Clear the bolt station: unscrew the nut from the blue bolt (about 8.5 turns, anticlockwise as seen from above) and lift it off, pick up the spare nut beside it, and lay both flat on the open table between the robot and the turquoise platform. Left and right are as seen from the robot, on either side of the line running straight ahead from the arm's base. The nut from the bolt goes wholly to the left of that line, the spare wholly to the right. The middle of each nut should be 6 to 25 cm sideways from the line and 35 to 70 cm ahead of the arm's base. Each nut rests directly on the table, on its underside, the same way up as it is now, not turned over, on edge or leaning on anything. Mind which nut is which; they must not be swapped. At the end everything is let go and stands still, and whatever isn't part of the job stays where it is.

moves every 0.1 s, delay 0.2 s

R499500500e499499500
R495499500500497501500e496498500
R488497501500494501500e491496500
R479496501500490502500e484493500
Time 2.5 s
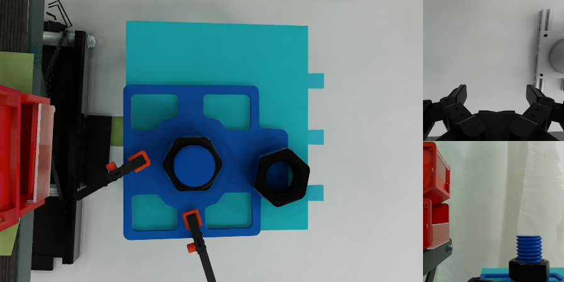C585 R658572235505600499599495487085e774508221

R470495501500487503500e476489500
R460496501500483503500e467486500
R452497501500480503500e459484500
R444497501500477503500e451483500
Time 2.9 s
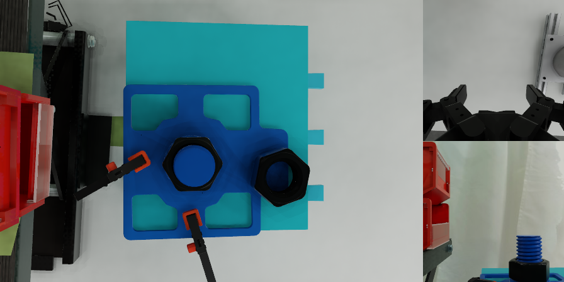C585 R654571235501600500600499495085e772507221

R437498501501474503500e445483500
R431499501501472504500e440484500
R426501501500470504500e435486501
R422504501500468505500e432488502
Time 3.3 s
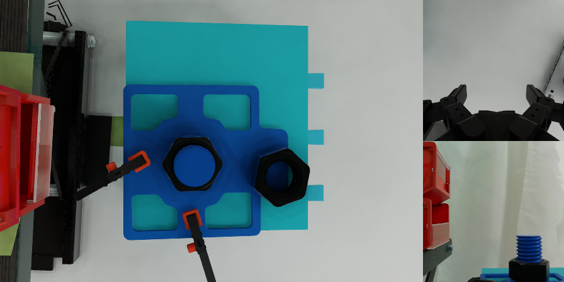C585 R640569236496600501598504518085e762503222

R418506501500466505500e428491504
R414509501501465506500e426495506
R412512500501464506500e424499508
R410516499501463507500e423504509
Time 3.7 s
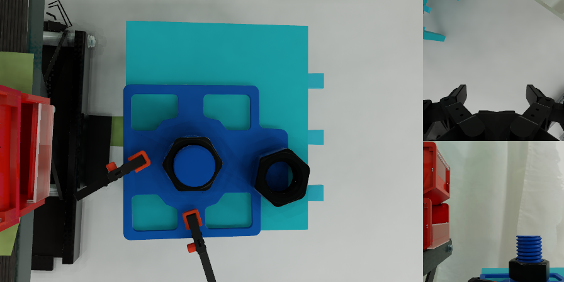C585 R619569236489599501587509549085e746500223

R410519499502463507500e422508511
R410522500502463508500e423513513
R411525501502463508500e424517514
R413527501502464509500e426521515
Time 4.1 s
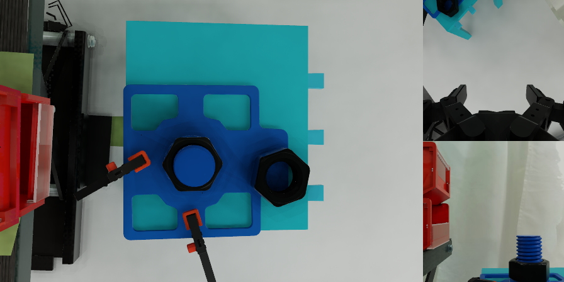C585 R596572237481598500563513577085e727501225

R416529502503465509500e429525516
R419530503503467510500e433529517
R423531503503468510500e437531518
R427532504503470510500e441533518
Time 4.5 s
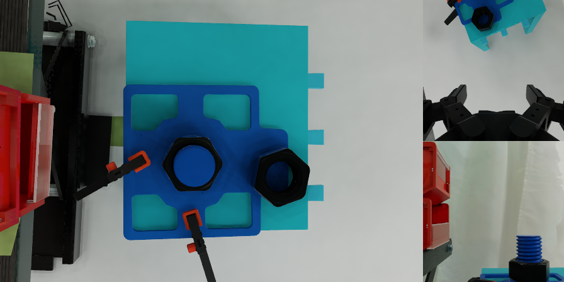C585 R573579237473596496530512594085e709505228

R432532505503472510500e445535518
R437531505502474510500e450536517
R442530505502477510500e455535516
R448528506502479510500e460534515
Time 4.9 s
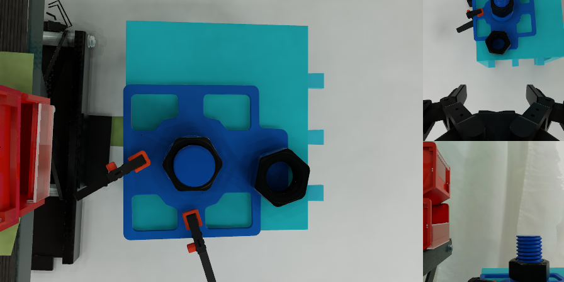C585 R555588239466594493500508600085e695513233

R454526506502482509500e465532514
R460523505502484508500e470529513
R466519504501487507500e475526511
R472515502500490506500e480522509
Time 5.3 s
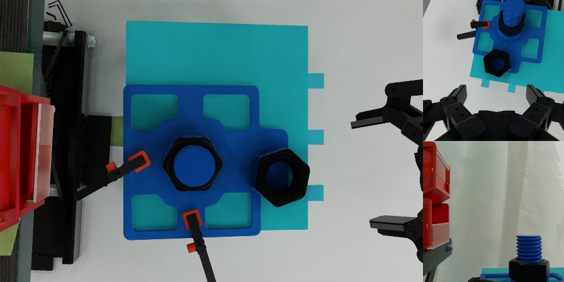C585 R543596242460591489480502598085e685520236

R479510501499493505500e485517507
R485506500498496504500e490512506
R489504499498497503500
R491503498498498502500
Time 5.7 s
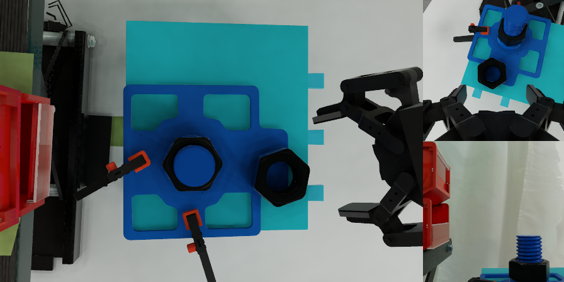C585 R537600243457590488471499596085e680525238

R493503498498498502500
R493504498498499501500
R494504499
R496503499
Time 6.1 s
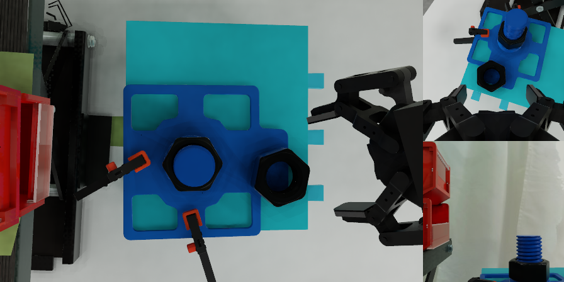C585 R536599243456589487470499595085e680526238

R497502499
hold
hold
hold
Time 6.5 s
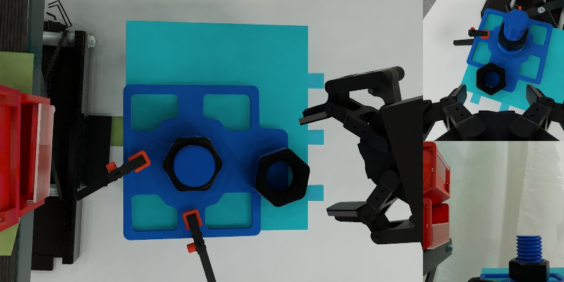C585 R535601243456589486469500595085e679527239

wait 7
R498511495500499500500
R495522491500498500500
R495522491
R491526491
R489526492
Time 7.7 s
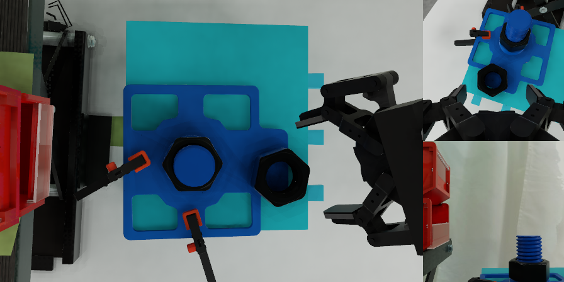C585 R534603242456589485469500595085e678528239

R487524493
R488517495
R488514497
R488512498
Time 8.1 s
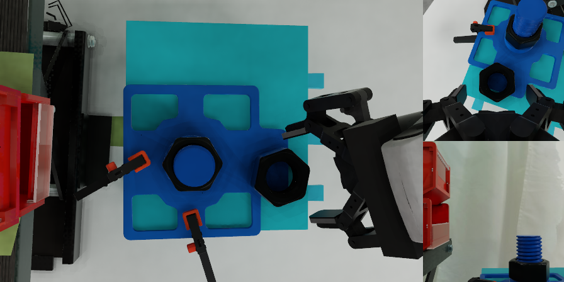C585 R533610239457589484468501595085e675531239

R488511499
R488511499
R488511499
R489510499
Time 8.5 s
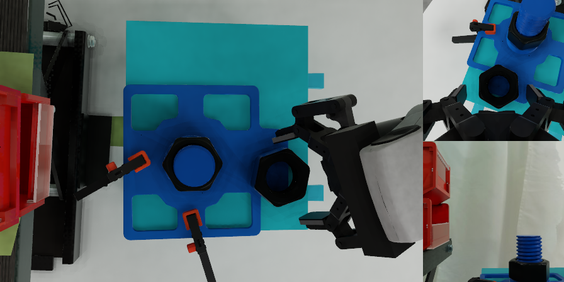C585 R531613238457589483468502595085e673534239

R489510500
R490509500
R491506501
R493504502
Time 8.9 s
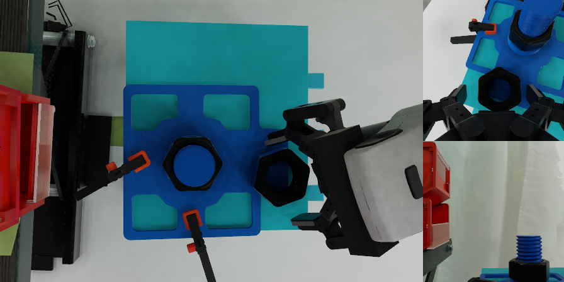C585 R530616237456588483468502595085e672536239

R494502502
R494502502503499501500
R494502502
R495502503
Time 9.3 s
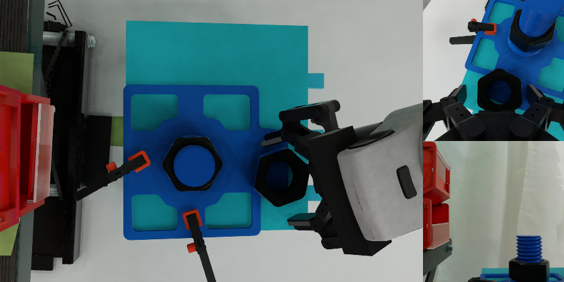C585 R529617237456588483468503595085e671537239

R497502503
R498502502
hold
hold
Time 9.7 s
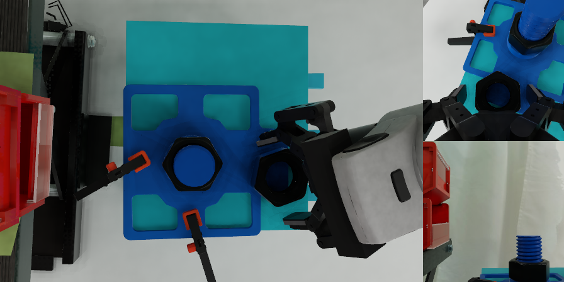C585 R528617238456588484467500594085e670538238

hold
hold
hold
R501499500499501500460
R501500500499500500460
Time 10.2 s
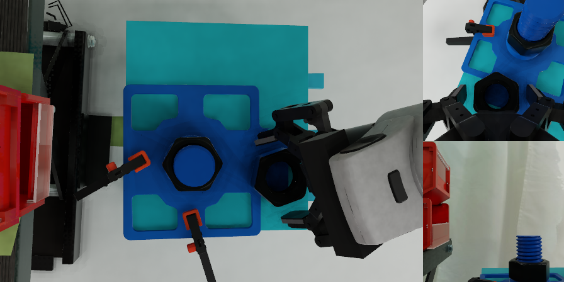C585 R527617238456588485467500594085e670538238

R501500500499500500460
R501500500499500499460
R501500500499500500460
R502500500499500499460
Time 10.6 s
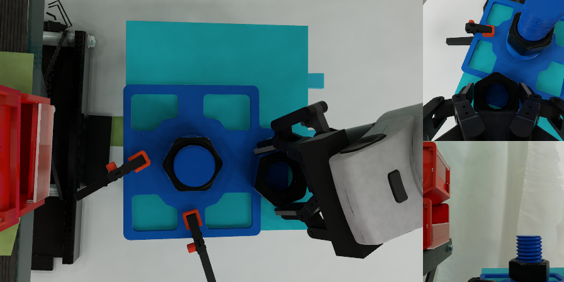C585 R527617238456588485467500594060e670538238

R502500500499500499460
R502500500499500499460
hold
hold
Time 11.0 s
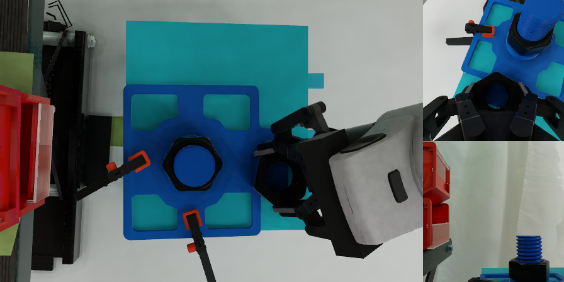C585 R527617238456588485467500594057e670538238

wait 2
R506478502499502499490
R509456504500505500490
R521453511500511500490
R533457517500516500490
R541471519501517499490
R549486523502519499490
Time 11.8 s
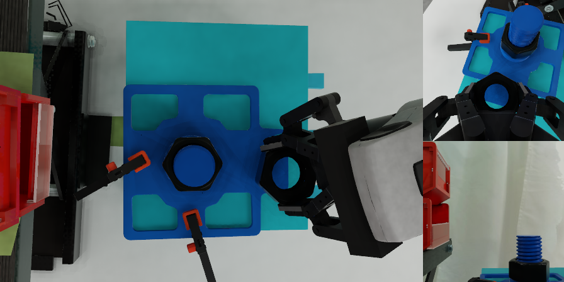C585 R528609240454588486472501596057e673535238

R552494525502521500490
R548497522502519500490
R550498523503519501490
R551497524503520501490
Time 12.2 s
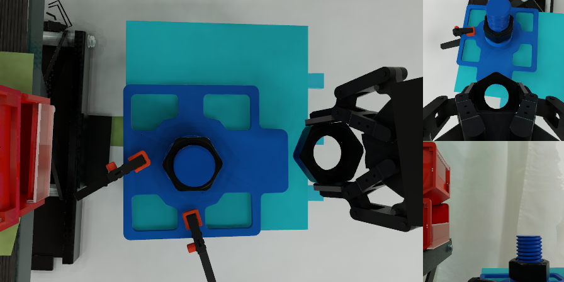C585 R538604246454589493490503599057e680525237

R548497522503519501490
R548503523503518501490
R547508524503517502490
R547513526503517502490
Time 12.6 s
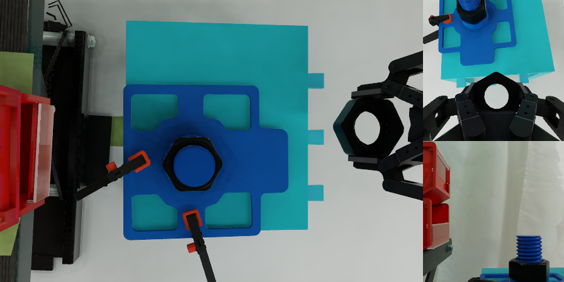C585 R549606253455589502509502600057e687518235

R537509519503512502490
R532515517502509502490
R528520516502507503490
R527527518502506503490
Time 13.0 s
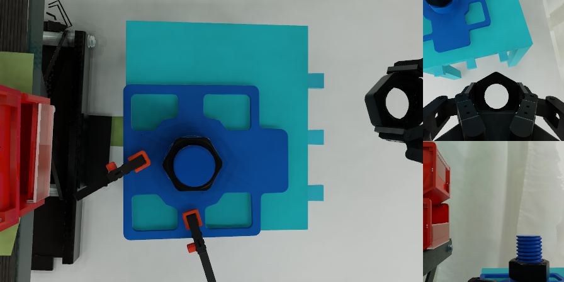C585 R559611261457590509523501597057e692515234

R522522515502505502490
R518526515502503502490
R514529515502502503490
R512536517502501503490
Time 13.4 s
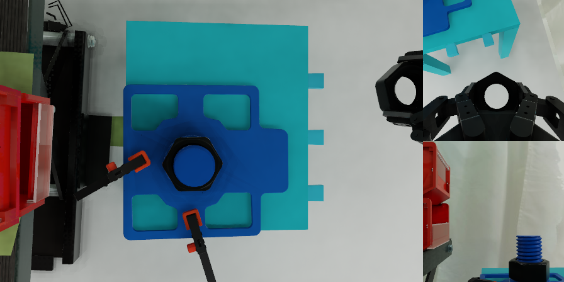C585 R566619265458590512529501596057e693514234

R509531516502500503490
R508534516502499503490
R506535515502499503490
R507539515501499503490
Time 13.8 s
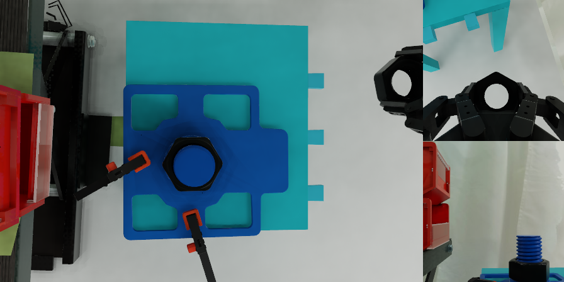C585 R570629270458590513531501595057e690516236

R505532511501498503490
R504535510501498503490
R502537508501498503490
R502541507501499503490
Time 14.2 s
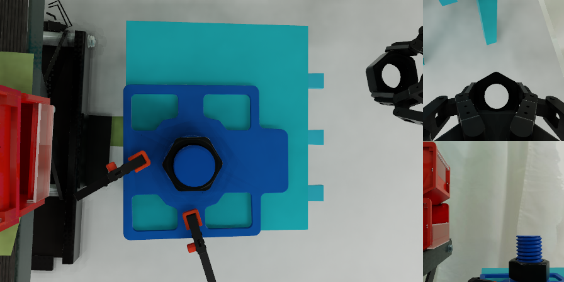C585 R572640274458590514531500595057e686521239

R501533506501499503490
R499533504501499503490
R496530503501499504490
R494528503501499504490
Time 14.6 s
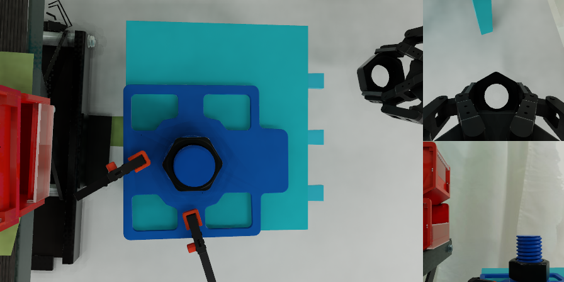C585 R575651275458590513531500595057e681526242

R493525503501499504490
R492521503502499503490
R492517504502499503490
R492510503502499503490
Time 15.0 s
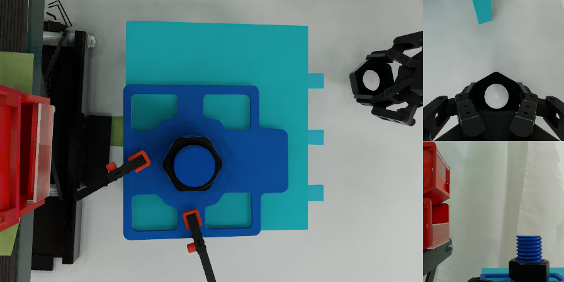C585 R575660275458590513531501595057e677531244

R492507503502499504490
R493506503502498504490
R493505503502498504490
R494506503502499503490
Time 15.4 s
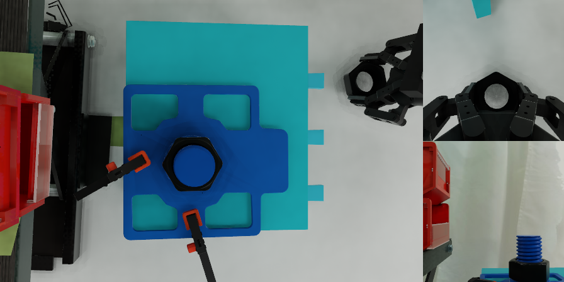C585 R575665275458590513531501595057e675534244

R494506503502499503490
R494505503502499503490
R494504503502499503490
R494502503502499503490
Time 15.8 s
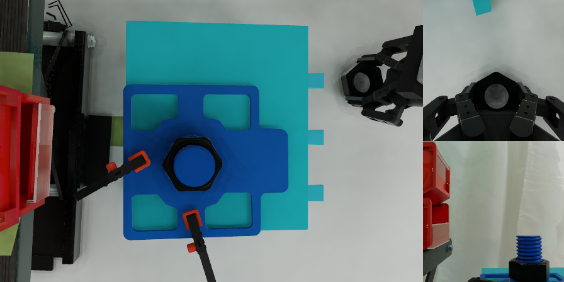C585 R575667275458590513531501595057e674535245

R494500503502499503490
R494498503502499504490
R494497503502499504490
R495498503502499503490
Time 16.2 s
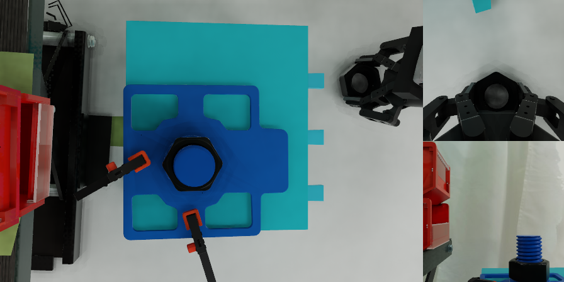C585 R575668275458590513531501595057e673537245

R495498502502499503490
R496499502
R497499500
hold
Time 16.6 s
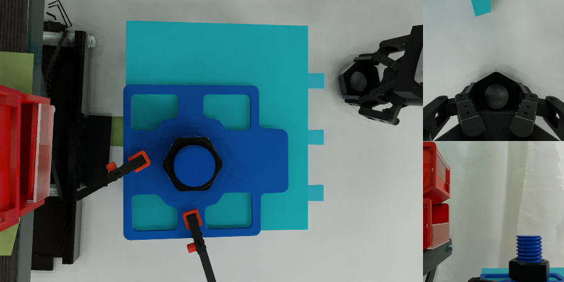C585 R574668276456589514530500595057e673537245

hold
hold
hold
hold
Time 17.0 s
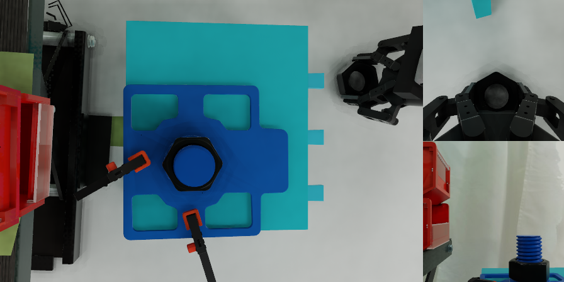C585 R573668276455588514530500595057e672537245

R501500502
R501500502
R501500502500500500528
R501500502500500500528
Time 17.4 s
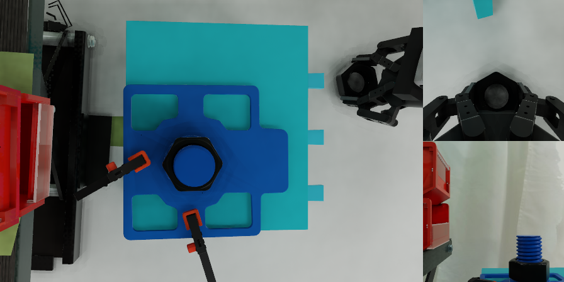C585 R573668275455588514530500595057e672537245

R501500502500500500528
R501500501500500500522
R501500501500500500513
hold
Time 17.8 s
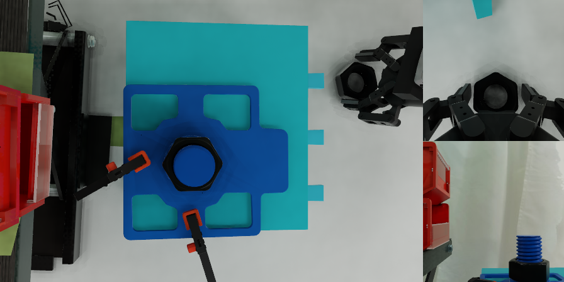C585 R573668276455588514530500595076e672537245

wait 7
R503476499
R505453498
R505431493500499501500
R508416488500498501500
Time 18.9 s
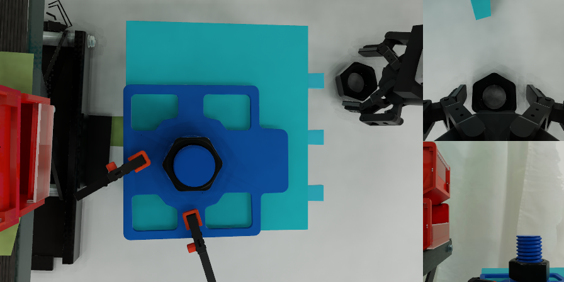C585 R573666276455588514530500595085e673536244

R506413479500497502500
R504415471500496503500
R500421463500495504483
R496427460501494506483
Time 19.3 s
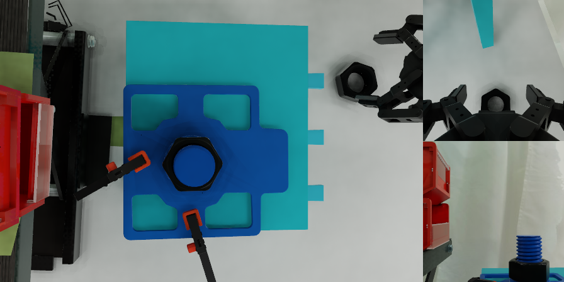C585 R569645276449585515529500596085e681526242

R492431459501494507486
R489434459501493508500
R478442458502493511500
R469448457502493514500
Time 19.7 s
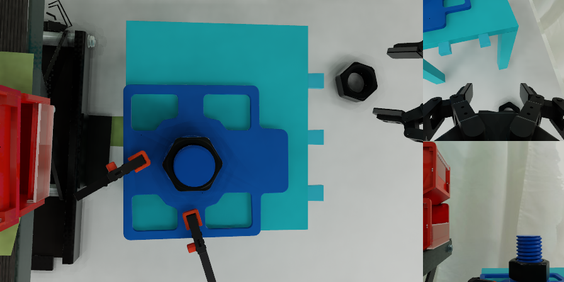C585 R564622266440579514523500597068e690517236

R462465461502494515500
R457481466502495515500
R454493472502496515500
R462501481501497511500
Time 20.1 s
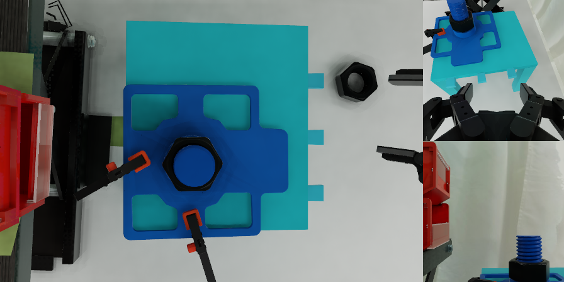C585 R555606255429569511516500599068e692515233

R459506483501497511500
R455506483501497512500
R449505480501497514500
R457505481501497511500
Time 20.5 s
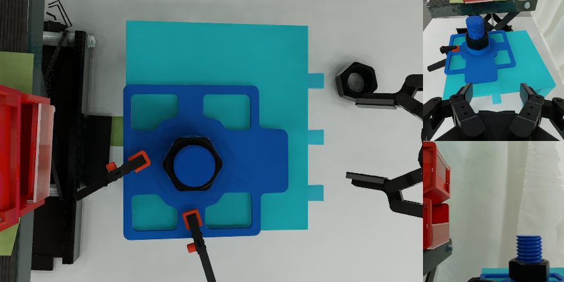C585 R545605249420560510513500599068e685520232

R454507482501497511500
R452506483501497512500
R448505484501497513500
R455505486501498511500
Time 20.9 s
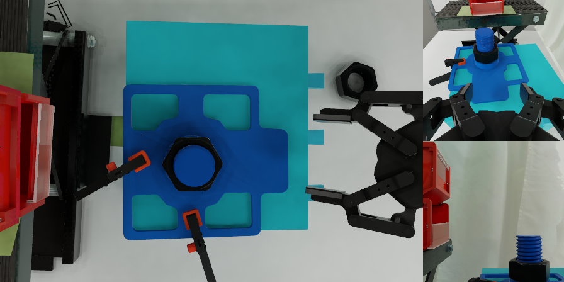C585 R535607245414550509510500599068e676529231

R457507489501498509500
R462506492500499508500
R465504494500499507500
R468503495500499506500
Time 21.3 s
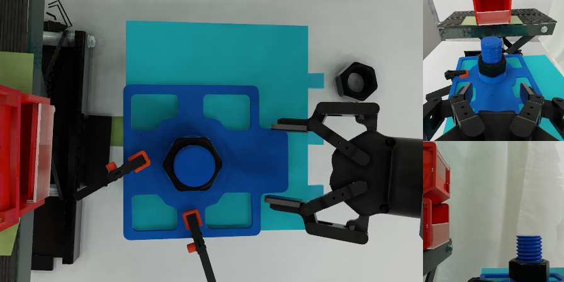C585 R524609243410543508509500600068e669539231

R472502494500499505500
R476501493500499504500
R479500493500499504500
R481500492500499503500
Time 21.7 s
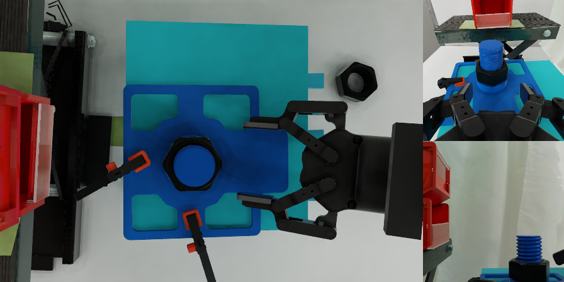C585 R517611244408539508509500600068e665546232

R482500492500499503500
R482501493500499503500
R485500493
R488500493
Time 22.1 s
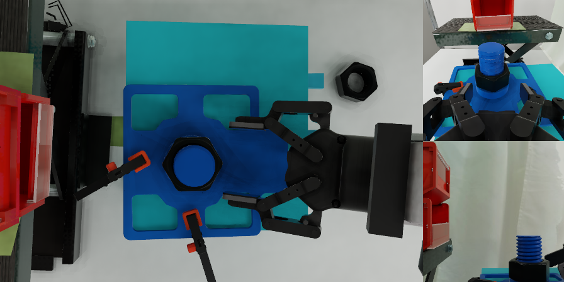C585 R514612244407536508509500600068e663551232

R491499493
R493498492
R494498493
R496499495
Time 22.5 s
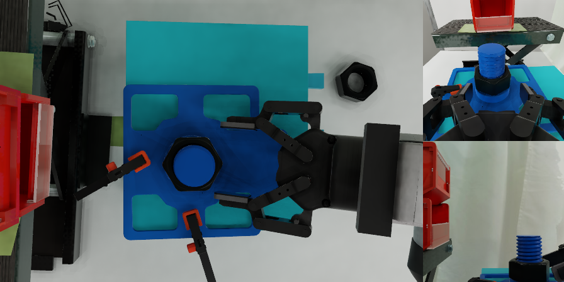C585 R512612243407535508508500600068e662554232

R498501498
hold
R501502501
hold
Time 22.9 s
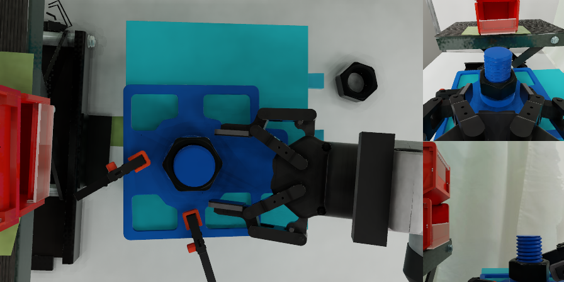C585 R510612242406534507508500600068e661555231

hold
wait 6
R490500501
R480500502
R470499503
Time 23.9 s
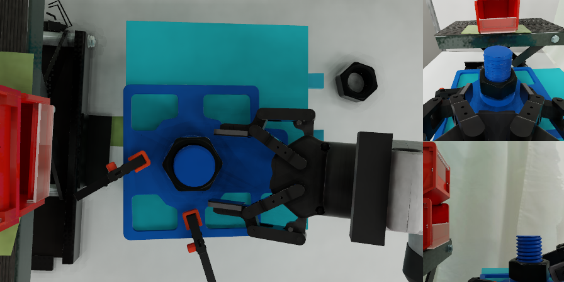C585 R510612242406535507508500600068e661556231

R463498504
R481499510
R502499514500500503500
R523500513
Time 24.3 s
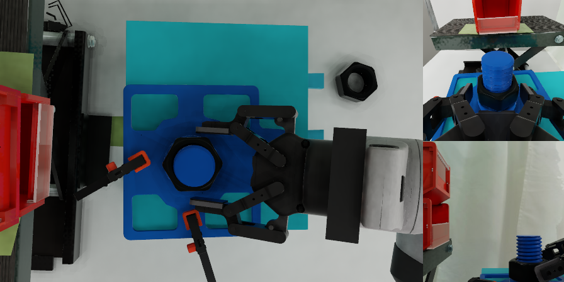C585 R505612242407537507508500600068e660559231

R537498509
R535498495
R529498483
R506496479
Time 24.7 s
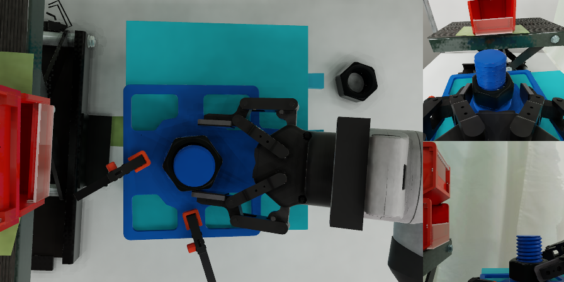C585 R507613244406534507508502600068e660560233

R485495478
R479494483
R471495499
R465496508
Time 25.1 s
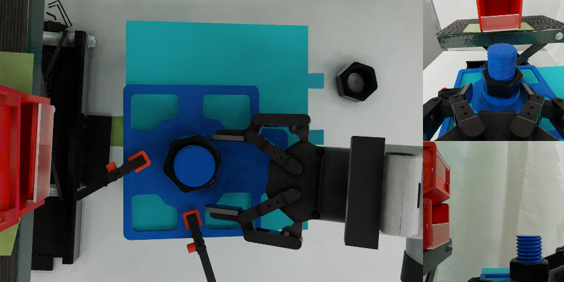C585 R509613240407536507508502600068e661557231

R481497515502499503500
R500498523502499503500
R522500518502499503500
R537498509502499503500
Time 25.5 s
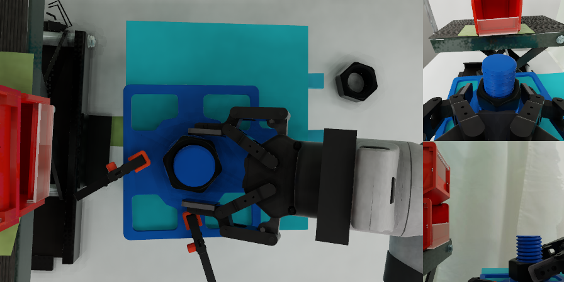C585 R503612243407537507508502600068e659561231

R538498504
R531498494
R522497483
R500495478
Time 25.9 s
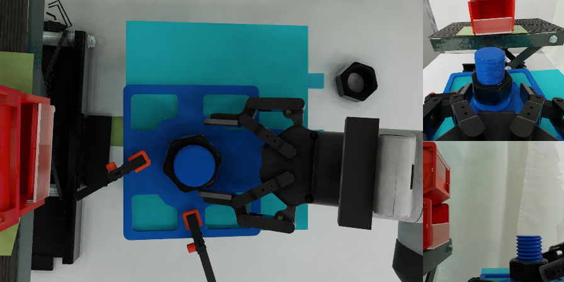C585 R508613245406533507508501600068e660559233

R482494477
R477495483
R469495499
R464497509
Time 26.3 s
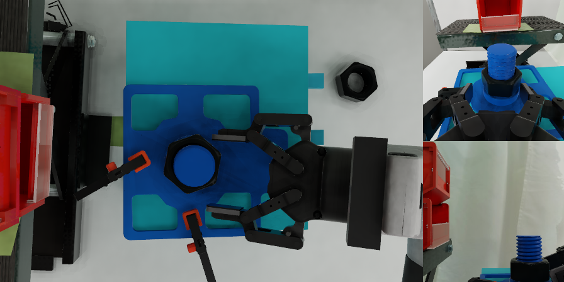C585 R509613240407535507508501600068e661557231

R481498516
R501498523502499503500
R522500518502499503500
R537498508
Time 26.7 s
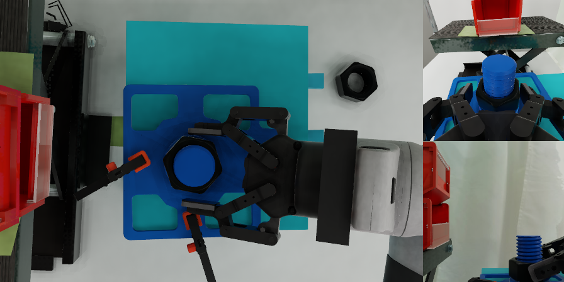C585 R503612243407537507508501600068e659561231

R538498504
R531498494
R522497483
R500495477
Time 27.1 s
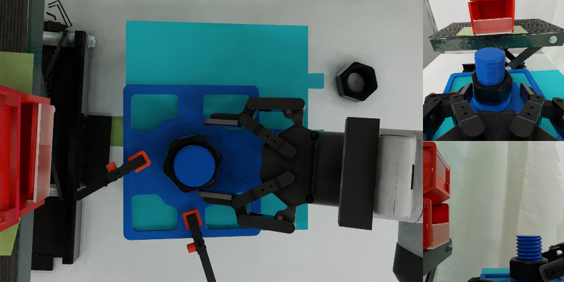C585 R508613245406533507508501600068e660559234

R482494477
R477495482
R469495498
R464497509
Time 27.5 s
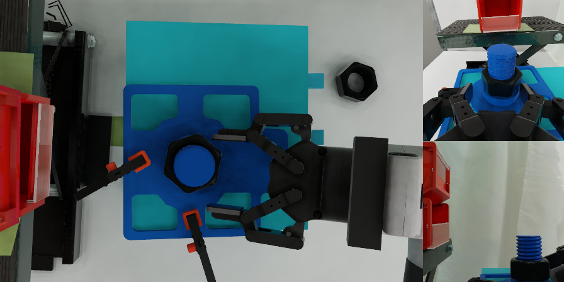C585 R509613240407535507508501600068e661557232

R481498516
R500499523501499503500
R522500518
R537498509
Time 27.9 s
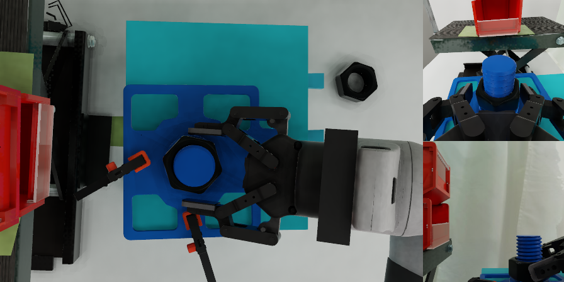C585 R503612243407536507508501600068e659561231

R538498505
R531498494
R522497483
R501496478
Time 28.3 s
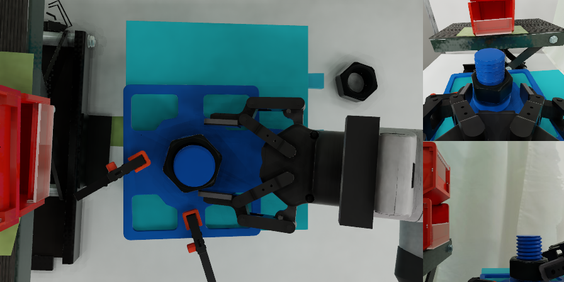C585 R508612245406533507508502600068e660559235

R482495477
R477495483
R469495498
R464496509
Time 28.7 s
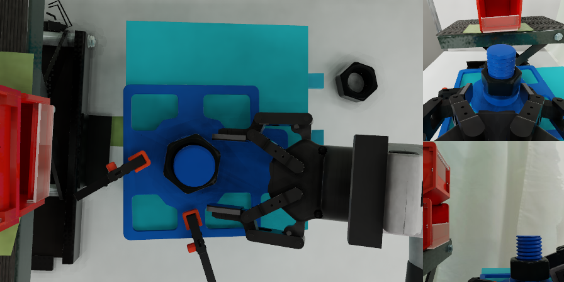C585 R509613240407535506507502600068e661557233

R481497516
R500498523502500503500
R522500517502500502500
R537498508502499502500
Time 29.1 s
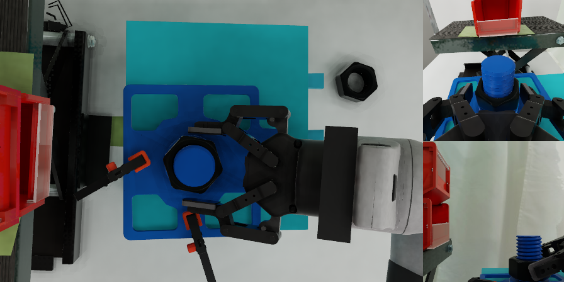C585 R503612243407536507508502600068e659561232

R538499505
R532499494
R522498483
R501497478
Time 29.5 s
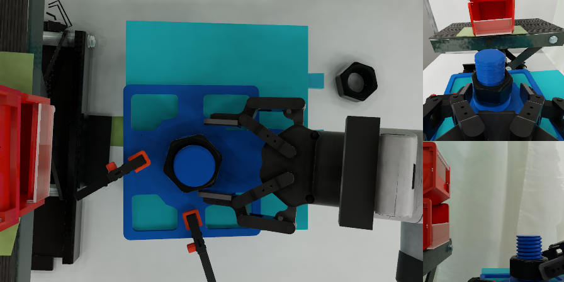C585 R508612245406534507508502600068e660558235

R482495477
R476495483
R469495498
R464497509
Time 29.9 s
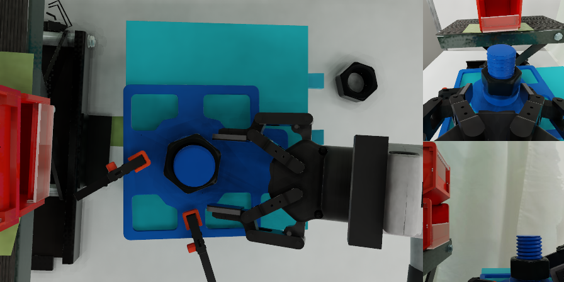C585 R509612240407536506507502600068e661556233

R481497516502500503500
R500498523502500503500
R522500517502500503500
R537498508502499503500
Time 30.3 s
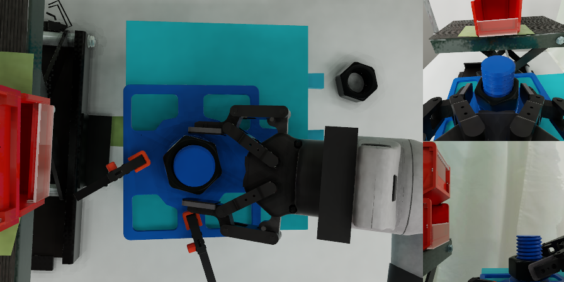C585 R503612243407537507508502600068e659561232

R538498506
R531498494
R522497483
R500495477
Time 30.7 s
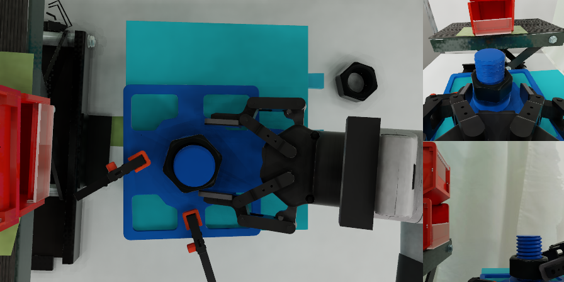C585 R508612245406534507508502600068e660559235

R482495477
R476495482
R469495498
R464496509
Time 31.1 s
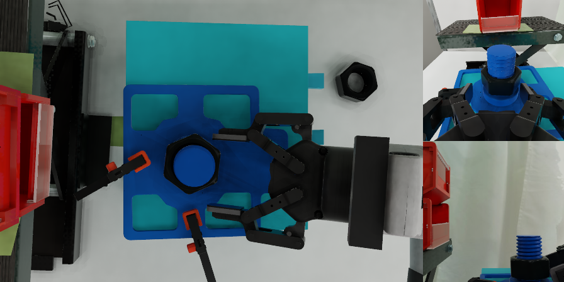C585 R509612240407535507508501600068e661556233

R481497516
R500497523502500503500
R522499516
R537498507
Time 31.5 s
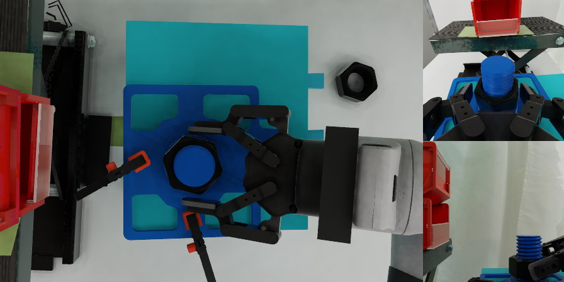C585 R503611243407536507508501600068e659561232

R536500505
R527499494
R515498482
R499496480
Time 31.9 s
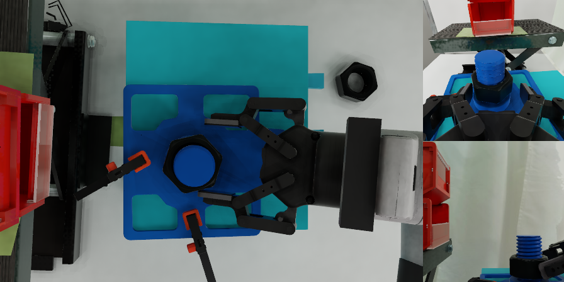C585 R508612244406534508509502600068e660559235

R489496483
R482496489
R479496495
R478497497
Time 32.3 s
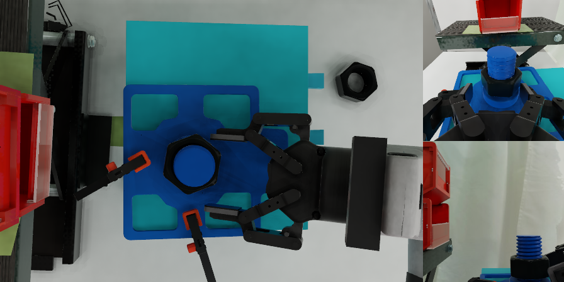C585 R509612240407535507508501600068e661557233

R481498495
R486498496
R491499499
R494499502
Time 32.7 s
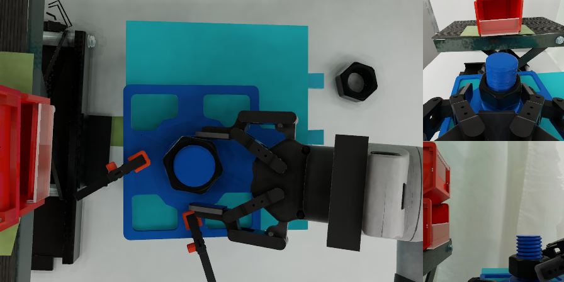C585 R505611241407536507508501600068e660560231

R496499504
R497498507
R498498506
R497498504
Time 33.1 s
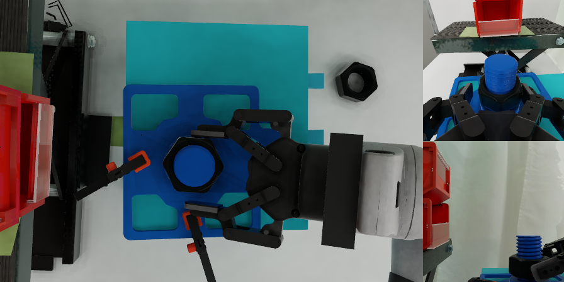C585 R504612242407535508509501600068e659561231

R497498500
R497498497
R497498497
R497498497
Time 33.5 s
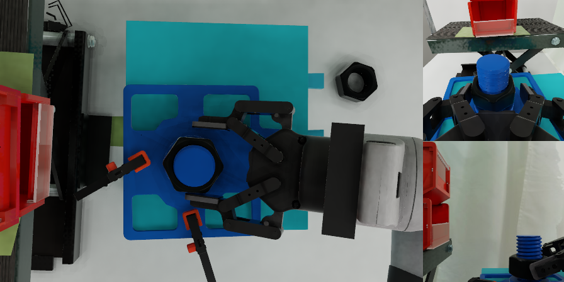C585 R504612244407535509509501600068e659561232

R497499498
R498500500
hold
hold
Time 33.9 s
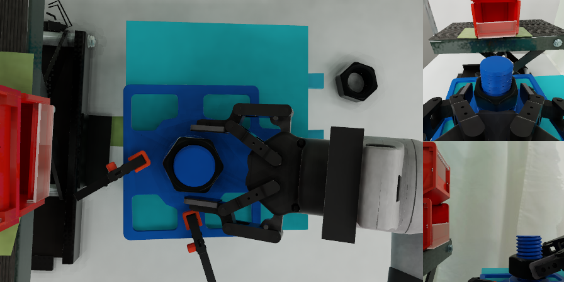C585 R504611243407535508508500600068e659562232

hold
hold
hold
hold
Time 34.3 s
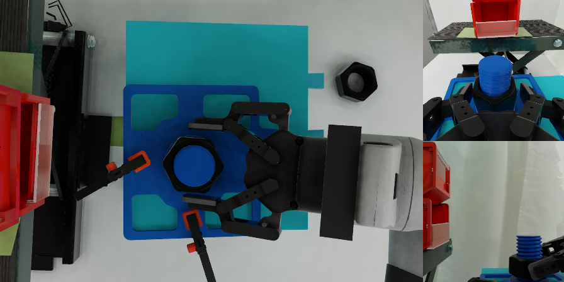C585 R503611243406534508508500600068e659563233

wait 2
R505500506
R510501512
R524501512
R538501511
R536502495
R531502483
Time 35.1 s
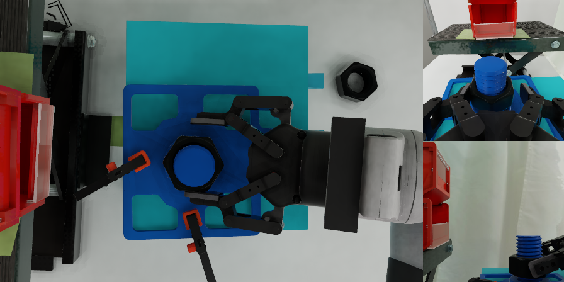C585 R505611244406533507507500600068e659562234

R509500479500500497500
R489498479499500497500
R482498486
R474498499
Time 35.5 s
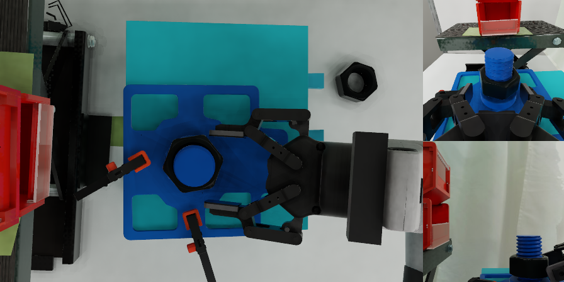C585 R509612241406532506507500600068e661558235

R468499505
R485500513
R504501522
R525502517
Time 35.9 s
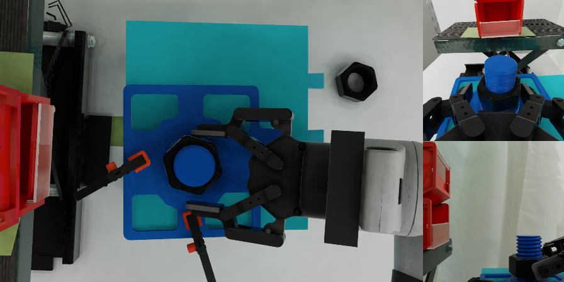C585 R503611242407535506507501600068e659561233

R540501509
R541501505
R534501494501501497500
R525500483502501497500
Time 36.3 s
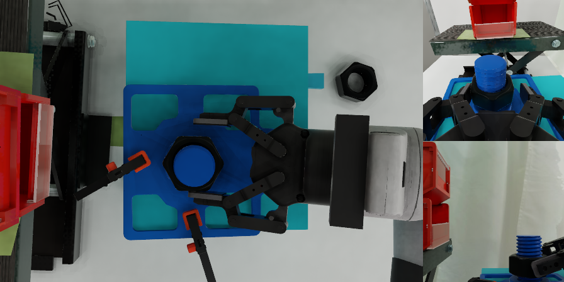C585 R506611244405532506507502600068e660561236

R504499479501501497500
R486499480501501497500
R480499486
R472499502
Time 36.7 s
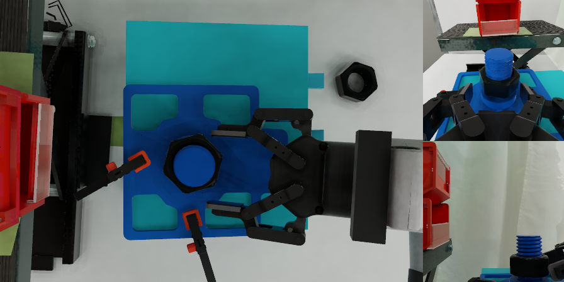C585 R509611240406533506506501600068e661557236

R467499507
R484500515
R504500523
R525502517
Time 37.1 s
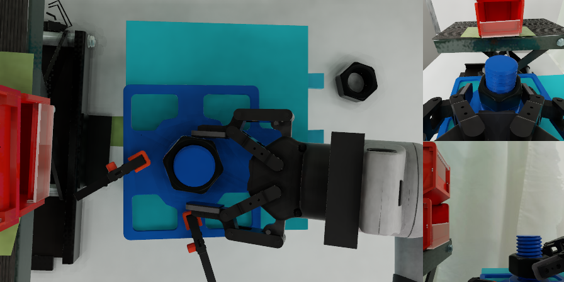C585 R503611242407535506507500600068e660561233

R540501509
R541502504
R535502494
R525501483501501497500
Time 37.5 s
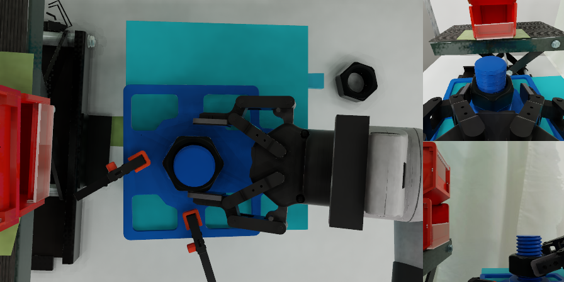C585 R506611244406532506507501600068e660561236

R504500479501500497500
R486499479
R480499486
R472499501
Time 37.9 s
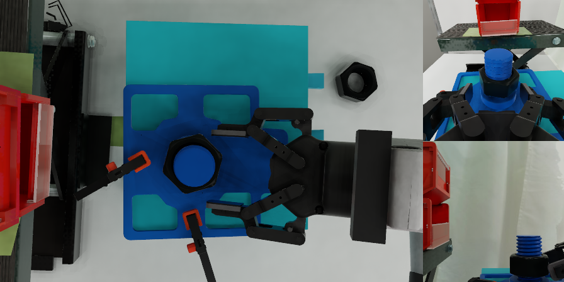C585 R509611240406533506506501600068e661557236

R467499507
R484500515
R504501523
R525503517
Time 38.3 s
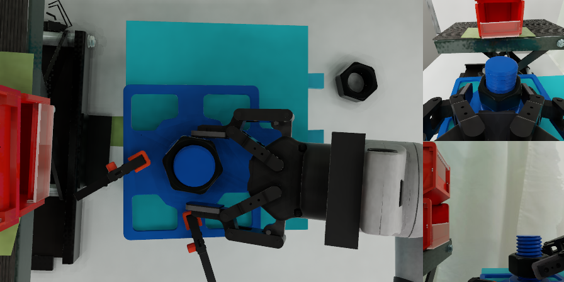C585 R503611242407535506507500600068e660561233

R540501509
R541502504
R534502494
R525501483501501497500
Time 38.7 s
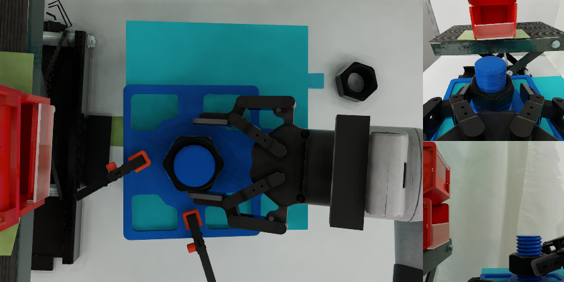C585 R506611244406532506507501600068e660561237

R504500479501500497500
R486500479
R480500486
R473500501
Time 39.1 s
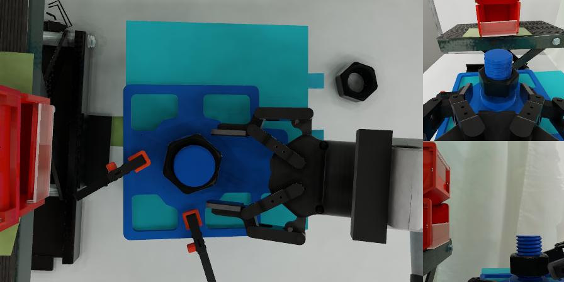C585 R509611241406533506506501600068e661558237

R467500507
R485501515
R504501523
R526503517
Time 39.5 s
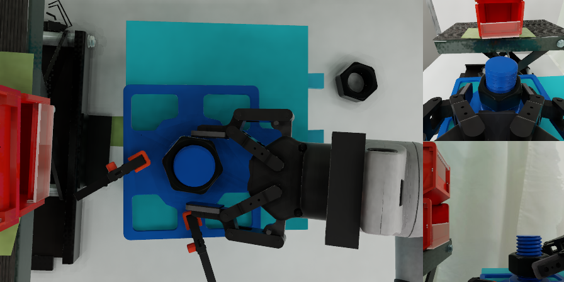C585 R503610242406535506507500600068e660561234

R540501508
R541502504
R534502494501501497500e512461500
R525501483501501496500e509468487
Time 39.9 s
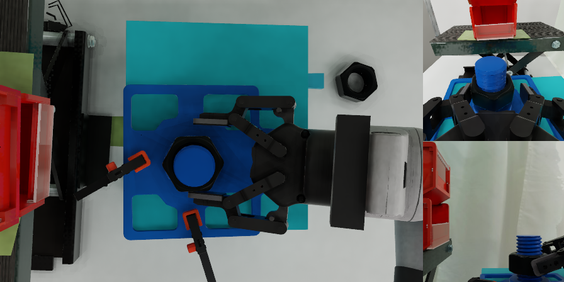C585 R506611244405532506507501600068e660562237

R504500479501501497500
R486498479
R480499486
R473499500
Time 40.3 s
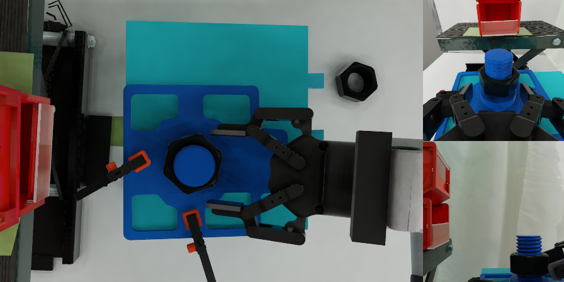C585 R509611241406533506506499600068e661557236

R467500507
R484500515
R504501523
R525502517
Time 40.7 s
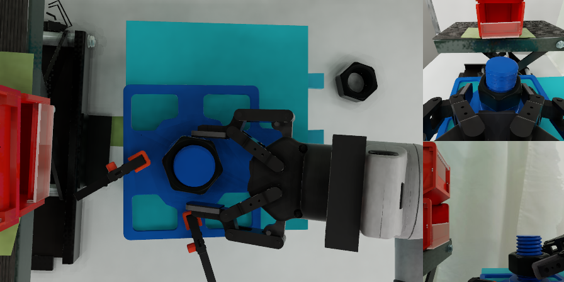C585 R503610242407535507507499600068e659561233

R541501508
R541501504
R534501494
R525500483501500496500
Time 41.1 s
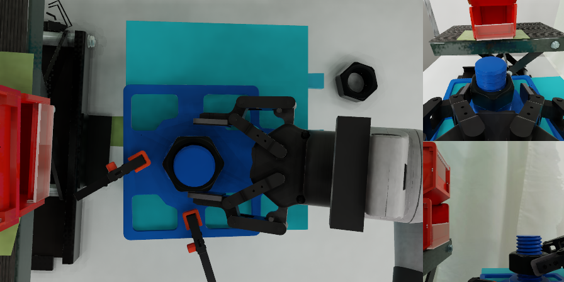C585 R506610244405532507507501600068e660561236

R504499479500500497500
R486499478
R481500485
R473500500
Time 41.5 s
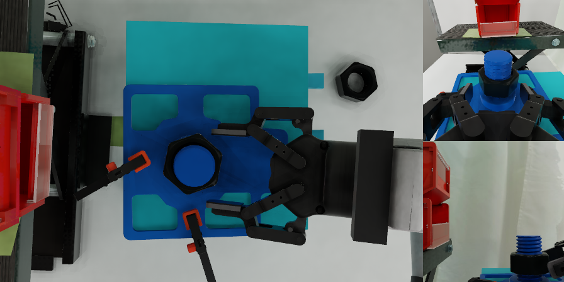C585 R509611241406533506507501600068e661557237

R467500507
R484501515
R504502523
R526503517
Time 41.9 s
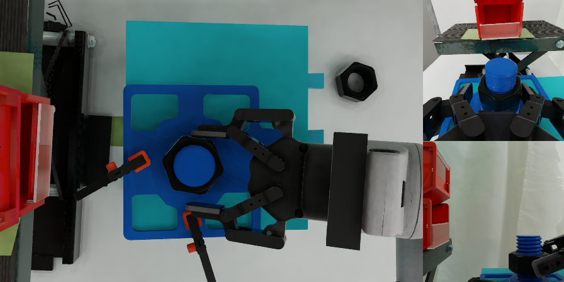C585 R503610242406535507507501600068e660561233

R541501508
R541502504
R534502494502501497500
R525501484502500496500
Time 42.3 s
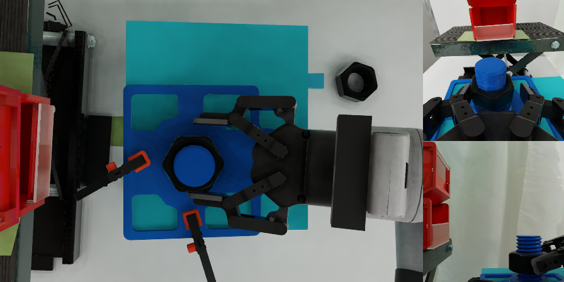C585 R506610244405532506507502600068e660561237

R504500479501500497500
R486499479501501497500
R480500485
R472499499
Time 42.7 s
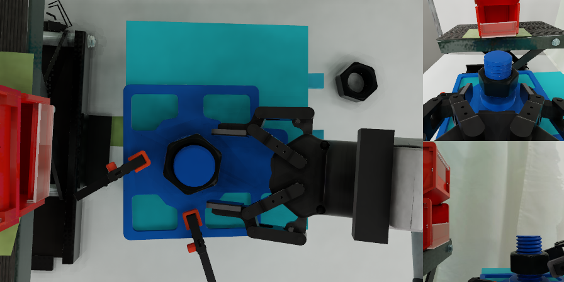C585 R509610241406533506507501600068e661557237

R467499507
R484500515
R504501523
R526502517
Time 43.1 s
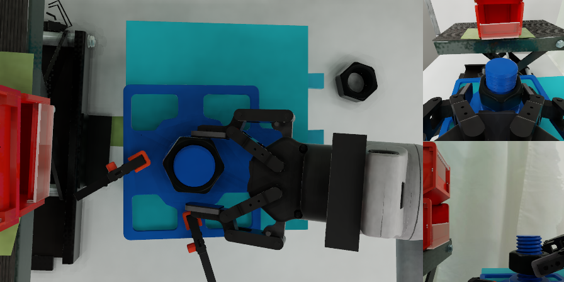C585 R503610242407535507507500600068e660561233

R541501508
R540501505
R530501494
R519501483501500497500
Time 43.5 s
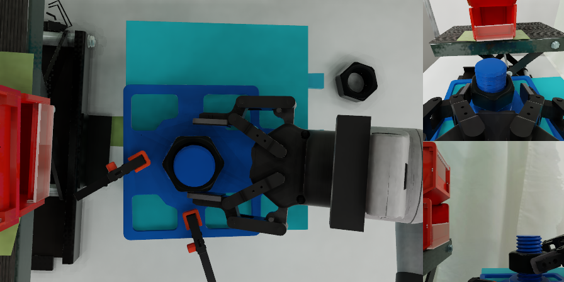C585 R506610244406532506507502600068e660561237

R503500481501500497500
R493500484e497501476
R486500490
R483500495
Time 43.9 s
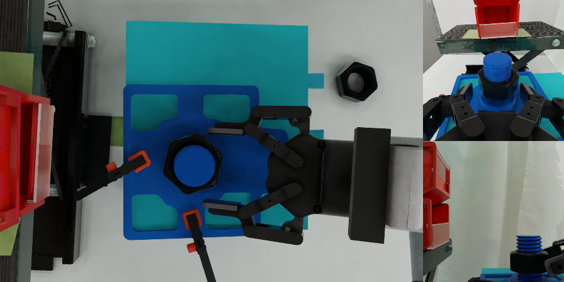C585 R508610241406533506507501600068e661558237

R482500494
R485501493
R490501495
R494502498
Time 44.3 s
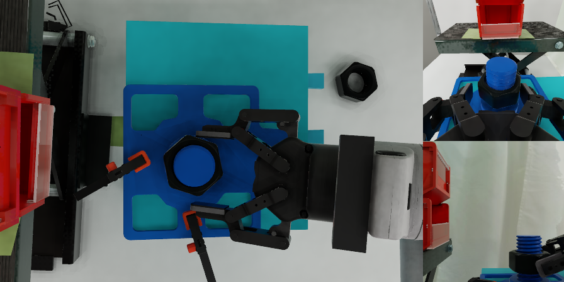C585 R505610241406534507507499600068e660560233

R497502501
R499502504
R500502506
R501502506
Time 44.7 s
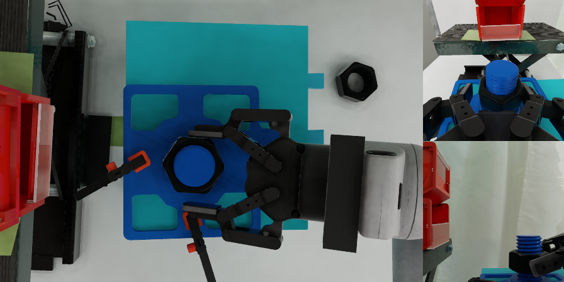C585 R503610241406534507507499600068e659562232

R501502504
R500502501
R500502499
R500502498
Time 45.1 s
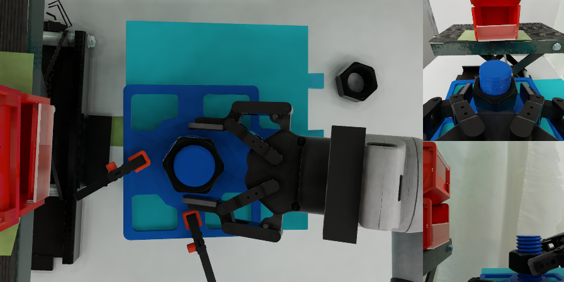C585 R503610243406534508508499600068e659562233

R500502498
hold
hold
hold
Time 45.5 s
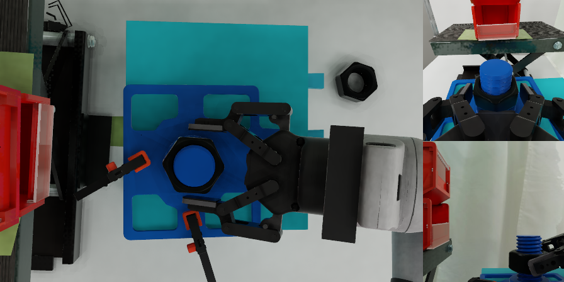C585 R503610243406534507508500600068e659562233

hold
hold
R505499506
R510499513
R524499513
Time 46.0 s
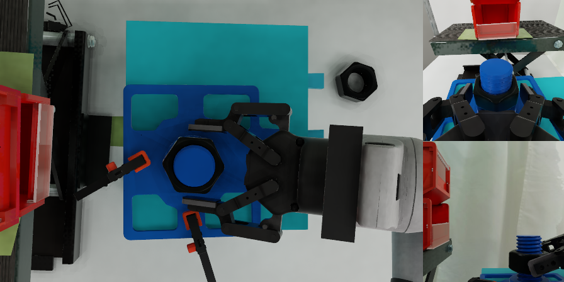C585 R503610243406535507508500600068e659562234

R538500511
R537500495
R531500484
R509499480
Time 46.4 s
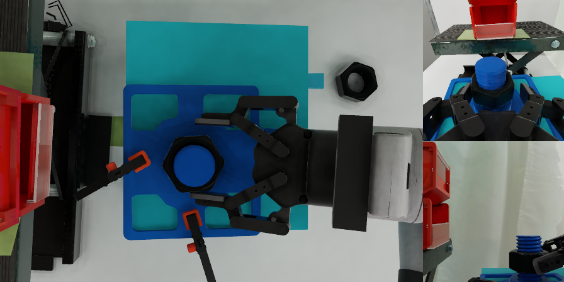C585 R506610244406533506507501600068e660560237

R488497479
R482497486
R473496501
R467497507
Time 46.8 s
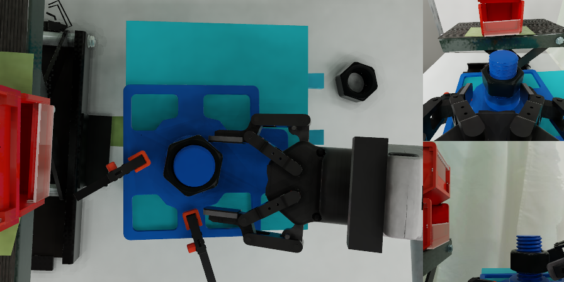C585 R508611240406535506507502600068e661557235

R484498515
R503499523
R525501518
R540500510
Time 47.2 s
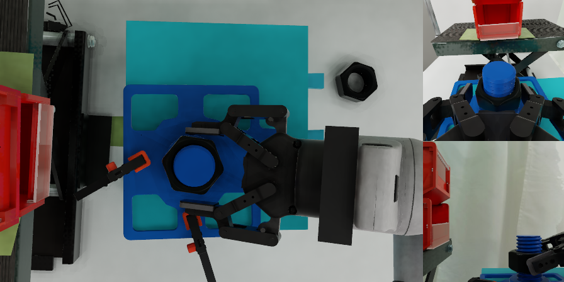C585 R503610243407536506507502600068e659561233

R541500505
R534500495504501499500
R524499484504500498500
R503498479503500498500
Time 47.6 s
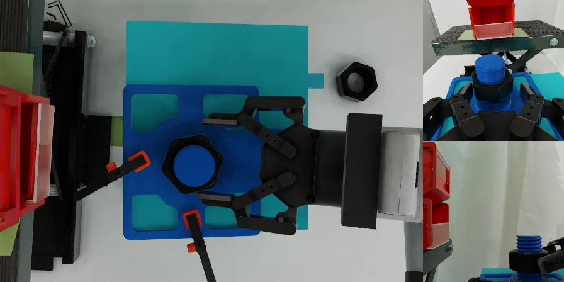C585 R508610244406533506508503600068e661559238

R484497479503500499500
R479497486503501499500
R472497502503501500500
R466498508
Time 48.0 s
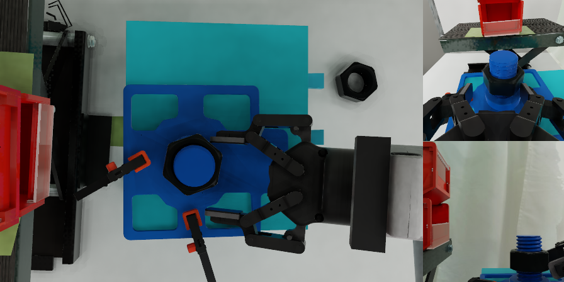C585 R509610240406535506507503600068e661557236

R483499515
R503499523502501502500
R525500518502501502500
R540499510503500501500
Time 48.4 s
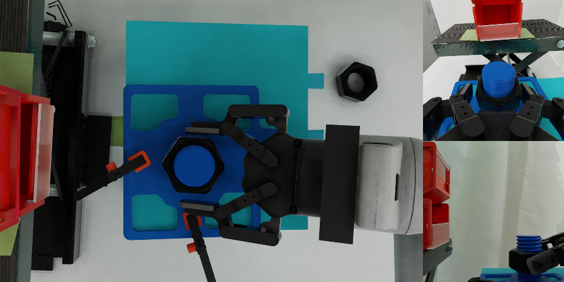C585 R503610243407536506507502600068e659562234

R541500505503501500500
R534500495504501499500
R524499484504500498500
R503498479503500498500
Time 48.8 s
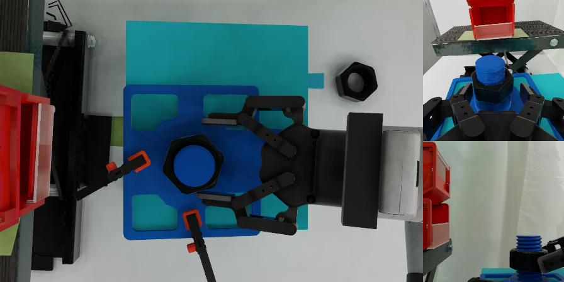C585 R508610244406533506507503600068e661559239

R485498479503500499500e493509468
R479498486503501499500
R472497501
R467497508
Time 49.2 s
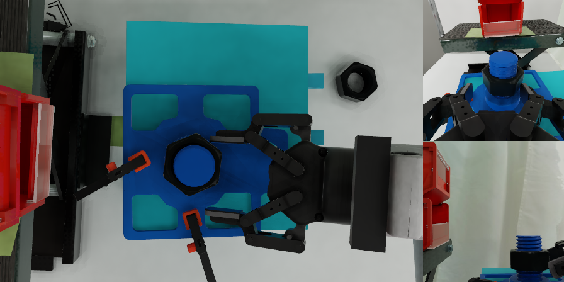C585 R508610240406535506507502600068e661557236

R484498515
R503498523
R525500518
R540499510
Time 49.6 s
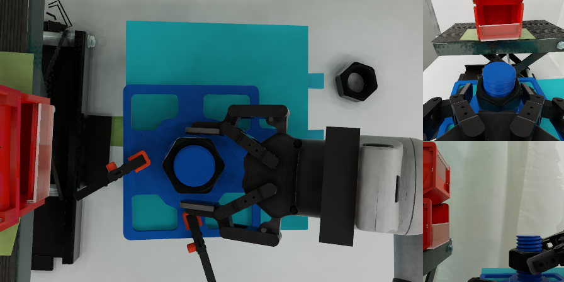C585 R503609243407536506507501600068e660561233

R541500505
R534499495
R524498484503501498500
R503497479502500498500
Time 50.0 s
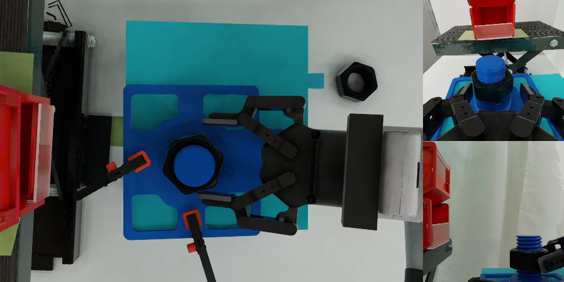C585 R508610244406533506507502600068e661558238

R484497479
R479497487503501499500
R472497502503502500500
R466498508
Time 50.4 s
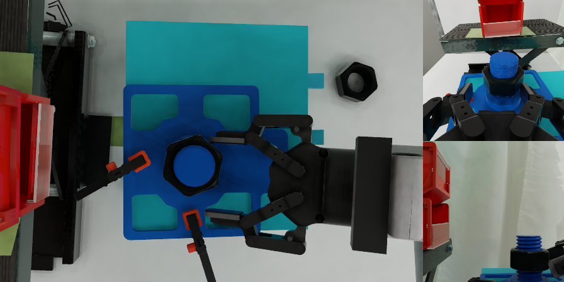C585 R509610240406535506507503600068e661556236

R483498515
R503499523502500502500
R525500518
R540499511
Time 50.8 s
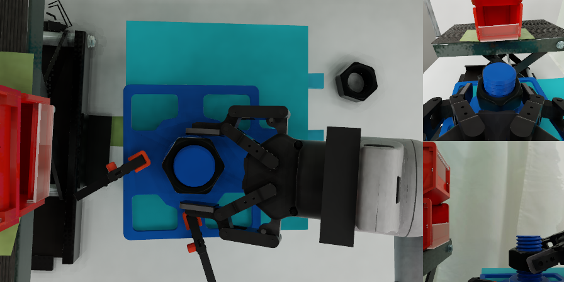C585 R503609242407536506507502600068e660561233

R541499505503501500500
R534499495504501499500
R524498484504500498500
R503497479503500498500
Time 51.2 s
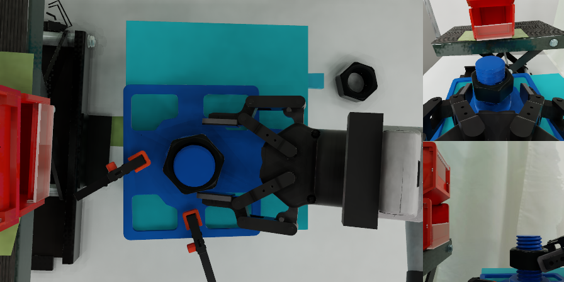C585 R508610244406533506507503600068e661558238

R485497480503501499500
R479498486503501499500
R472497501503501500500
R466498508
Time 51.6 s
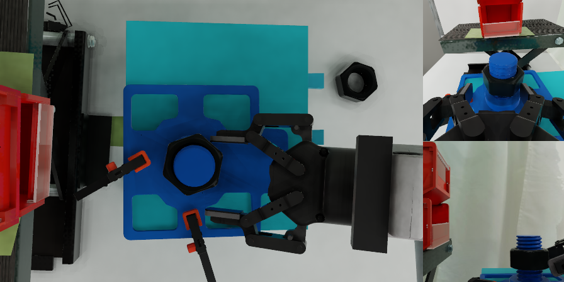C585 R509610240406535506507503600068e661556236

R483498515
R503499523
R525501518
R540500510
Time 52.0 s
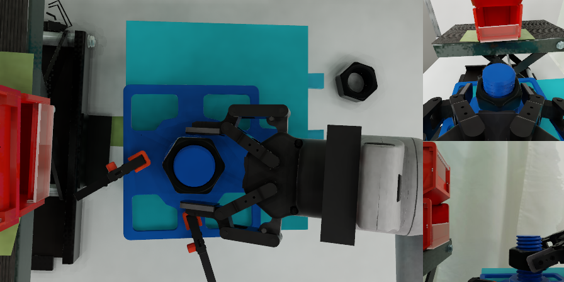C585 R503609243407536506507502600068e660561234

R541500505503501500500
R534500495504501499500
R524499484504500498500
R503498479503500498500
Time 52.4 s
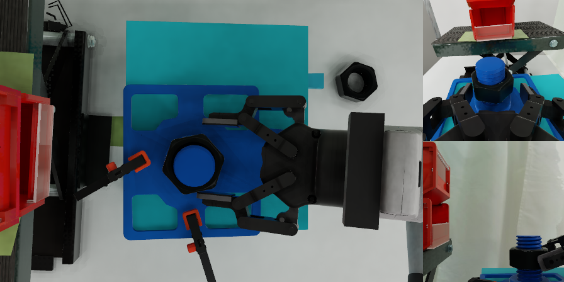C585 R508609244406533506507503600068e661558239

R485498479503501499500
R479498486503501499500
R472497501503501500500
R466498508
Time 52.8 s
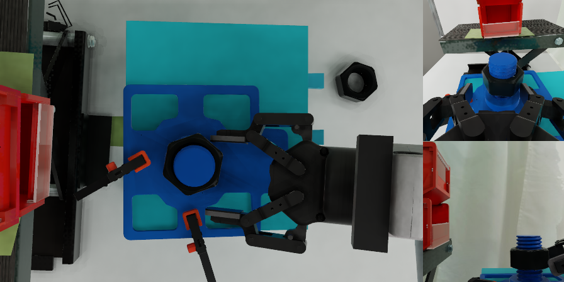C585 R509609240406535506507503600068e661557236

R483498515
R503499523
R525501517
R540500510
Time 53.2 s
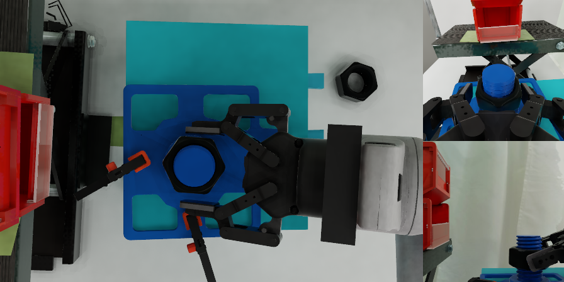C585 R503609243407536506507502600068e660561234

R541501505503501500500
R534500495504501499500
R524500484504501498500
R503499479503500498500
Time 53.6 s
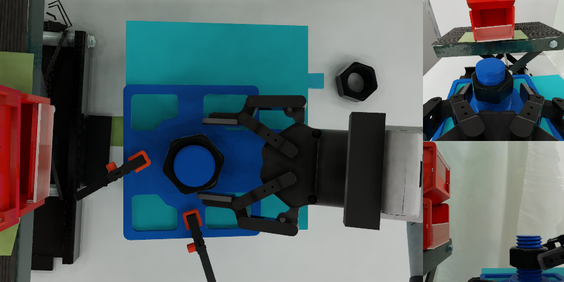C585 R508609244406533506507503600068e661559239

R485498479503500498500
R479498486503501499500
R472497501503501499500
R466498508
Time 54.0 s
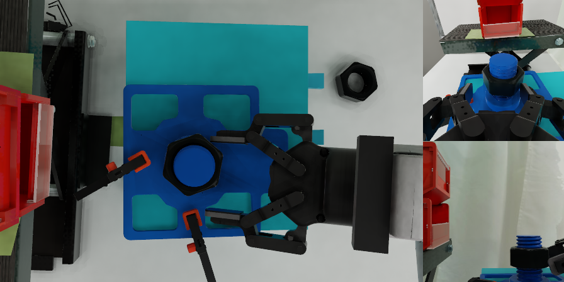C585 R509609240406535506507503600068e661557237

R484499515
R504500523503501502500
R526501518502501502500
R540501510503501501500
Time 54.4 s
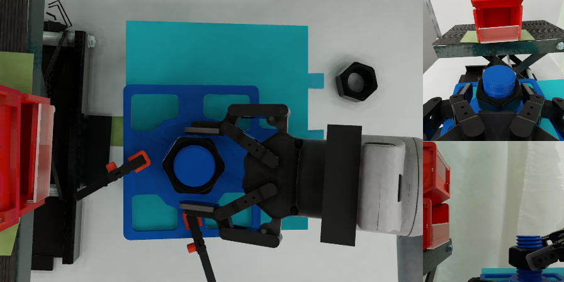C585 R503608243407536506507502600068e660561234

R539501505503501500500
R529501494504501499500
R518500483504500498500
R502499481504500498500
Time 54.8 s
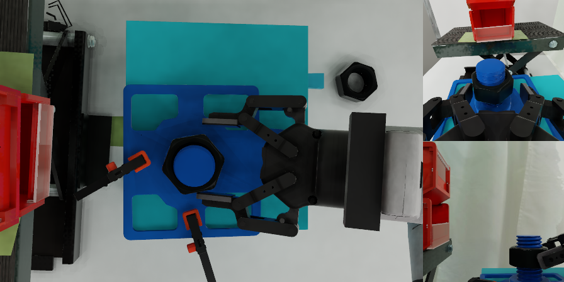C585 R508609244406533506508503600068e661558239

R492498485503500499500
R485498492503501499500
R482498497503501499500e493515475
R480499495
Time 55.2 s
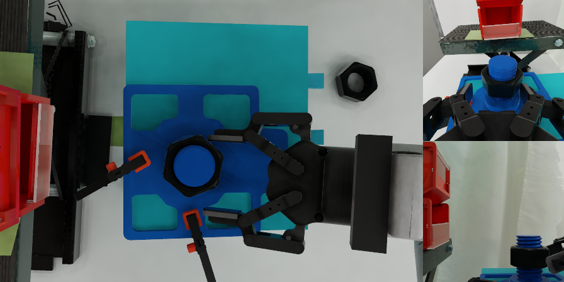C585 R508609240406534506507503600068e661557237

R484500494
R489500496
R494500499
R497500502
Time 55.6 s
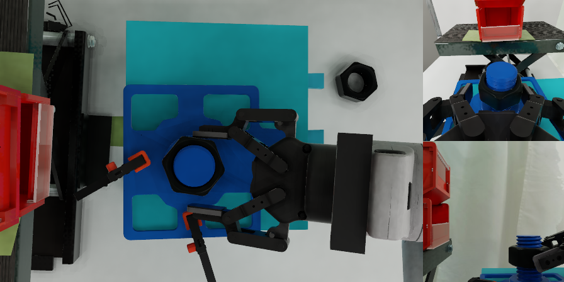C585 R504608241407535506507500600068e660559233

R499500505
R500501507
R500501507
R500501505
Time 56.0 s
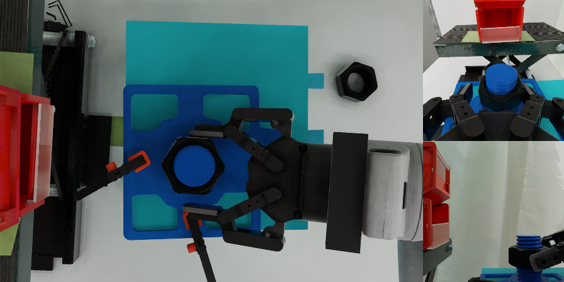C585 R503608241407535507507500600068e660561233

R500501502
hold
hold
hold
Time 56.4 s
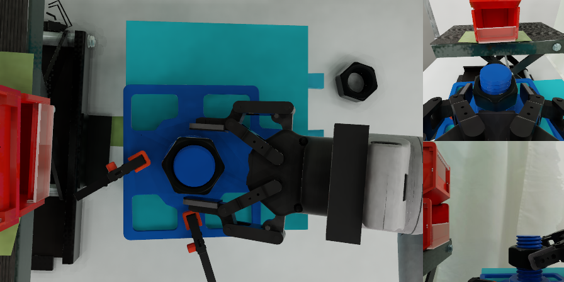C585 R504608243407535507508500600068e660561233

hold
hold
hold
hold
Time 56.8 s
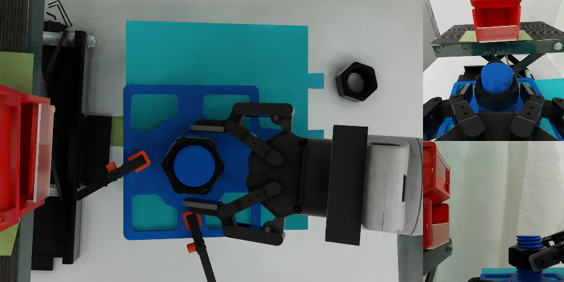C585 R504609242407535507508501600068e660561233

hold
hold
hold
R505499506
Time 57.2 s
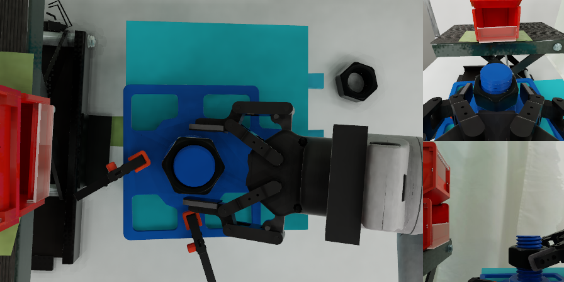C585 R503608243407535507507500600068e660561234

R510499513
R524499513
R538500511
R536501495
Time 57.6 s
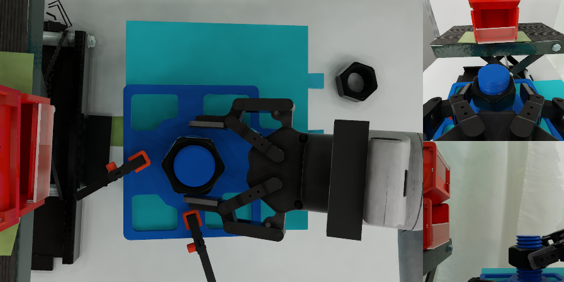C585 R504608244406534507507501600068e660561235

R531501484
R509500480
R489499478
R483498484
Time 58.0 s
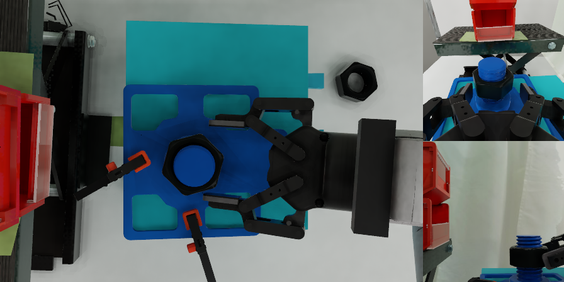C585 R509608243406533506507501600068e661557239

R474497499
R468498506
R485498514
R504499522
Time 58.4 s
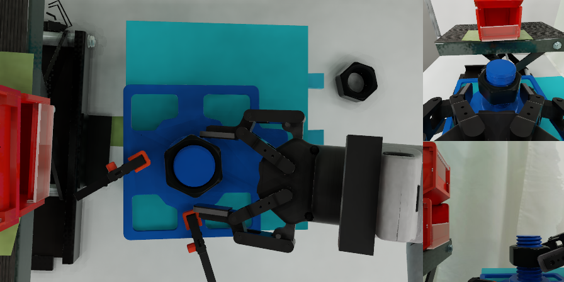C585 R505608241407535507508500600068e660559234

R526501516
R541500509
R542501505
R535501494
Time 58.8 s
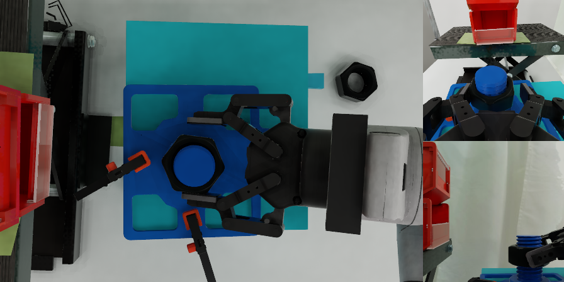C585 R504608244406533506507501600068e660561236

R525500484502501497500
R504499479
R486499478
R480499484
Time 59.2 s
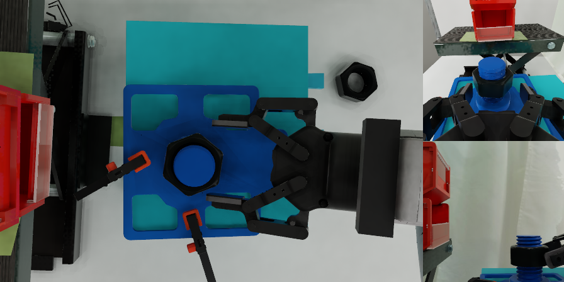C585 R509608243406533507507501600068e662557239

R473497498
R467498507
R484498515
R504499523
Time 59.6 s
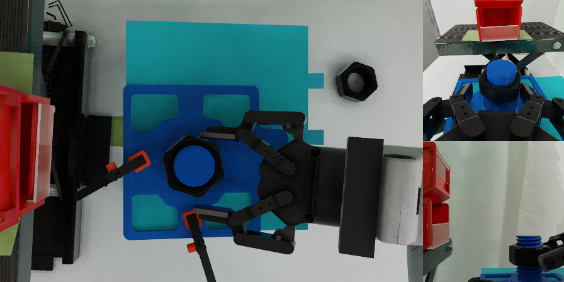C585 R505608241407535508508500600068e660559234

R526500517
R541499509
R542500504
R535500494
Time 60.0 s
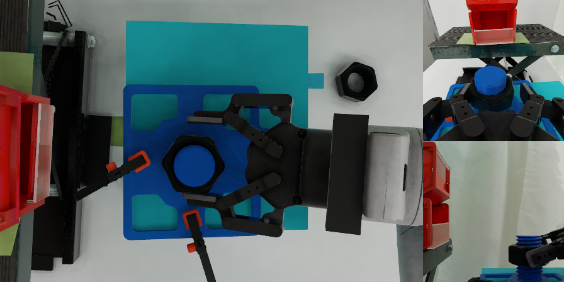C585 R504608244406533506507501600068e660561236

R525500484501500497500
R504500479
R486499477e494505466
R480499482e492512464
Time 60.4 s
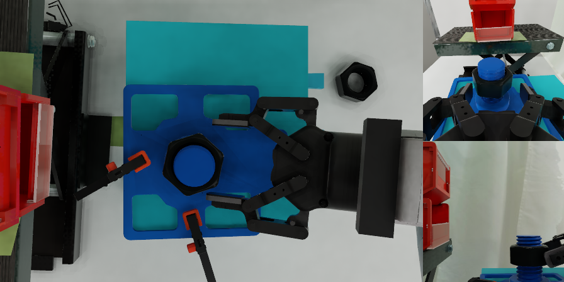C585 R509608243406533507508501600068e662557240

R473498497
R468498506
R485498514
R505498522
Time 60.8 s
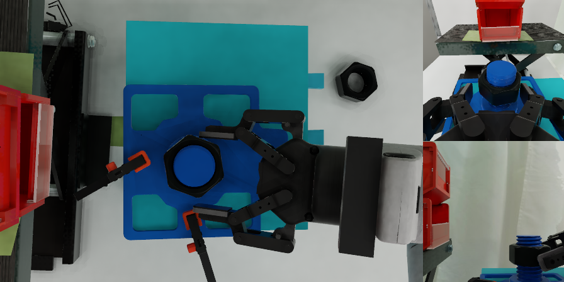C585 R505608241407535507507499600068e660559234

R526500516
R541499508
R542500505
R535500494
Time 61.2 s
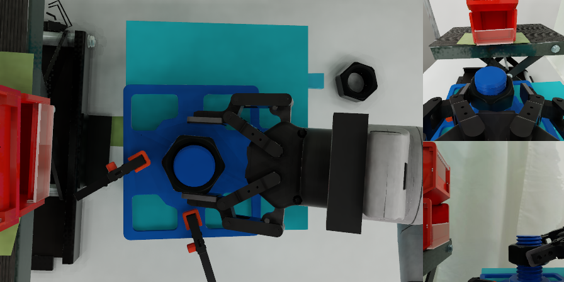C585 R504607244406534506507501600068e660561237

R525499484502501497500
R504499479502500497500
R486499477
R480499484
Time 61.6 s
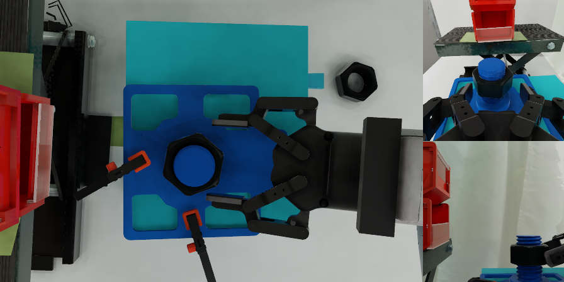C585 R509607243406533506507501600068e662557240

R473497499
R468498507
R485499515
R504499522
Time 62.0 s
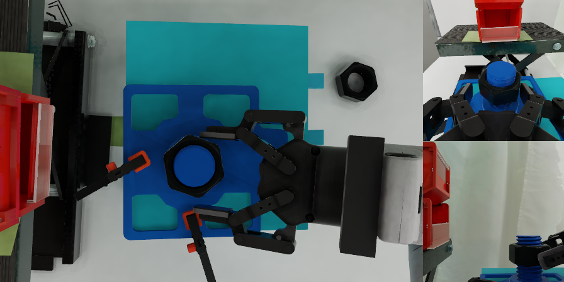C585 R505607241407535507508500600068e660558234

R526501516
R541499508
R541500504
R534500494
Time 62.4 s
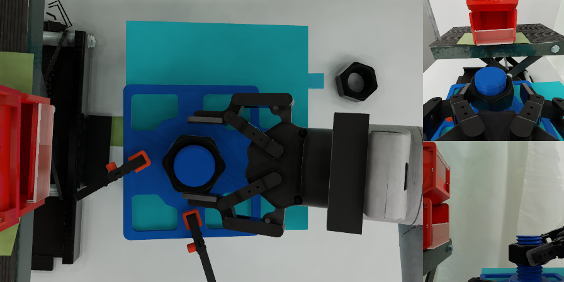C585 R504607244406534506507501600068e660561237

R525500484
R504500479
R486500477
R481499483
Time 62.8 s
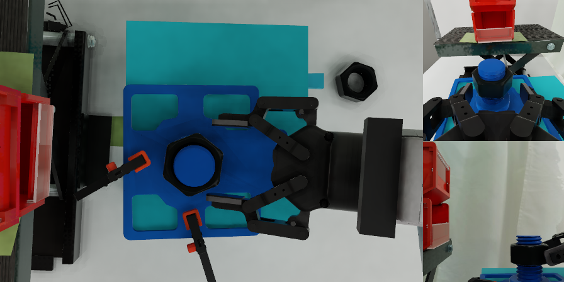C585 R509607243406533506507501600068e662557240

R473497497
R468498507
R484498515
R504499522
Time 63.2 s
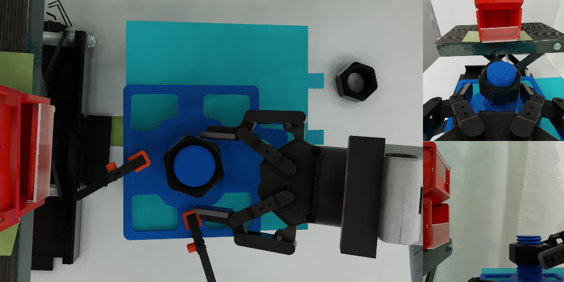C585 R505607241407535507508500600068e660558235

R526500516
R541500508
R541500504
R535501495e514463507
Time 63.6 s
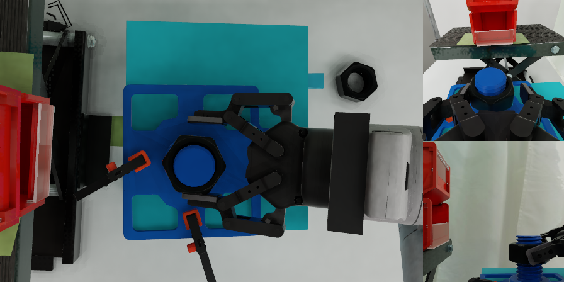C585 R504607244406534506507501600068e660561237

R525501484502501498500e509469491
R504501479
R486500477
R480498482
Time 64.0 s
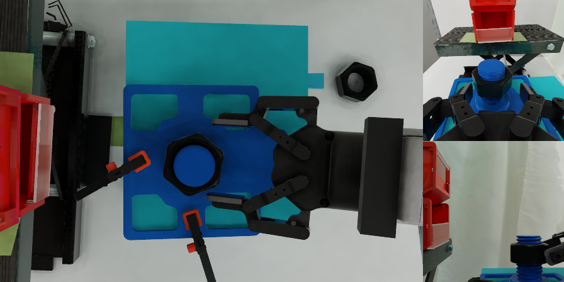C585 R509607243406533507507500600068e662556240

R473497498
R468497507
R485498515
R504498522
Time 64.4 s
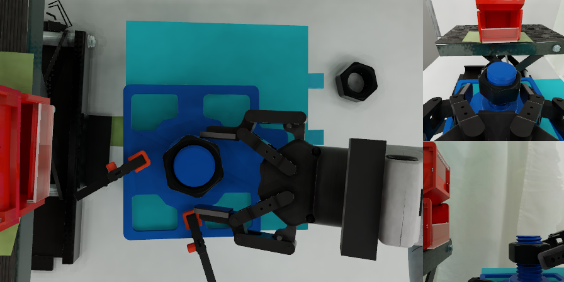C585 R505607241406534508507498600068e660558234

R526500516
R541500508
R541500504
R534500494
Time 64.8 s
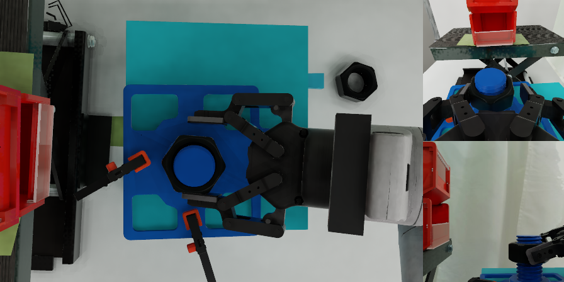C585 R504607244406533506507501600068e660561236

R525500484501500497500
R504500479501500497500
R486500477500500497500
R481499483
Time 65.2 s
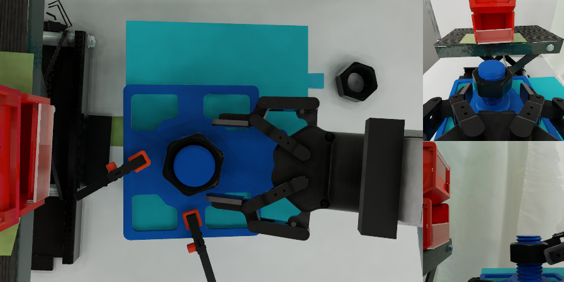C585 R509607243406532507507501600068e662557240

R473497497
R468498507
R485499515
R504499522
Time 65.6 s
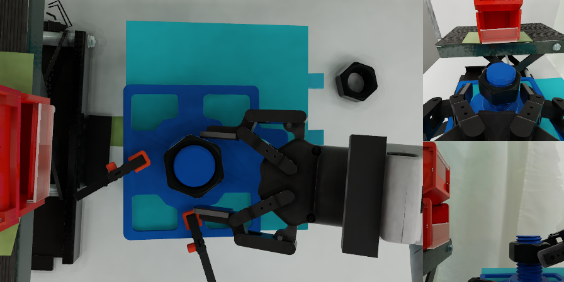C585 R505607241407535507508501600068e661558235

R526501516
R541500508
R539501505
R530501494502501498500e512467505
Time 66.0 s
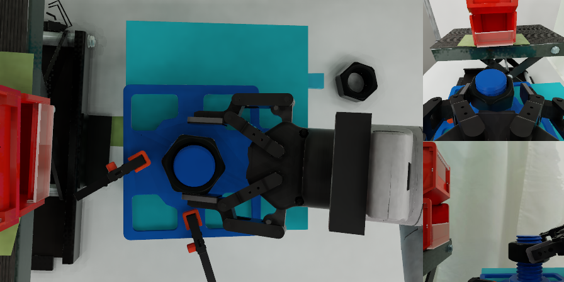C585 R504606244406533506507502600068e660561237

R518500483502501497500
R503500481502500497500
R492499483
R486499489
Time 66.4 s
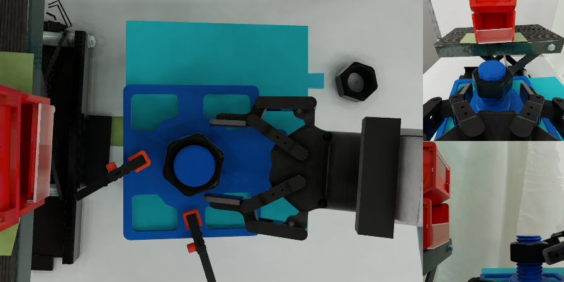C585 R509607243406533506507500600068e662557240

R483498495
R482498494
R485499493
R490500495
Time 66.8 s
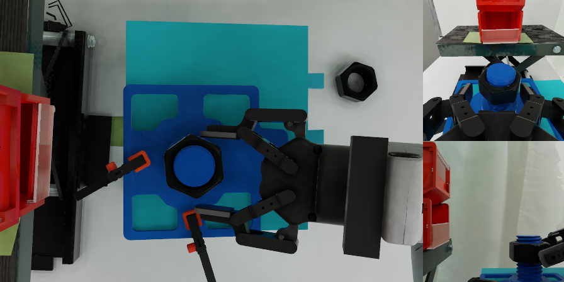C585 R506606241406534507507498600068e661558235

R495501498
R498501501
R500501504
R501500506
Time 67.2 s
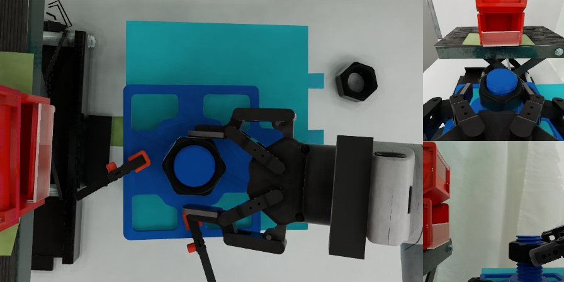C585 R503606241406534507507498600068e660560233

R501500506
R501500504
hold
R500501498
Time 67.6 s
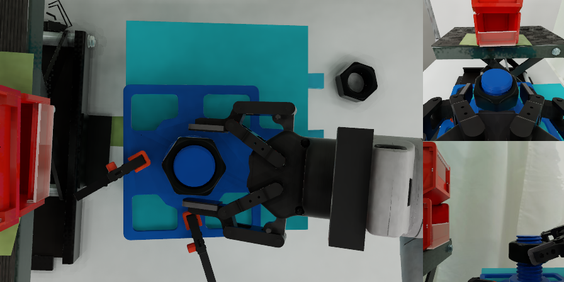C585 R503606243406534508508498600068e660561233

R500501497
R500501497
R500500497
R501500498
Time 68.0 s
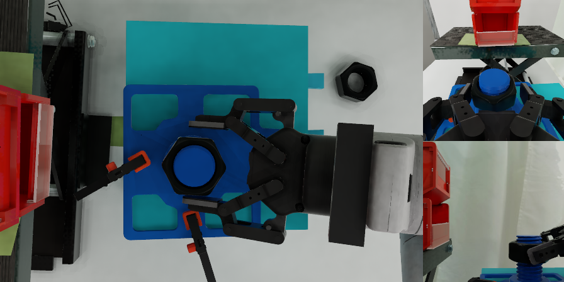C585 R503606243406534508508499600068e660561234

hold
hold
hold
hold
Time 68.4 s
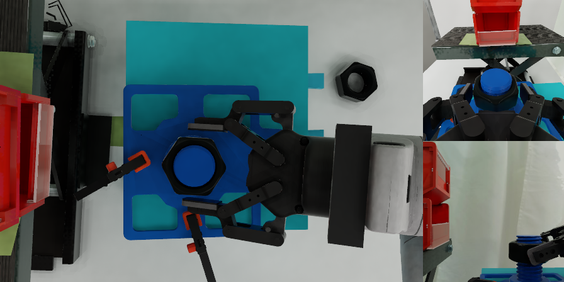C585 R503606243406534507507500600068e660561234

R506500506
R511500513
R525500513
R538498512
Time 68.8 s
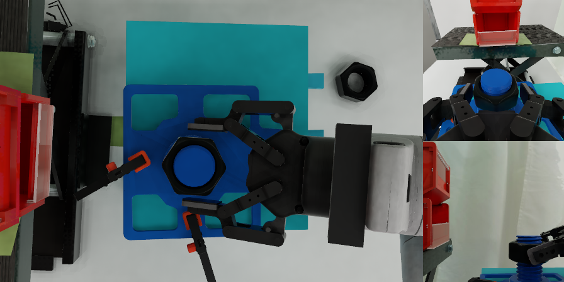C585 R503606243406535507507500600068e660560235

R536498495
R530498484
R506498479
R485498478
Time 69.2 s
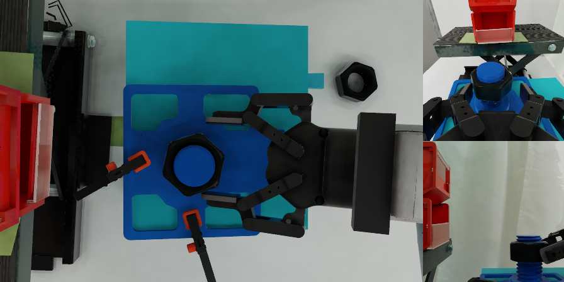C585 R509607244406534506506501600068e662556240

R479498486
R471497502
R464497509
R481498516
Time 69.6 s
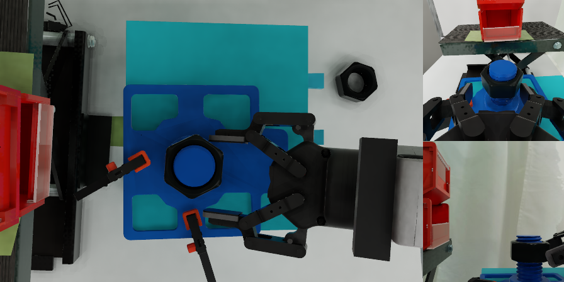C585 R508607240407536506507501600068e662555235

R501499523501501503500
R523501518501502503500
R538500511501501502500
R538501505
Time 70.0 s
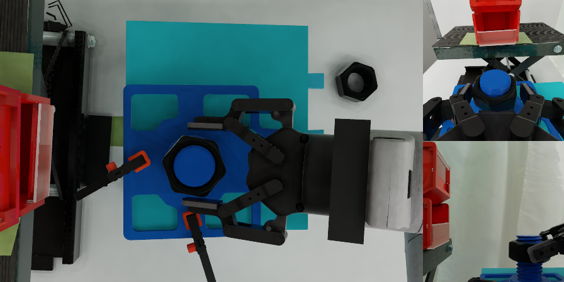C585 R504606244407536506507502600068e660559235

R530500495503501500500
R521500483504501499500
R499498477504500499500e497495474
R481498477503501499500
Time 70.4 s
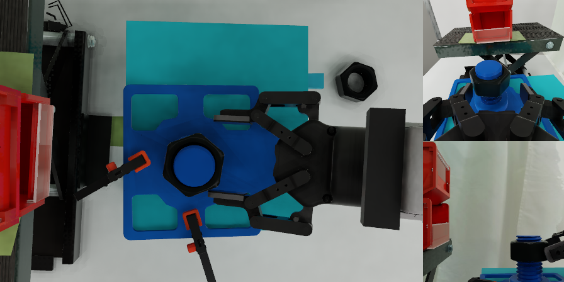C585 R510606244406534506507503600068e663555241

R476498486
R469495502
R463495509
R480496516
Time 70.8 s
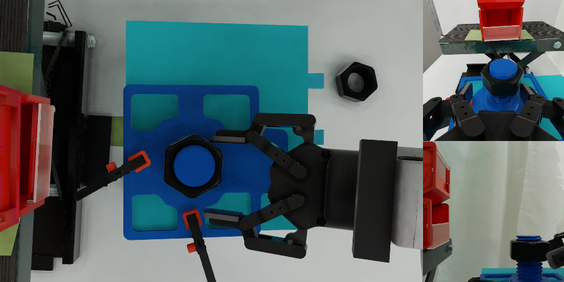C585 R508607240407536507507500600068e662555235

R500497523500501503500
R523500518500501503500
R538500512501501503500
R538501505
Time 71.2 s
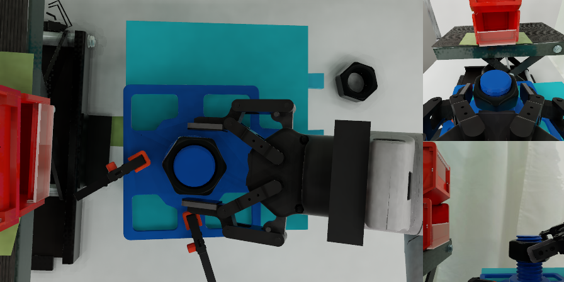C585 R503606244407536506507502600068e660559234

R531500495504501500500
R521499483504501499500
R499497478504500499500
R481497479503501499500
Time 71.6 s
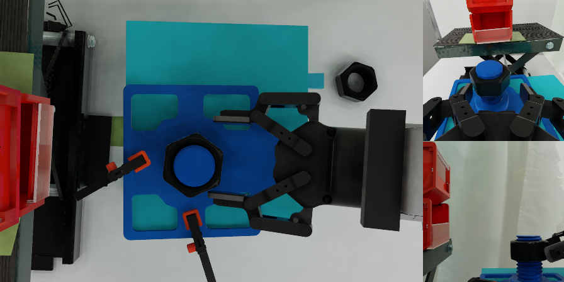C585 R510606244406534506507503600068e663555241

R476498487503502499500
R469497502503502500500
R463497510
R480497516502499502500
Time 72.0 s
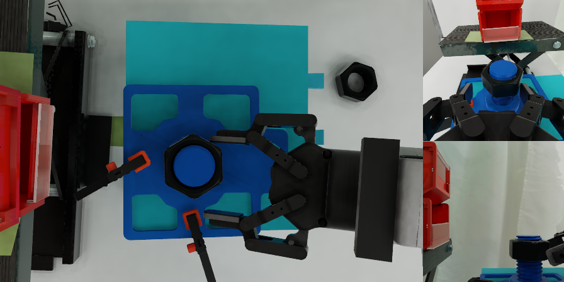C585 R508606240407536507508502600068e662555235

R500498523502500503500
R523500518502500503500
R538500513502501502500
R538501505e516468526
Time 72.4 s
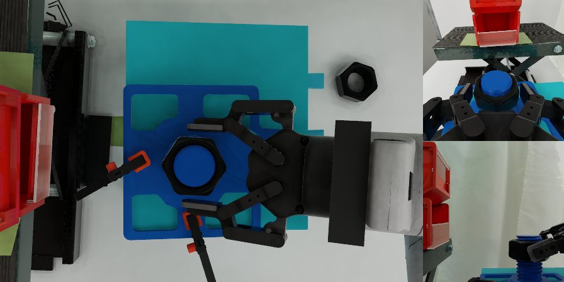C585 R503605244407536506507502600068e660559235

R531501495504502500500
R521500483503501499500
R500499479
R481498480
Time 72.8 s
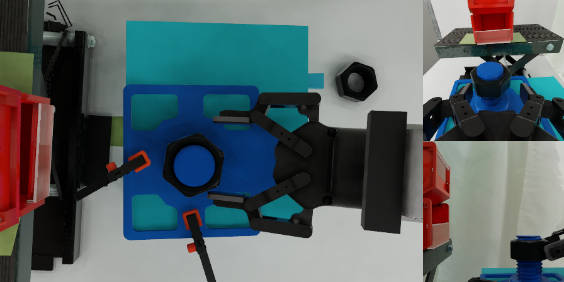C585 R510606244406534506507502600068e663555241

R476498488
R469496503
R464497509
R481498516
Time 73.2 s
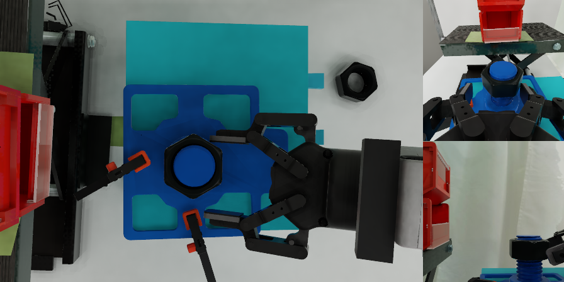C585 R508606240407536507507500600068e662555236

R501499523
R523501518
R538500512
R537501505
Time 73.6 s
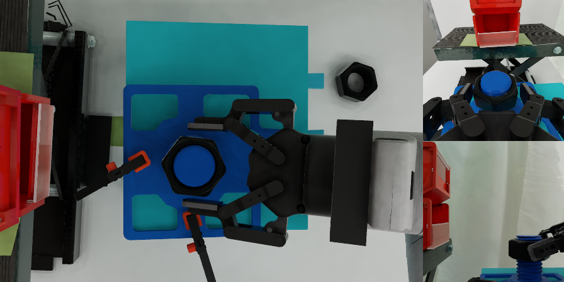C585 R504605244407535506507502600068e660559235

R531501495503501499500
R521500483504501499500
R499498478504500499500e497495475
R481498478503501499500
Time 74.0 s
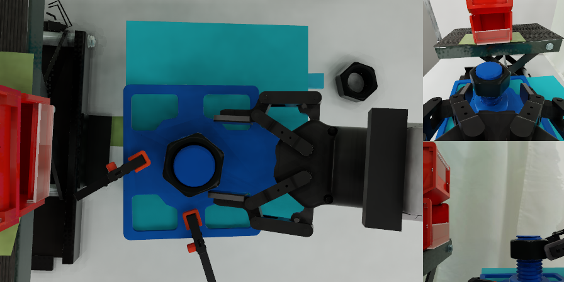C585 R510606244406534506507503600068e663555241

R476498486
R469495501
R464495509
R481496516
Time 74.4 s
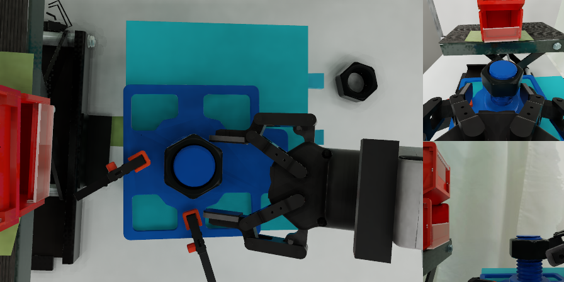C585 R508606240407536507507500600068e662555235

R501497523500501503500
R523500518500501503500
R538500512
R538501505
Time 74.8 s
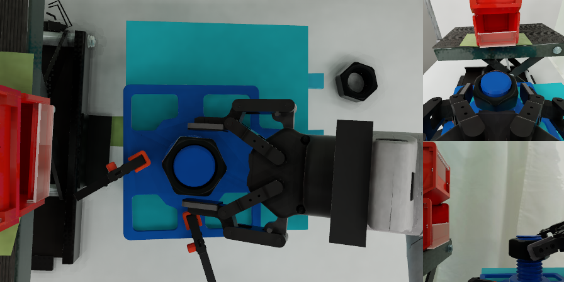C585 R504605244407536506507502600068e660558234

R531501495503501500500
R521500483504501499500
R499499478504500499500e497496475
R481498478503501499500
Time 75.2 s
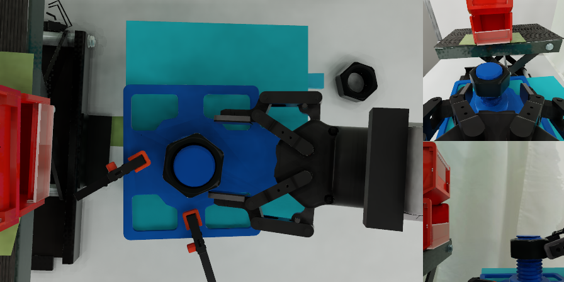C585 R510605244406534506507503600068e663555241

R476498486
R469495502
R464495509
R480496516
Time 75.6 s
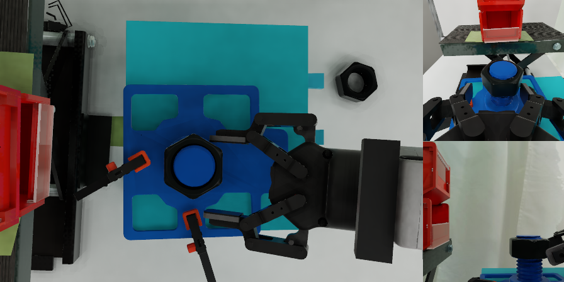C585 R508606240407536507507500600068e662555235

R500498523500501503500
R523501518500501503500
R538500512
R536501505
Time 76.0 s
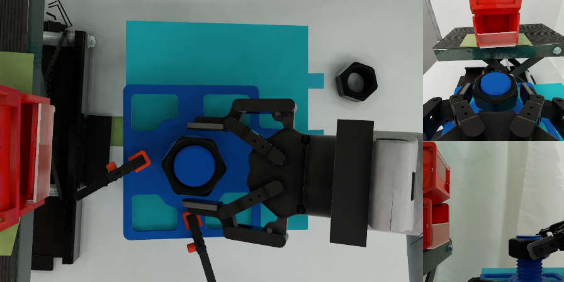C585 R504605244407536506507502600068e661558234

R526501495504502500500
R514500483504501499500
R498499480504501499500
R488499485503501499500
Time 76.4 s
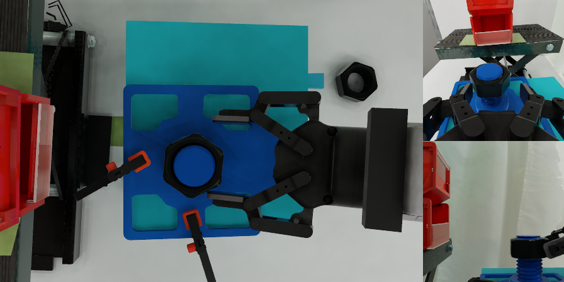C585 R509605244406534505507503600068e663555241

R482498493503502500500
R479497499503502500500
R477497497
R481498495
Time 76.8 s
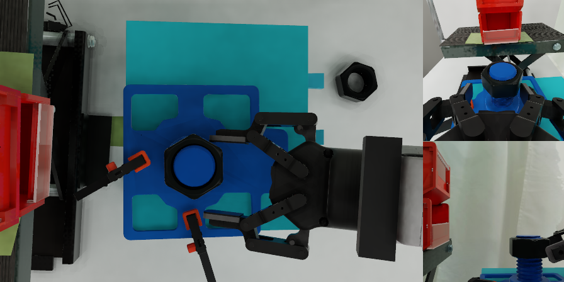C585 R508605240407535506507502600068e662555236

R486499497
R491500499
R494501502
R496500504
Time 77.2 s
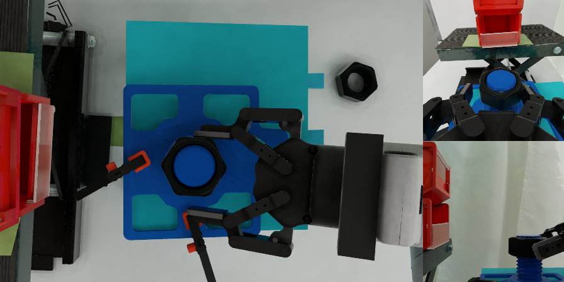C585 R504605241407535507508501600068e660558233

R497501507
R498501507
R498501506
R498501504
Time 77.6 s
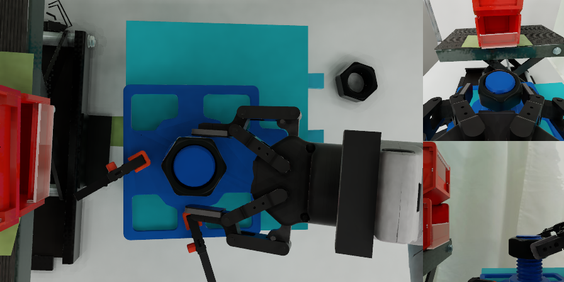C585 R504604242407535507508501600068e660558233

R497502502
R497502501
R497501501
R498501502
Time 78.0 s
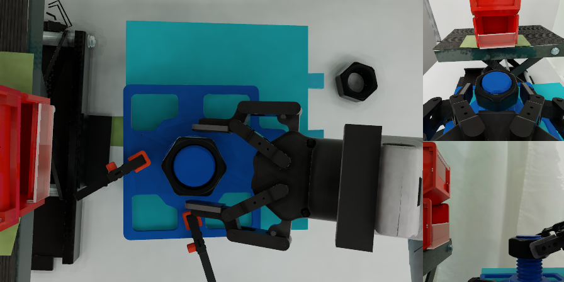C585 R504604242407535507508501600068e660558233

R499500502
hold
hold
hold
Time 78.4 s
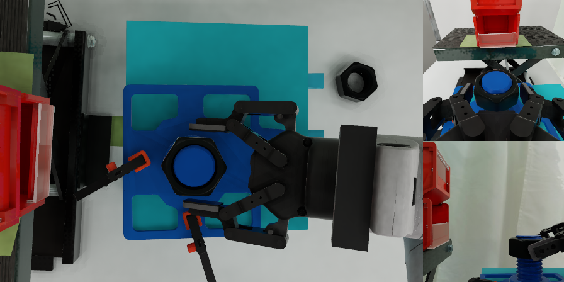C585 R503605243406535507508500600068e660560233

hold
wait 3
R506500506
R511500512
R525500513
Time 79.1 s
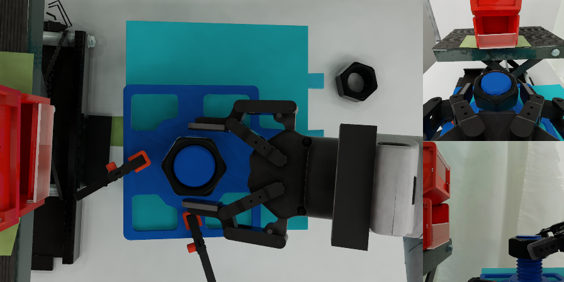C585 R503605243406534507508500600068e660560234

R537501510
R535501495
R530501484
R507500480502499498500
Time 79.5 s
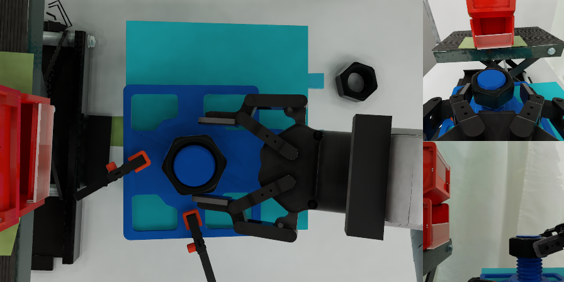C585 R507604244406533507509502600068e661558238

R487499477501498498500
R480498483
R472497497
R466497508
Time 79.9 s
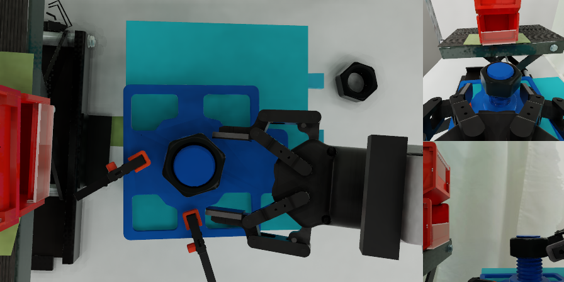C585 R509605240406534508509501600068e662556237

R482497515
R502498522
R524500516
R539499509
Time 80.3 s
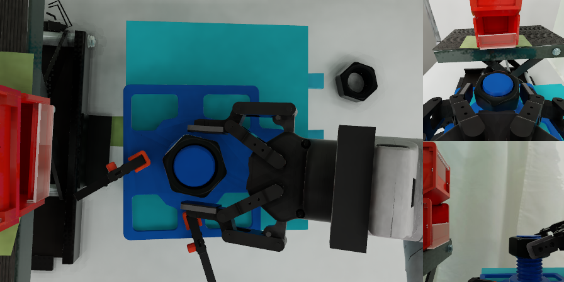C585 R503604243407535507508501600068e660560233

R539501505
R532500495503500498500
R523500484503500498500e509473495
R501499478503499498500
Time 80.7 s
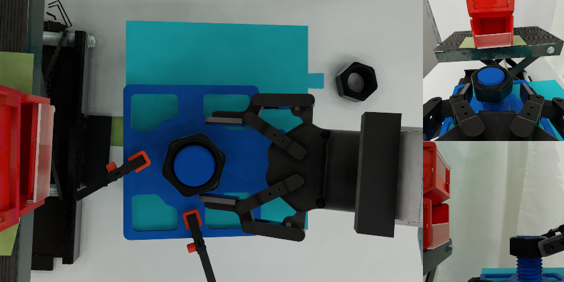C585 R508604244406533507508503600068e662557241

R483499476
R478498482
R470495497
R465495508
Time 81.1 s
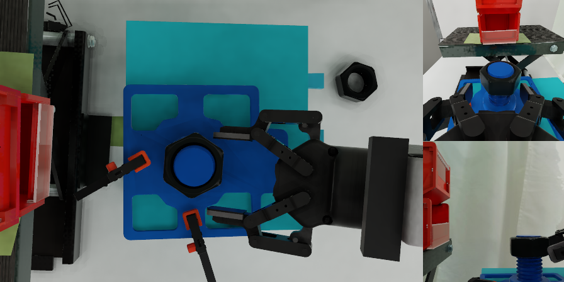C585 R509605240406534508508499600068e662556238

R482496516
R502497523
R524500517
R539499509
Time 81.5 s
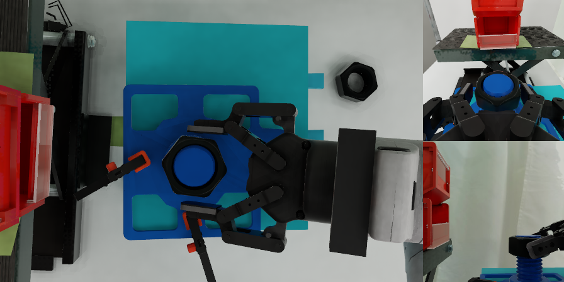C585 R503604243407535508508500600068e660559233

R539500505
R533500495
R523500484503499498500
R501500478502499498500
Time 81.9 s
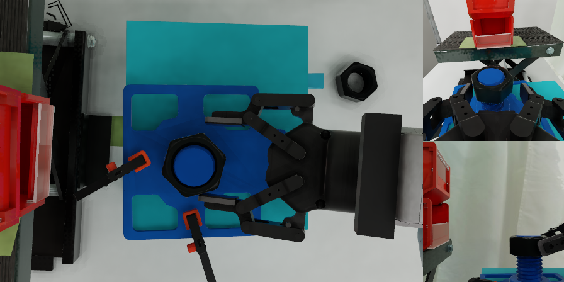C585 R508604244406533507508502600068e662557240

R483500476e492507464
R478499481
R470496496
R466495508
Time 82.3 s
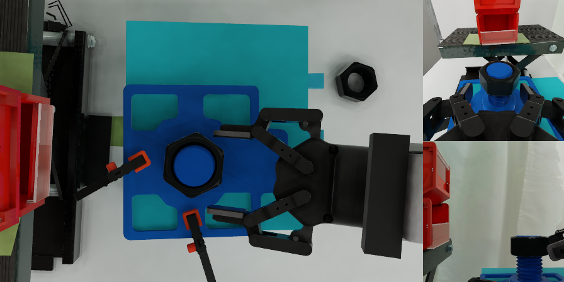C585 R509605241406534508508501600068e662556238

R482495515
R502496523
R524499517
R539499509
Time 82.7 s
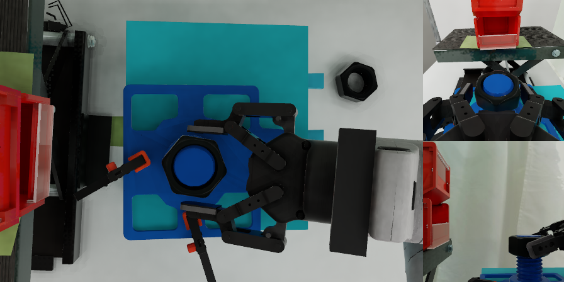C585 R503604243407535508508500600068e660560233

R540501505
R533501495503500498500
R523500484503499497500
R501499478503498498500
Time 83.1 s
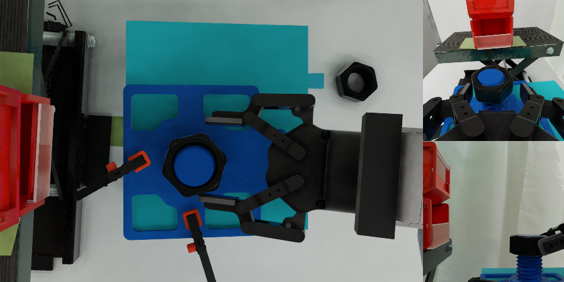C585 R508604244406533507509503600068e662557240

R483499477502499498500
R478499483
R470496497
R466496508
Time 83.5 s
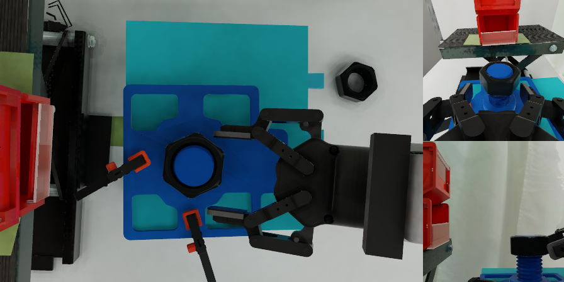C585 R509605240406534508508501600068e662555238

R482496516
R502497523
R524499517
R539499510
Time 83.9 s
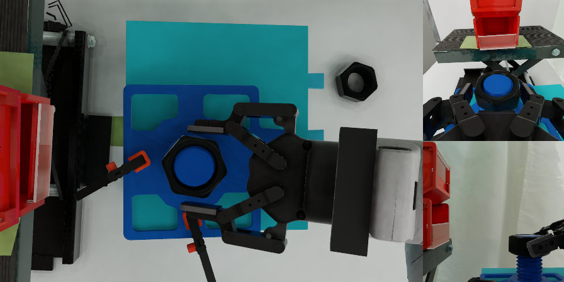C585 R503604243407535508509501600068e660559233

R539500505
R532500495503500499500
R522499484503499498500
R500499478503498498500e500489478
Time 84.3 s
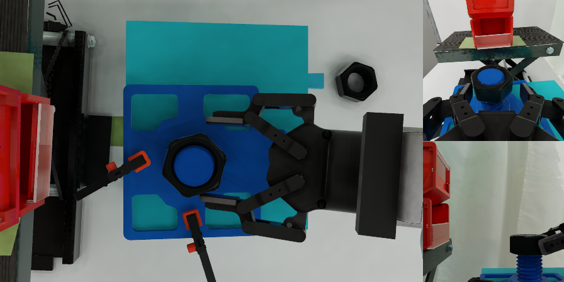C585 R508604245406533507509503600068e662557241

R482498475502498498500e492506461
R477498480
R471494495
R466493508
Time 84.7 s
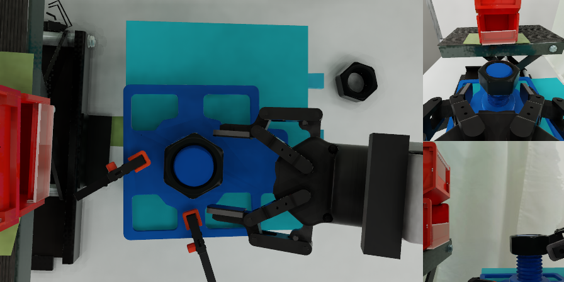C585 R509605241407535508508500600068e662556238

R482494516
R502496523
R524499516
R539499509
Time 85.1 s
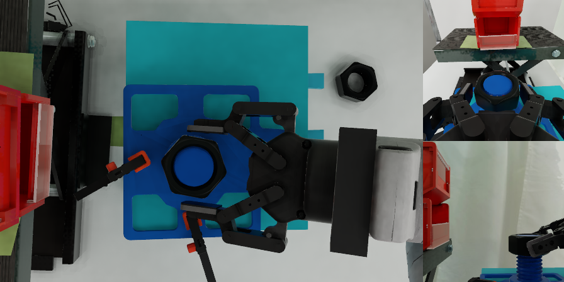C585 R503604243407535507508500600068e660559233

R539501505
R532501495
R523500484503500498500
R501500478503499498500
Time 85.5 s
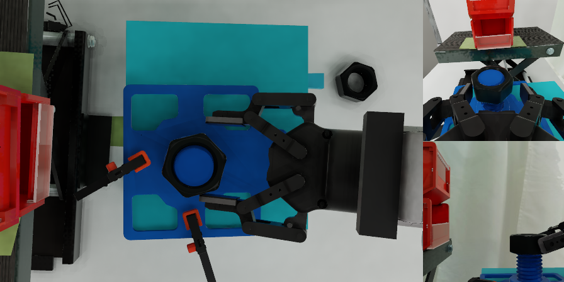C585 R508603244406533507508503600068e662557241

R483499475
R477498481
R470495496
R465494509
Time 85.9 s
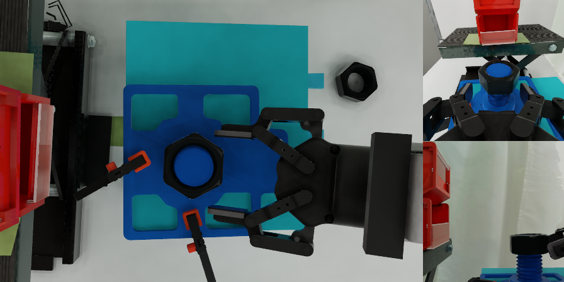C585 R509605240407535508509501600068e662556238

R482494516
R501495522
R523498516
R538498509
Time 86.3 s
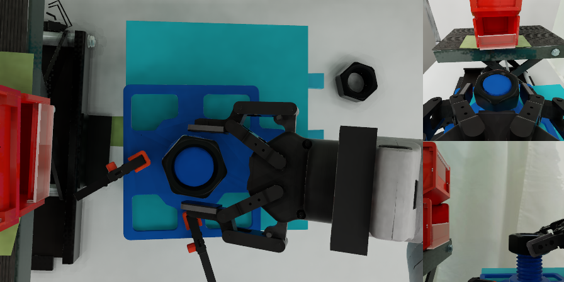C585 R503604243407536508508501600068e660559233

R536500505e518466534
R527500495e512471511
R516501483
R501500481
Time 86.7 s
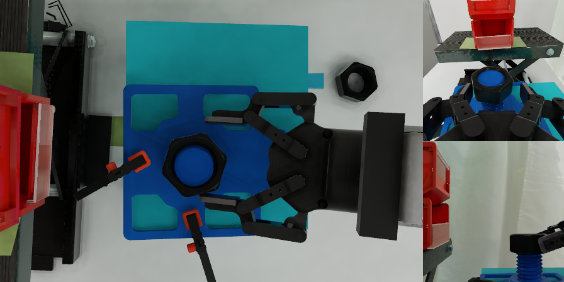C585 R508603244406533507508501600068e662557241

R490498481
R484497488
R480495493
R479496495
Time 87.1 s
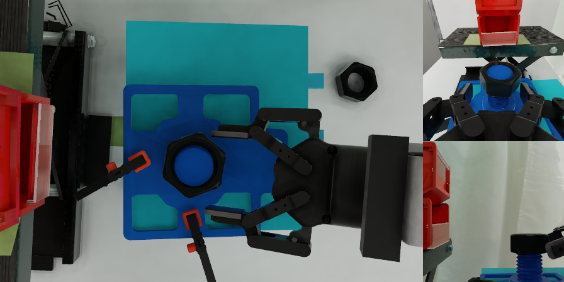C585 R508604241406535508508499600068e662556238

R482497494
R488498496
R492499498
R496499501
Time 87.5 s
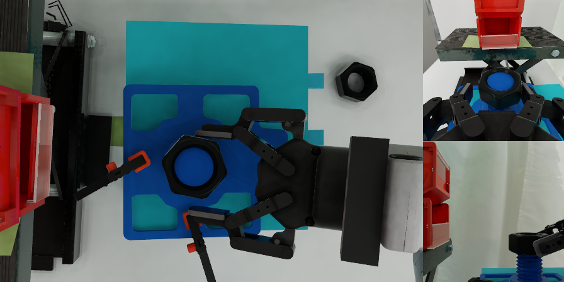C585 R504603241407535508508499600068e660558232

R497499504
R498499507
R499499506
R499500504
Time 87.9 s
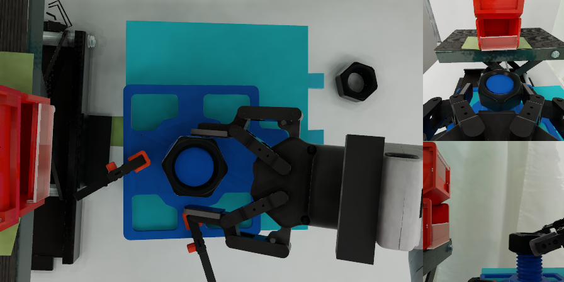C585 R504603242407535508509499600068e660559232

hold
R498501498
R498501496
R498501496
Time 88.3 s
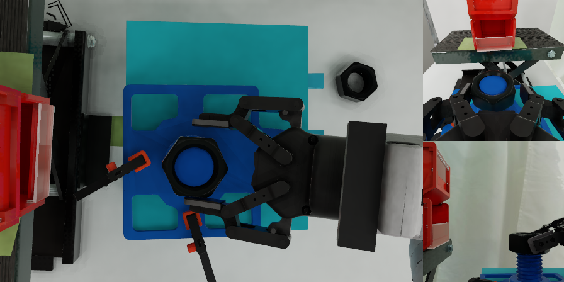C585 R504603244407535509509500600068e660559233

R499501498
hold
hold
hold
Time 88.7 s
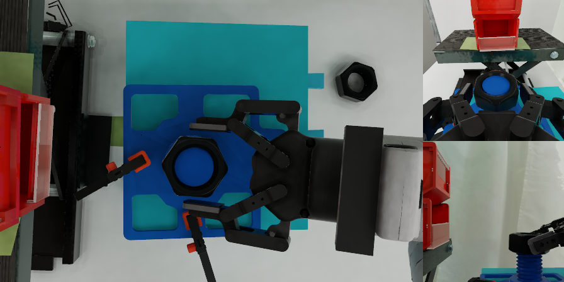C585 R503603243406535508508499600068e660559233

hold
hold
hold
hold
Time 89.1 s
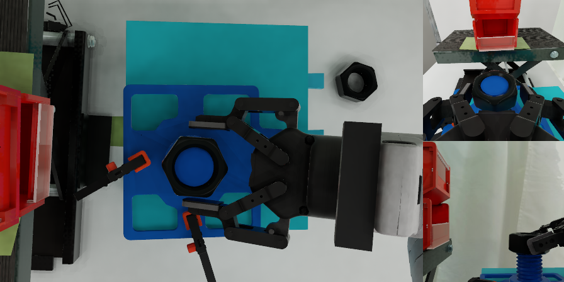C585 R503603243406535507508500600068e660559234

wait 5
R505499506
R510499512
R524498513
R537498512
R534498495
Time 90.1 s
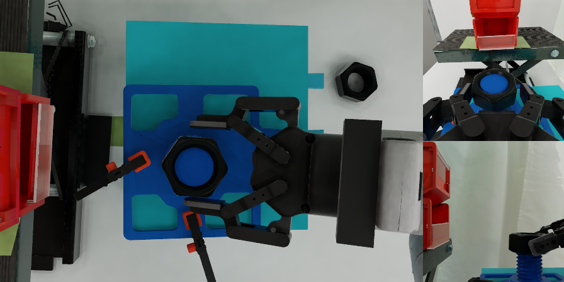C585 R504603244406535506507500600068e661558236

R527498484
R503499479
R482499477
R476499485
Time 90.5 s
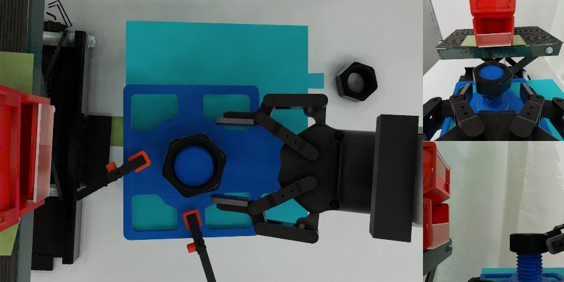C585 R510603243406534506506501600068e663554242

R468497501
R463497509
R479497516
R499496523501500503500
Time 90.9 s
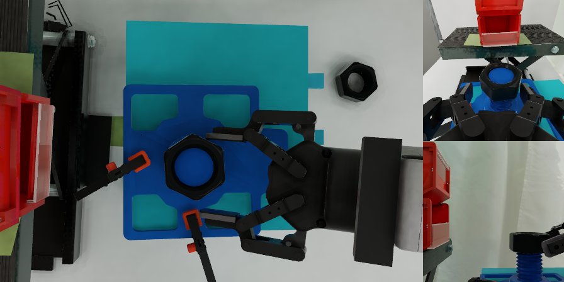C585 R506604241407537507508501600068e662555235

R521498516501501503500
R536498512
R536500506
R528502495503501500500e511476512
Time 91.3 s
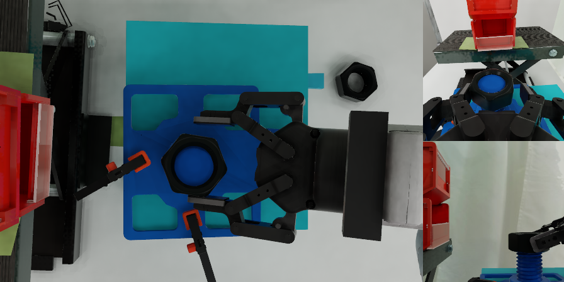C585 R505602244406535506507502600068e661557238

R518502482503500499500e506481493
R496501477
R479499479
R473497487
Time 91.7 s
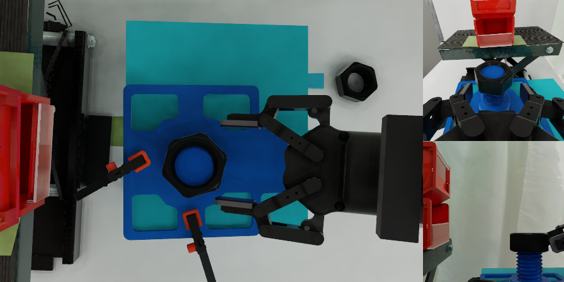C585 R511603242406534505506502600068e664554243

R467495503
R462495510
R478496517
R498496523
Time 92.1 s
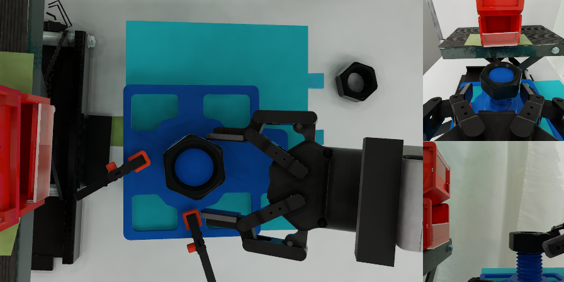C585 R507604241407536507507500600068e662555236

R521498517
R536498511
R536501506
R528501495503502499500
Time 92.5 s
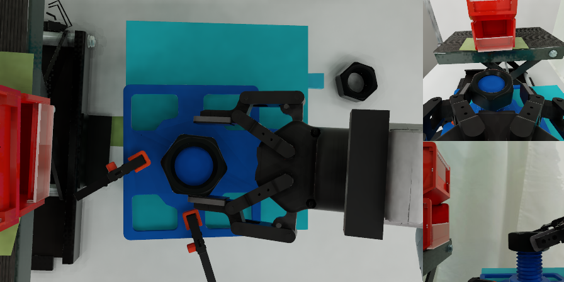C585 R505602244406534505506503600068e661557238

R518502482504501498500
R496500477503500499500
R478499478
R473499487503502499500e486519454
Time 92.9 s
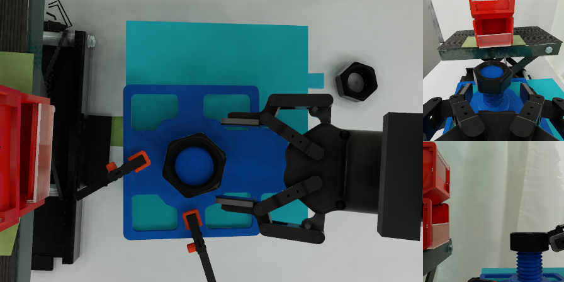C585 R511603242406534505506502600068e664553243

R466497503503502500500
R462497511
R479497517
R499497523501500503500
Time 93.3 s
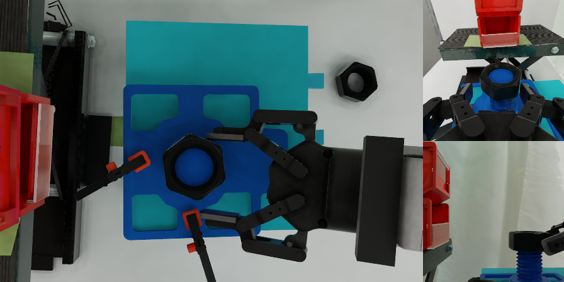C585 R506603241407536507508501600068e662555236

R521499517
R536498512
R535501506
R528503494504501499500e511478511
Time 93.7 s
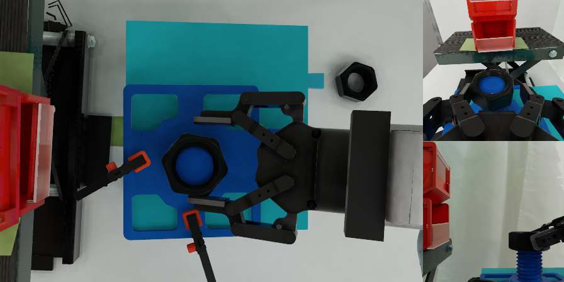C585 R505602244406534505507503600068e661557238

R518503482504501498500e505482492
R496501477503501499500
R478499479
R473499488
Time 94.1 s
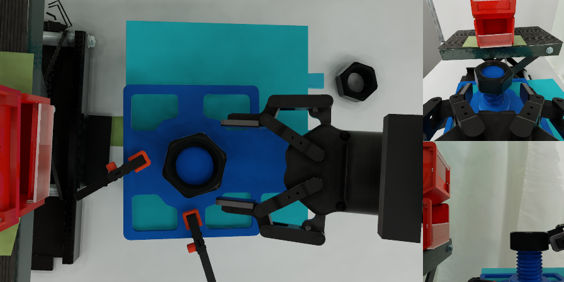C585 R511602242406534505506502600068e664554244

R466496503
R462497510
R479497517
R499496523
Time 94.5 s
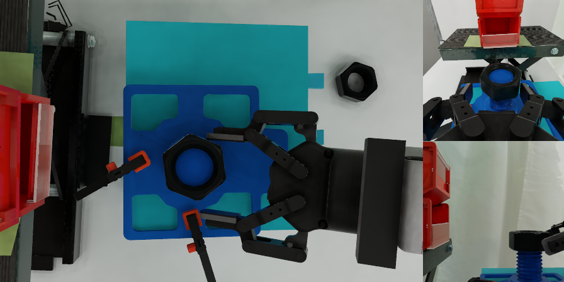C585 R506603241407536507508500600068e662555236

R521498517
R536498512
R536501505
R528503494503501499500e511477513
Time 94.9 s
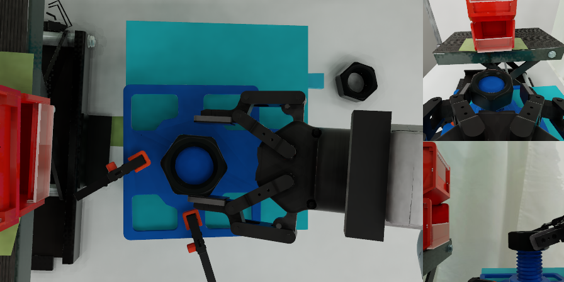C585 R505602244406534506507502600068e661558238

R518504482503501498500e505481493
R496502477
R478499479
R473498487
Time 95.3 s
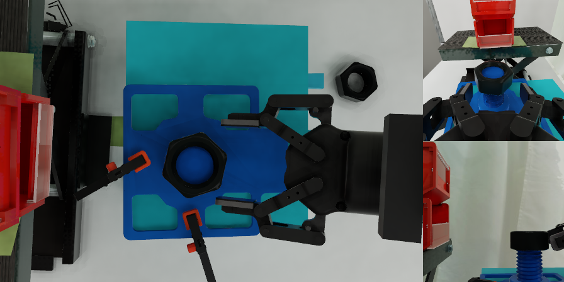C585 R511602242406534505506502600068e664554244

R467495502
R462495510
R479495517
R499495523501500503500
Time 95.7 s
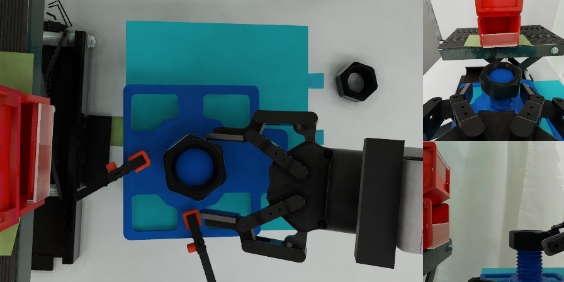C585 R506603241407536507508500600068e661555235

R521497516e510488543
R537498511
R536500506
R529502494
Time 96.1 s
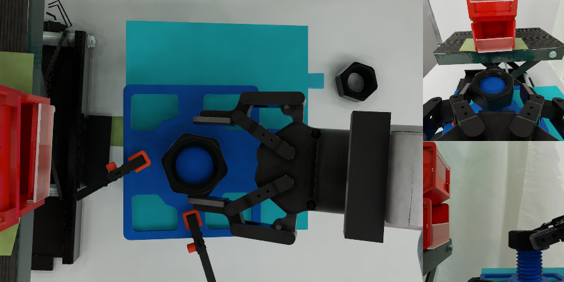C585 R505601244406534506507502600068e661557238

R518502482
R498501478
R484500479
R476500487
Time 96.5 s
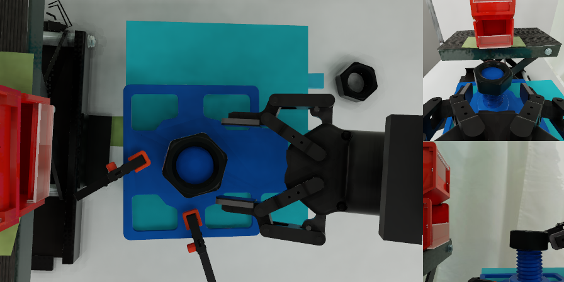C585 R511602243406534506506501600068e664554244

R475498494
R475497499
R475498498
R476499499
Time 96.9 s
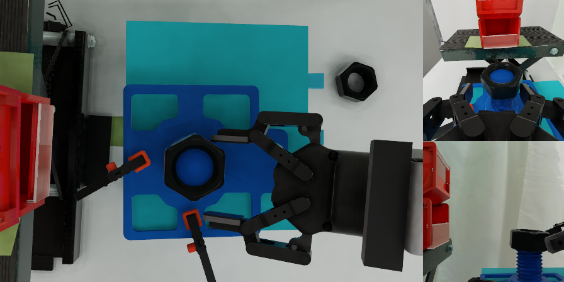C585 R508602240407535508509501600068e662555236

R479500499
R483500499
R488499499500500495517
R492500498500500490517
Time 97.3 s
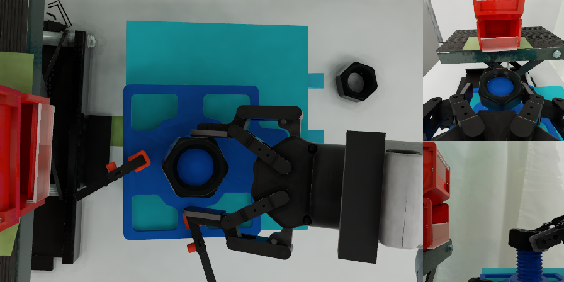C585 R503602241407536507507500600068e660558231

R494495498499501489514e502493459
R497486498499502485506e505487459
R500480499498502482500
R503481501499502480500
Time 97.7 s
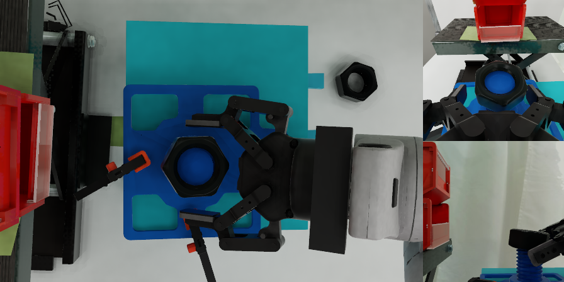C585 R501607242411545505506500600085e659560224

R505486503499502478500
R505490503499502478500
R503490499499501478500
R499488494500500486500
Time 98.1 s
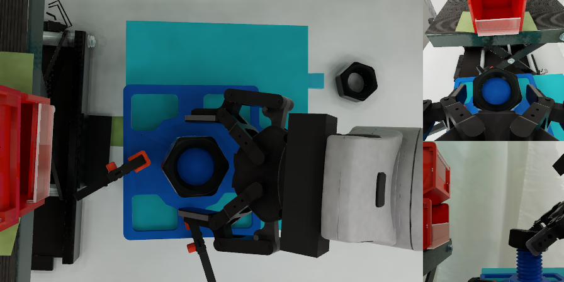C585 R502605243423563505507501600085e661557218

R494489490501499494500
R490492488
R490496487502499501500
R490495488502499502500
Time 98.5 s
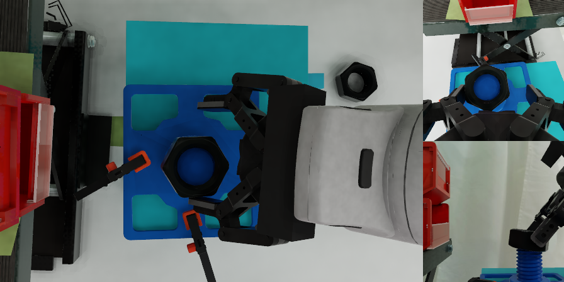C585 R505603246435576504509502600085e660557220

R491493489502498502500
R492490489502498502500
R493489490502498502500
R495489492
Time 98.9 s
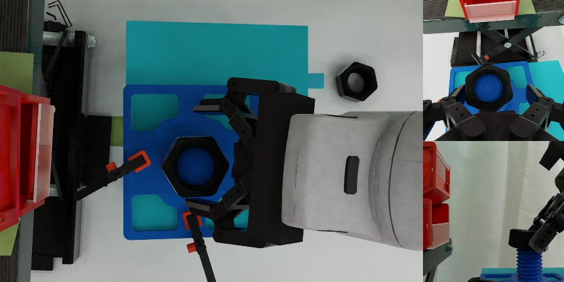C585 R504604245435576505509501600085e660559221

R498493496
R500497499
hold
R502502502
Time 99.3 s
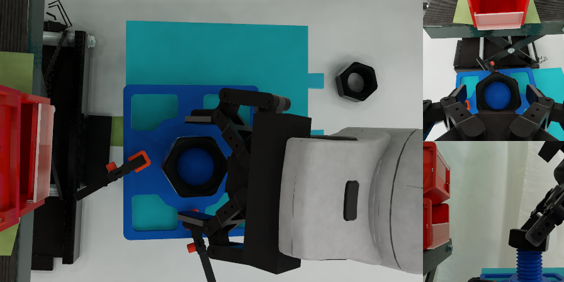C585 R502602242434575505507499600085e659561221

R502502501
R501501501
hold
hold
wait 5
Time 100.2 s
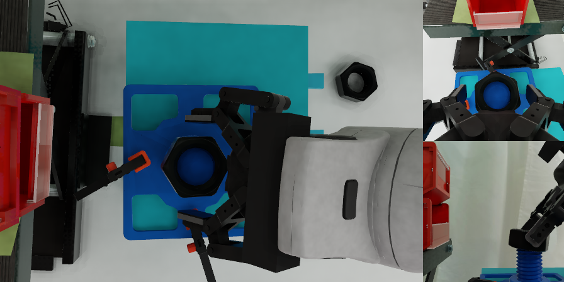C585 R502602243434575505507499600085e659561221

hold
R501499500499500500460
R501499500499500500460
R501499500499500500460
R501499499499500500460
R501498499499500500460
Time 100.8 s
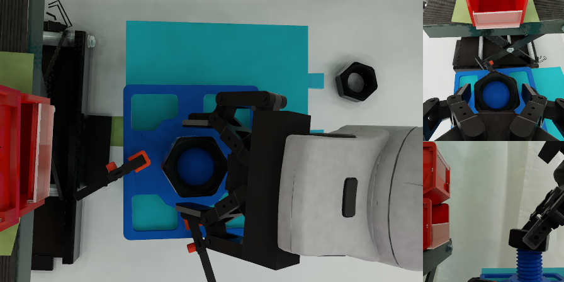C585 R502602243434575505507499600068e659561221

R501499499500500500460
R501499499500500500460
R501499499500500500460
hold
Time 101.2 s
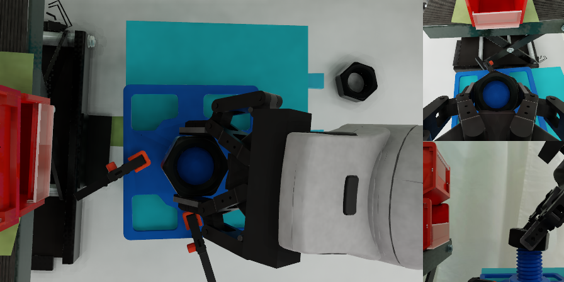C585 R502602243434575505508500600056e659561221

hold
hold
hold
R500494500
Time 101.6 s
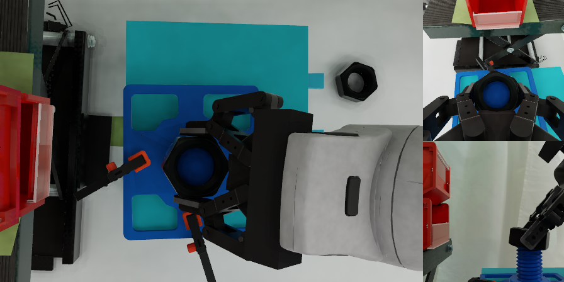C585 R502602243434575505508500600056e659560221

R500488499
R500477499
R500468499
R516465495500499499490
R530465491501498498490
R544476487502497497490
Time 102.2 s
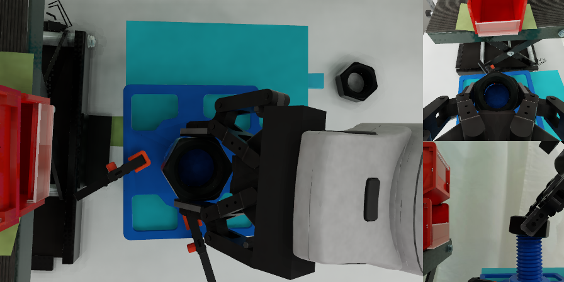C585 R503596242433574504508501600056e661557220

R553486483502496497490
R557496483502496497490
R559502486501496497490
R560503488501496497490
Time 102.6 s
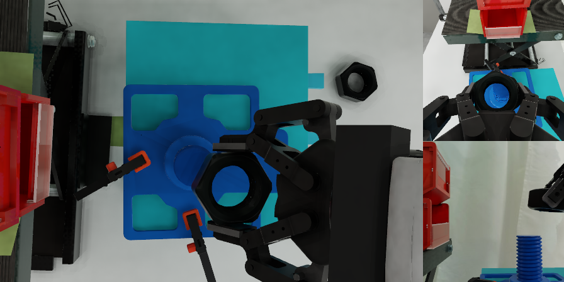C585 R511587238434575503505501600056e667543215

R558501490502496498490
R557498490502496498490
R556496489502496499490
R554495490502496499490
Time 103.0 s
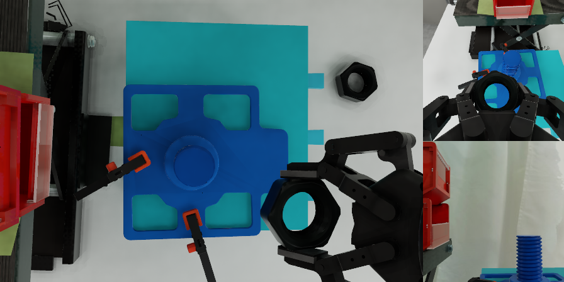C585 R526589233436577500502502600056e679528210

R553497490503496499490
R551499491503496499490
R549500491503496500490
R543508492503497501490
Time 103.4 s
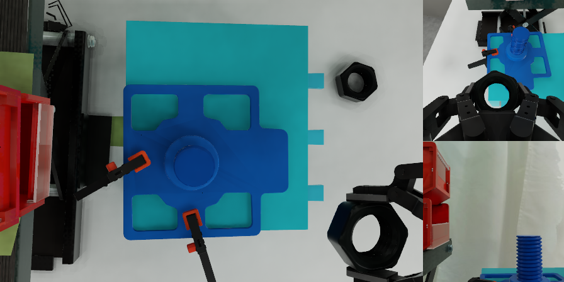C585 R542590228438579497499503600056e690517209

R537515493503497501490
R531520494504497501490
R521526496504498502490
R512530496503498503490e496502504
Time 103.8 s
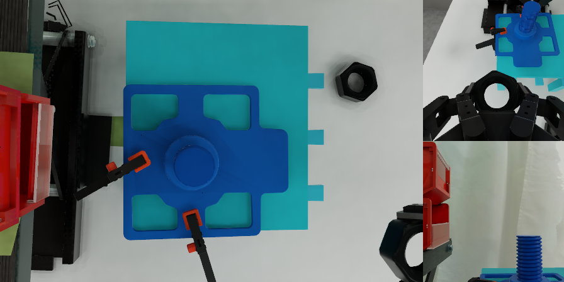C585 R556596223440580496497503600056e699511211

R505533496502499503490e488506502
R499535499502500503490
R495536502502500503490
R490539504502501504490
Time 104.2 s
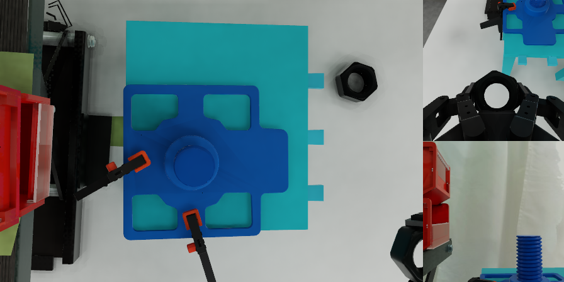C585 R565608219441581495494502600056e700510211

R488542504503501503490
R486545504503501503490
R485546503502501503490
R484547503502501503490
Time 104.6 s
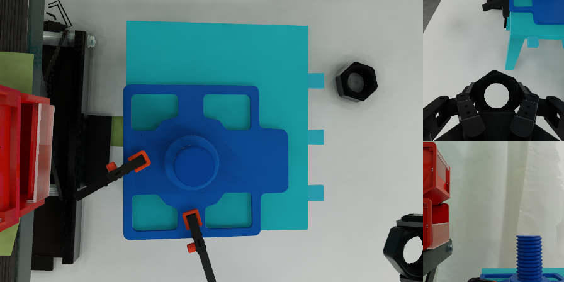C585 R568620217441580495494502600056e696513212

R481547504501502503490
R478547505500502503490
R475549507499503503490
R474552509498503503490
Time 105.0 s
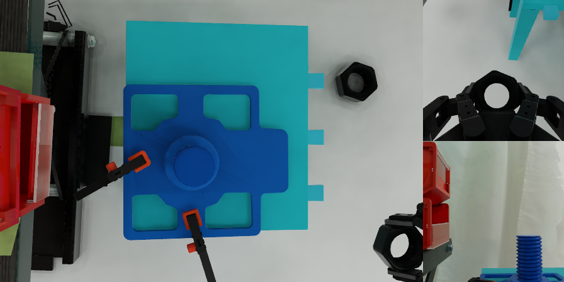C585 R572634214441581496492499600056e688518218

R473553509498504504490
R473551509498504504490e459553536
R473546509497505504490e465549526
R473539508496505504490
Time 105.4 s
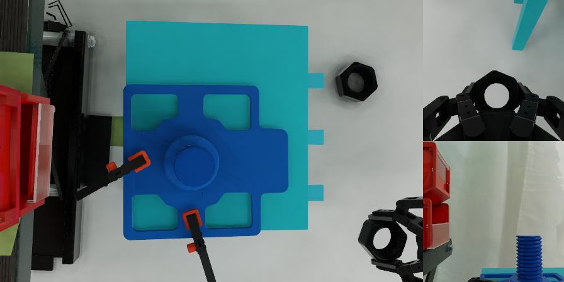C585 R573648214441581497490497599056e678527230

R473530509496505504490
R473524511496506504490
R473519512496506504490
R474515512497506504490
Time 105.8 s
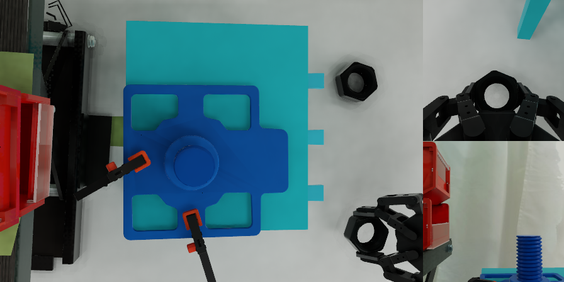C585 R573660213442581496490497599056e671536234

R475514511497505504490e487523507
R476512511497505504490
R477512512497505504490
R478513513498505504490
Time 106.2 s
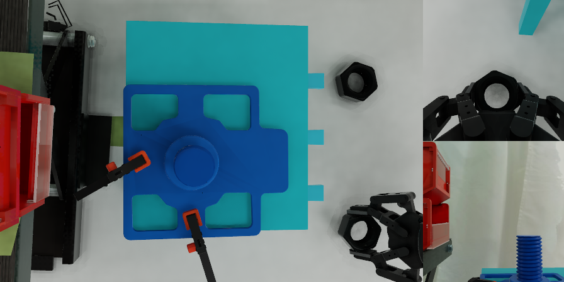C585 R572663213442581496491498600056e669539235

R478512513498505504490
R478512514498505504490e490518501
R477509514498505504490e491517501
R478508515499505504490
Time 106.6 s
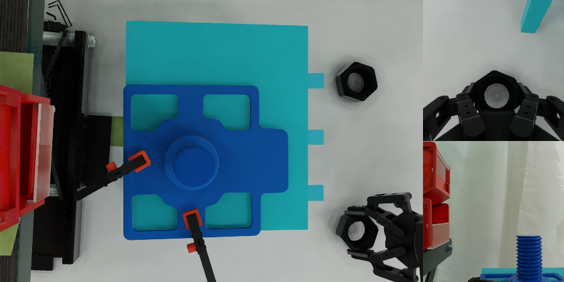C585 R572665212441581495491499600056e668541236

R480506512499504503490
R480505511498504503490
R480504511498504503490
R480504511498504503490
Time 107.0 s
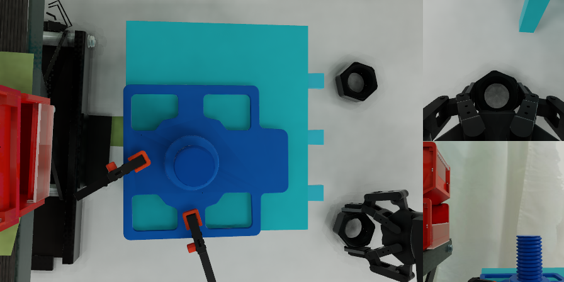C585 R571667213441581496491499600056e668542235

R482505511499504503490
R484504508499503502490
R488501504
R493499501
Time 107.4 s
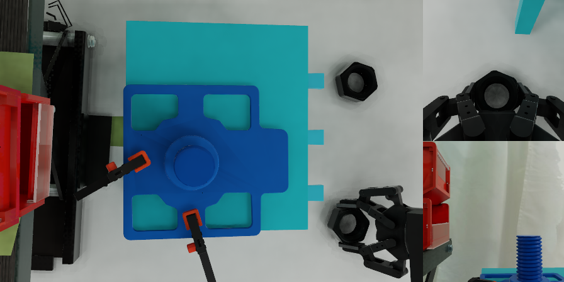C585 R569668215440580496494500600056e667543236

R497497498
R500497498
R502498498
R503498499
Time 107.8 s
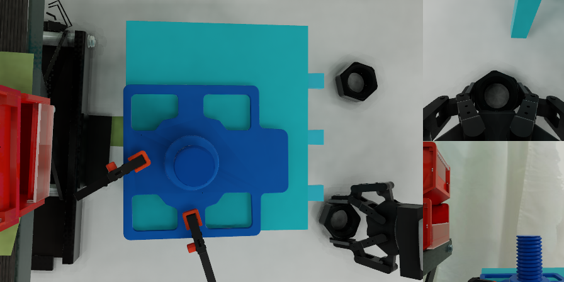C585 R566668216439579497495500600056e666545236

R503498501
R503498501
R503498501
R503499501
R503499501
R503499501
R503499501
R503499501
R502498501
R501498501
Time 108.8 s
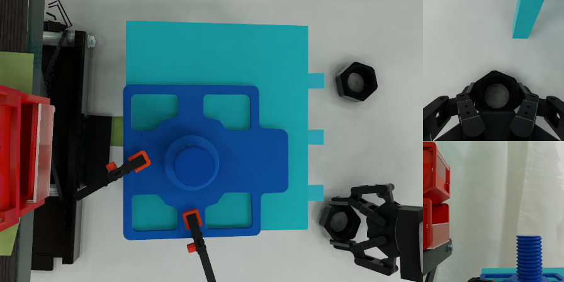C585 R566668216439579497495500600056e666545236

R501498501
R501499501500500500529
R501500501500500500529
R500501501500500500529
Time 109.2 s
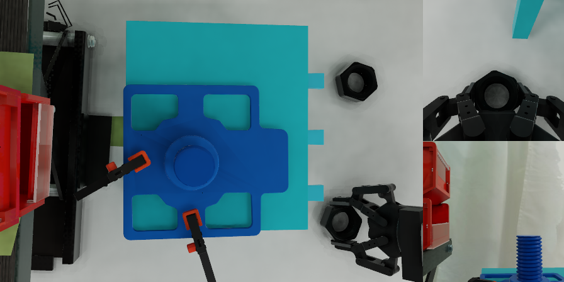C585 R566668216439579497495500600056e666545236

R500501501500500500522
R500501501500500500513
hold
hold
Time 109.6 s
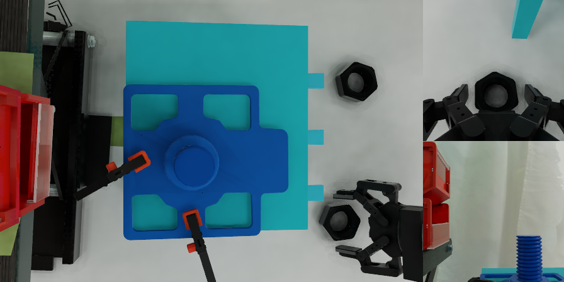C585 R566667216439579497495500600083e666545236

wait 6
R504479499
R509458499
R515438500
R520425499
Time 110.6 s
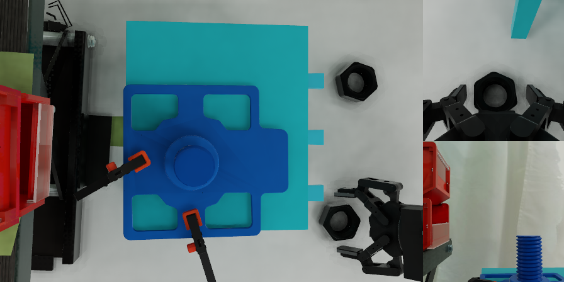C585 R566666216438579497495500600085e667543235

R519442498
R517463497499498497500
R513484497499498497500
R510499497500499497500
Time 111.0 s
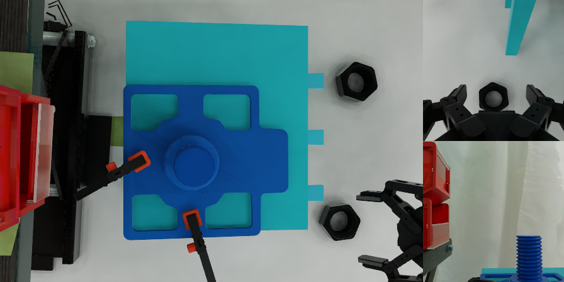C585 R568648217437577498496500600085e675531233

R507504497
R504504498
R501501497
R499499498
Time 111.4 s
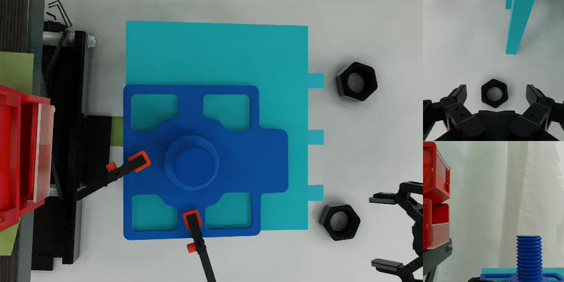C585 R571646217438578498496500600085e678527232

R498497499
R497497500
R497497500
R497499501
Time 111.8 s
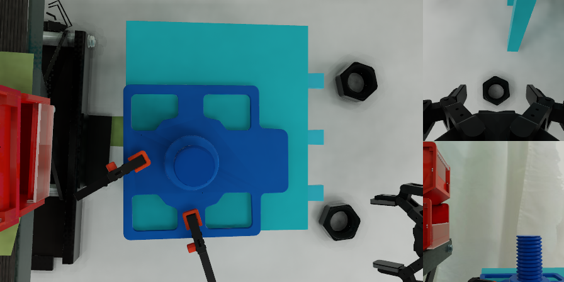C585 R572647216439579497495500600085e678526231

R498500500
hold
hold
hold
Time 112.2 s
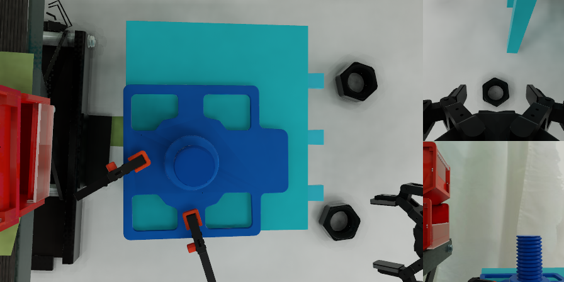C585 R571646216439579497495500600085e678526231

hold
hold
hold
hold
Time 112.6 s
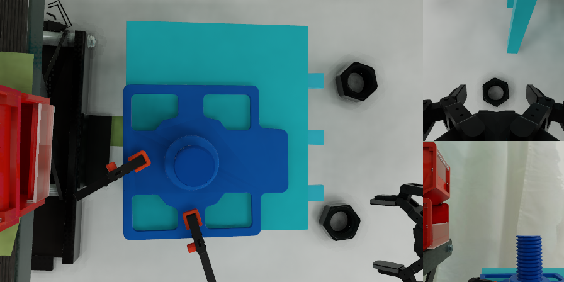C585 R571646216439579497495500600085e678526231

hold
hold
hold
hold
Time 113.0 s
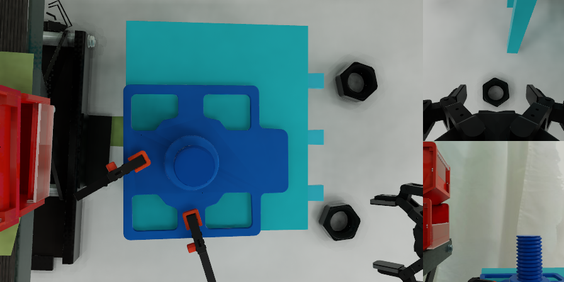C585 R571646216439579497495500600085e678526231

hold
hold
hold
hold
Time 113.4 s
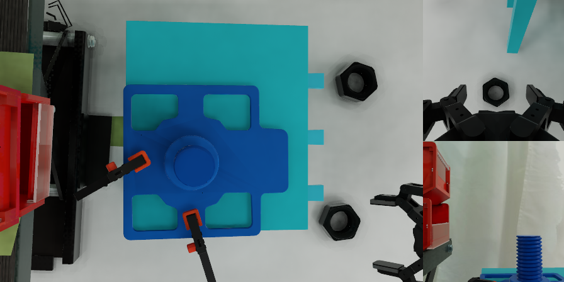C585 R571646216439579497495500600085e678526231

done
